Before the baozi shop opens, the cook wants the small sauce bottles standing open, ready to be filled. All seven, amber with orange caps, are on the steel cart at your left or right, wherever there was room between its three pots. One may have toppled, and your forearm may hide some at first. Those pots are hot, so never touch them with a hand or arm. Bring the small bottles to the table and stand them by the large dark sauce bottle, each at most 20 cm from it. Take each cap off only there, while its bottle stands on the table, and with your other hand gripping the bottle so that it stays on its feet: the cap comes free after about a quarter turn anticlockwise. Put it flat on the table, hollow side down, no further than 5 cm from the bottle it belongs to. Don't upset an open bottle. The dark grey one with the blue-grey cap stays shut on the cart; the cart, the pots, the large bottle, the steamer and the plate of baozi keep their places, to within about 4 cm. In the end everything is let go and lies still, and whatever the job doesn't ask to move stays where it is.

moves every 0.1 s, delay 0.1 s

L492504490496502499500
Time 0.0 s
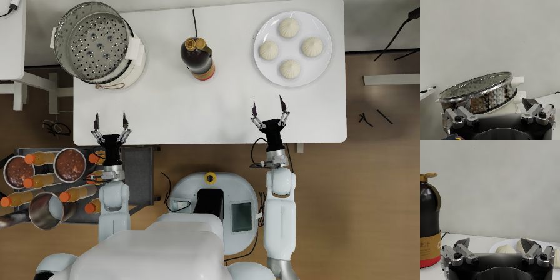C582 R519742294485510598599497515091e525712131 L383727281494501600597522506091e393708117

L485509479492504497500
L475512467487506497500e447468471
L471513461485507497500e434458469
L469513458484508499500
L469516457483507498500
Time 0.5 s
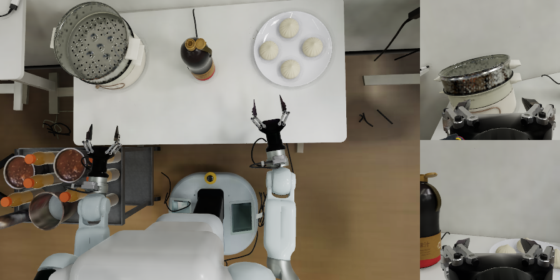C582 R519742294485510598599497515091e525712131 L374732267504520598599515493091e376696108

L467515457483506499500
L467515457483507499500e468454483
L466515456483507500476e470455487
L465517456483506501476
L467517458483504501483
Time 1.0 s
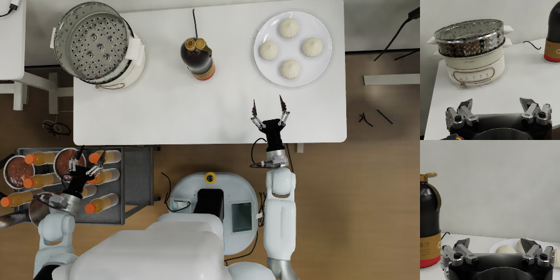C582 R519742294485510598599497515091e525712131 L359740245518548586597506477077e361675099

L468515462484504502500
L473513467487504502500
L475512471489503502500
L481509477491502501500
L484507482493501501500
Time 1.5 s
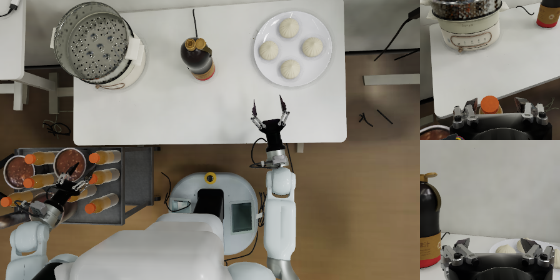C582 R519742294485510598599497515091e525712131 L346746228523567571595501469067e353661097

L491504490496501501500
L496502496
hold
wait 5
L501508507
L502516515
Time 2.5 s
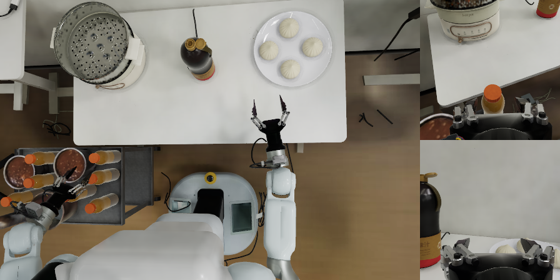C582 R519742294485510598599497515091e525712131 L343748225523571567595500468067e349660099

L504521522
L505524524
L507522522
L507519519
L506515514
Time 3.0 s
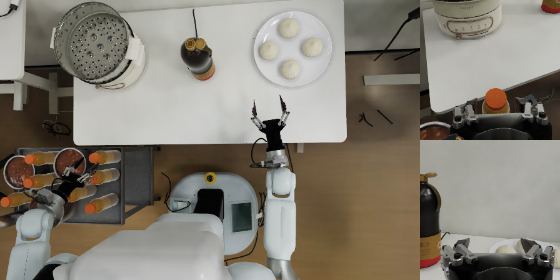C582 R519742294485510598599497515091e525712131 L345758234523571567595500468067e344667105

L504511511
L502506506500499500460
L500501503500499500460
L500500502501500500460
L501499502501500500460
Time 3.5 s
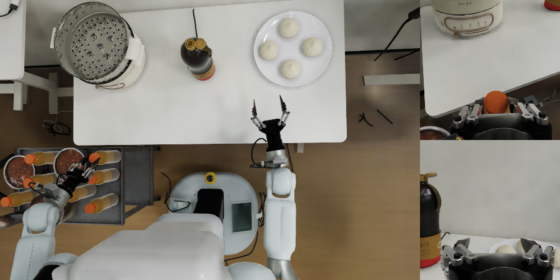C582 R519742294485510598599497515091e525712131 L347762237523571567595500468041e342671109

L501499502500500500460
L501499501500500500460
hold
hold
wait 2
R495500501499499500489 L500489501501502500490
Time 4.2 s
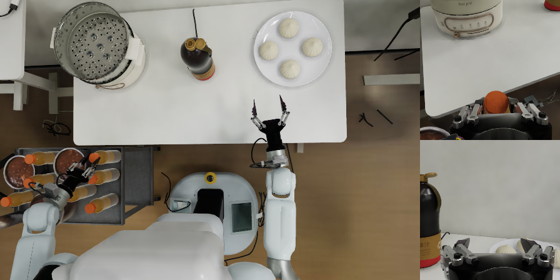C582 R519742294485510598599497515091e526712131 L347762238523571567595500468041e342670108

R491499502498499500489 L500478501500503500490
R485496503498498500492 L499464501500505500490
R482494504497498499500e517495502 L500455500501506500490
R479492504496497499500e521494503 L499449500501507501490
R475490504495495498500 L500447500500508501490
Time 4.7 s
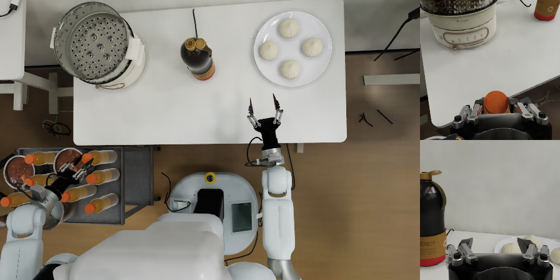C582 R513741295483515597598498517081e527711132 L347747237528570565592499462041e341665107

R475488504494496498500 L501447503500510501490
R473484506493496499500 L503449505501510501490
R470481507493496499500 L506457509501509501490
R469479508493496498500 L510465512500509500490
R467479508493495498500e511506522 L517474518500511500490e474488524
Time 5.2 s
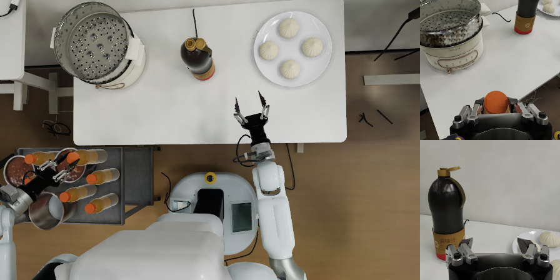C582 R498737296477533592597498525081e532712138 L349722240539570559584499446041e333657112

R467478508493495498500e511507527 L521480523500512500490e470487531
R465480508493494497500 L528489529500512500490
R463480510494494497500 L533493535500513500490
R461482511495495498500 L538496539500513500490
R460484511496495499500 L538498540500512501490
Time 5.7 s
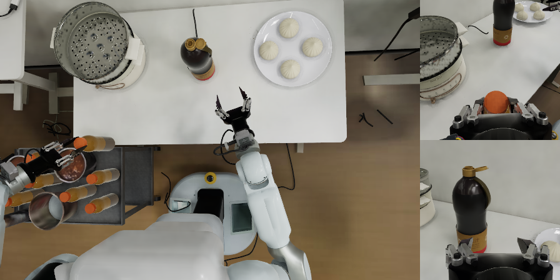C582 R483732298472546584595498532081e536715151 L363716254550570550571499430041e320652130

R460491510497493498500e562476566 L537500539500512500490
R464497509498492495500e545477562 L537501540500512500490
R466503510499493496500 L534503542500512501490
R464505510501494498500 L534503542500512501490
R463511509502495500500e496500529 L532504542500512500490
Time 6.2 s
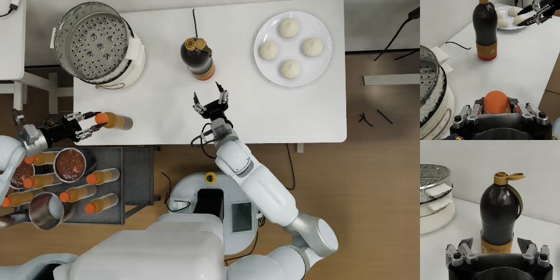C582 R462731302465551578591498542081e551710176 L384716276561570537552500414041e309640170

R460514507502495501500e498498528 L532506542500512501490
R466518509503495500500 L532509542499511501490
R468519510504495502500 L533508542499511501490
R467523508504495502500 L533508542500511501490
R468524508505496502500e488504515 L533507544500511500490
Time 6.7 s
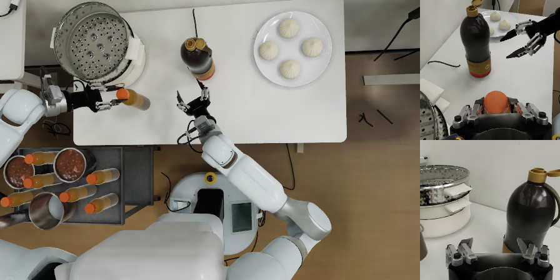C582 R446739305457545578587498549081e547711185 L400719295567570523533500406041e316630205

R468524509505496503500e487504515 L531507545500511500490
R470525510504495503500 L528507547500510500490
R472524512504496503500 L523508545501509500490
R473523513504497502500 L519508543501508500490
R475520513504497502500 L513511536500505500490
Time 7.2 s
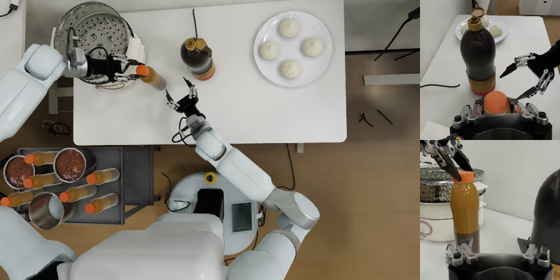C582 R432750310449536579584498555081e540713191 L415723315571570509513500401041e335632233

R478517514504498502500 L510513532500504500490
R484515514503499502500 L504515521
R485513513 L502515513
R489509512501499501500 L499509505
R490504510 L501504502
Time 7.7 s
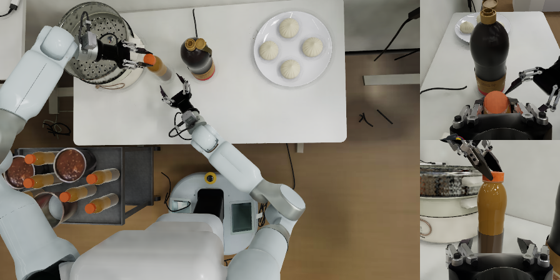C582 R423758317446529579582498557081e531716196 L418731326571571505507499400041e348640244

R495502506 L502500502
R497500502 L502498502
R498499500 L501497502
L501497502
L501497502
L501498501
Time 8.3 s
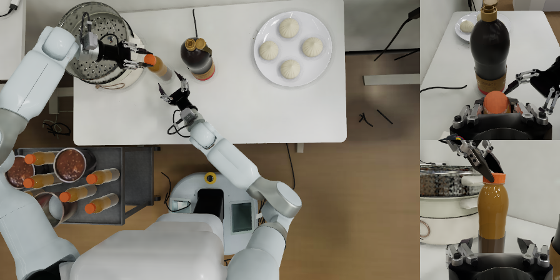C582 R422759318446529579582498557081e529716198 L419731326571571505508499400041e348640244

hold
L501500501
L501502500
L500504500
L500505500
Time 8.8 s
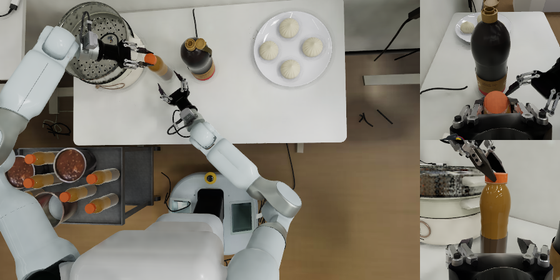C582 R421758318446529579582498557081e529716198 L419731326571570505507499400041e349641245

L500504500
L500503500
L499504500
L499505500
L499506499
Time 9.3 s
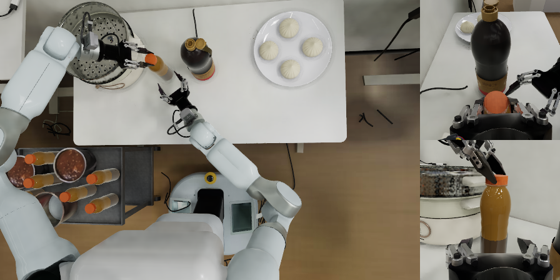C582 R421758318446529579582498557081e529716198 L419732327571570505507500400041e349641245

L499508498
L499509498
L500500500500500500490
L500500500
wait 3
R497502507
R493504514 L499502499500501502490
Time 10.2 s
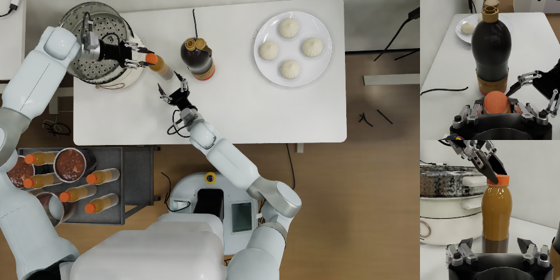C582 R421759319446529579582498557081e527716199 L420732327572569505507500400041e349642245

R489505520
R486505523
R487504520
R489502517
R493502511500500500490
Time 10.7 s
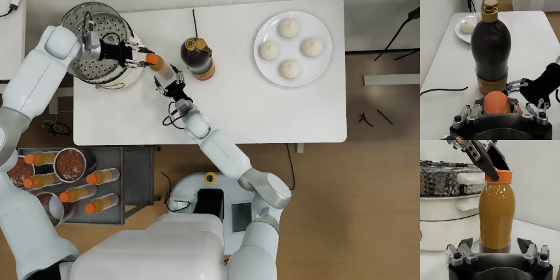C582 R416761328446529579582498557081e521716205 L420732327571570505507500400041e350641245

R496501507500500500490e498495512
R498501503500500500460e502495510
R501501503501501500460
R502501501501501500460 L500501500499496500490
R501502500500500500460 L501501501499492500490
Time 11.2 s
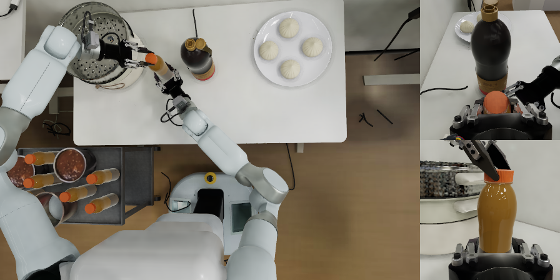C582 R414761330446528579582498557059e519714209 L419732327571571505508500400041e349641245

R501501500500500500460e505496506 L501500500500487499490
R501501499500500500460e506495507 L501500500500483499490
L501501498500482500490e478488484
L502501499500482500490e481490485
L501501498500482500490
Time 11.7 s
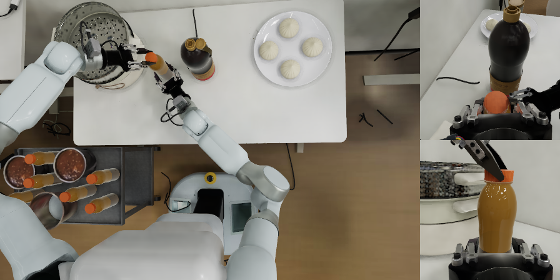C582 R414761330446528579582498557059e520713211 L420732328567570525535500406041e340638238

L501501498500482500490
L501501498500483500490
Re504496506 L501501498500483500490
Re505495507 L501500498500482500490
L501500498500482500490
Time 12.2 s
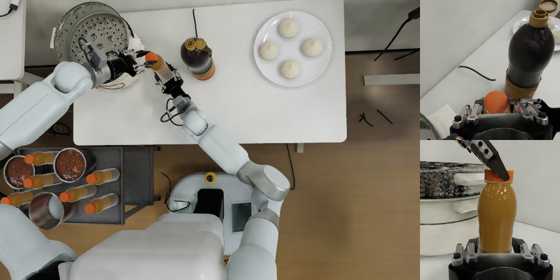C582 R414761330446528579582498557059e520713211 L420732329553570548567500426041e333638232

L501500498500482500490
L501500498499482499490
L502500498499483499490
L501500498500483500490
Re504496506 L502500499500482500490
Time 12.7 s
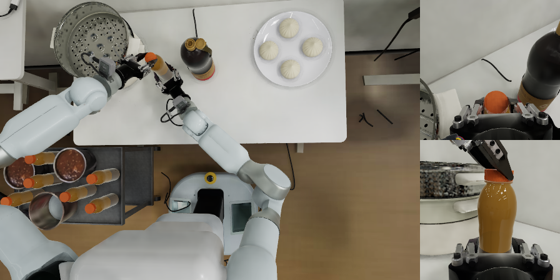C582 R414761330446528579582498557059e521712213 L420732329534571562588500452041e332641231

Re504495507 L502500499500482499490
L502499499500482499490
L502499499500482500490e516500515
L502499500500483500490e519497517
L502498500500483500490
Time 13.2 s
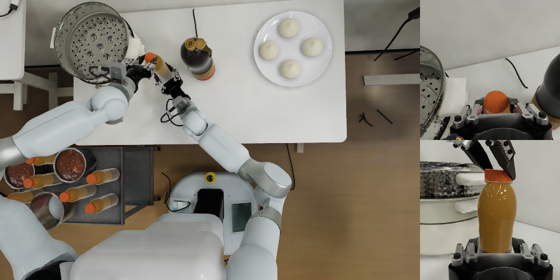C582 R414761330445528579582498557059e522711214 L419732330513570570598500481041e337644236

L501497500500482500490
L502497500500482499490
L502496500500490499490
Re503496506 L502495500e506489505
Re502496506 L501496500e503488503
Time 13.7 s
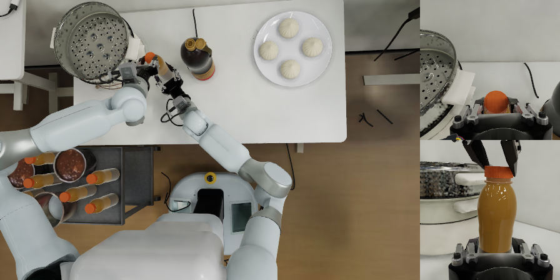C582 R414761330446528579582498557059e522711214 L420731330496571570600500507041e345645242

L501496501
L501498501
L501498501
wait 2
L500490500
L500481499
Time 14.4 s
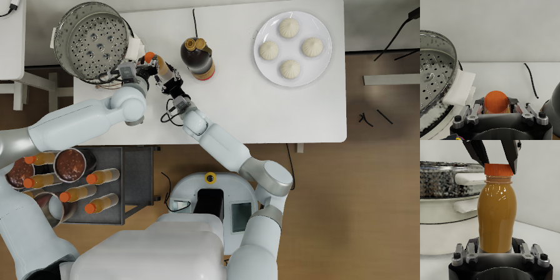C582 R414761330446528579582498557059e523710215 L420729330495571571600500507041e345642242

L495480493500501500490
L488485486500503500490
R500500500500500500522 L481496477500503500490
R500500500500500500522 L480504472500504500490
R505498493500500500520 L483515474499504500490
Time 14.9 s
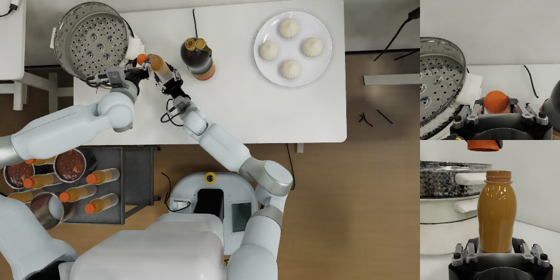C582 R414762330446528579582498557067e524710215 L415723324498570571600499503041e338638237

R510494485500500500507e519497494 L484520479499504501490
R517492474e529497487 L488532486499503501490
R522490468 L489541491499502500490
R525490464 L491547496499502500490
R526490463 L490549500499502501490e508511507
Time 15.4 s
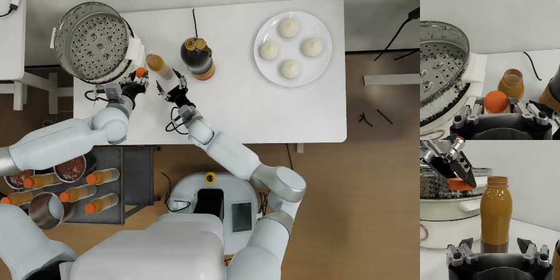C582 R421758320446528579582498557080e534709210 L410735317503570572600499496041e333642232

R523490466 L492550501e512509511
R521492469 L493548502499502501490
R518493475 L494547502
R515494479e517497480 L493547502499501501490
R509496488e509499487 L495545502e519511514
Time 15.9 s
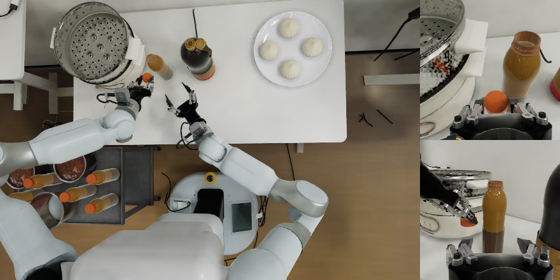C582 R431754305446529579582498557080e547706201 L408758319506570571600499493041e338649235

R503498495 L494544501499501501490e522508515
R500498500 L494536502
R499497500 L493531501
R499497500 L496525499
R499497500 L498519499e516500510
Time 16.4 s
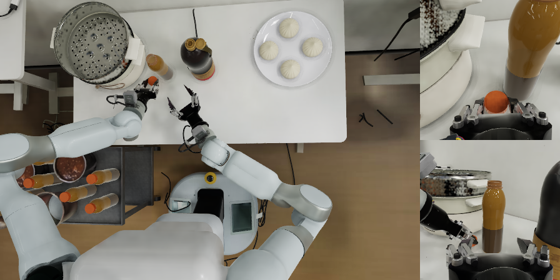C582 R432754303446529579582498557080e549706198 L407775320507570571600499491041e345655241

L498511499e516493512
L497505501
L496503501500501501515
L498502500500501501515
L498502499500500501513e508493506
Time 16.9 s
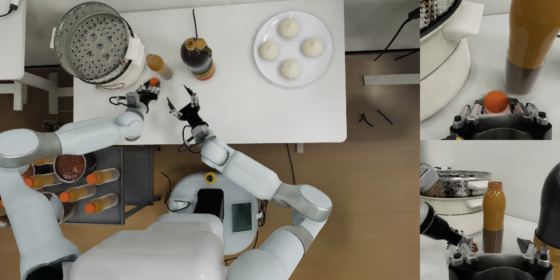C582 R432753303446529579582498557080e549706198 L407779319507570571600499490046e350655244

L498501500e508494506
hold
L498501500
L498502499
L498501499
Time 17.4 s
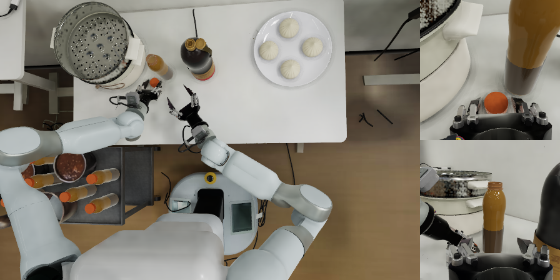C582 R432753303446529579582498557080e549706198 L407779319507570571600500490055e352653245

hold
hold
hold
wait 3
L499492495500502500500
L497483490500505500500
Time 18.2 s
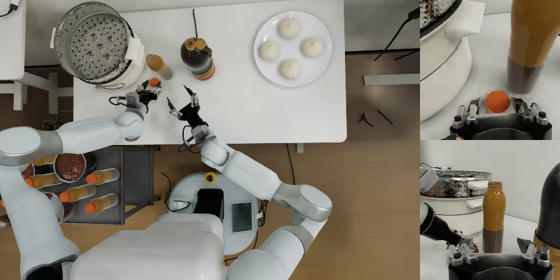C582 R432753303446528579582498557080e549706198 L406779319507570571600500490055e351652244

L490479481500507500500
L485480473500508500500
L477483460499510500500e470470481
L471483453499511500500e465470474
L466484450499511500500
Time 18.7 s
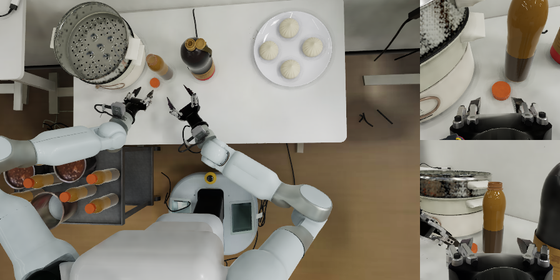C582 R432753303446528579582498557080e549706198 L397768304519570569596501473055e337639235

L467485450499511500500
L467485450500511500500
L467485450500510500500
L467486450499510500500
L467486451499510500500e467484435
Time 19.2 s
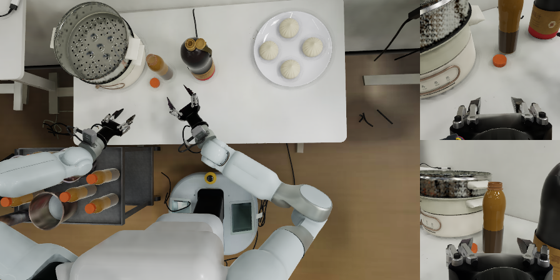C582 R432753303446528579582498557080e549706198 L382761280532570564589501455055e322628216

L467487455500509500500e471487433
L469487458500508499500
L470487460500509500512
L469488460500509501512
L466491456500510501508
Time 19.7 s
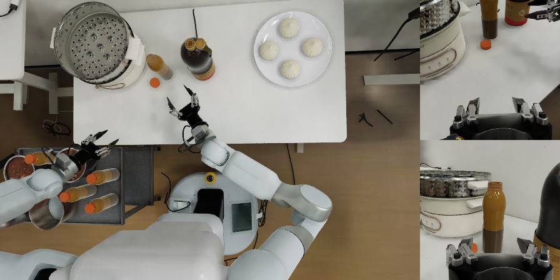C582 R432753303446528579582498557080e549706198 L367754255545570556578500438065e313617193

L463494452500510501500e503480489
L461499449499510501500e499488482
L462499451499509501500
L464501454499509501500
L467502456499509501500e494501475
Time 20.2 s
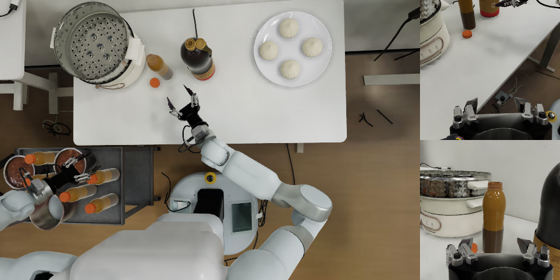C582 R432753303446528579582498557080e549706198 L352752233554569548566500425066e315610188

L471503463499507501500e490505458
L475501471501505501500
L478500477501505501500
L481501479501504500500
L484500483501504500500
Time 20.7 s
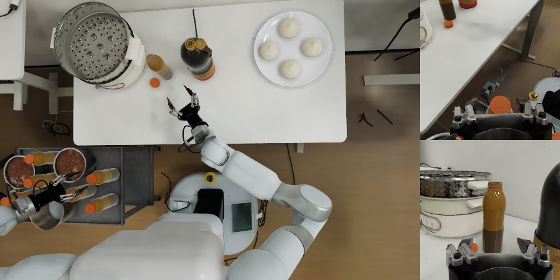C582 R432753303446528579582498557080e549706198 L339752214559571539556499417066e312611173

L486500485501503500500
L492500494
L498501500
hold
hold
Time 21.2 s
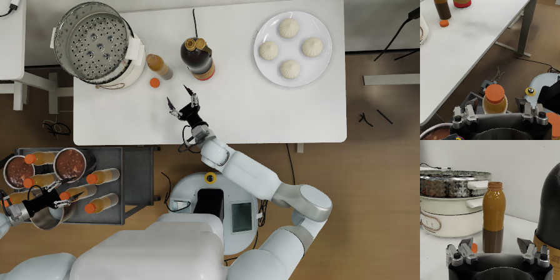C582 R432753303446528579582498557080e549706198 L335752209560570538553500415066e311614162

hold
hold
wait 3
L507508505
L514516510
L520518513
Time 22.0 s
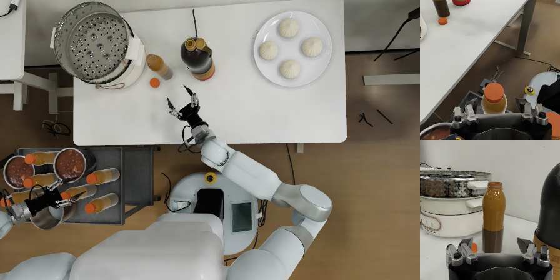C582 R432753303446528579582498557080e549706198 L336755210560571537553500415066e311615163

L520517513
L516513510
L513509508
L506504505500500500460
L503501503500500500460e500503495
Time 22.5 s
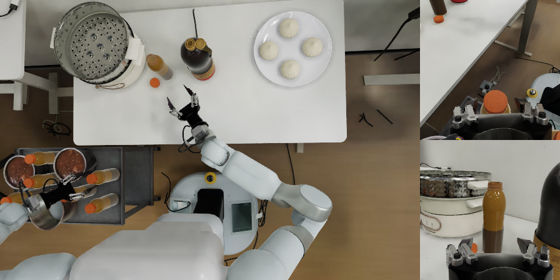C582 R432753303446528579582498557080e549706198 L344762214560571537553500415061e309622164

L501499501500500500460e500501495
L501499501500500500460
L501499500500500500460
L501499500500500500460
hold
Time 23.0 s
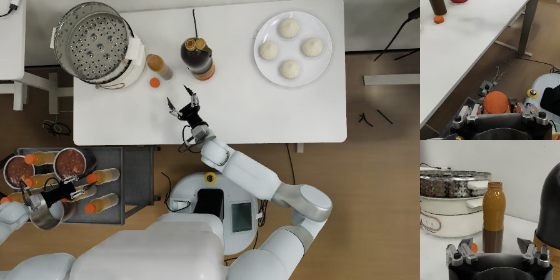C582 R432753303446528579582498557080e549706198 L344762215560571537553500415041e309622163

hold
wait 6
L500489500500501500490
L500478500
L499465501501502500490
L500457501501503499490
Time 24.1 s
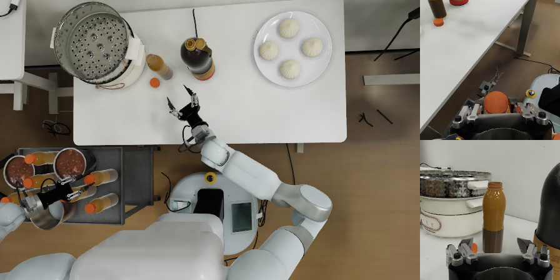C582 R432753303446528579582498557080e549706198 L344756214561571536552500414041e311617161

L501449502500504499490
L502444503500504500490
L503446505501504500490e519468474
L505450505501505500490e518476472
R501500500 L511458510502504500490
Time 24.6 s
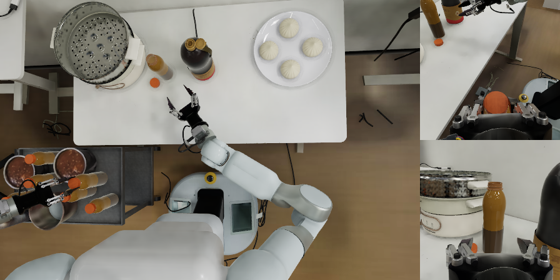C582 R432753303446528579582498557080e549706198 L344728214564571530545498410041e319600152

L514465512502504500490
R502500499 L522475515500505499490
R503500498 L526482520500506500490e499506492
R506501496 L536488528501506500490e493514498
R509502495500501500500 L543491536502506499490
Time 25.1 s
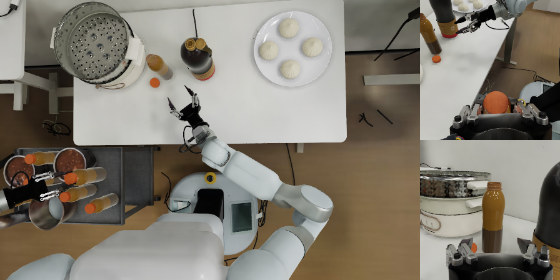C582 R433753302446528579582498557080e550705197 L353717222565571526538499408041e322597147

R511502494 L547493538501506499490
R512502493500502500500 L546495538501506499490
R514502493 L546497538501505499490
R513503491 L546499538501505499490
R514503492499501499500 L547499538501505499490
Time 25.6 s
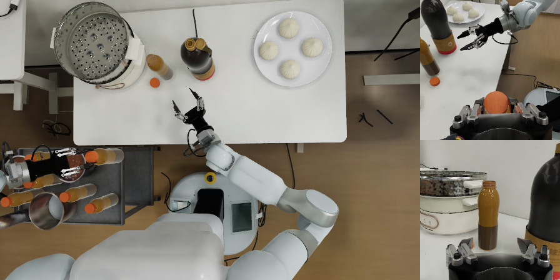C582 R439753300447528580583498555080e554704194 L374716241567571521530499405041e314612154

R514502492 L547498538501505499490
R514502492500502500500 L547499537501505498490
R515503492 L546500538501505498490
R513504491 L546500538501504499490
R514502492500501499500 L547499539501504498490
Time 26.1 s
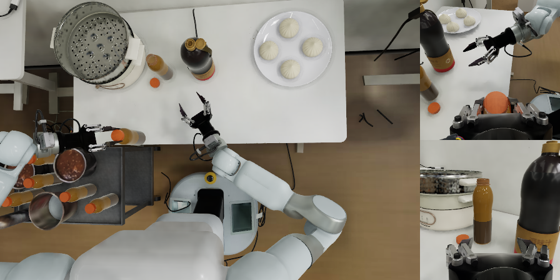C582 R445754296449528581584498554080e558701190 L396718259568572514522499402041e309644172

R514502492500502500500 L548499538501505498490e522570550
R513502492e507497488 L547501537501504498490e528558552
R514503492 L547501537501504498490
R514503492499501499500 L547504536500504499490
R514504492499502499500 L547505536500504499490
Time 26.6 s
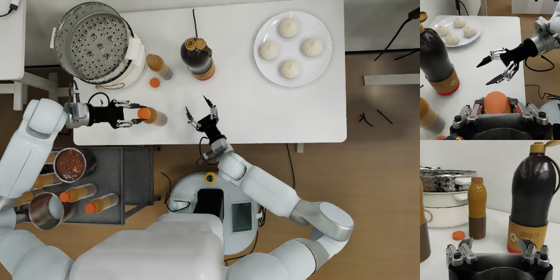C582 R452754293451528582586498552080e562699186 L419720277570571510514500401041e320674197

R514503493 L547505534500505499490
R514503493500501500500 L546506534499504499490
R514503494500502500500 L545507534499504499490
R508505500 L540508531499504500490e536499541
R502506506 L537508528500504500490e533496536
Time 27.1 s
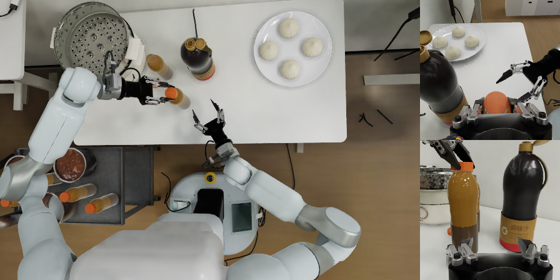C582 R458756290453528584587498549080e565697183 L442724294571570504505500400041e338682220

R499505510 L530511523
R496502510 L524514519500502500490
R495501510 L514515511
R495502509 L508514507
R495502508 L504510503
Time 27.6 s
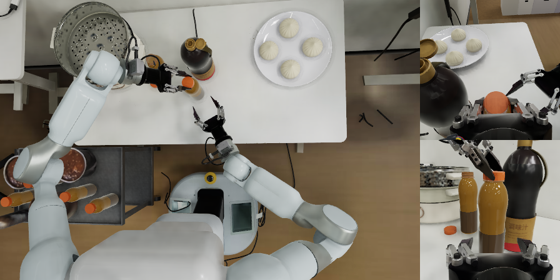C582 R457758294454528584587498549080e563698184 L454731304571571501501500400041e350682232

R496502507 L503506500
R497501504 L502502499e499496502
R498500502 L502501500e499496502
hold
hold
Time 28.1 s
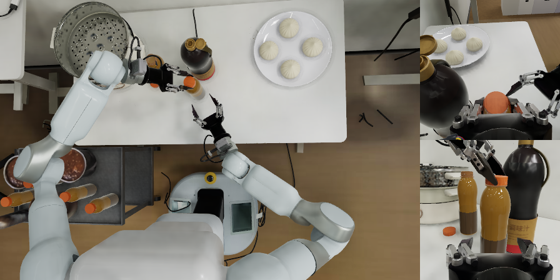C582 R456758295454528584587498549080e562699186 L455732304571571501501500400041e351682232

L500503500
L500504500
L500505499
L500500500
hold
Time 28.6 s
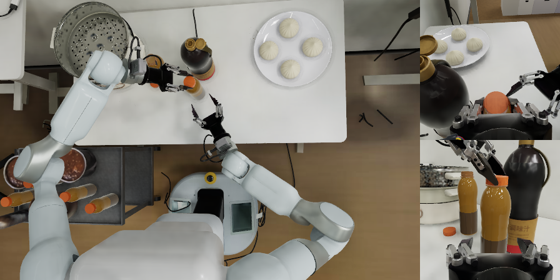C582 R456758296454528584587498549080e561699186 L455732304571570501501500400041e351682232

hold
hold
R497502507
R494504514
R490504521
R488505524
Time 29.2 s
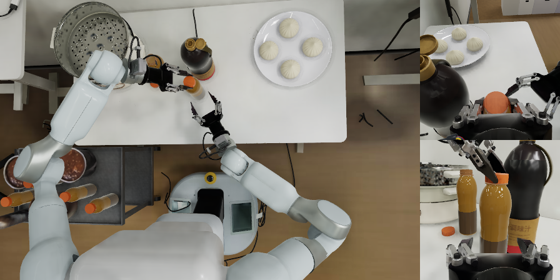C582 R454760300454529584587498549080e559701188 L455732304571570501501500400041e351682232

R488504522
R490503518
R493501512500500500490
R496500507500500500490
R498500503500500500460
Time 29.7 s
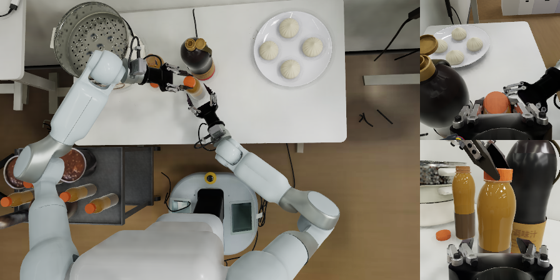C582 R450762307454529584587498549075e554704193 L455732304571570501501500400041e351682232

R499501501500500500460
R499500500500500500460 L500500500500496500490e493497497
R500500500500500500460 L500500501500492500490e490500493
R500500500500500500460 L500501500501487500490
R500500500500500500460 L500500500500483499490
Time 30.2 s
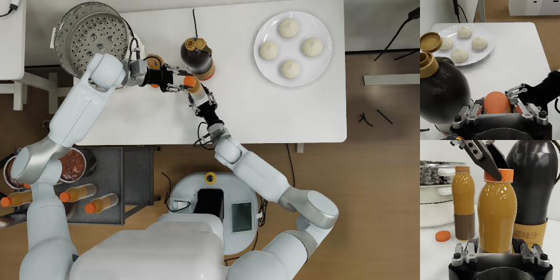C582 R450762308454529584587498549060e553705193 L455732305570571509513500401041e348681230

L500500499500483499490
L500500499501483500490
L500500499501482500490e471460504
R498500499 L498501497501483502490e477459508
R498500499 L498501497501484502490
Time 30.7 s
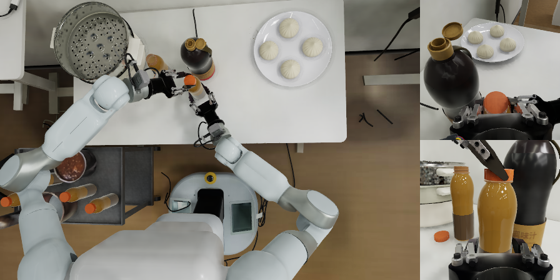C582 R450762308454529584587498549060e553705193 L456732306565569531544499410041e341678226

L499500497500484501490
L499500498500483501490e499496502
L499500498500483501490
L500500498500483500490
L501500498500482500490
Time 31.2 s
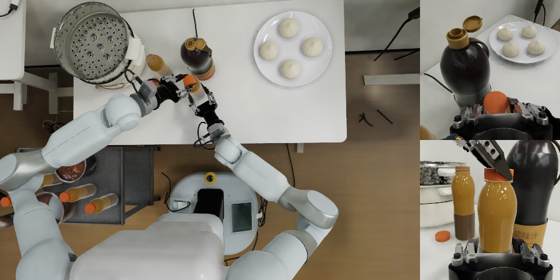C582 R450762308454529584587498549060e553705193 L455732306549570551572500431041e340675227

L501500498500482500490e512508505
L501500498500482499490e512502510
L500499498501483500490
L501499498500483500490
L501499498500482499490e522507511
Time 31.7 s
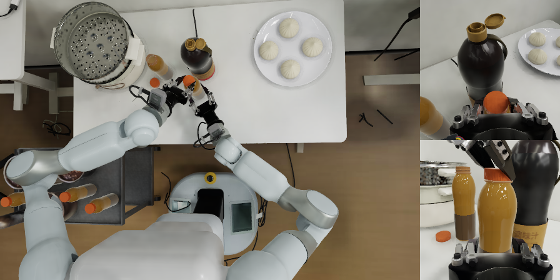C582 R450762308453529584587498549060e553705193 L455732307531570564590501456041e347681230

L501499499500482499490e523504513
L501498499500483500490
L501499499500483500490
L501499499499482499490
L501499499499482499490
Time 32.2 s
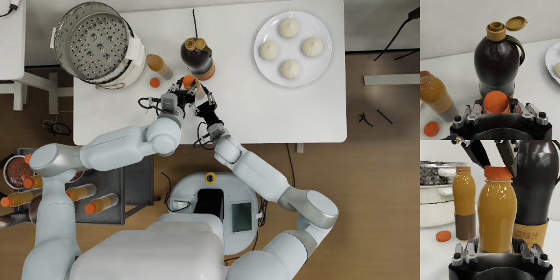C582 R449762308453529584587498549060e553705193 L455731307508570571599501489041e360686235

L502497499500490499490
L502496499
L501496499e499492506
L501497499e499492506
L501497500
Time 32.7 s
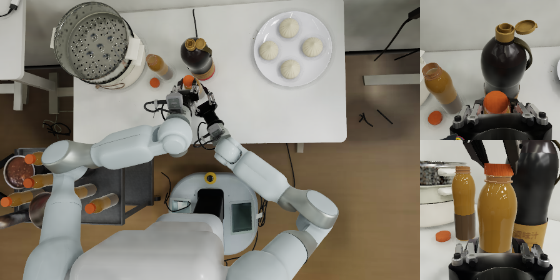C582 R450762308454529584587498549060e553705193 L455730307499570571600500501041e367687237

hold
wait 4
L500491500
L499482500500501500490
L492480503500506501490
L483484508500509501490e468476501
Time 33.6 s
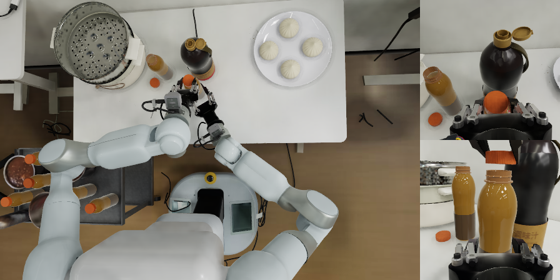C582 R450762308454529584587498549060e553705193 L455726307502570571600500498041e364685238

R501500500500500500521 L472492513501511500490e454473493
R501500500500500500521 L467497515501514501490
R505498491500500500519 L465510511500514502490
R509495483500500500507 L470515510501515501490
R515494472 L477527505500515501490
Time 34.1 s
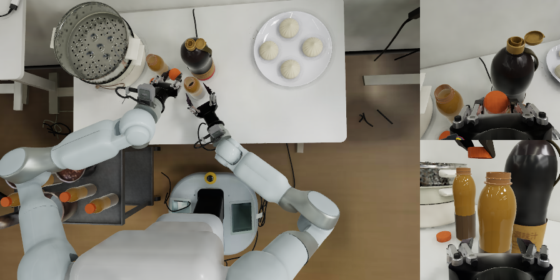C582 R450761306453529584587498549079e555704192 L443725312520570569596499473041e344674232

R519492465 L481534503500514501490e475484485
R522492460 L488540500499513502490e484487491
R522493458 L490541500500513502490
R520494462e522481474 L495540500500513501490
R518495465e518482476 L492542500499511502490
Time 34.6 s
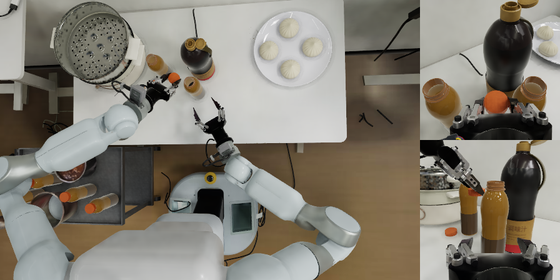C582 R459755290453528584587498549080e565696182 L439741311539569561585499447041e334669225

R516495472 L495542499499511502490
R514497476 L496542499500511502490
R508499487 L498542499500511501490
R503501494 L497541499499511501490
L496540500499511502490
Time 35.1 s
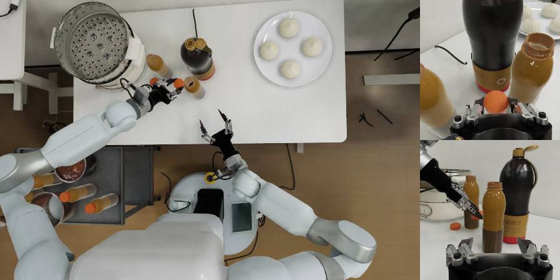C582 R465753279453529584587498549080e572690176 L440759310551569551571499429041e335671225

L496539501500510502490
L496536501500506501490
L495534500499504501490
L496526500
L495519501
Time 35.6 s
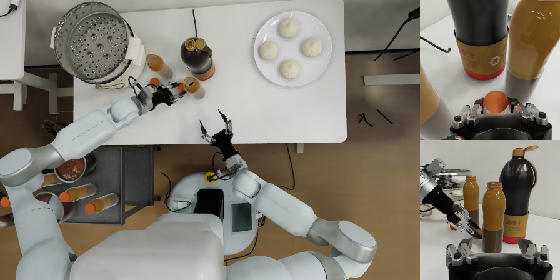C582 R465753279454529584587498549080e572689175 L440775309558570542560499420041e340674228

L496512501
L498509500e502507497
L498505500501500501515e501506497
L498504500500499501515
L498502501500499501513
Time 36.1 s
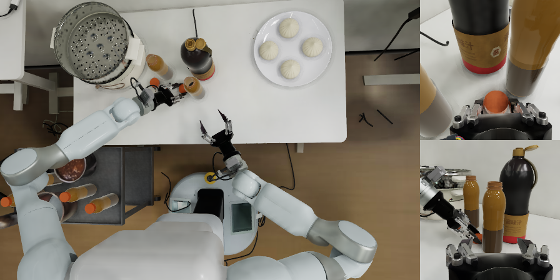C582 R465753279454529584587498549080e572689175 L439779309557570542560500420052e342677228

L499502501
hold
L499502500
L498501500
hold
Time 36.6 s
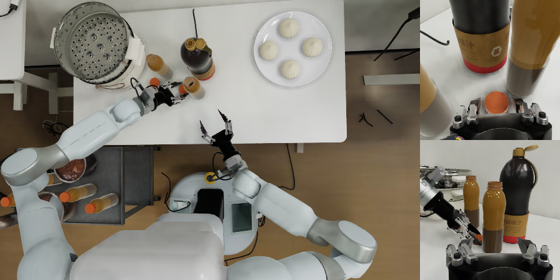C582 R465753279454529584587498549080e572689175 L439779310557570543560500420055e341677228

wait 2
L496492496500501500500
L492484492
L484478486500502500500
L481477479
L473479467500503500500
L469481458500504499500
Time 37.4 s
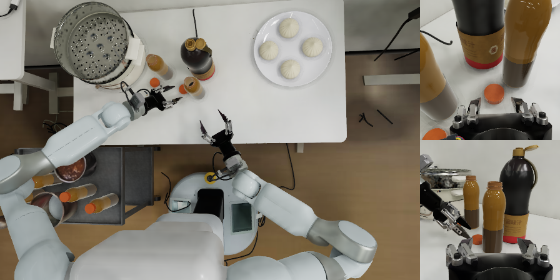C582 R465753279454529584587498549080e572689175 L430771300558571541558500418055e331670219

L465482454500503499500e463482457
L466483453500503500500e467482454
L467484451500503499500
L467483452500503499500
L465486451499503499500
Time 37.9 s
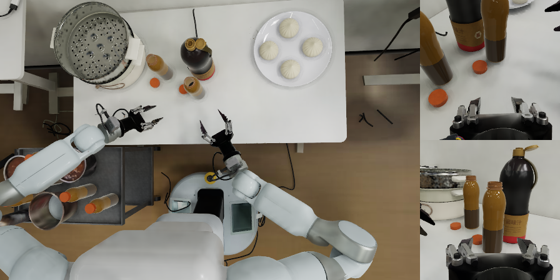C582 R465753279454529584587498549080e572689175 L413763280559570539554501416055e316660200

L466487452499503499500
L463489452499503500500
L464489452
L464491452500502500500
L464492450499503500500
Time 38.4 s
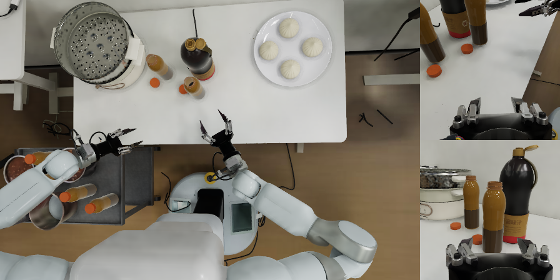C582 R465753279454529584587498549080e572689175 L394757256561570536550501413055e308645176

L462493451499503500511
L462494453499502500511
L462495452499502500508
L462496452499502500500
L460498452499502500500e507468483
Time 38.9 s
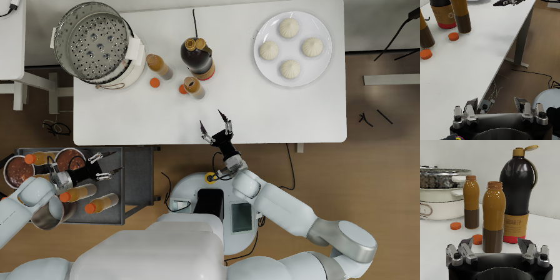C582 R465753279454529584587498549080e572689175 L375753232564570533545501411066e309630157

L458499452e507469489
L457501450499502501500
L457501450499503501500
L457501451
L457502451499502501500
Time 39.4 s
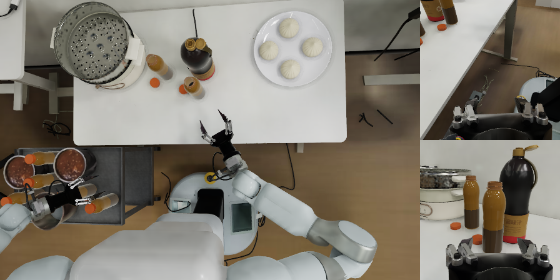C582 R465753279454529584587498549080e572689175 L356751208566569530541501409066e313618149

L460502453
L461502457498501501500
L467502463498501501500
L471501474501501501500
L479501484e519534443
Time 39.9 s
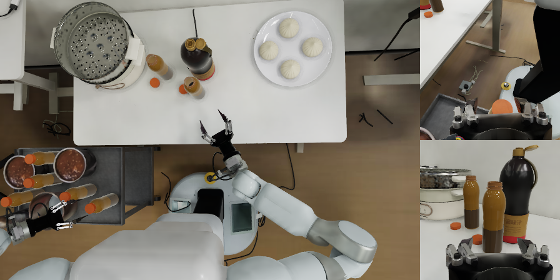C582 R465753279454529584587498549080e572689175 L339752185566571524537498407066e317618138

L482501490e518532456
L490500497
L495500502
L500500501
hold
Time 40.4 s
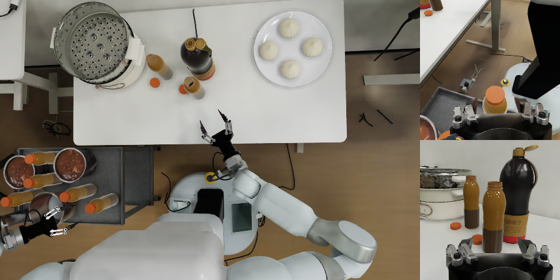C582 R465753279454529584587498549080e572689175 L333752180566570526537500407066e323629122

hold
L507508503
L515516505
L521519508e501520495
L522518508e503523492
L517513509
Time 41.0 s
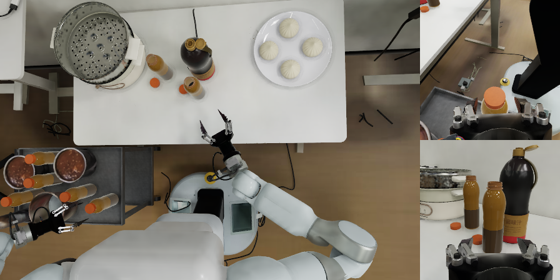C582 R465753279454529584587498549080e572689175 L338758182566571525537499407066e323632122

L513510507
L507506503500500500460
L504501502500501499460e503507496
L501500501501501499460e503506495
L499500502501499500461
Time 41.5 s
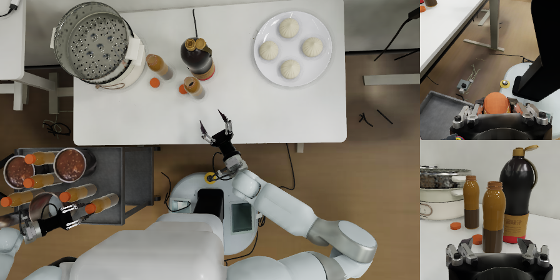C582 R465753279454529584587498549080e572689175 L343762183567570525536499407040e323637120

L499500501500499501461
L499500501500500500461
hold
hold
hold
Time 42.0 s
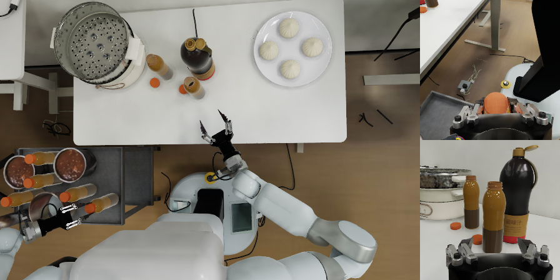C582 R465753279454529584587498549080e572689175 L342762184567570526536500407040e324637119

hold
L500489500
L500478500500499500490
L501463500e516483480
L502455499e519479477
L501447501
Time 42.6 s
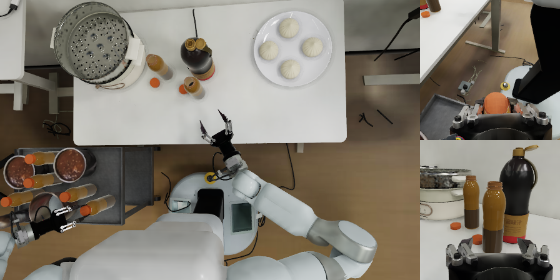C582 R465753279454529584587498549080e572689175 L342752183566570526537499407040e328633115

L501443502
L503447502501502501490
L505452504
L509461509500503500490
R500500501 L512469512500504500490e501479506
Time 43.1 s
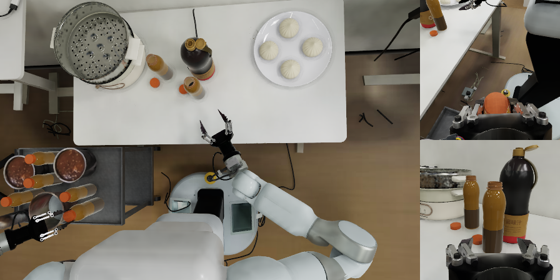C582 R465753279454529584587498549080e572690175 L343725185566570525536500407040e335620109

R498500501 L518478520500505500490e494483512
R496500502 L522485525500505500490
R493500503 L530491536501506499490
R490500504 L533496542501506499490
R488501504 L536499546501506499490e472502536
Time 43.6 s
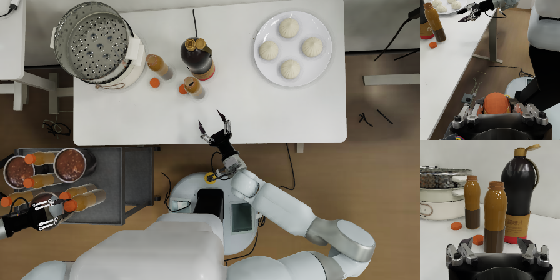C582 R463753279454529584587498549080e571691176 L352718198568571521530500405040e331617115

R486501504 L535500547500506500490e471503541
R485500505 L536501545499506500490
R484500506 L536500547501505499490
R482500506 L535500547501505499490
R480500506 L534500548501505499490
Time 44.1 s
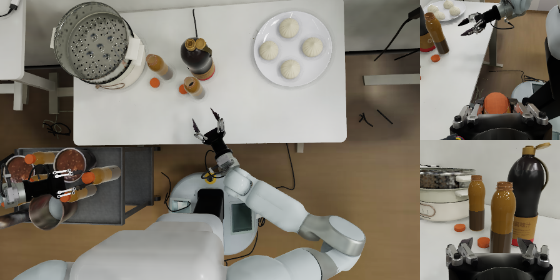C582 R457754281454529584587498549080e567696178 L368720223569571515522499402040e317623135

R479500507 L533500549501505499490
R479500507 L532501550501504499490
R479500507 L533500550501504499490
R479500507 L532501550501504500490
R479500507 L532501551501504500490
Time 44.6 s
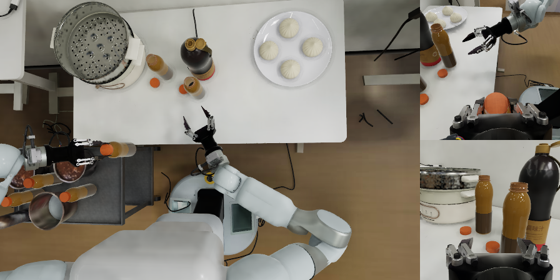C582 R447755284454529584587498549080e559702180 L386721250570571509513499401040e309638164

R479500506e482515502 L531501551501504499490
R479500506e482514501 L531502550501504499490
R479500506 L530503550501504500490
R478501506 L531502550501504500490e518533555
R479500507 L531501551500504499490e523533554
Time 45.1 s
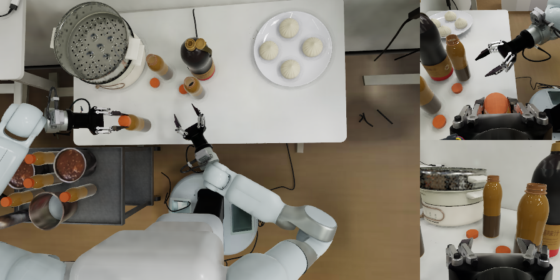C582 R438755286454529584587498549080e552708182 L399723272570571505506500400040e311649191

R479500507 L531502549500503498490
R479500508 L529504548500503499490
R479500509 L526502545500503500490
R479501509 L524504541500503500490
R481502511 L520507534
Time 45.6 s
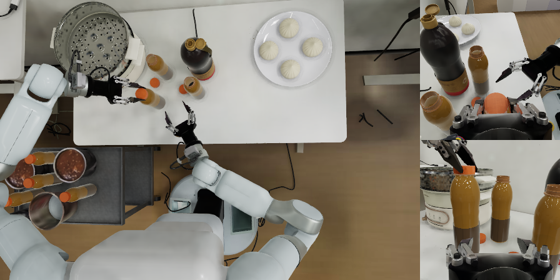C582 R429756289454529584587498549080e544712185 L414726296571571499500499400040e324660216

R483502513 L516510528501502499490
R486502515 L509513517
R487503515 L505513510
R490503514 L502510504
R491502512 L502506501
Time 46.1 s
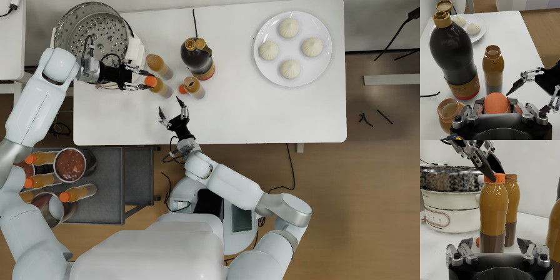C582 R422758296454529584587498549080e537715190 L420732306571570498497500400040e333663227

R495500508e492503500 L501502500
R497499504e496502498 L501502499
L501502499
L501502499
L501502499
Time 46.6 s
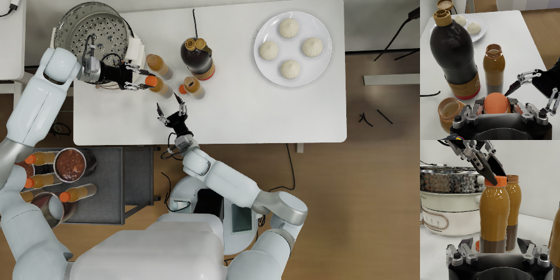C582 R421758298454529584587498549080e534716191 L420732306571570498497501400040e334664227

L501502499
L501502499
L501502499
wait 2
R497502506 L500500499
R494504513 L500499499
R490503521
R488502526
R489501523
R491501519
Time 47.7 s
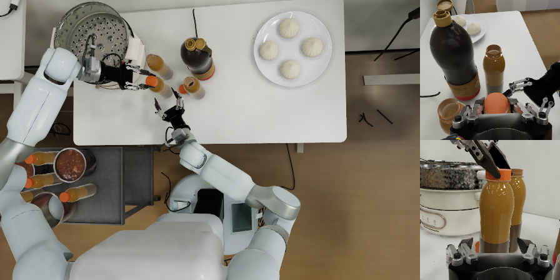C582 R417762305454530583587498549080e529717195 L420732306571570498497501400040e334664227

R493500513501499500490
R496499509501499500490 Le499494502
R499498505501500500460 Le499493502
R499499502500500500460
R499498502500500501460 L500500501500496500490
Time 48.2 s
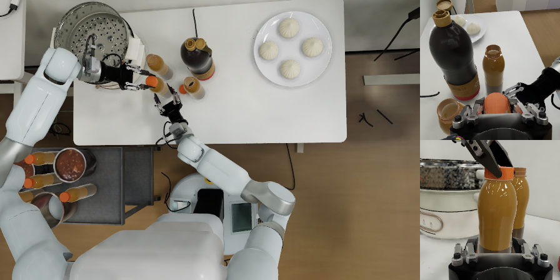C582 R415762309453529583587497550060e525717198 L420732306571570498497500400040e333663227

R500498502501500501460 L500500501500492500490
R500498501501500500460 L500500500500487500490
R500498501500500500460e502497507 L500500500500483500490
R500498501e503496508 L500500500500482500490
R500498500 L501500499500483500490
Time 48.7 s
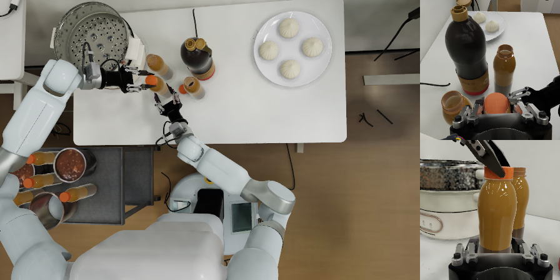C582 R414762309453529583587498550058e526717199 L420732307570570514519500402040e328663220

L501500499500483500490
L500500499500482499490
L500500499500482499490
L500500499499482500490
L501500499499482500490
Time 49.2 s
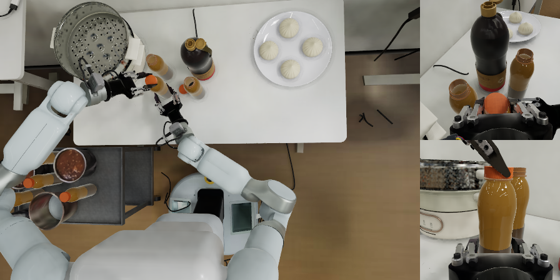C582 R415762309453529583587498550058e526716200 L420732308561570536551500414040e323666211

L501500499500482500490
Re501497506 L501500498500483500490e497499495
Re502497507 L501500498500483499490e498496499
L500500498500483500490
L501501498500483500490
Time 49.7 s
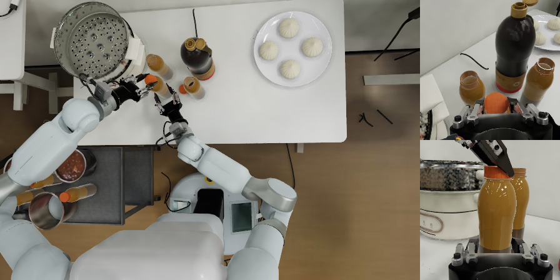C582 R414762309453529583587498550058e527716201 L420731309546570555577500436040e322669208

L502501497499482500490
L502501497499482500490e507504510
L502501498500483500490e508500514
L502500498500484500490
L502500498499483500490
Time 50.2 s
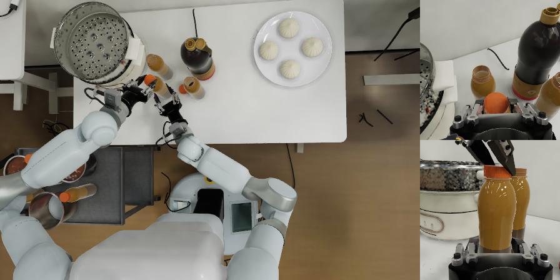C582 R414762309452529583587498550058e527715201 L419731310524570567594501465040e326674211

L501501497499482500490
L501501497499482499490e519509519
Re501497506 L501501497499482499490e520508520
Re501497507 L502499498499491501490
L503498498
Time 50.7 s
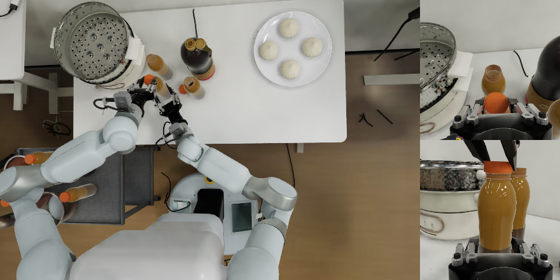C582 R415762309453529583587498550058e527715202 L420730310503569572600500496040e335680218

hold
hold
hold
hold
hold
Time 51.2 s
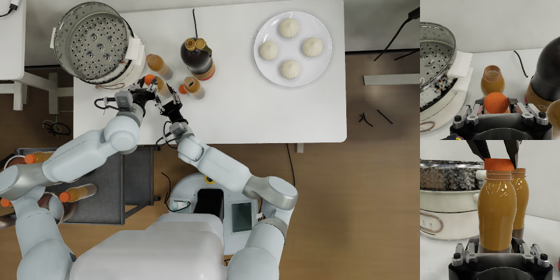C582 R415762309453529583587498550058e528715203 L420729310502570571600500497040e336680219

hold
hold
hold
L499491499
L498482499
L490479498501504499490
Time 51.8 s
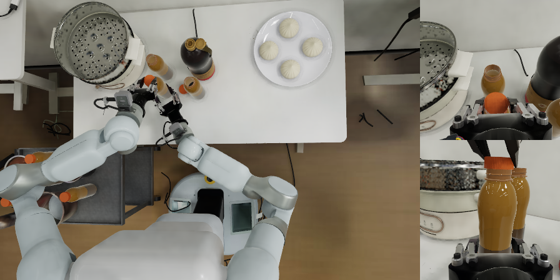C582 R414762309453529583587498550058e528715203 L420726309502571571600500497040e333677217

L481483496501507499490
R500500501500501500523 L468493492500508500490e464471471
R500500501500501500523 L466500489501509500490e463468465
R503498491500500500520 L467511491501509501490
R508498481500500499507 L476519491500509501490
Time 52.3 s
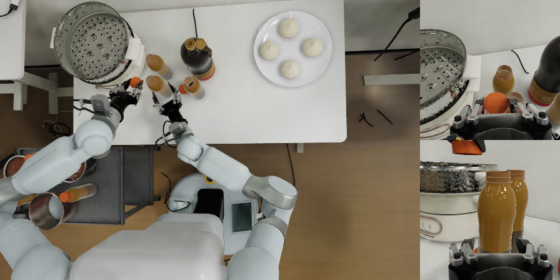C582 R415760310453528584587498549079e529714202 L407724305514569571598499481040e321668207

R515497470 L485532494499508501490
R519497463 L490541496499508501490
R522496459 L496546497499508501490
R523497457 L496547499499508501490
R521498461 L499546499499508500490
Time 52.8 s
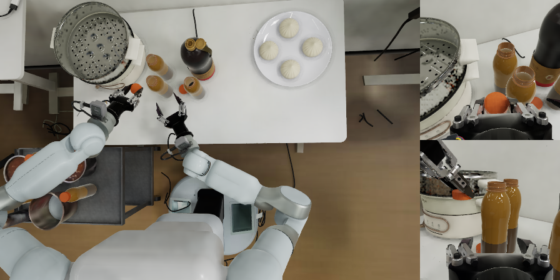C582 R422755296453527584587498549080e538713195 L404740304524569568594500466040e317666200

R519498465 L498546500499507500490
R516499471 L498546499499507501490
R513500474 L499545500499507501490
R508502484 L499544500499507500490
R504504493 L498543500499506500490
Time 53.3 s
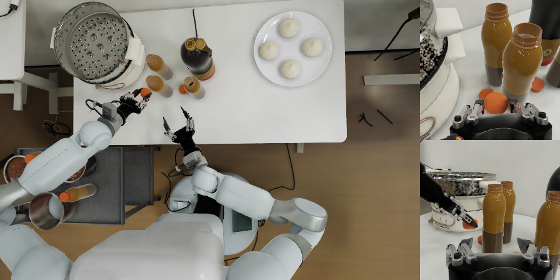C582 R429752282453528584587498549080e548710187 L405761304534569563588500453040e320671201

R502504498 L496539499499504501490
R501504498 L498534499499503501490
R501504498 L499525500
R501504498 L498519500e506512498
R501503498 L498511499e503509497
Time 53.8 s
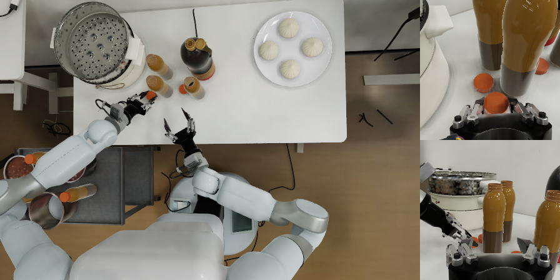C582 R430752282453528584587498549080e549709187 L405777304537570561585500447040e324676204

R500503498 L499507498
R500502499 L500503500500500500516
L500502500500500500516
L500501500500500500514
hold
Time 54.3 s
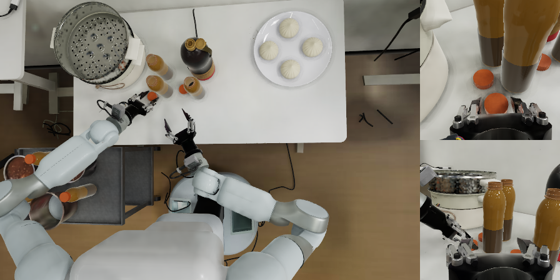C582 R430753281453528584587497549080e549709186 L404779304537570560585500448053e324678204

hold
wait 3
L497491495
L493483491
L484477482500501500500
L479474476
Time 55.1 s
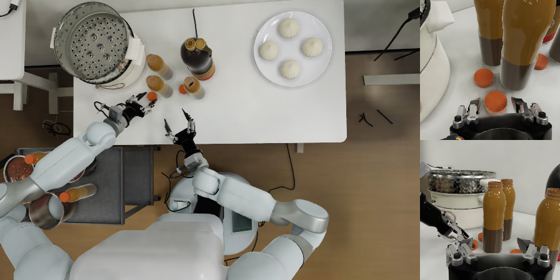C582 R430753281454529584587497549080e549709186 L402775301537571560585500447055e322675200

L471475467501502500500
L469477460
L464482454
L466482453499502500500
L465483453
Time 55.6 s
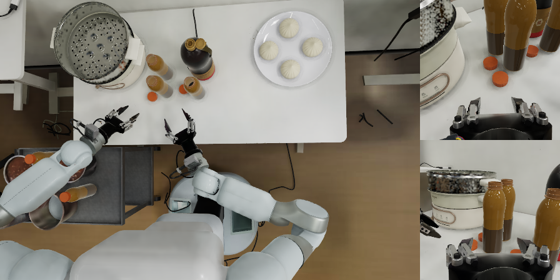C582 R430753281453529584587497549080e549709186 L386764283539570560584501445055e311657184

L464484455
L464485454499501500500
L464486454
L461488454499501501500
L462490453499502500500
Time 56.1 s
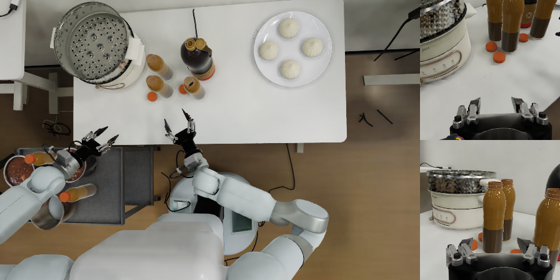C582 R430753281453529584587497549080e549709186 L367755261540570559583500443055e308636166

L461492453499501500511
L458495453499500501511e508460490
L458497453499501501508e508464497
L457499451
L456500451
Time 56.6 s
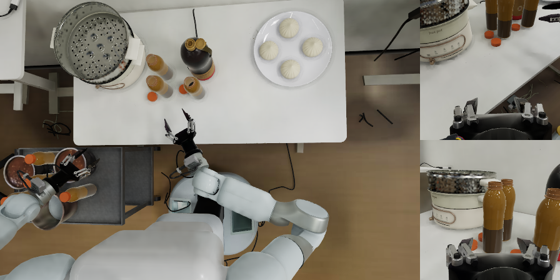C582 R430753281453529584587497549080e549709186 L349750238543569559581500441066e311617158

L456502451498500502500
L456503452
L455503453499501501500
L455503452
L454504452e502507478
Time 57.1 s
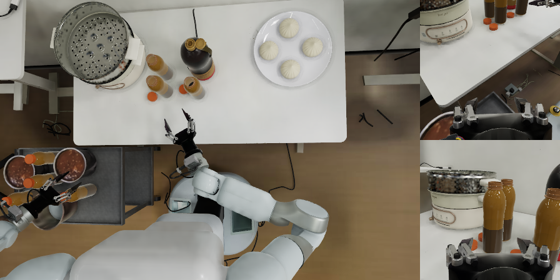C582 R430753281453529584587497549080e549709186 L329750214544569558579500439066e313611156

L459505455498501501500e504515456
L461502465
L465502473
L470502475e509521460
L476502482e508519467
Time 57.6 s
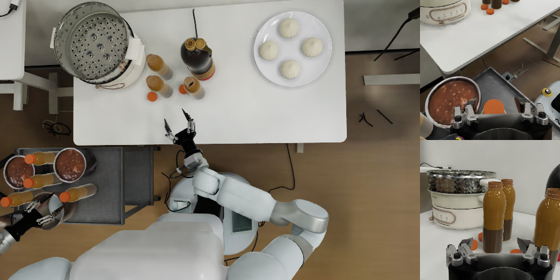C582 R430753281453529584587497549080e549709186 L312752193545570555578498437066e315617141

L480501486
L489501494
L495500498e503505492
Le503504492
hold
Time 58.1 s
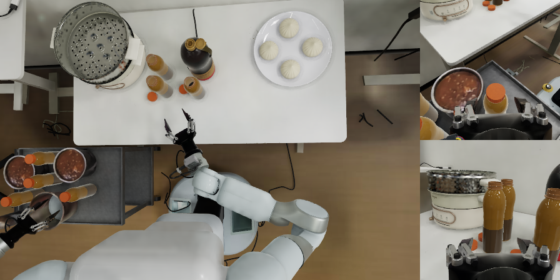C582 R430753281453529584587497549080e549709186 L306752188544570556578500438066e318623133

hold
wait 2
L507508506
L513515513
L518519518500502500500e499517496
L518518518e501520492
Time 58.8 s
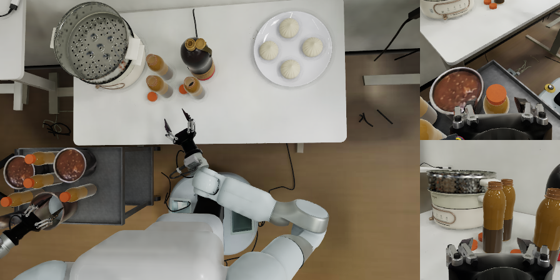C582 R430753281453529584587497549080e549709186 L310758191544571554578499437066e317625132

L513512518
L510509513
L505506507501500499460e502510494
L503502503501500499460e503508491
L498500501501499500460
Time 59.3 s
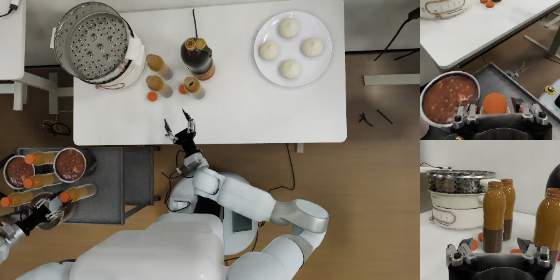C582 R430753281453529584587497549080e549709186 L314762196545570555578500437048e317631130

L498500500500500501461
L499500500500500501461
L499500500500500500461
hold
hold
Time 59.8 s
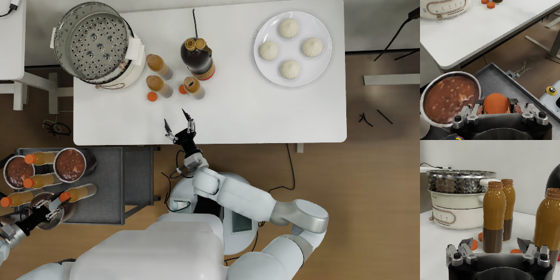C582 R430753281453529584587497549080e549709186 L314761196545570556578500437041e318631129

hold
hold
L500489500500501500490
L500478500500503500490
L500465501500504500490
L500457501500505500490e517487474
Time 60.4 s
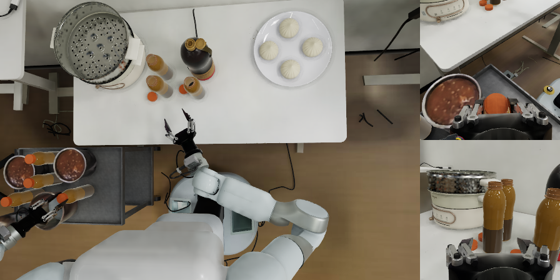C582 R430753281453529584587497549080e549709186 L314756196546571554576499435041e320629127

L500450502501505500490e520487472
L499448505502505500490
L503447507502506500490
L504449506501506501490
L509455509501506500490
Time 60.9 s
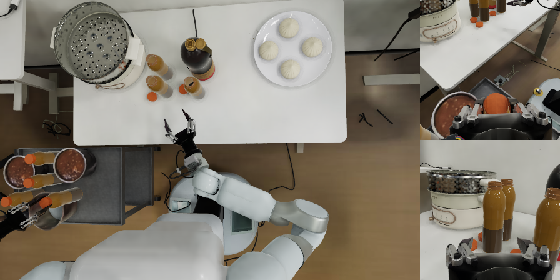C582 R430753281453529584587497549080e549709186 L314732196551571549569499428041e327621118

L513461512501507500490
L520471516501508500490
L525477519501507500490
L535486525501508500490
L542492529500509500490
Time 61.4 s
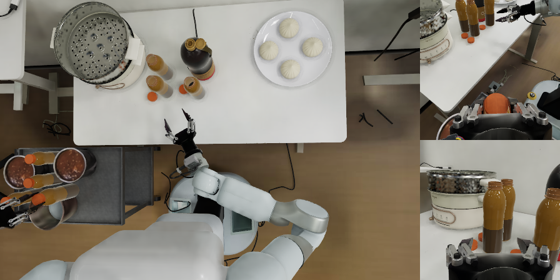C582 R430753281453529584587497549080e549709186 L323717204557571542560500420041e329615118

L548496535500509499490e488495519
L550499536501509499490e485497523
L550501534500509499490
L550501533500509499490
L550500535501509499490
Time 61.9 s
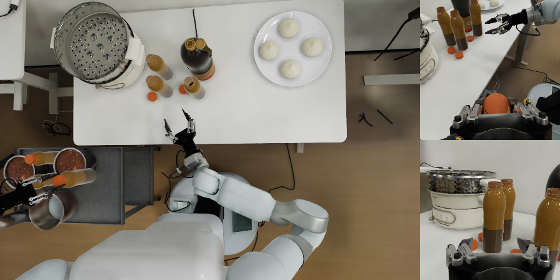C582 R430753281453529584587497549080e549709186 L343717220562571534549499413041e323615126

L550500534501509499490
L550500534501509499490
R501500500 L550500534501509499490e481516538
R503500499 L550501535501509500490e482518542
R504501498500499500500 L549502533500508500490
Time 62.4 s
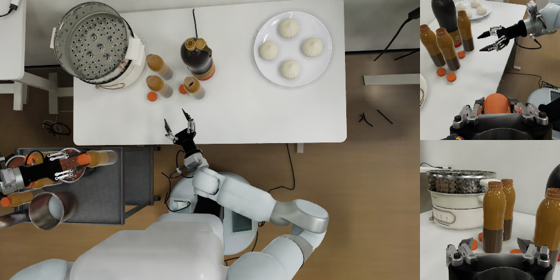C582 R430753281454529584587497549080e549709186 L366718239566571525536500407041e314624142

R506501496 L549502533500508499490
R507502495500498500500 L549501534501508499490
R508502494 L547501536501508499490
R510503494 L546501536501508499490
R509502493500498500500 L546501535501508499490
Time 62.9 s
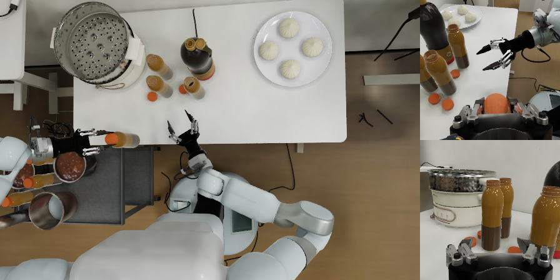C582 R433754279452528583586497551080e553707185 L389721256569571515522499403041e308639167

R508502493 L547501535501508499490
R510503495500498500500 L546501536501508499490
R509504495 L546501536501507499490
R508505499499498500500 L545501536501507499490e524533553
R505505501 L544501535501507500490e529532553
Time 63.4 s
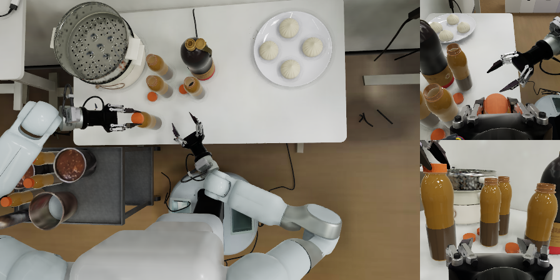C582 R437755277449528581585498553080e556704184 L412724274570571506508500400041e314655196

R502503506 L541503533500506499490
R498502509 L536504530500506499490
R495501510 L528507526500504499490
R494501510 L523509521500503499490
R495501510 L513512512
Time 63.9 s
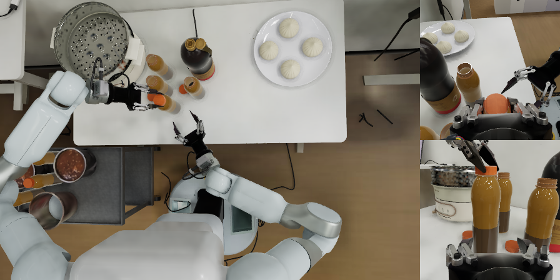C582 R437758279449529581584498554080e556704185 L430727289571570499498500400041e327666217

R495501510 L508512507500502500490
R496500508 L503509503
R496500507 L502504500
R497499505 L501502499
R499499503 L501501498
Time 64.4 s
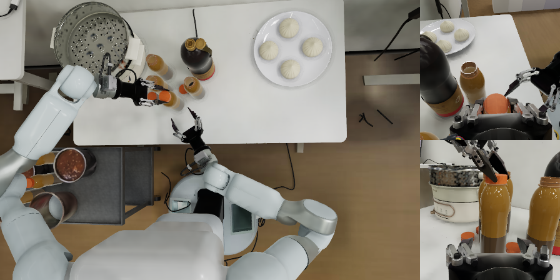C582 R435759283449529581584498554080e553706187 L433731292571571498496501400041e331668222

R500499501 L501501498
R500499501 L501501498
L501501498
L501501498
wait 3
R495501507
R491503513 L500500499
R486504520
R484506523
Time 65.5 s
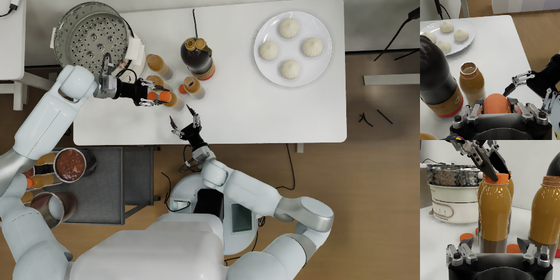C582 R433760286449529581584498554080e551707189 L433731292571570497496500400041e331668222

R485504521
R488503518
R491502512501500500490
R495501507501500500490
R497501502500499500460
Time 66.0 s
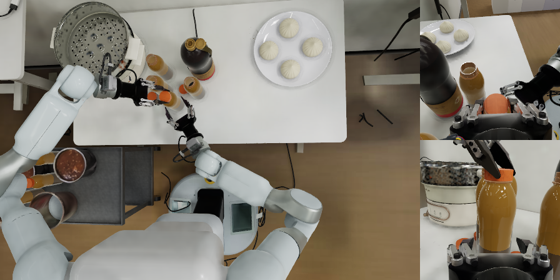C582 R427762294449529581584498554075e544710194 L433731292571570497496500400041e331668222

R498501501500499500460
R500500501500500500460 L500500501500495500490
R499500500500500499460 L500500501500492500490
R499500500500500499460 L500500501500487500490
R499500500500500500460 L500500502500483500490
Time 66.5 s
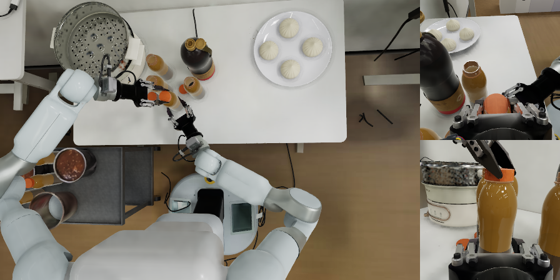C582 R427762295448529581584498555058e544710195 L433731292571570503505500400041e329668219

L500500501501482500490
L500499500501482500490
L500499500500482500490
L500499500500482500490
L500499500501483500490e494502488
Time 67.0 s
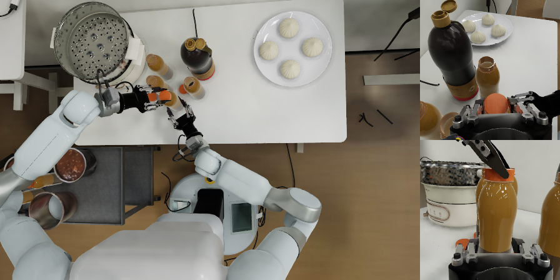C582 R427762295448529581584498554058e544710195 L433731293566571527538500408041e324671210

L500499500501483500490e495500491
L500499500500483500490
L500499501500482500490
L499499501501482500490
L499499500501483500490
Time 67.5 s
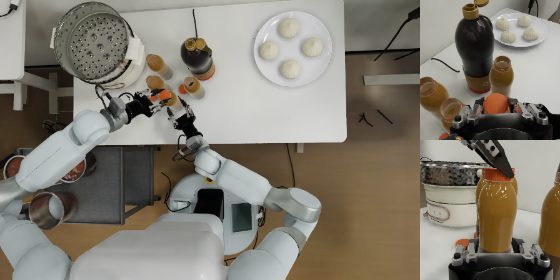C582 R427762295448529581584498554058e544710195 L433731294553570547567500426041e323673206

L500499500500483500490e505506504
L500498501500482500490e507505509
L499498501500482501490
L499498501500482500490
L500498501501482499490
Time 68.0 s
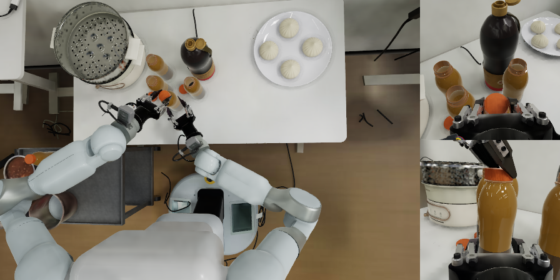C582 R427762295448529581584498555058e544710195 L433731295532571563589500455041e328679210

L499497501501482499490e516507517
L499497501500482500490e518504521
L499496501500483501490
L500496502501482500490
L499496502500482499490
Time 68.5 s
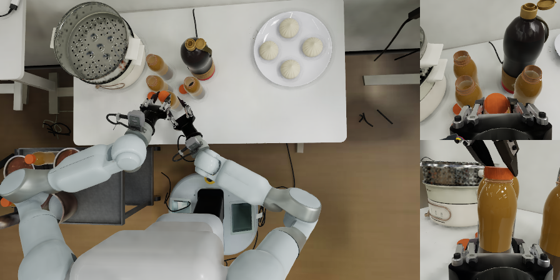C582 R426762295448529580584498555058e544710195 L432731295511570570599501484041e337685216

L501495502500490499490
L501493502
L500495501e499494506
L500495502e499494506
L500496502
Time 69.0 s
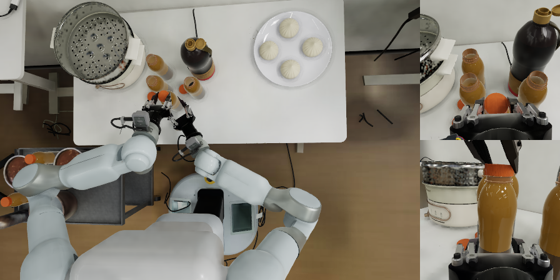C582 R426762295448529581584498555058e544710195 L432730295503570571600501496041e343689219

L500496502
L501496502
L500497502
L500498501
L500498501
L500498501
hold
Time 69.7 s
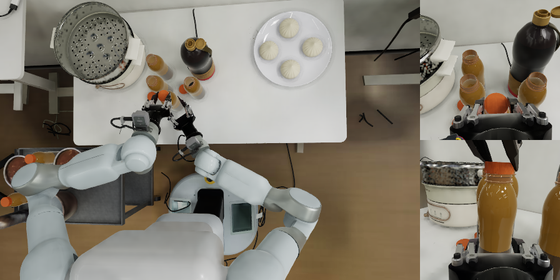C582 R427762295448529581584498555058e544710195 L432729295503570571600500496041e342688220

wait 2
L499490500
L498481500
L492481495500504500490
L485486490500507500490
R500500499500500500523 L475495483500508501490e461473477
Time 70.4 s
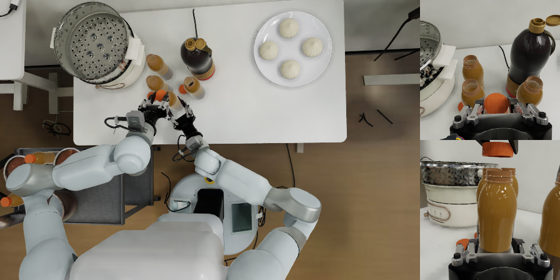C582 R427762295448529581584498555058e544710194 L431723294506570571600500492041e339684219

R500500499500500500523 L473501477501509501490e456468468
R505498492500500500521 L474512479500509501490
R510496484500500500507 L479519482499509501490
R517494472 L484532489499508501490
R522492466 L490540494499508501490
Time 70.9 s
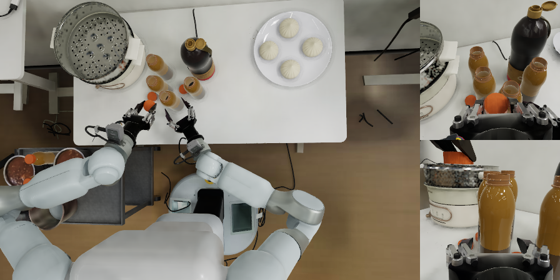C582 R430759290448528581584498555080e548708191 L420727285519569570596500474041e322672203

R524492462 L492548497498507501490
R525492461 L492549500498507501490
R523494464 L493551501498507501490
R521495468e521486475 L492550502499507502490
R518496474e516488479 L494550501499507502490
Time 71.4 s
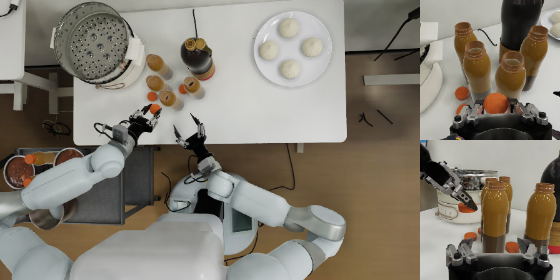C582 R439754274448528581584498555080e559702183 L419747285529569566592499461041e319672198

R515497477 L496550500499507501490
R510499488 L496548501499507501490
R504501495 L495547501499506502490
L496541501499504502490e508517499
L496536499498503501490e508517497
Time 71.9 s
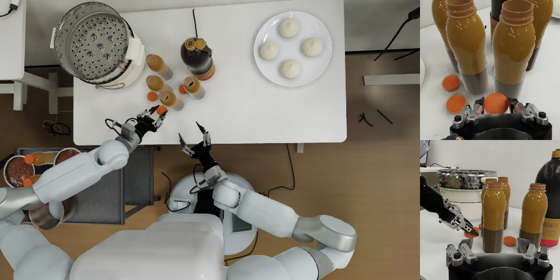C582 R444753267448528581584498555080e564698177 L419768286537569562586500449041e322676199

L496527499
L495520500
L498513499
L498510498
L498506498500500501516
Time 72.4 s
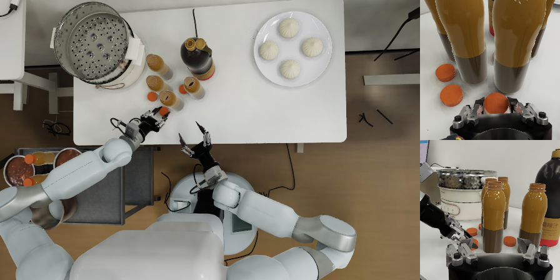C582 R444753267448528581584498555080e564698177 L418777287538570560585500447041e324681199

L499505498500500501516
L499504498500500500514
L498504499
L497504498
L497504498
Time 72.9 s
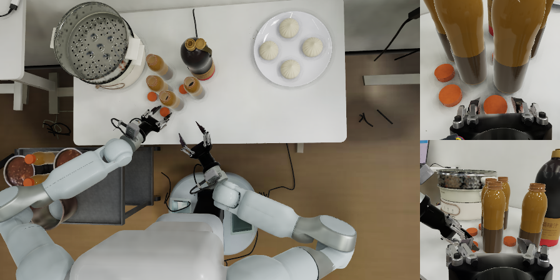C582 R444753267448529581584498555080e564698177 L419778287538570561585500447055e324681199

L498503498
L498502499
hold
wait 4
L496491497500497500500
L491482494500495500500
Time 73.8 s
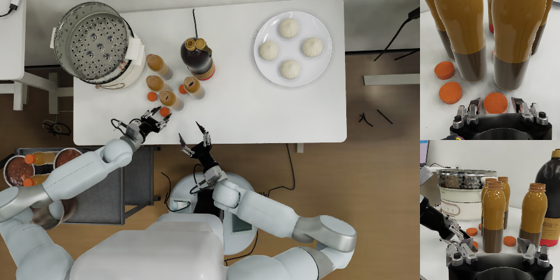C582 R444753267448529581584498555080e564698177 L418779286537570561585500448055e324681198

L483476488500494500500
L475475486500493499500
L463477482500492499500
L455478481500492499500
L450481479500491500500
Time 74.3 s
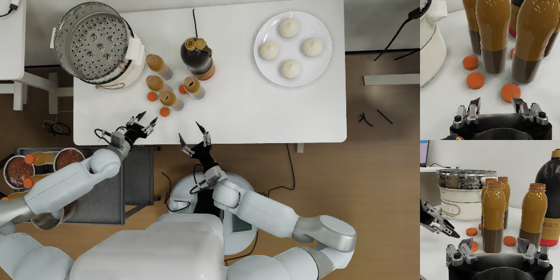C582 R444753267448529581584498555080e564698177 L403768280529570565591500459055e316670189

L450481479500491500500
L450482478499491499500
L448482479500490499500
L448484479500490500500
L449486477499491500500
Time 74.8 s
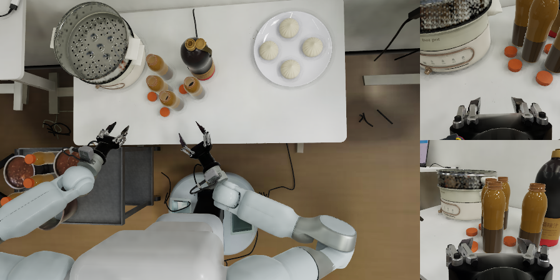C582 R444753267448529581584498555080e564698177 L375759269517570570597500477055e309649174

L448488477500491500500
L447489478500491500500
L447492477499491500511
L445492478499491500511
L443495477499490500508e505464497
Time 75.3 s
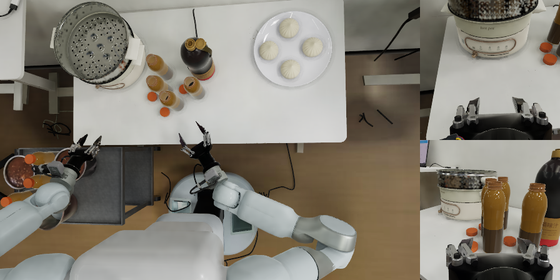C582 R444753267448529581584498555080e564698177 L348753258505570571600500493061e308629164

L442496478500490501500e506468501
L444499477499491501500
L442499477499490500500
L441499477500490501500
L441500477500491501500
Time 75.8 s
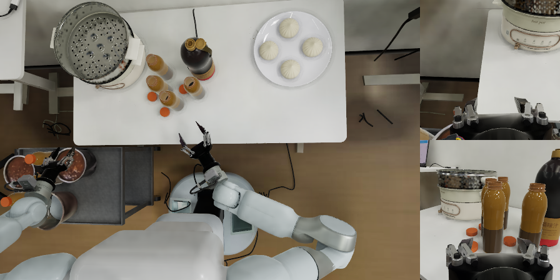C582 R444753267448529581584498555080e564698177 L320751247493570571599499511066e311615162

L441501477499491501500
L439501478499490501500
L445501480500491501500
L448501482500492501500
L456500485500493500500
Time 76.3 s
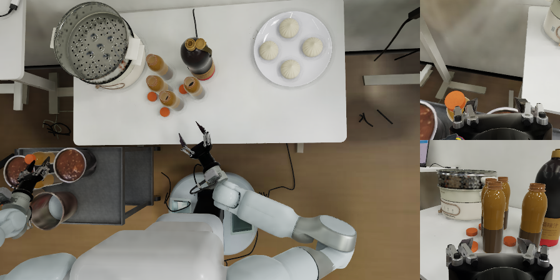C582 R444753267448529581584498555080e564698177 L292752236481571568596500527066e312612161

L461500487500493501500
L471501490500495501500
L478502492501496500500
L489501497
L497501500
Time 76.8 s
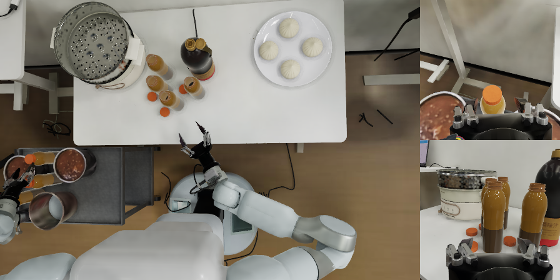C582 R444753267448529581584498555080e564698177 L276752229474570566593501536066e312613161

L501500503
L501500502
L502500502
L502500502
L501501502
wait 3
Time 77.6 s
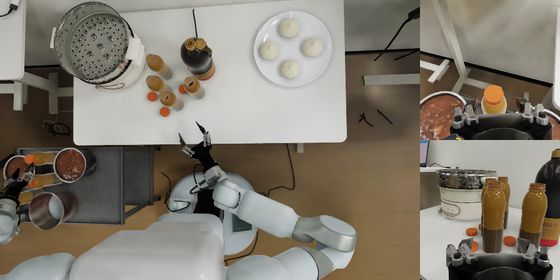C582 R444753267448529581584498555080e564698177 L275752230474570566593500537066e311615161

hold
L496507507
L492515514
L491518519
L490518519
L492514515
L494510511
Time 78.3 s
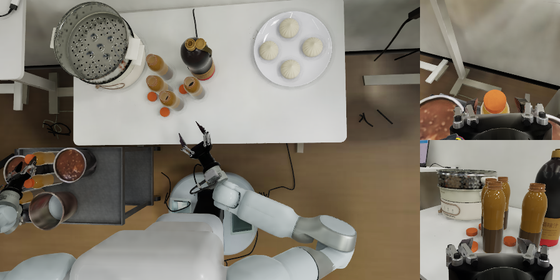C582 R444753267448529581584498555080e564698177 L273760237474570566593499537066e310622163

L495505505499500500460
L498502502499500500460
L499499500500500500460
L500500500500501500460
L500500500500501500460
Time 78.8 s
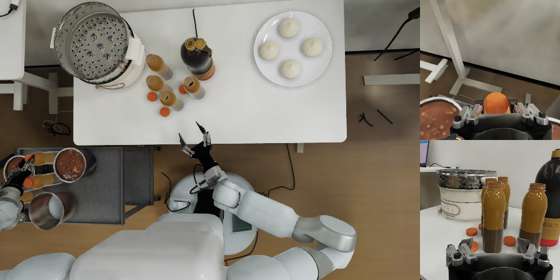C582 R444753267448529581584498555080e564698177 L271762239475571566593499536041e309625164

L499500500500500501460
hold
hold
hold
hold
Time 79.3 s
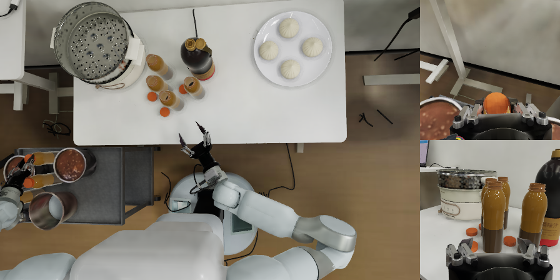C582 R444753267448529581584498555080e564698177 L271762239474570566593500537041e309624163

L501489500500503500490
L501479500500506500490
L497466500500508500490
L495461500500509500490
L495457501501509501490
L496456501501510501490
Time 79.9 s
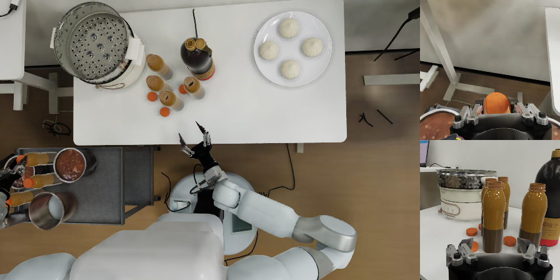C582 R444753267448529581584498555080e564698177 L271747238485571569598499522041e312613160

L499455501500511501490
L499454502500511501490
L504454504501512501490
L508457505501514501490
L516464506501514501490
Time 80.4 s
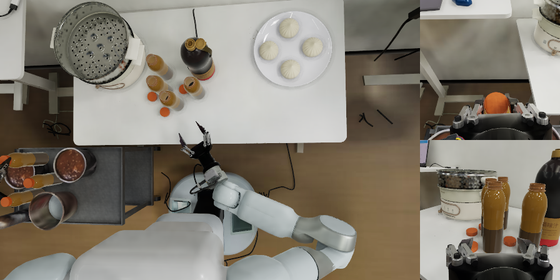C582 R444753267448529581584498555080e564698177 L274727238500571571600499501041e317602156

L521470507501513501490e509482500
L535479510501514500490e508485502
L545487510500516500490
L552493511500516500490
L553496512500515500490
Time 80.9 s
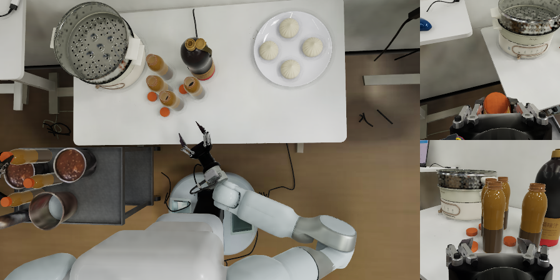C582 R444753267448529581584498555080e564698177 L290717242518571568597500474041e321595156

L555498511500514500490
L556499511501514500490
L556500510501514499490
L556501510500514499490
L556501510500513500490
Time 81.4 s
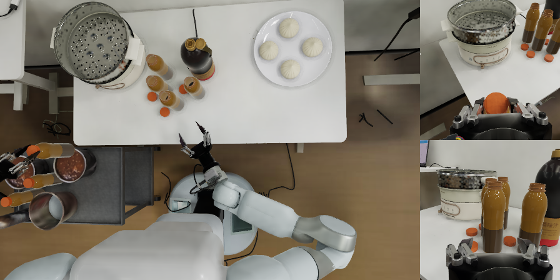C582 R444753267448529581584498555080e564698177 L318717247535571561587500450041e322592157

L558501509500513499490
L559501508500514499490
L558501509500514499490
L558500510501514499490
L558501509501514500490
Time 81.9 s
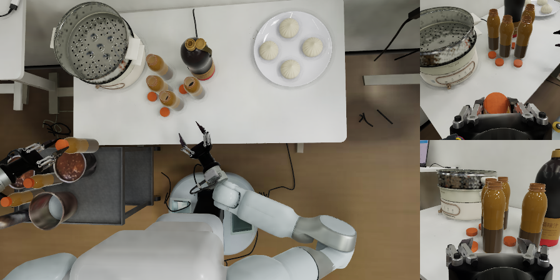C582 R444753267448529581584498555080e564698177 L345718251549571551572500430041e320595160

L557501509500514500490
L558500510500514499490
L558500511501514499490
R501500500 L558501509501515499490
R503500500 L559501509500515499490
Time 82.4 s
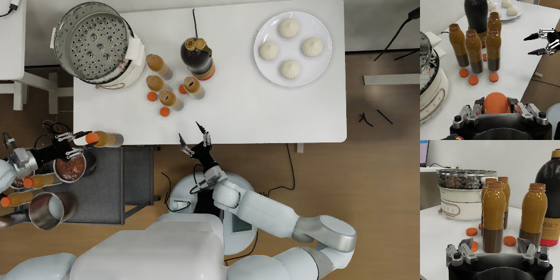C582 R444753267448529581584498555080e564698177 L373719256560571537552500415041e314608165

R504501500 L559500509500514499490
R507502499500501500500 L559499509501513498490
R508502499 L558499509501513498490
R510503499 L559498509501512498490
R511503500500501499500 L560493512502511497490
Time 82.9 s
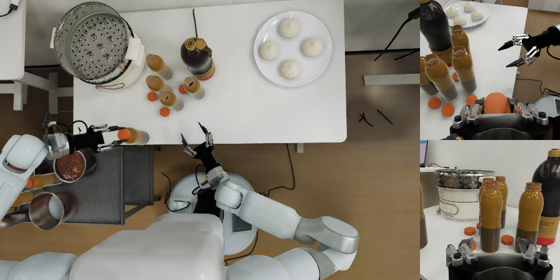C582 R447753267449528581584498554080e565697176 L400723259566573518528499404041e309649171

R511503500 L559494512502513497490
R511503500500502500500 L558498511501513498490
R511502500 L556500513501513499490
R510504499 L555500514501515499490
R509504501 L550501520500516499490
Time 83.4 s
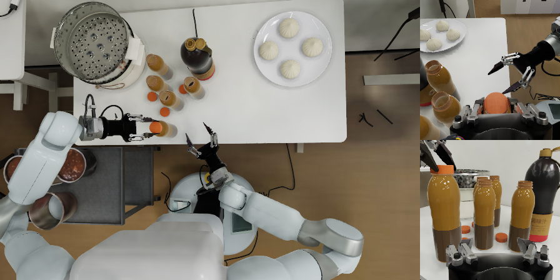C582 R452754267450528582585498552080e568695175 L432724265571571501502500400041e325682196

R507504501499501499500 L546501525500516500490
R507503502 L536503531500515500490
R507503502 L528504532500514500490
R504503507500501500500 L518509531500511501490e526483544
R500505511 L513511527500509500490e521480536
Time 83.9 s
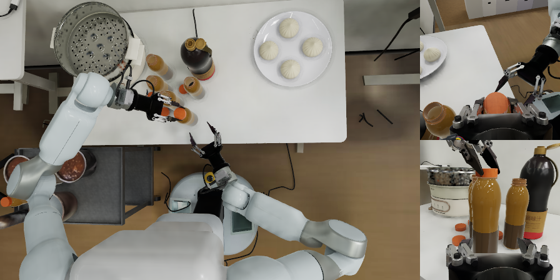C582 R455755268452529583586497551080e568694175 L448726276569570483476500403041e341686221

R495505514 L505514519500505501490
R493504516 L502515512
R493503515 L501510504
R493502513e491510501 L501505501e497487506
R495501508e493507499 L501502500e496486506
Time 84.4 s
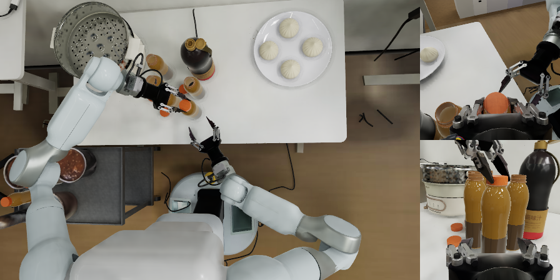C582 R452758274452529583586497551080e566697177 L452732283568570478469500405041e347681230

R498501503 L497502502
L498501502
L499501502
L499501501
L499501501
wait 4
R498502507
R496504515 L499500500
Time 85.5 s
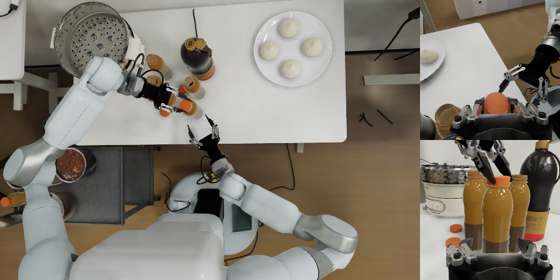C582 R452759275452529583586497551080e564698178 L451732283568570478469500405041e346678231

R492503523
R490503526 Le497488505
R489502522 Le496486506
R491502518
R493501512501500501490
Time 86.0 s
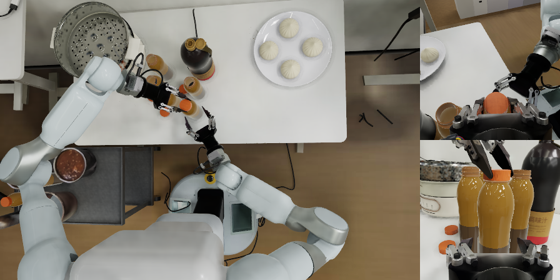C582 R448762284452530583586497551080e559702182 L451731283568571479470500405041e345675232

R496500509501500501490
R498499505501500500460 Le498487505
R499499503500501500460 Le497486506
R500499501500501500460 L499500501500497501490
R500499501500500500460 L500500501500493500490
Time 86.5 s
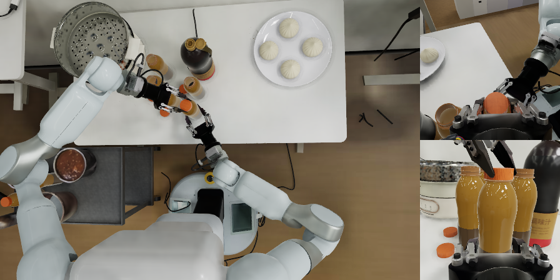C582 R446762287452529583586497551059e557704183 L451732283568571479470500405041e343673232

R501499501500500500460 L500500502500487499490
R501499501500500500460 L500500502500482499490
L500500501500481500490
L501500500500482500490
L501500500500482500490
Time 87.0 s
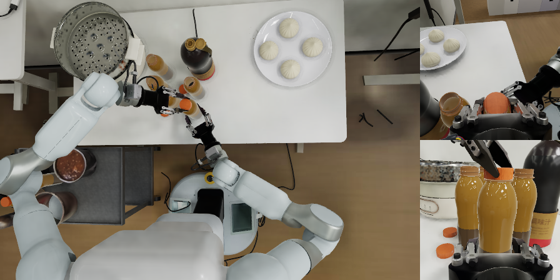C582 R446762287452529583586498551059e557704183 L451731284571571498497500400041e337676224

L500501500500482499490
L500501500500482499490e488502484
L500501500500481500490e489497488
L499501499500482501490
L499501499500483500490
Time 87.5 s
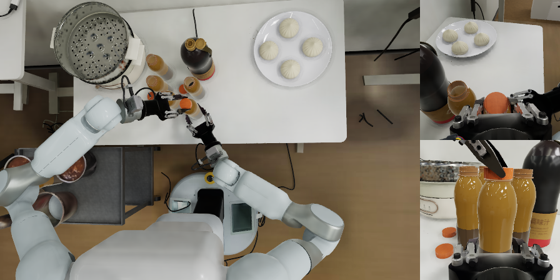C582 R447762287452529583586498551059e557704183 L452731285568570522531500405041e331678216

L498501499500483501490
L498501499500482501490e495485505
L498501499500482501490e500494504
L498501499499482501490
L498501499499482500490
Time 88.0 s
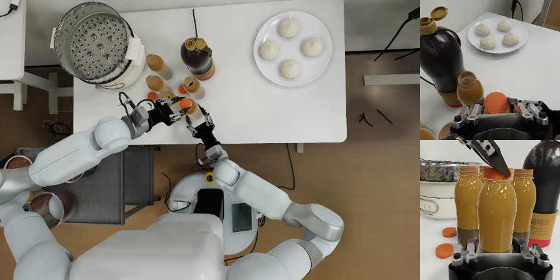C582 R447762287452529583586497551059e557704183 L452731286557570543561500421041e329673216

L499500499500482500490
L499500499500482500490e511505510
L499501498499482500490e513500516
L498501498499482501490
L498501498499482501490
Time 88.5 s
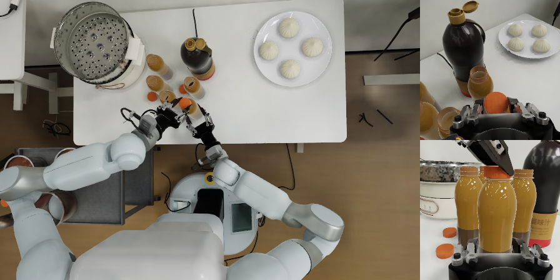C582 R446762287452529583586498551059e557704183 L451730287537570562586500448041e336681219

L498501497499482500490e522509516
L498501497499482500490e524507518
L499499497499490501490
L500499496498498501490
L499501496
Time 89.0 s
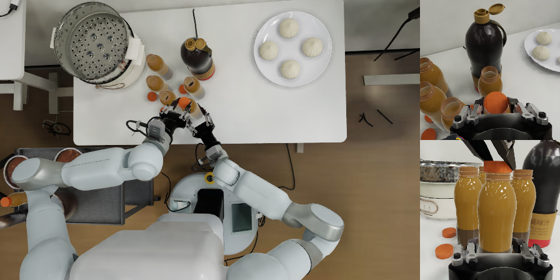C582 R447762288452529583586498551059e557704183 L451729288523569569595500469041e345685224

L499502496e500492506
L499503496e499493505
L499503496
L499504496
L498504496
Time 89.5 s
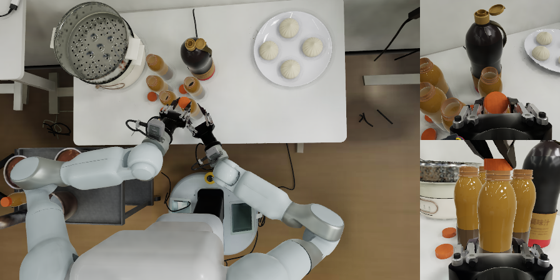C582 R447762288452529583586498551059e557704183 L451728288523569568595500469041e345684225

L499503497
L499502497
L499502498
L499502499
hold
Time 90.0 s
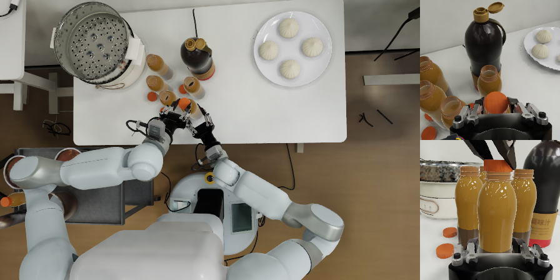C582 R446762287452529583586498551059e557704183 L451729287522570568595500469041e344683226

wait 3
L499491500
L498481499500501500490
L493479493501504500490
L488482488501506500490e476476495
R500500500501500500522 L483493482501507500490e468474486
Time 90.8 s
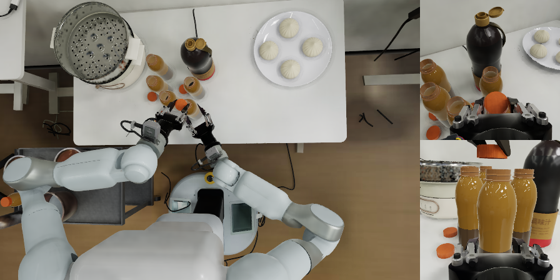C582 R446762287452529583586498551059e557704183 L449724284524571566594500466041e341680224

R500500500501500500522 L480498481502508500490
R504497491500500500519 L481513482500508500490
R508495483500500500506 L484522486500508500490
R514493471 L489538488499506500490
R519493464 L493547488499504500490
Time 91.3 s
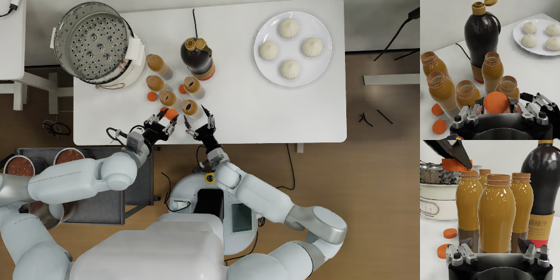C582 R449759283453527584587497550080e561701180 L440731276534570563588500452041e327673213

R521493459 L497555490
R522493458 L499558492
R520494461 L502558495
R518495465 L503558498
R515495471e514481482 L502553501
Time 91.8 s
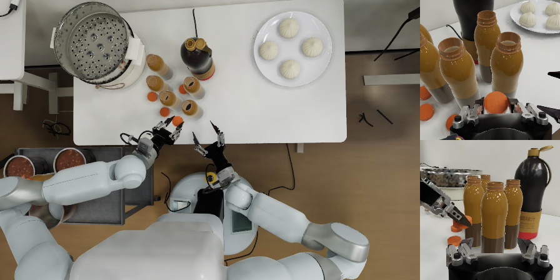C582 R459754265452527584587497550080e570691172 L440758273535570562587500451041e328679209

R512497475e511484484 L501548501e512523495
R507499484 L501538502e510520494
R503501493 L501533501
L502522502
L501517500
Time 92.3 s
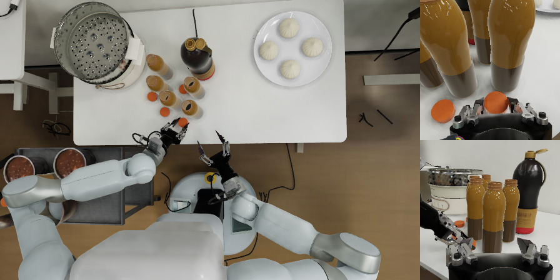C582 R462753259452528583586497550080e574687168 L440775274535570562587500451041e333687208

L502510500
L502506500
L503502501500501500515
L503501500500501500515
L503500500500500500513
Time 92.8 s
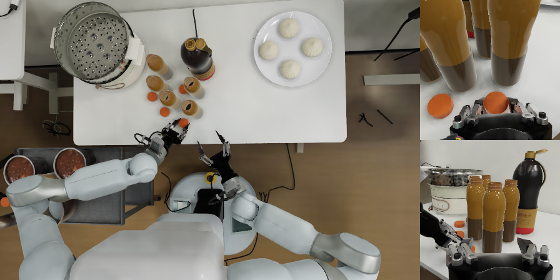C582 R463753259452528583586497550080e574686168 L439779274534571562587500451047e334688208

L503499501
L503499501
L502499501
hold
hold
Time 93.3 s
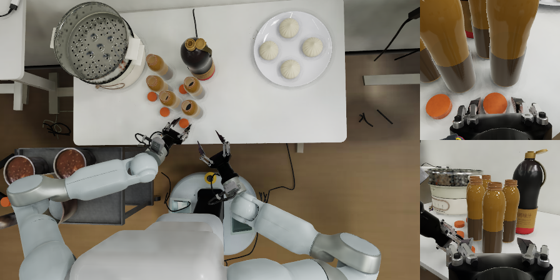C582 R463753259452528583586497550080e574686168 L440779274535571562587500451055e333687207

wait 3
L496492497
L492483493501499500500
L482478489501498500500
L476477487500498499500
L463478484500497499500
L456478481500497499500
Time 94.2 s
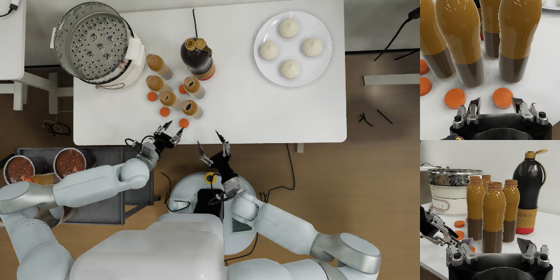C582 R463753259452528583586497550080e574686168 L431771269532570563589501454055e326681202

L451481477499497500500
L450482476499497500500e470461458
L449483477500497499500e474458456
L448483477500497499500
L448484477500497500500
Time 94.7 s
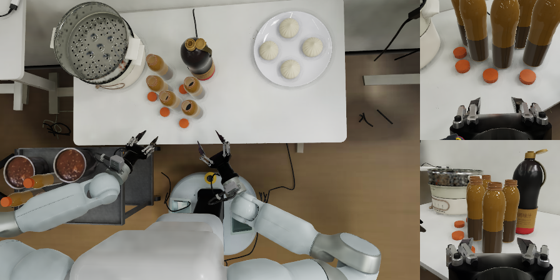C582 R463753259452528583586497550080e574686168 L405762259529570565591500459055e312661183

L448484477500497500500
L448486476499497500500
L446486477499497500500
L446487478499497500500
L445489478500496501500
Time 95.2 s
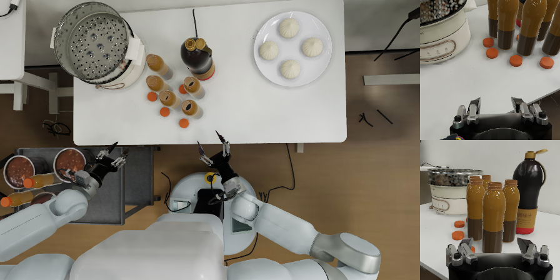C582 R463753259452528583586497550080e574686168 L379754248527570566593499463055e308635166

L443492477500496501500
L442494476499497501500
L440495477499496501511e509463495
L440496477499496501511e509468500
L441499475499497501508
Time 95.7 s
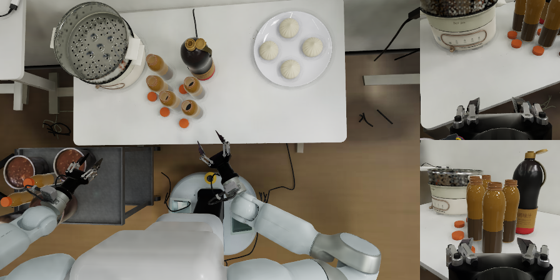C582 R463753259452528583586497550080e574686168 L352749237523570568595499469061e312615157

L440499477500496501500
L439500475499496502500
L439501476499496502500
L440501476500496501500
L440502476500497501500
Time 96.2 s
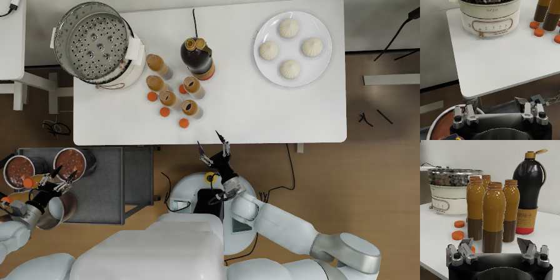C582 R463753259452528583586497550080e574686168 L321749224519569569597499475066e314609156

L439503475499497502500
L440504477499497501500e498510491
L441503477500497501500e497514489
L439502479501496502500
L444503480500496501500
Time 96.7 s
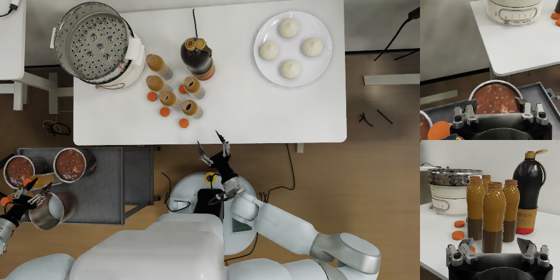C582 R463753259452528583586497550080e574686168 L295750213515570570598499480066e313613154

L449504481
L456503484500498502500
L461502485e497517494
L471502488500499501500e498515492
L474500493
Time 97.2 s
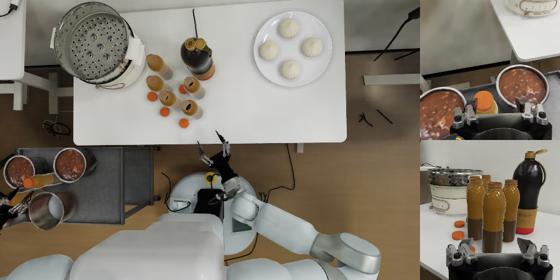C582 R463753259452528583586497550080e574686168 L274752204512571570599500484066e311621155

L487500497
L495500499
hold
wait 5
L501507508
L502515515
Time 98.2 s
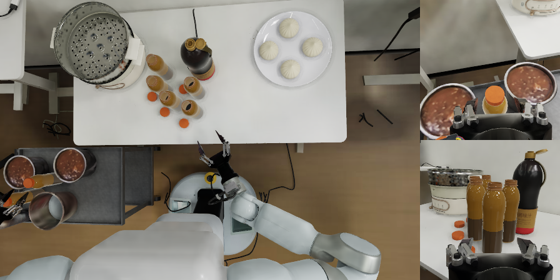C582 R462753259452528583586497550080e574686168 L269752203511570570599500484066e310625155

L503519520
L502519519500499500500
L501515514
L502511510
L499505504500499500460
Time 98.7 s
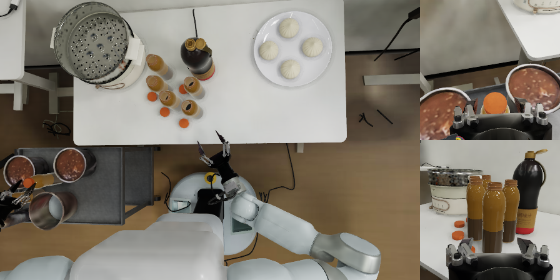C582 R462753259452528583586497550080e574686168 L271760211511570571599500485066e309630160

L499502501500500500460
L499501499499500500460e500501495
L499500500500500500461e500500495
L500500500500499500461
L500500500500500500461
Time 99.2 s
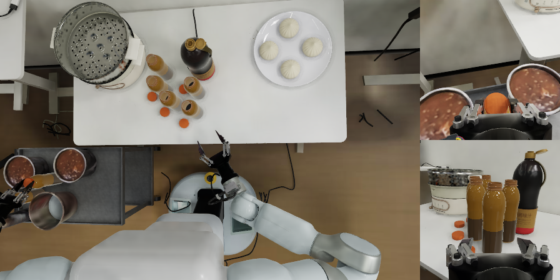C582 R462753259452528583586497550080e574686168 L271761212511570571599500485041e308632160

hold
hold
hold
hold
hold
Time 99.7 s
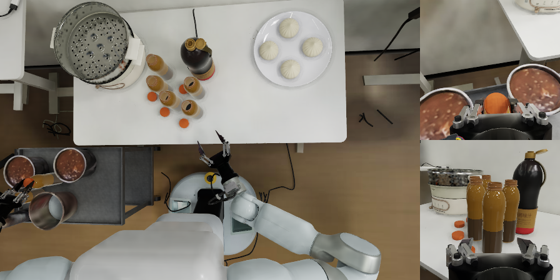C582 R462753259452528583586497550080e574686168 L271761212511570571599500485041e309631160

hold
L500490499500502500490
L500479499500504500490
L497464502501505500490
L496456504501507500490
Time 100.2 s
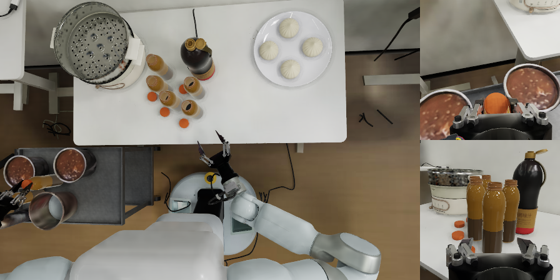C582 R462753259452528583586497550080e574686168 L271756211515571569598499480041e309628156

L497453505502508501490
L497454504502508501490
L500454503501509500490e509486477
L500454504501510500490e509488479
L502454509503510501490
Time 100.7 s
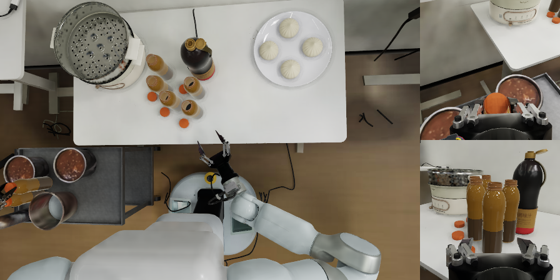C582 R462753259452528583586497550080e574686168 L272735210526571565593498464041e313619146

L508459509502511501490
L519469508501512500490
L526477510501513500490
L540485513501514500490
L549488515501514500490
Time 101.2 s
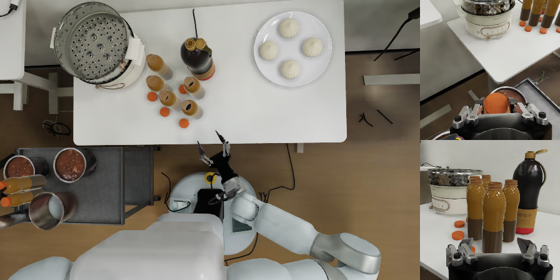C582 R462753259452528583586497550080e574686168 L280720213539571558584499445041e316614141

L556493516501513499490
L558496516501511499490e507491490
L560498515501510499490e507492489
L561496516502510499490
L561497516502509499490
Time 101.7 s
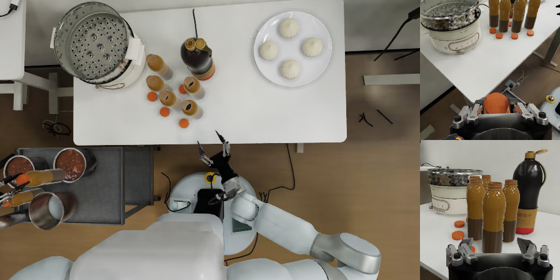C582 R462753259452528583586497550080e574686168 L306718220550571549571499429041e320609138

L561498514501509499490
L561498513500509499490
L561498514501508499490
L562498513501508499490
L562499512500508499490e498495509
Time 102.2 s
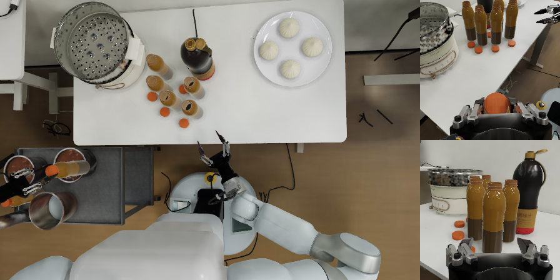C582 R462753259452528583586497550080e574686168 L334719228557571542560500420041e321606137

R502500501500499500500 L562499513500509499490e496497513
R503500502500498500500 L562500512500509499490
R506500505500496500500 L562499513501509499490
R509500507500495500500 L562498513501509499490
R514500510501495499500 L562498513501509499490
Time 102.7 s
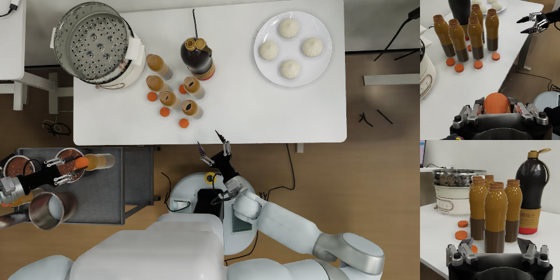C582 R463753259448528581584499554080e576684169 L363720235562571534548500413041e318609143

R514500510501495499500 L562499513501509499490
R515501511500494499500 L562498513501510498490
R515501511500493499500 L562498513501510498490e485531532
R517500513501493498500 L560498514501509499490e487537536
R518500513501494498500 L561499512500509499490
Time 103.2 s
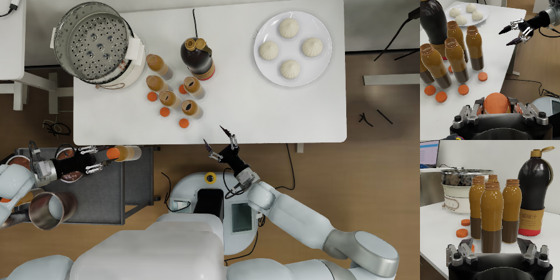C582 R468753262439529574577499564080e580677172 L391721242566571524535500406041e311623155

R518499514501493499500 L561498512501509499490
R518500514501492499500 L561497514501509498490
R521500516501492499500 L561496515501508498490
R521500515501492499500 L559497514501508499490
R521500516501492499500 L558497514501508499490
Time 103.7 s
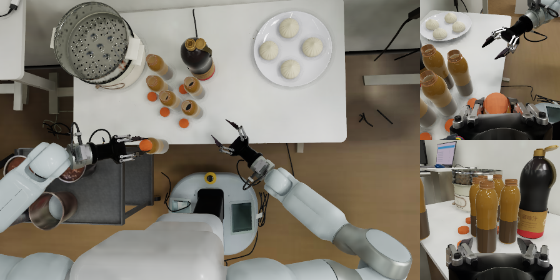C582 R475753266428528563566499575080e582671175 L420722249569571514521499402041e309650178

R520500516501492499500 L559497515501508498490
R520499517502492499500 L558498516501508498490
R520499516501492499500 L557499516501508499490
R519500517501492499500 L556500518500508499490
R517499518501491499500e495510506 L555500520500509499490
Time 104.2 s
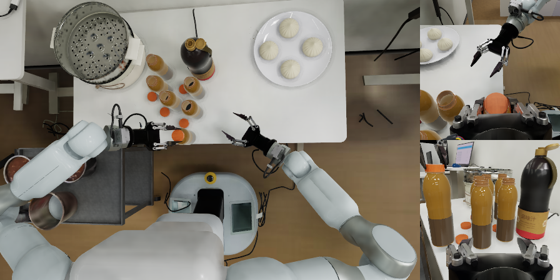C582 R484754271419529551552499585080e582670179 L449723257571571505507500400041e323672205

R515499518501492500500e494513507 L550501524500509500490
R515499518501493501500 L545501527500509500490
R508502517501492500500 L535501532500509500490e536486546
R503501522502493500500 L527501535501509500490e533479541
R492502519501496500500 L514503541501509500490
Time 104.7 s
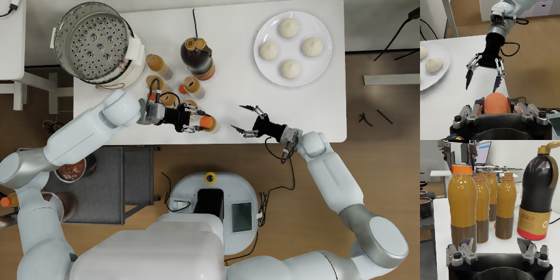C582 R490755277412529537538498593080e580675183 L471724269571570492489499401041e343676230

R485503516 L507505543500510500490
R480503511 L498509540500508501490
R481504510 L494510536501505500490
R483504509 L494512523500503500490
R485503508e491514503 L497514513
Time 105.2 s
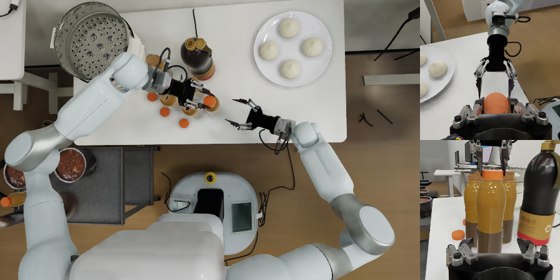C582 R483757282411529535536498593080e576680188 L472728286569570482474500403041e356670242

R487503507e492512502 L500508505
R488502505 L501504501
R493502502 L501502499
R497501502 L501501498
R499501502 L501501498
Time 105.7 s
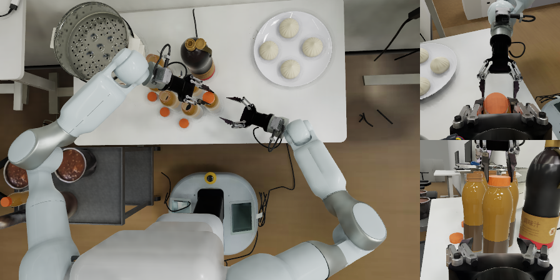C582 R479758284411529535535498593080e573684189 L472731289568571481473500404041e358670243

R499500502 L501501498
L501501498
L501501498
L501501498
L501501499
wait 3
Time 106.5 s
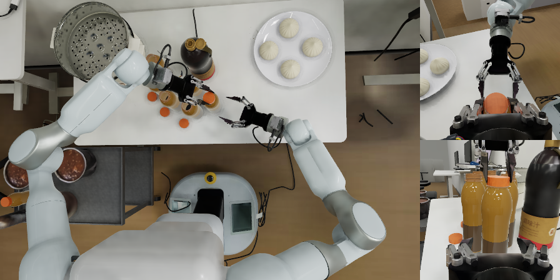C582 R478758285411529535536498593080e573685190 L472731289569570481473500404041e358670243

hold
R494503504 L500500499
R488505507 L500499499
R480505509
R477505511
R478504509
R482503507
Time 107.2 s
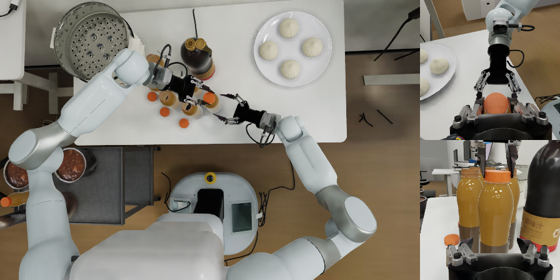C582 R470761289411529535536497593080e569689193 L472731289569570481473500404041e358670243

R488502504500500501490
R493501503500500501490
R497501502500500500460
R499501501500500500460
R500500500500500500460 L499500501500497500490
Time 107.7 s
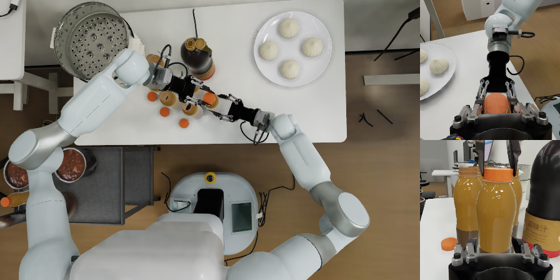C582 R467762290411529535536498593060e566691195 L472731289568570481473500404041e357671242

R500500501500500500460 L500500502500493500490
R500500501500500500460 L500500502500487500490
R500500500500500500460 L500500502500483500490
L500500501500482499490
L500499501501482499490
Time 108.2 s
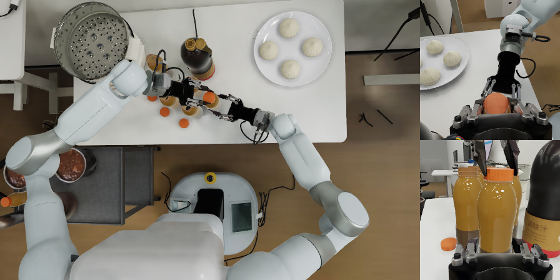C582 R467762290411529535536498593059e566691195 L473731289571570495494499400041e352673238

L500500501501482500490
L500499501500482500490e488505488
L500499501500482500490e485482499
L499500501501482501490
L498500502501483501490
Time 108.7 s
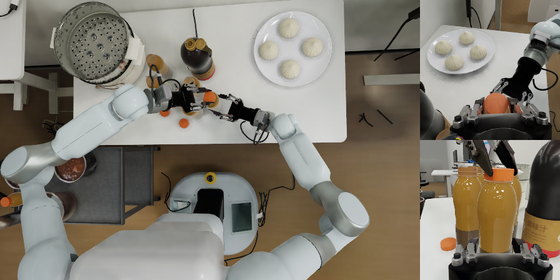C582 R467762290411529535536498593059e566691195 L473731290569570520529498404041e346676232

L498499501501483501490
L498499502501482501490e500497501
L498499502501483500490
L498499502501483500490
L499499502500482500490
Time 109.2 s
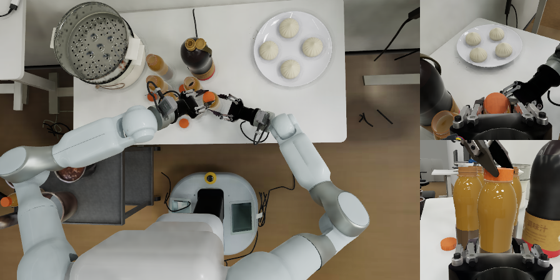C582 R467762290411529535536498593059e566691195 L473731291558570541558500419041e345674233

L499499502500482500490e513507506
L499498502501481500490e514500510
L498498503501482501490
L499498502501482500490
L499497503500482499490
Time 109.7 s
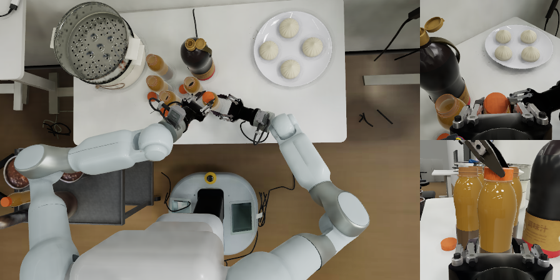C582 R467762290411529535536498593059e566691195 L472731292540571558582500443041e353680235

L499497502500482499490e525503511
L499497503500481500490e527501513
L499497503501482501490
L500495503501490500490
L500494503500497499490
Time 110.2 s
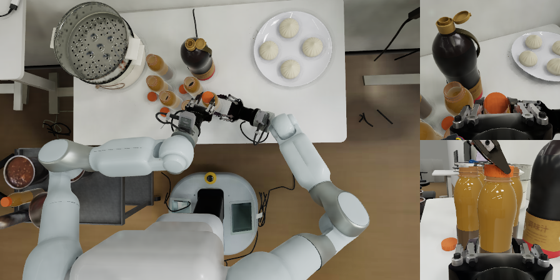C582 R467762290411529535536498593059e566691195 L472730292521570568596500471041e366685238

L499495503
L499496503e500494504
L499497503e500494504
L499497503
L499497503
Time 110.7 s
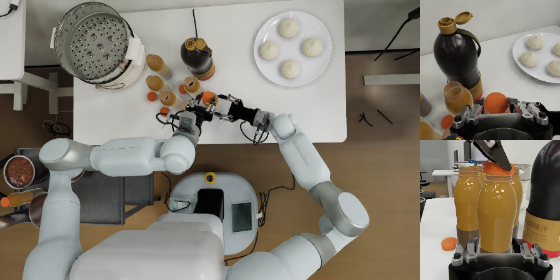C582 R467762290411529535536498593059e566691195 L472729292520571568596500472041e367685239

L499497503
L499498503
L499498502
L499499502
L499499502
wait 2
L499491500
L500482499500501501490
L500481491500505501490
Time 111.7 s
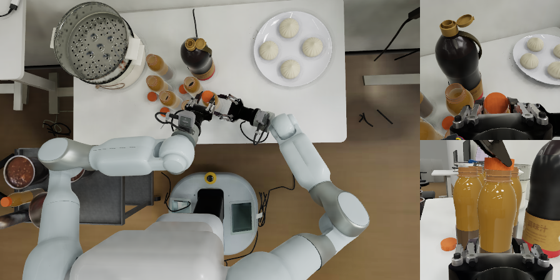C582 R467762290411529535536498593059e566691195 L471725293519570568596500473041e365683239

L502485481500508500490
R500500500500500500522 L499496470500511499490e477486498
R500500500500500500522 L499502463500514499490e472485495
R509498496500500500519 L497512466499514501490
R517495493500500500506 L500518470499514501490
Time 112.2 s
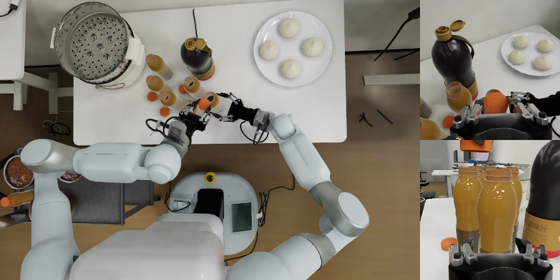C582 R467762290411529535536498593076e567690194 L470723283530570565591500458041e358678239

R530493489 L503530478499511500490
R538490486 L506540480499509500490
R543491484 L507547484498504501490
R544491484 L506549487498500501490
R540492485 L507550489498497501490
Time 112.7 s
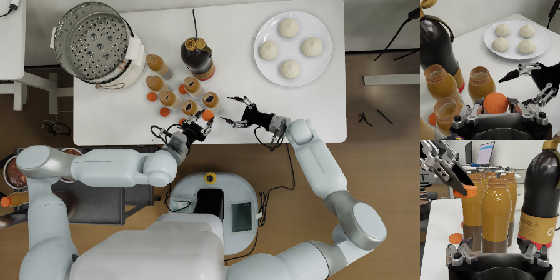C582 R482757284410528534535498594079e574683189 L472737276539569561584500446041e352681234

R536492487 L504552490498495501490
R529494489e508489486 L502551494498495501490
R526495491e506492487 L499552496498496501490
R515498495 L499548498498497500490e509524483
R507500499 L499547497498497501490e509525482
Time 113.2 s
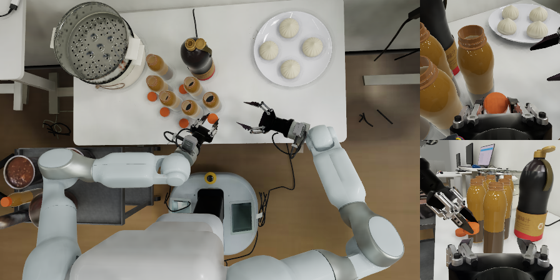C582 R497753278411529534535498594079e579677183 L473762276533569564589500454041e359692229

L500540495498497500490
L502533494
L501525494
L502519494
L503512495
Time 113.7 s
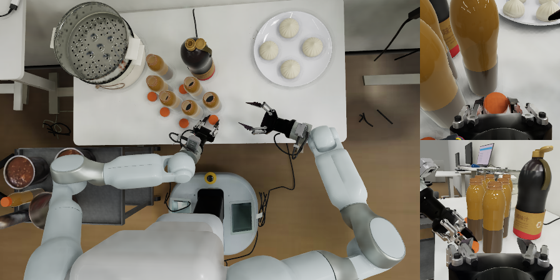C582 R497753278411529535536498593079e579676182 L472776276531570565590500456041e361698225

L503509494
L504505494499500500515
L504504493499500500515
Re498505497 L504503494499501500514
Re498505497 L503503495
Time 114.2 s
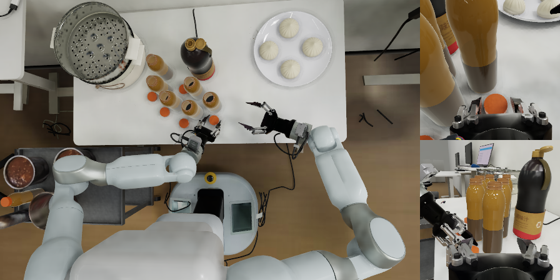C582 R497753278411529535536498593079e579676182 L472778276531570565590500457053e362699224

R498501499 L503502495
R498501498 L503502494
L503501495
L502501496
L501501498
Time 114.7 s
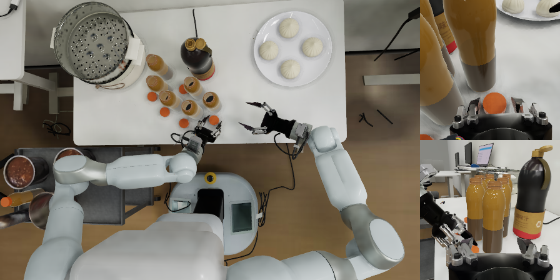C582 R497753278411529535536498593079e579677181 L473778276531570564590500456055e362699224

hold
hold
hold
L496493494499498500500
L492486490499497499500
L483484484499498499500
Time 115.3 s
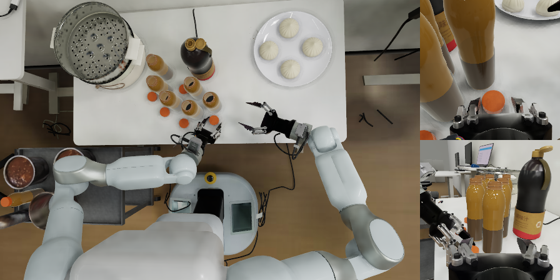C582 R497753278411529535536498593079e579677181 L472777274531571564590500457055e361699223

L474487480498497499500
L464492474498498499500
L459494470499498499500
L452496471e457490468
L451495473499498500500e456487465
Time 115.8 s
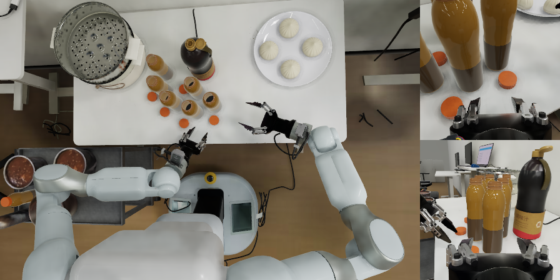C582 R497753278411529535536498593079e579677181 L456772262529571564592498461055e346694216

L449494479499497500500
L453491485500497500500
L451490488501496500500
L451489489501496500500
L448488489500495500500
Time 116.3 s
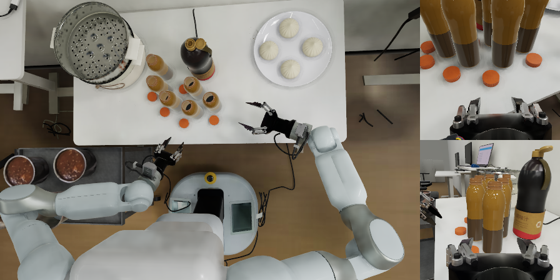C582 R497753278411529535536498593079e579677181 L431768253525571565594498466055e326683200

L446485491501495500500e468463462
L444483490501494501500e470459458
L442484488501493501500
L445482486501493500500
L444483483500493501500
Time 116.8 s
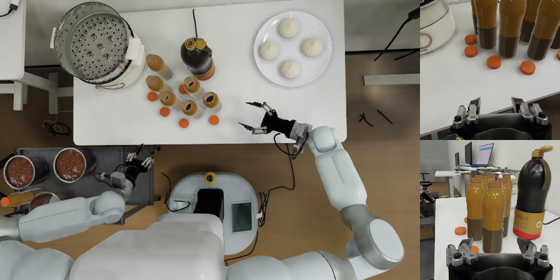C582 R497753278411529535536498593079e579677181 L400760246517571569597499477055e312660181

L445484480500493501500
L444485479501492501500
L444488477501492501500
L445489476500492501500
L444491477499491501511
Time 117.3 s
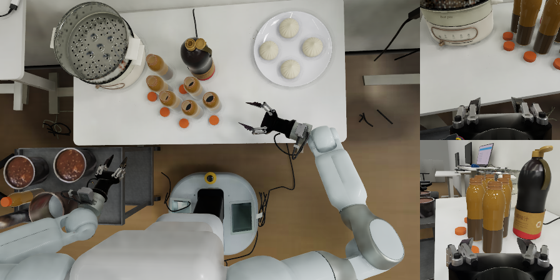C582 R497753278411529535536498593079e579677181 L373753235507570571600499490055e308634166

L443493477500491501511
L441496478500492501507
L438499477499492501500e508465496
L437499479500492502500e508471499
L439500478499492502500
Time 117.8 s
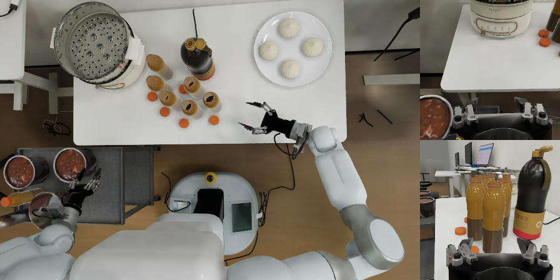C582 R497753278411529535536498593079e579677181 L348750225498570571600498504066e311617160

L439500477499492502500
L439500478500492502500
L438501477500492502500
L438500477500492502500e505493484
L438500476500492502500e505495480
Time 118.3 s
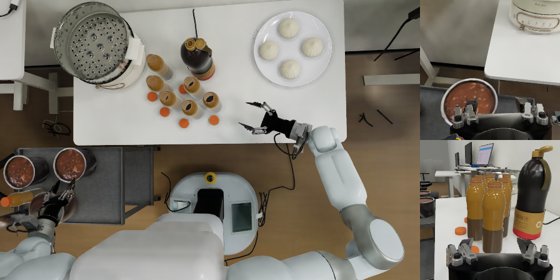C582 R497753278411529535536498593079e579677181 L317751212487571569598499520066e314609157

L438499479501492502500
L438498479500492502500
L438498477500492502500
L438499477500492502500e503504479
L439499477500492502500e503507476
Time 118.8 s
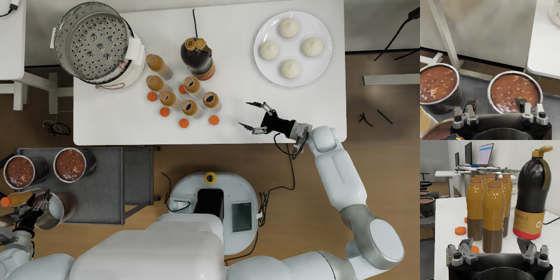C582 R497753278411529535536498593079e579677181 L292752201478571567594499533066e315608152

L438497479501492502500
L439498478501492502500
L443500479500493501500
L448500480500494501500e499514487
L454499483500495502500e500514486
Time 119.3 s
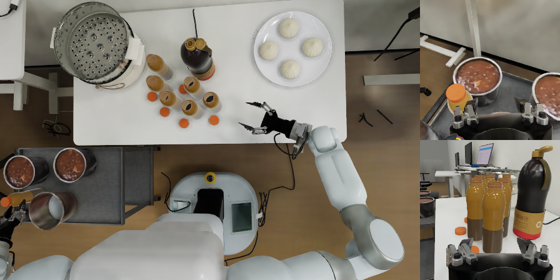C582 R497753278411529535536498593079e579677181 L265752190469571563589499546066e315613146

L459497486501495502500
L468498490501496501500
L474499492500497501500
L485499496
L494499499
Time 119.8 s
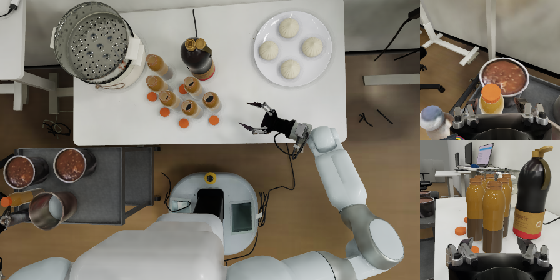C582 R497753278411529535536498593079e579677181 L249752183463571561585500552066e315618143

hold
L499499501e501501495
L499499501e501501495
L497498500
L498499500
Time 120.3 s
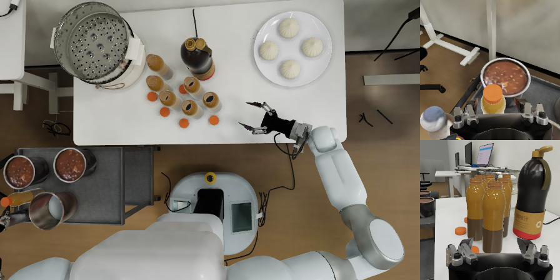C582 R497753278411529535536498593079e579677181 L249752184463570561585499552066e315619142

hold
hold
hold
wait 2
L495508507
L490516514
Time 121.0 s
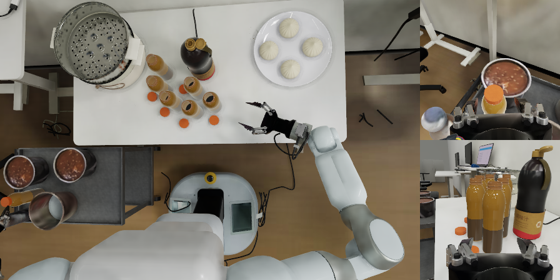C582 R497753278411529535536498593079e579677181 L247753184463570560585500552066e314620143

L489520519
L489519518
L492515514
L494512511
L497506505500500500460
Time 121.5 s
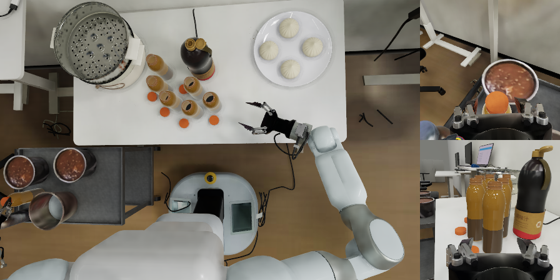C582 R497753278411529535536498593079e579677181 L242760191463570561585500553066e311628149

L500502503500500500460e500503497
L501501501500500500460
L501500501501500500461
L501500500500500500461
L501501500500500499461
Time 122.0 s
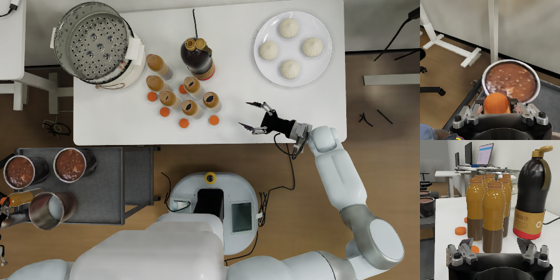C582 R497753278411529535536498593079e579677181 L242761192462570561585500552041e311629149

hold
hold
hold
hold
R502501502 L501490501500503500490
R504501503 L501479501500506500490
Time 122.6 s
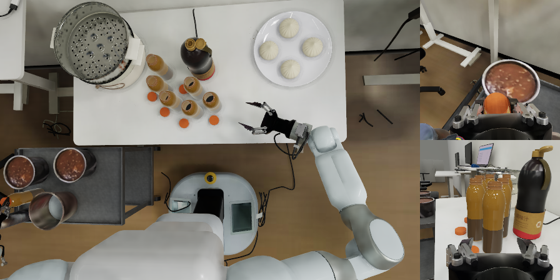C582 R497753278411529535536498593079e579677181 L242761192464570561586500552041e311628149

R507501505500502500500 L497467499501508501490
R508500507 L495463498501509501490
R509501507 L494461499500509501490
R510502507501502500500 L493460499500508502490
R509501508 L494459500501509502490
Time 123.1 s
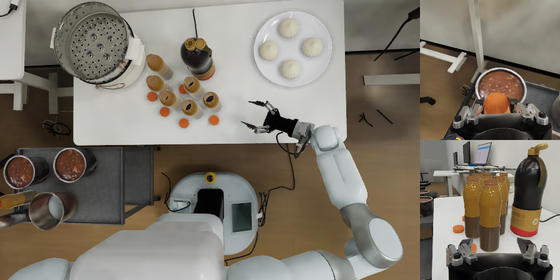C582 R500754279411529536537498593079e578678182 L243746192475571566593499537041e314621143

R509502507 L496460500501509501490
R507501506500502500500 L497457500500511501490
R506499505e498505497 L498454500500513501490
R504499503e498505496 L501458501501513502490
R502501501 L504463501501514502490
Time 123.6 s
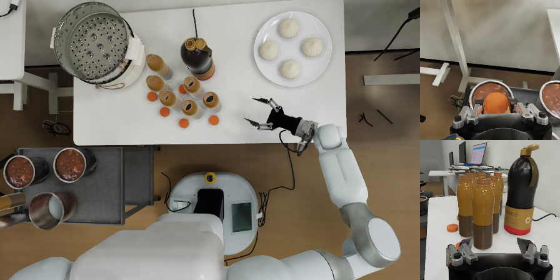C582 R503754282412529538539497592079e578679182 L245727192490571570599498516041e317613139

R501502500 L513475504500515501490
L515483505500515502490
L528493508501516501490
L538499510501517501490
L548503513501516500490
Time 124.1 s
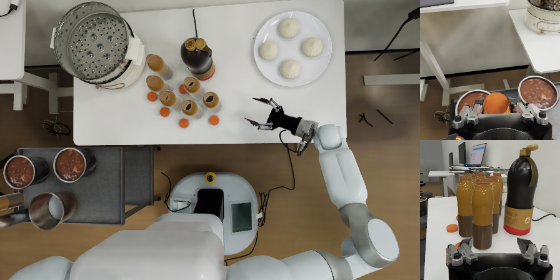C582 R503755282412529538539498592079e577680181 L257719194511571570599500484041e319610138

L552505515501515500490
L554504516501513500490e509489489
L555502517500512499490e511490485
L554497520502511499490
L553496522502510499490
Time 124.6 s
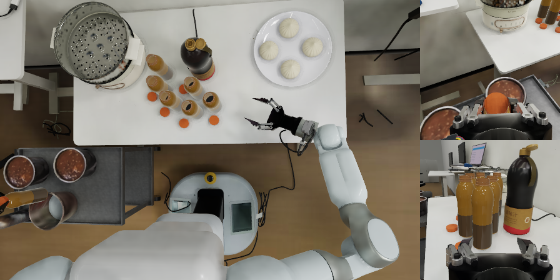C582 R503755282412529538539498592079e577680181 L281722200526571565593500463041e322605136

L556497519501510499490
L557496518501510500490e511490487
Re498505497 L558495518501509500490e512492485
Re498505497 L557493521502508499490
L559493522502509499490
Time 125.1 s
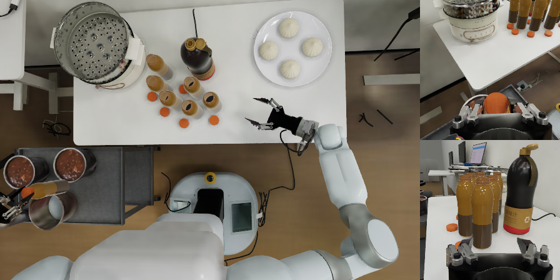C582 R504755282412529538539497592079e577681181 L308721209537571560585500448041e327599132

L559494519501510499490
L558494519500509499490
L558494519500509499490
L559494519501509500490
L558495519501509500490
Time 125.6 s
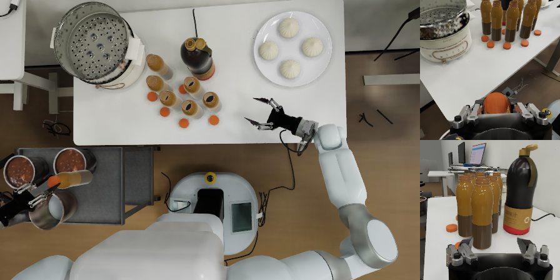C582 R503755282412528539540498592079e577681181 L335720219546571554576500435041e328596132

L559495519501510499490
L559496519501510499490
L559496519501510499490
L559497519501510499490e487508519
L560497519501510499490e484512523
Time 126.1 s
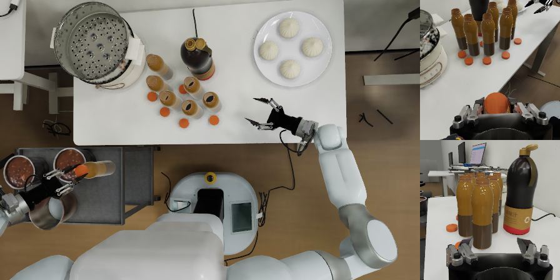C582 R503755282412529538539498592079e577681180 L365719230554571545564500423041e324601137

L560498517500510499490
L560498517500510499490
L559498518501511499490
L559498518501511499490
Re498505497 L559497518501510499490
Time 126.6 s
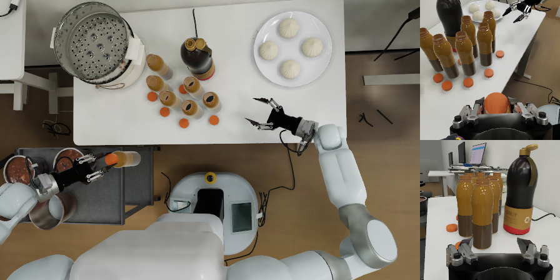C582 R503755282412529538539498592079e577681180 L390720238561571535551499414041e315613149

Re498505497 L559497518502509499490
L559496518502509499490
L559496518502509499490
L558495518502509498490
L557496519501508498490
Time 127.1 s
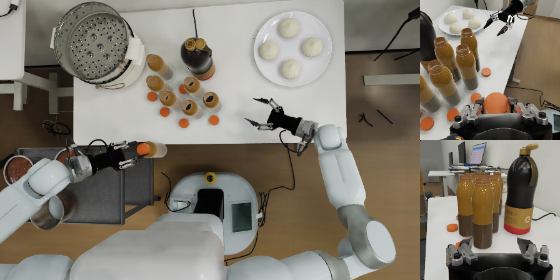C582 R503755282412529538539498592079e576682180 L422721247566571524535499406041e309644174

L556496519501508499490
L557496519501508499490e525550560
L557497518501507499490e526522567
L556498518501507499490
L554499519501508500490
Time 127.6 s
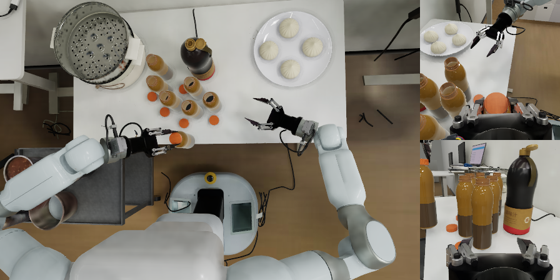C582 R503755282412529538539498592079e576682180 L450721255570570515522499403041e320665204

L553499521501508500490
L553500522502508500490
L552500523501508500490e545493553
L551500523500509500490e547488549
L547500529501509500490
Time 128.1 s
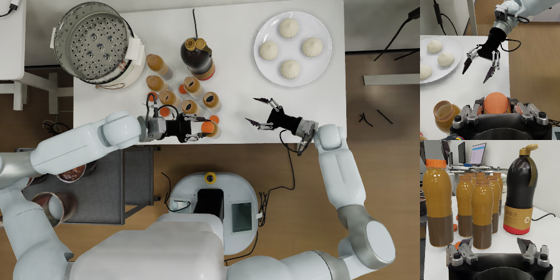C582 R503755282412529538539498592079e576682180 L475721264571570505508499400041e338663231

L544502533501509500490
R501500500 L535503536501510500490e547478533
R501500501 L528503539501511500490e545474529
R504502504 L514506544501510501490
R505502507500502500500 L506508546501510501490
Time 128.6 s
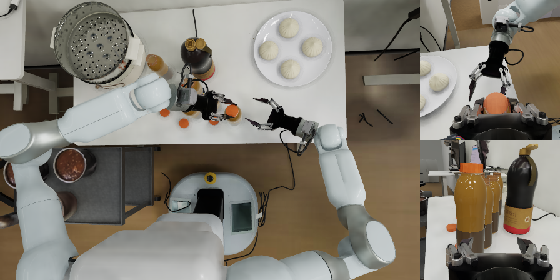C582 R504755282412529538539498592079e576683180 L493723278571570490487499401041e361656249

R501503511 L498512541501508501490
R496504513e492512504 L495513536501506500490
R490504512e491513504 L494514523500504500490
R486503511501501501500 L496514515
R486503509 L499510505
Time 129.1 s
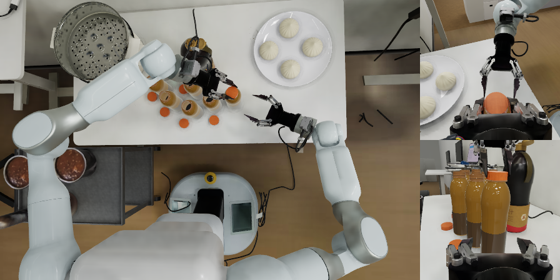C582 R501758287413529540541498591079e573687182 L492730294568571481474500404041e375654254

R488502508 L500506501
R494501505
R498499503
hold
hold
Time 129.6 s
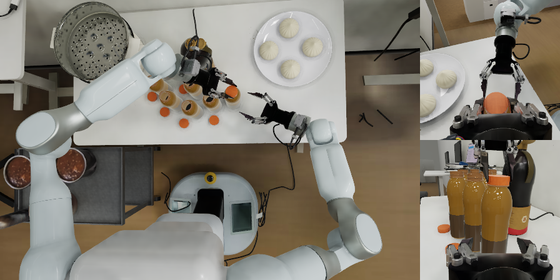C582 R498758289413528540541498591079e571689183 L492731294569570481474500404041e375655254

R494502505 L500500500
R488504508 L500499500
R480505511
R477505512
R479504511
R483503509
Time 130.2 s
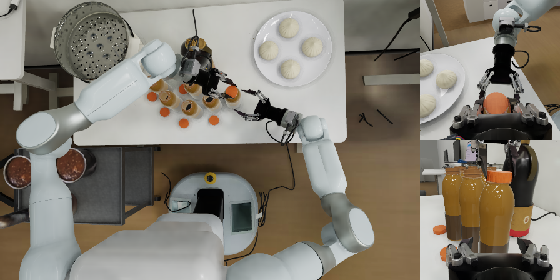C582 R491761292413529540541498591079e568692186 L492731294569570481474500404041e376655254

R489502507500501500491
R492501505500500500491
R496500501500500500460
R498500501500500500460
R500500500500500500460 L500499500500497500490
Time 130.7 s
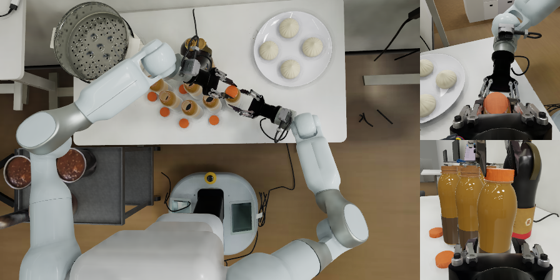C582 R487762295413529541542498591061e566694188 L492731294569570481474500404041e375656254

R500500500500500500460 L500500500500493500490
R500500500500500500460 L500499501500487499490e479512492
R500500500500500500460 L501499501500483499490e476516489
L501499500500482499490
L500499500500482500490
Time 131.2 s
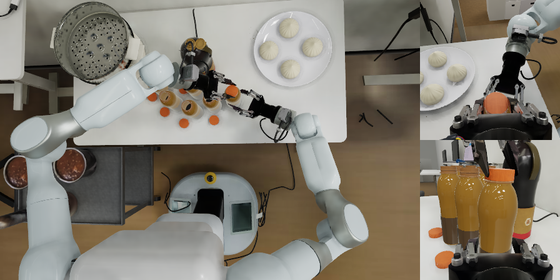C582 R487762295413529541542498591060e566694188 L493731295571570496494499400041e368659251

L500499500500482500490
L500499500501482499490
L499499500501482499490e489508493
L499499500500482499490e493505495
L499499500501483501490
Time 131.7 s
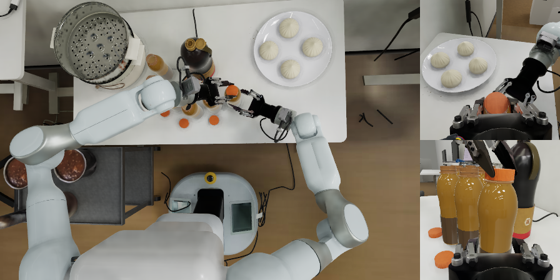C582 R487762295413529541542498591060e566694188 L493731295568570522532499405041e362668246

L499499501501482500490
L499499501500482499490
L499498501500482499490e506509498
L499498501501482500490e509505501
L499499501501483501490
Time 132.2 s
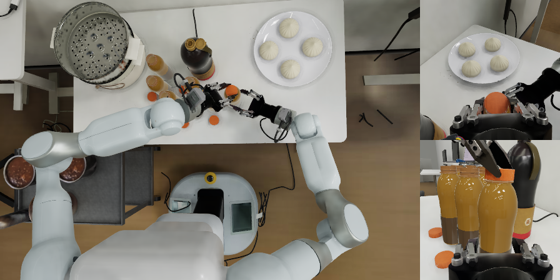C582 R487762295413529541542498591060e566694188 L493731296558570541559499419041e363675243

L499499501501482500490
L499498501500482499490
L499498501500482499490e519500506
L499497501500481499490e522495510
L499497501501482501490
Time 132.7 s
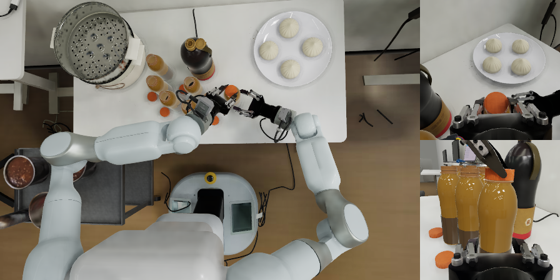C582 R487762295413529541542498591060e566694188 L493731296541571558583499444041e373681243

L499498501501482500490
L499499501500482500490
L498499501499482500490e530505501
L499497501500489500490e517496504
L500495501
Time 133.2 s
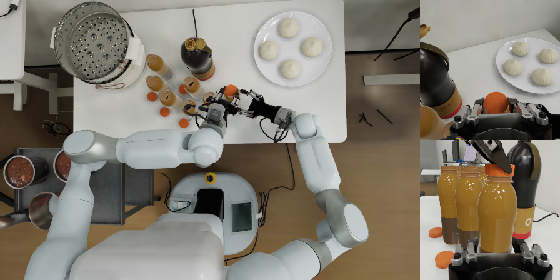C582 R487762295413529541542498591060e566694188 L493730297520570568596500472041e386684245

L499495501
L499497501
L499498501
L499498501
L499498501
hold
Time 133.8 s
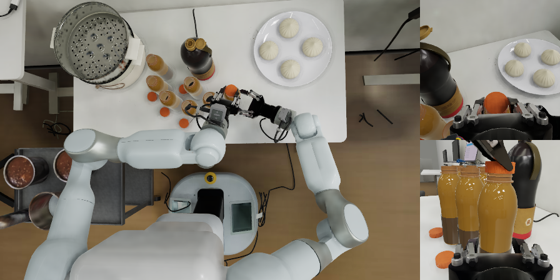C582 R487762295413529541542498591060e566694188 L493729297519570569596500473041e387682246

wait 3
L500491500
L500482499500501500490
L501481490500503499490
L502485481500505499490e492485507
R500500500500500500521 L501497470500507500490e490487506
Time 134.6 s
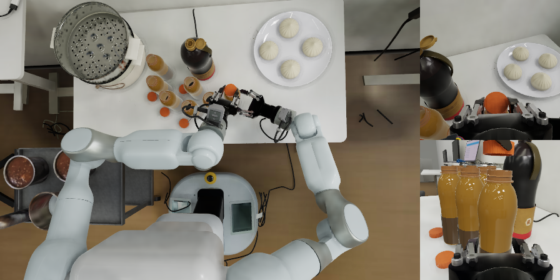C582 R487762295413529541542498591060e566694188 L492723295521570568596500471041e386680247

R500500500500500500521 L501503467501508501490
R509498496500500500519 L501516468499508501490
R517495492500500500506 L502522473499507500490
R529492486 L501534482499507500490
R536490482 L502543487499507500490e489509493
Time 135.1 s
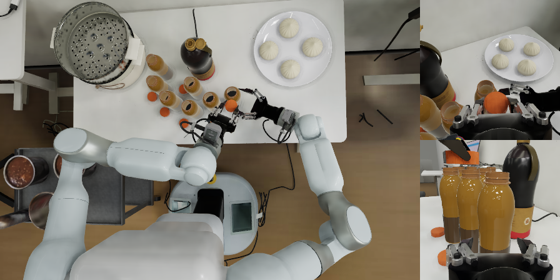C582 R492760292413528541542498591080e569691185 L494729281531569565591500458041e381680246

R541491480 L498548494499506501490
R542491480 L497547496499507501490
R538491482 L496547498499507501490
R534492484 L495547498499507502490e488516487
R529494486 L495547498499506502490e490518485
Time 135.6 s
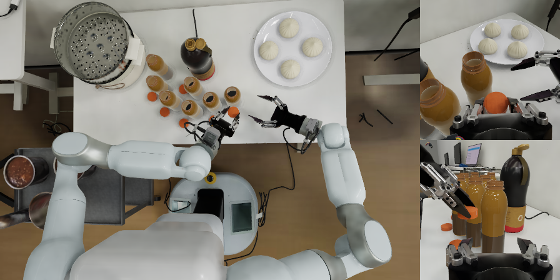C582 R509755284413528541542498591080e575684179 L494748280538569562585500448041e376683243

R525496488e505493490 L495547497498506501490
R514498493e501499493 L497545497499505501490
R506500498 L498544499500504501490
L500540496499503501490e503518487
L500535497e503519486
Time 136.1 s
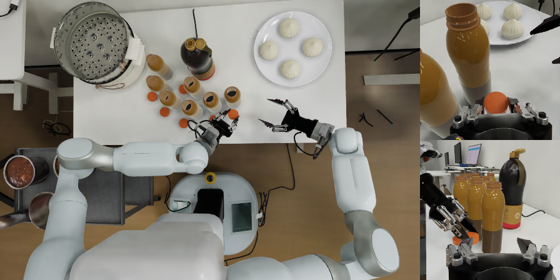C582 R516753281413529541542498591080e577681176 L493768280543569558580500440041e374689238

L501527496
L501519497
L501512497
L501509496
L501505497499501500515
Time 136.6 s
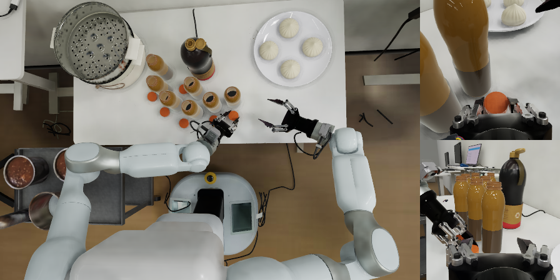C582 R516753281413529541542498591080e577681176 L493777280543570557580500440041e375694235

L501504497499501500515e498506494
L500503497500501500513e498506494
L499504497
L499503497
L500503497
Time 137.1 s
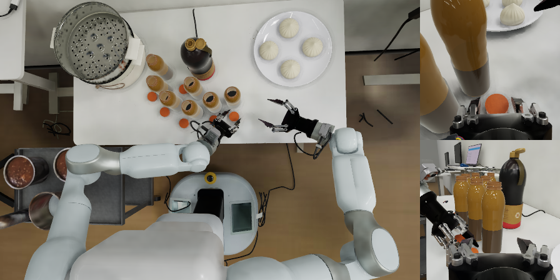C582 R516753281413529541542498591080e577681176 L493778279544570557579500439055e375696233

L500502498
L500502498
hold
hold
hold
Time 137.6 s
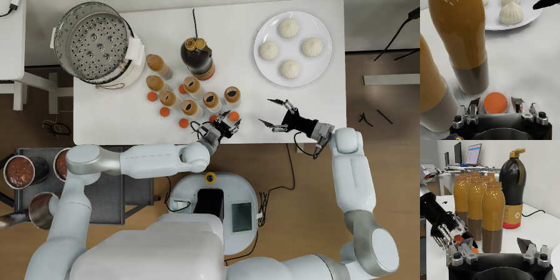C582 R516753281413529541542498591080e577681176 L493778279544570557579500439055e374696233

hold
L497488497
L494476494
L493460490
L492452487
L492449485e480496495
L492449485e481497494
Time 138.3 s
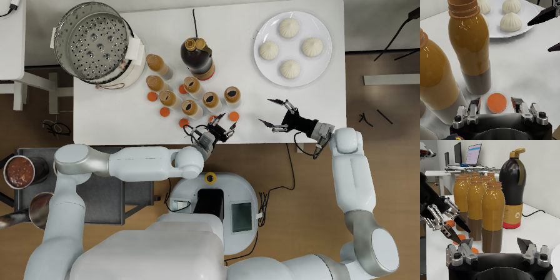C582 R516753281413529541542498591080e577681176 L488764274543571557579501439055e368692234

L494458486
L496466488
L498480495
L500491499
L499497501
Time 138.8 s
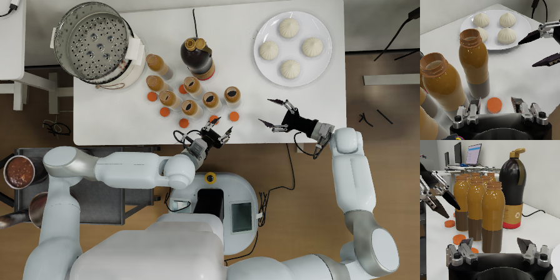C582 R516753281413529541542498591080e577681176 L486749269544570556579500439055e363691232

L499498501
L500498501
L500498501
L500498501
hold
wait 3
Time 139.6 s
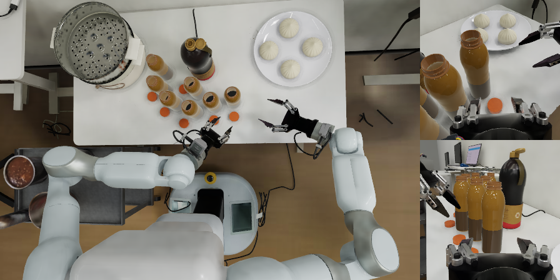C582 R516753281413529541542498591080e577681176 L485749269544570556579500439055e362691232

hold
hold
hold
hold
hold
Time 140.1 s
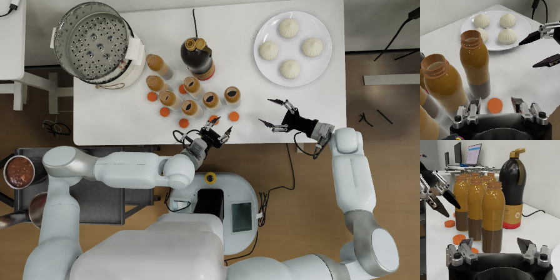C582 R516753281413529541542498591080e577681176 L485749269544570556579500439055e362691232

hold
hold
hold
hold
hold
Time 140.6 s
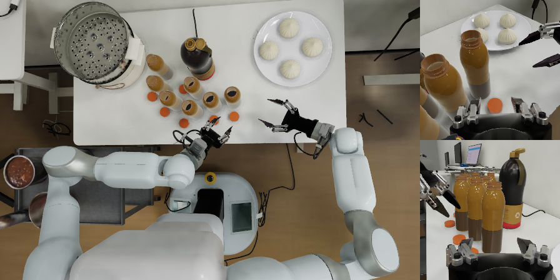C582 R516753281413529541542498591080e577681176 L485749269544570556579500439055e362691232

done
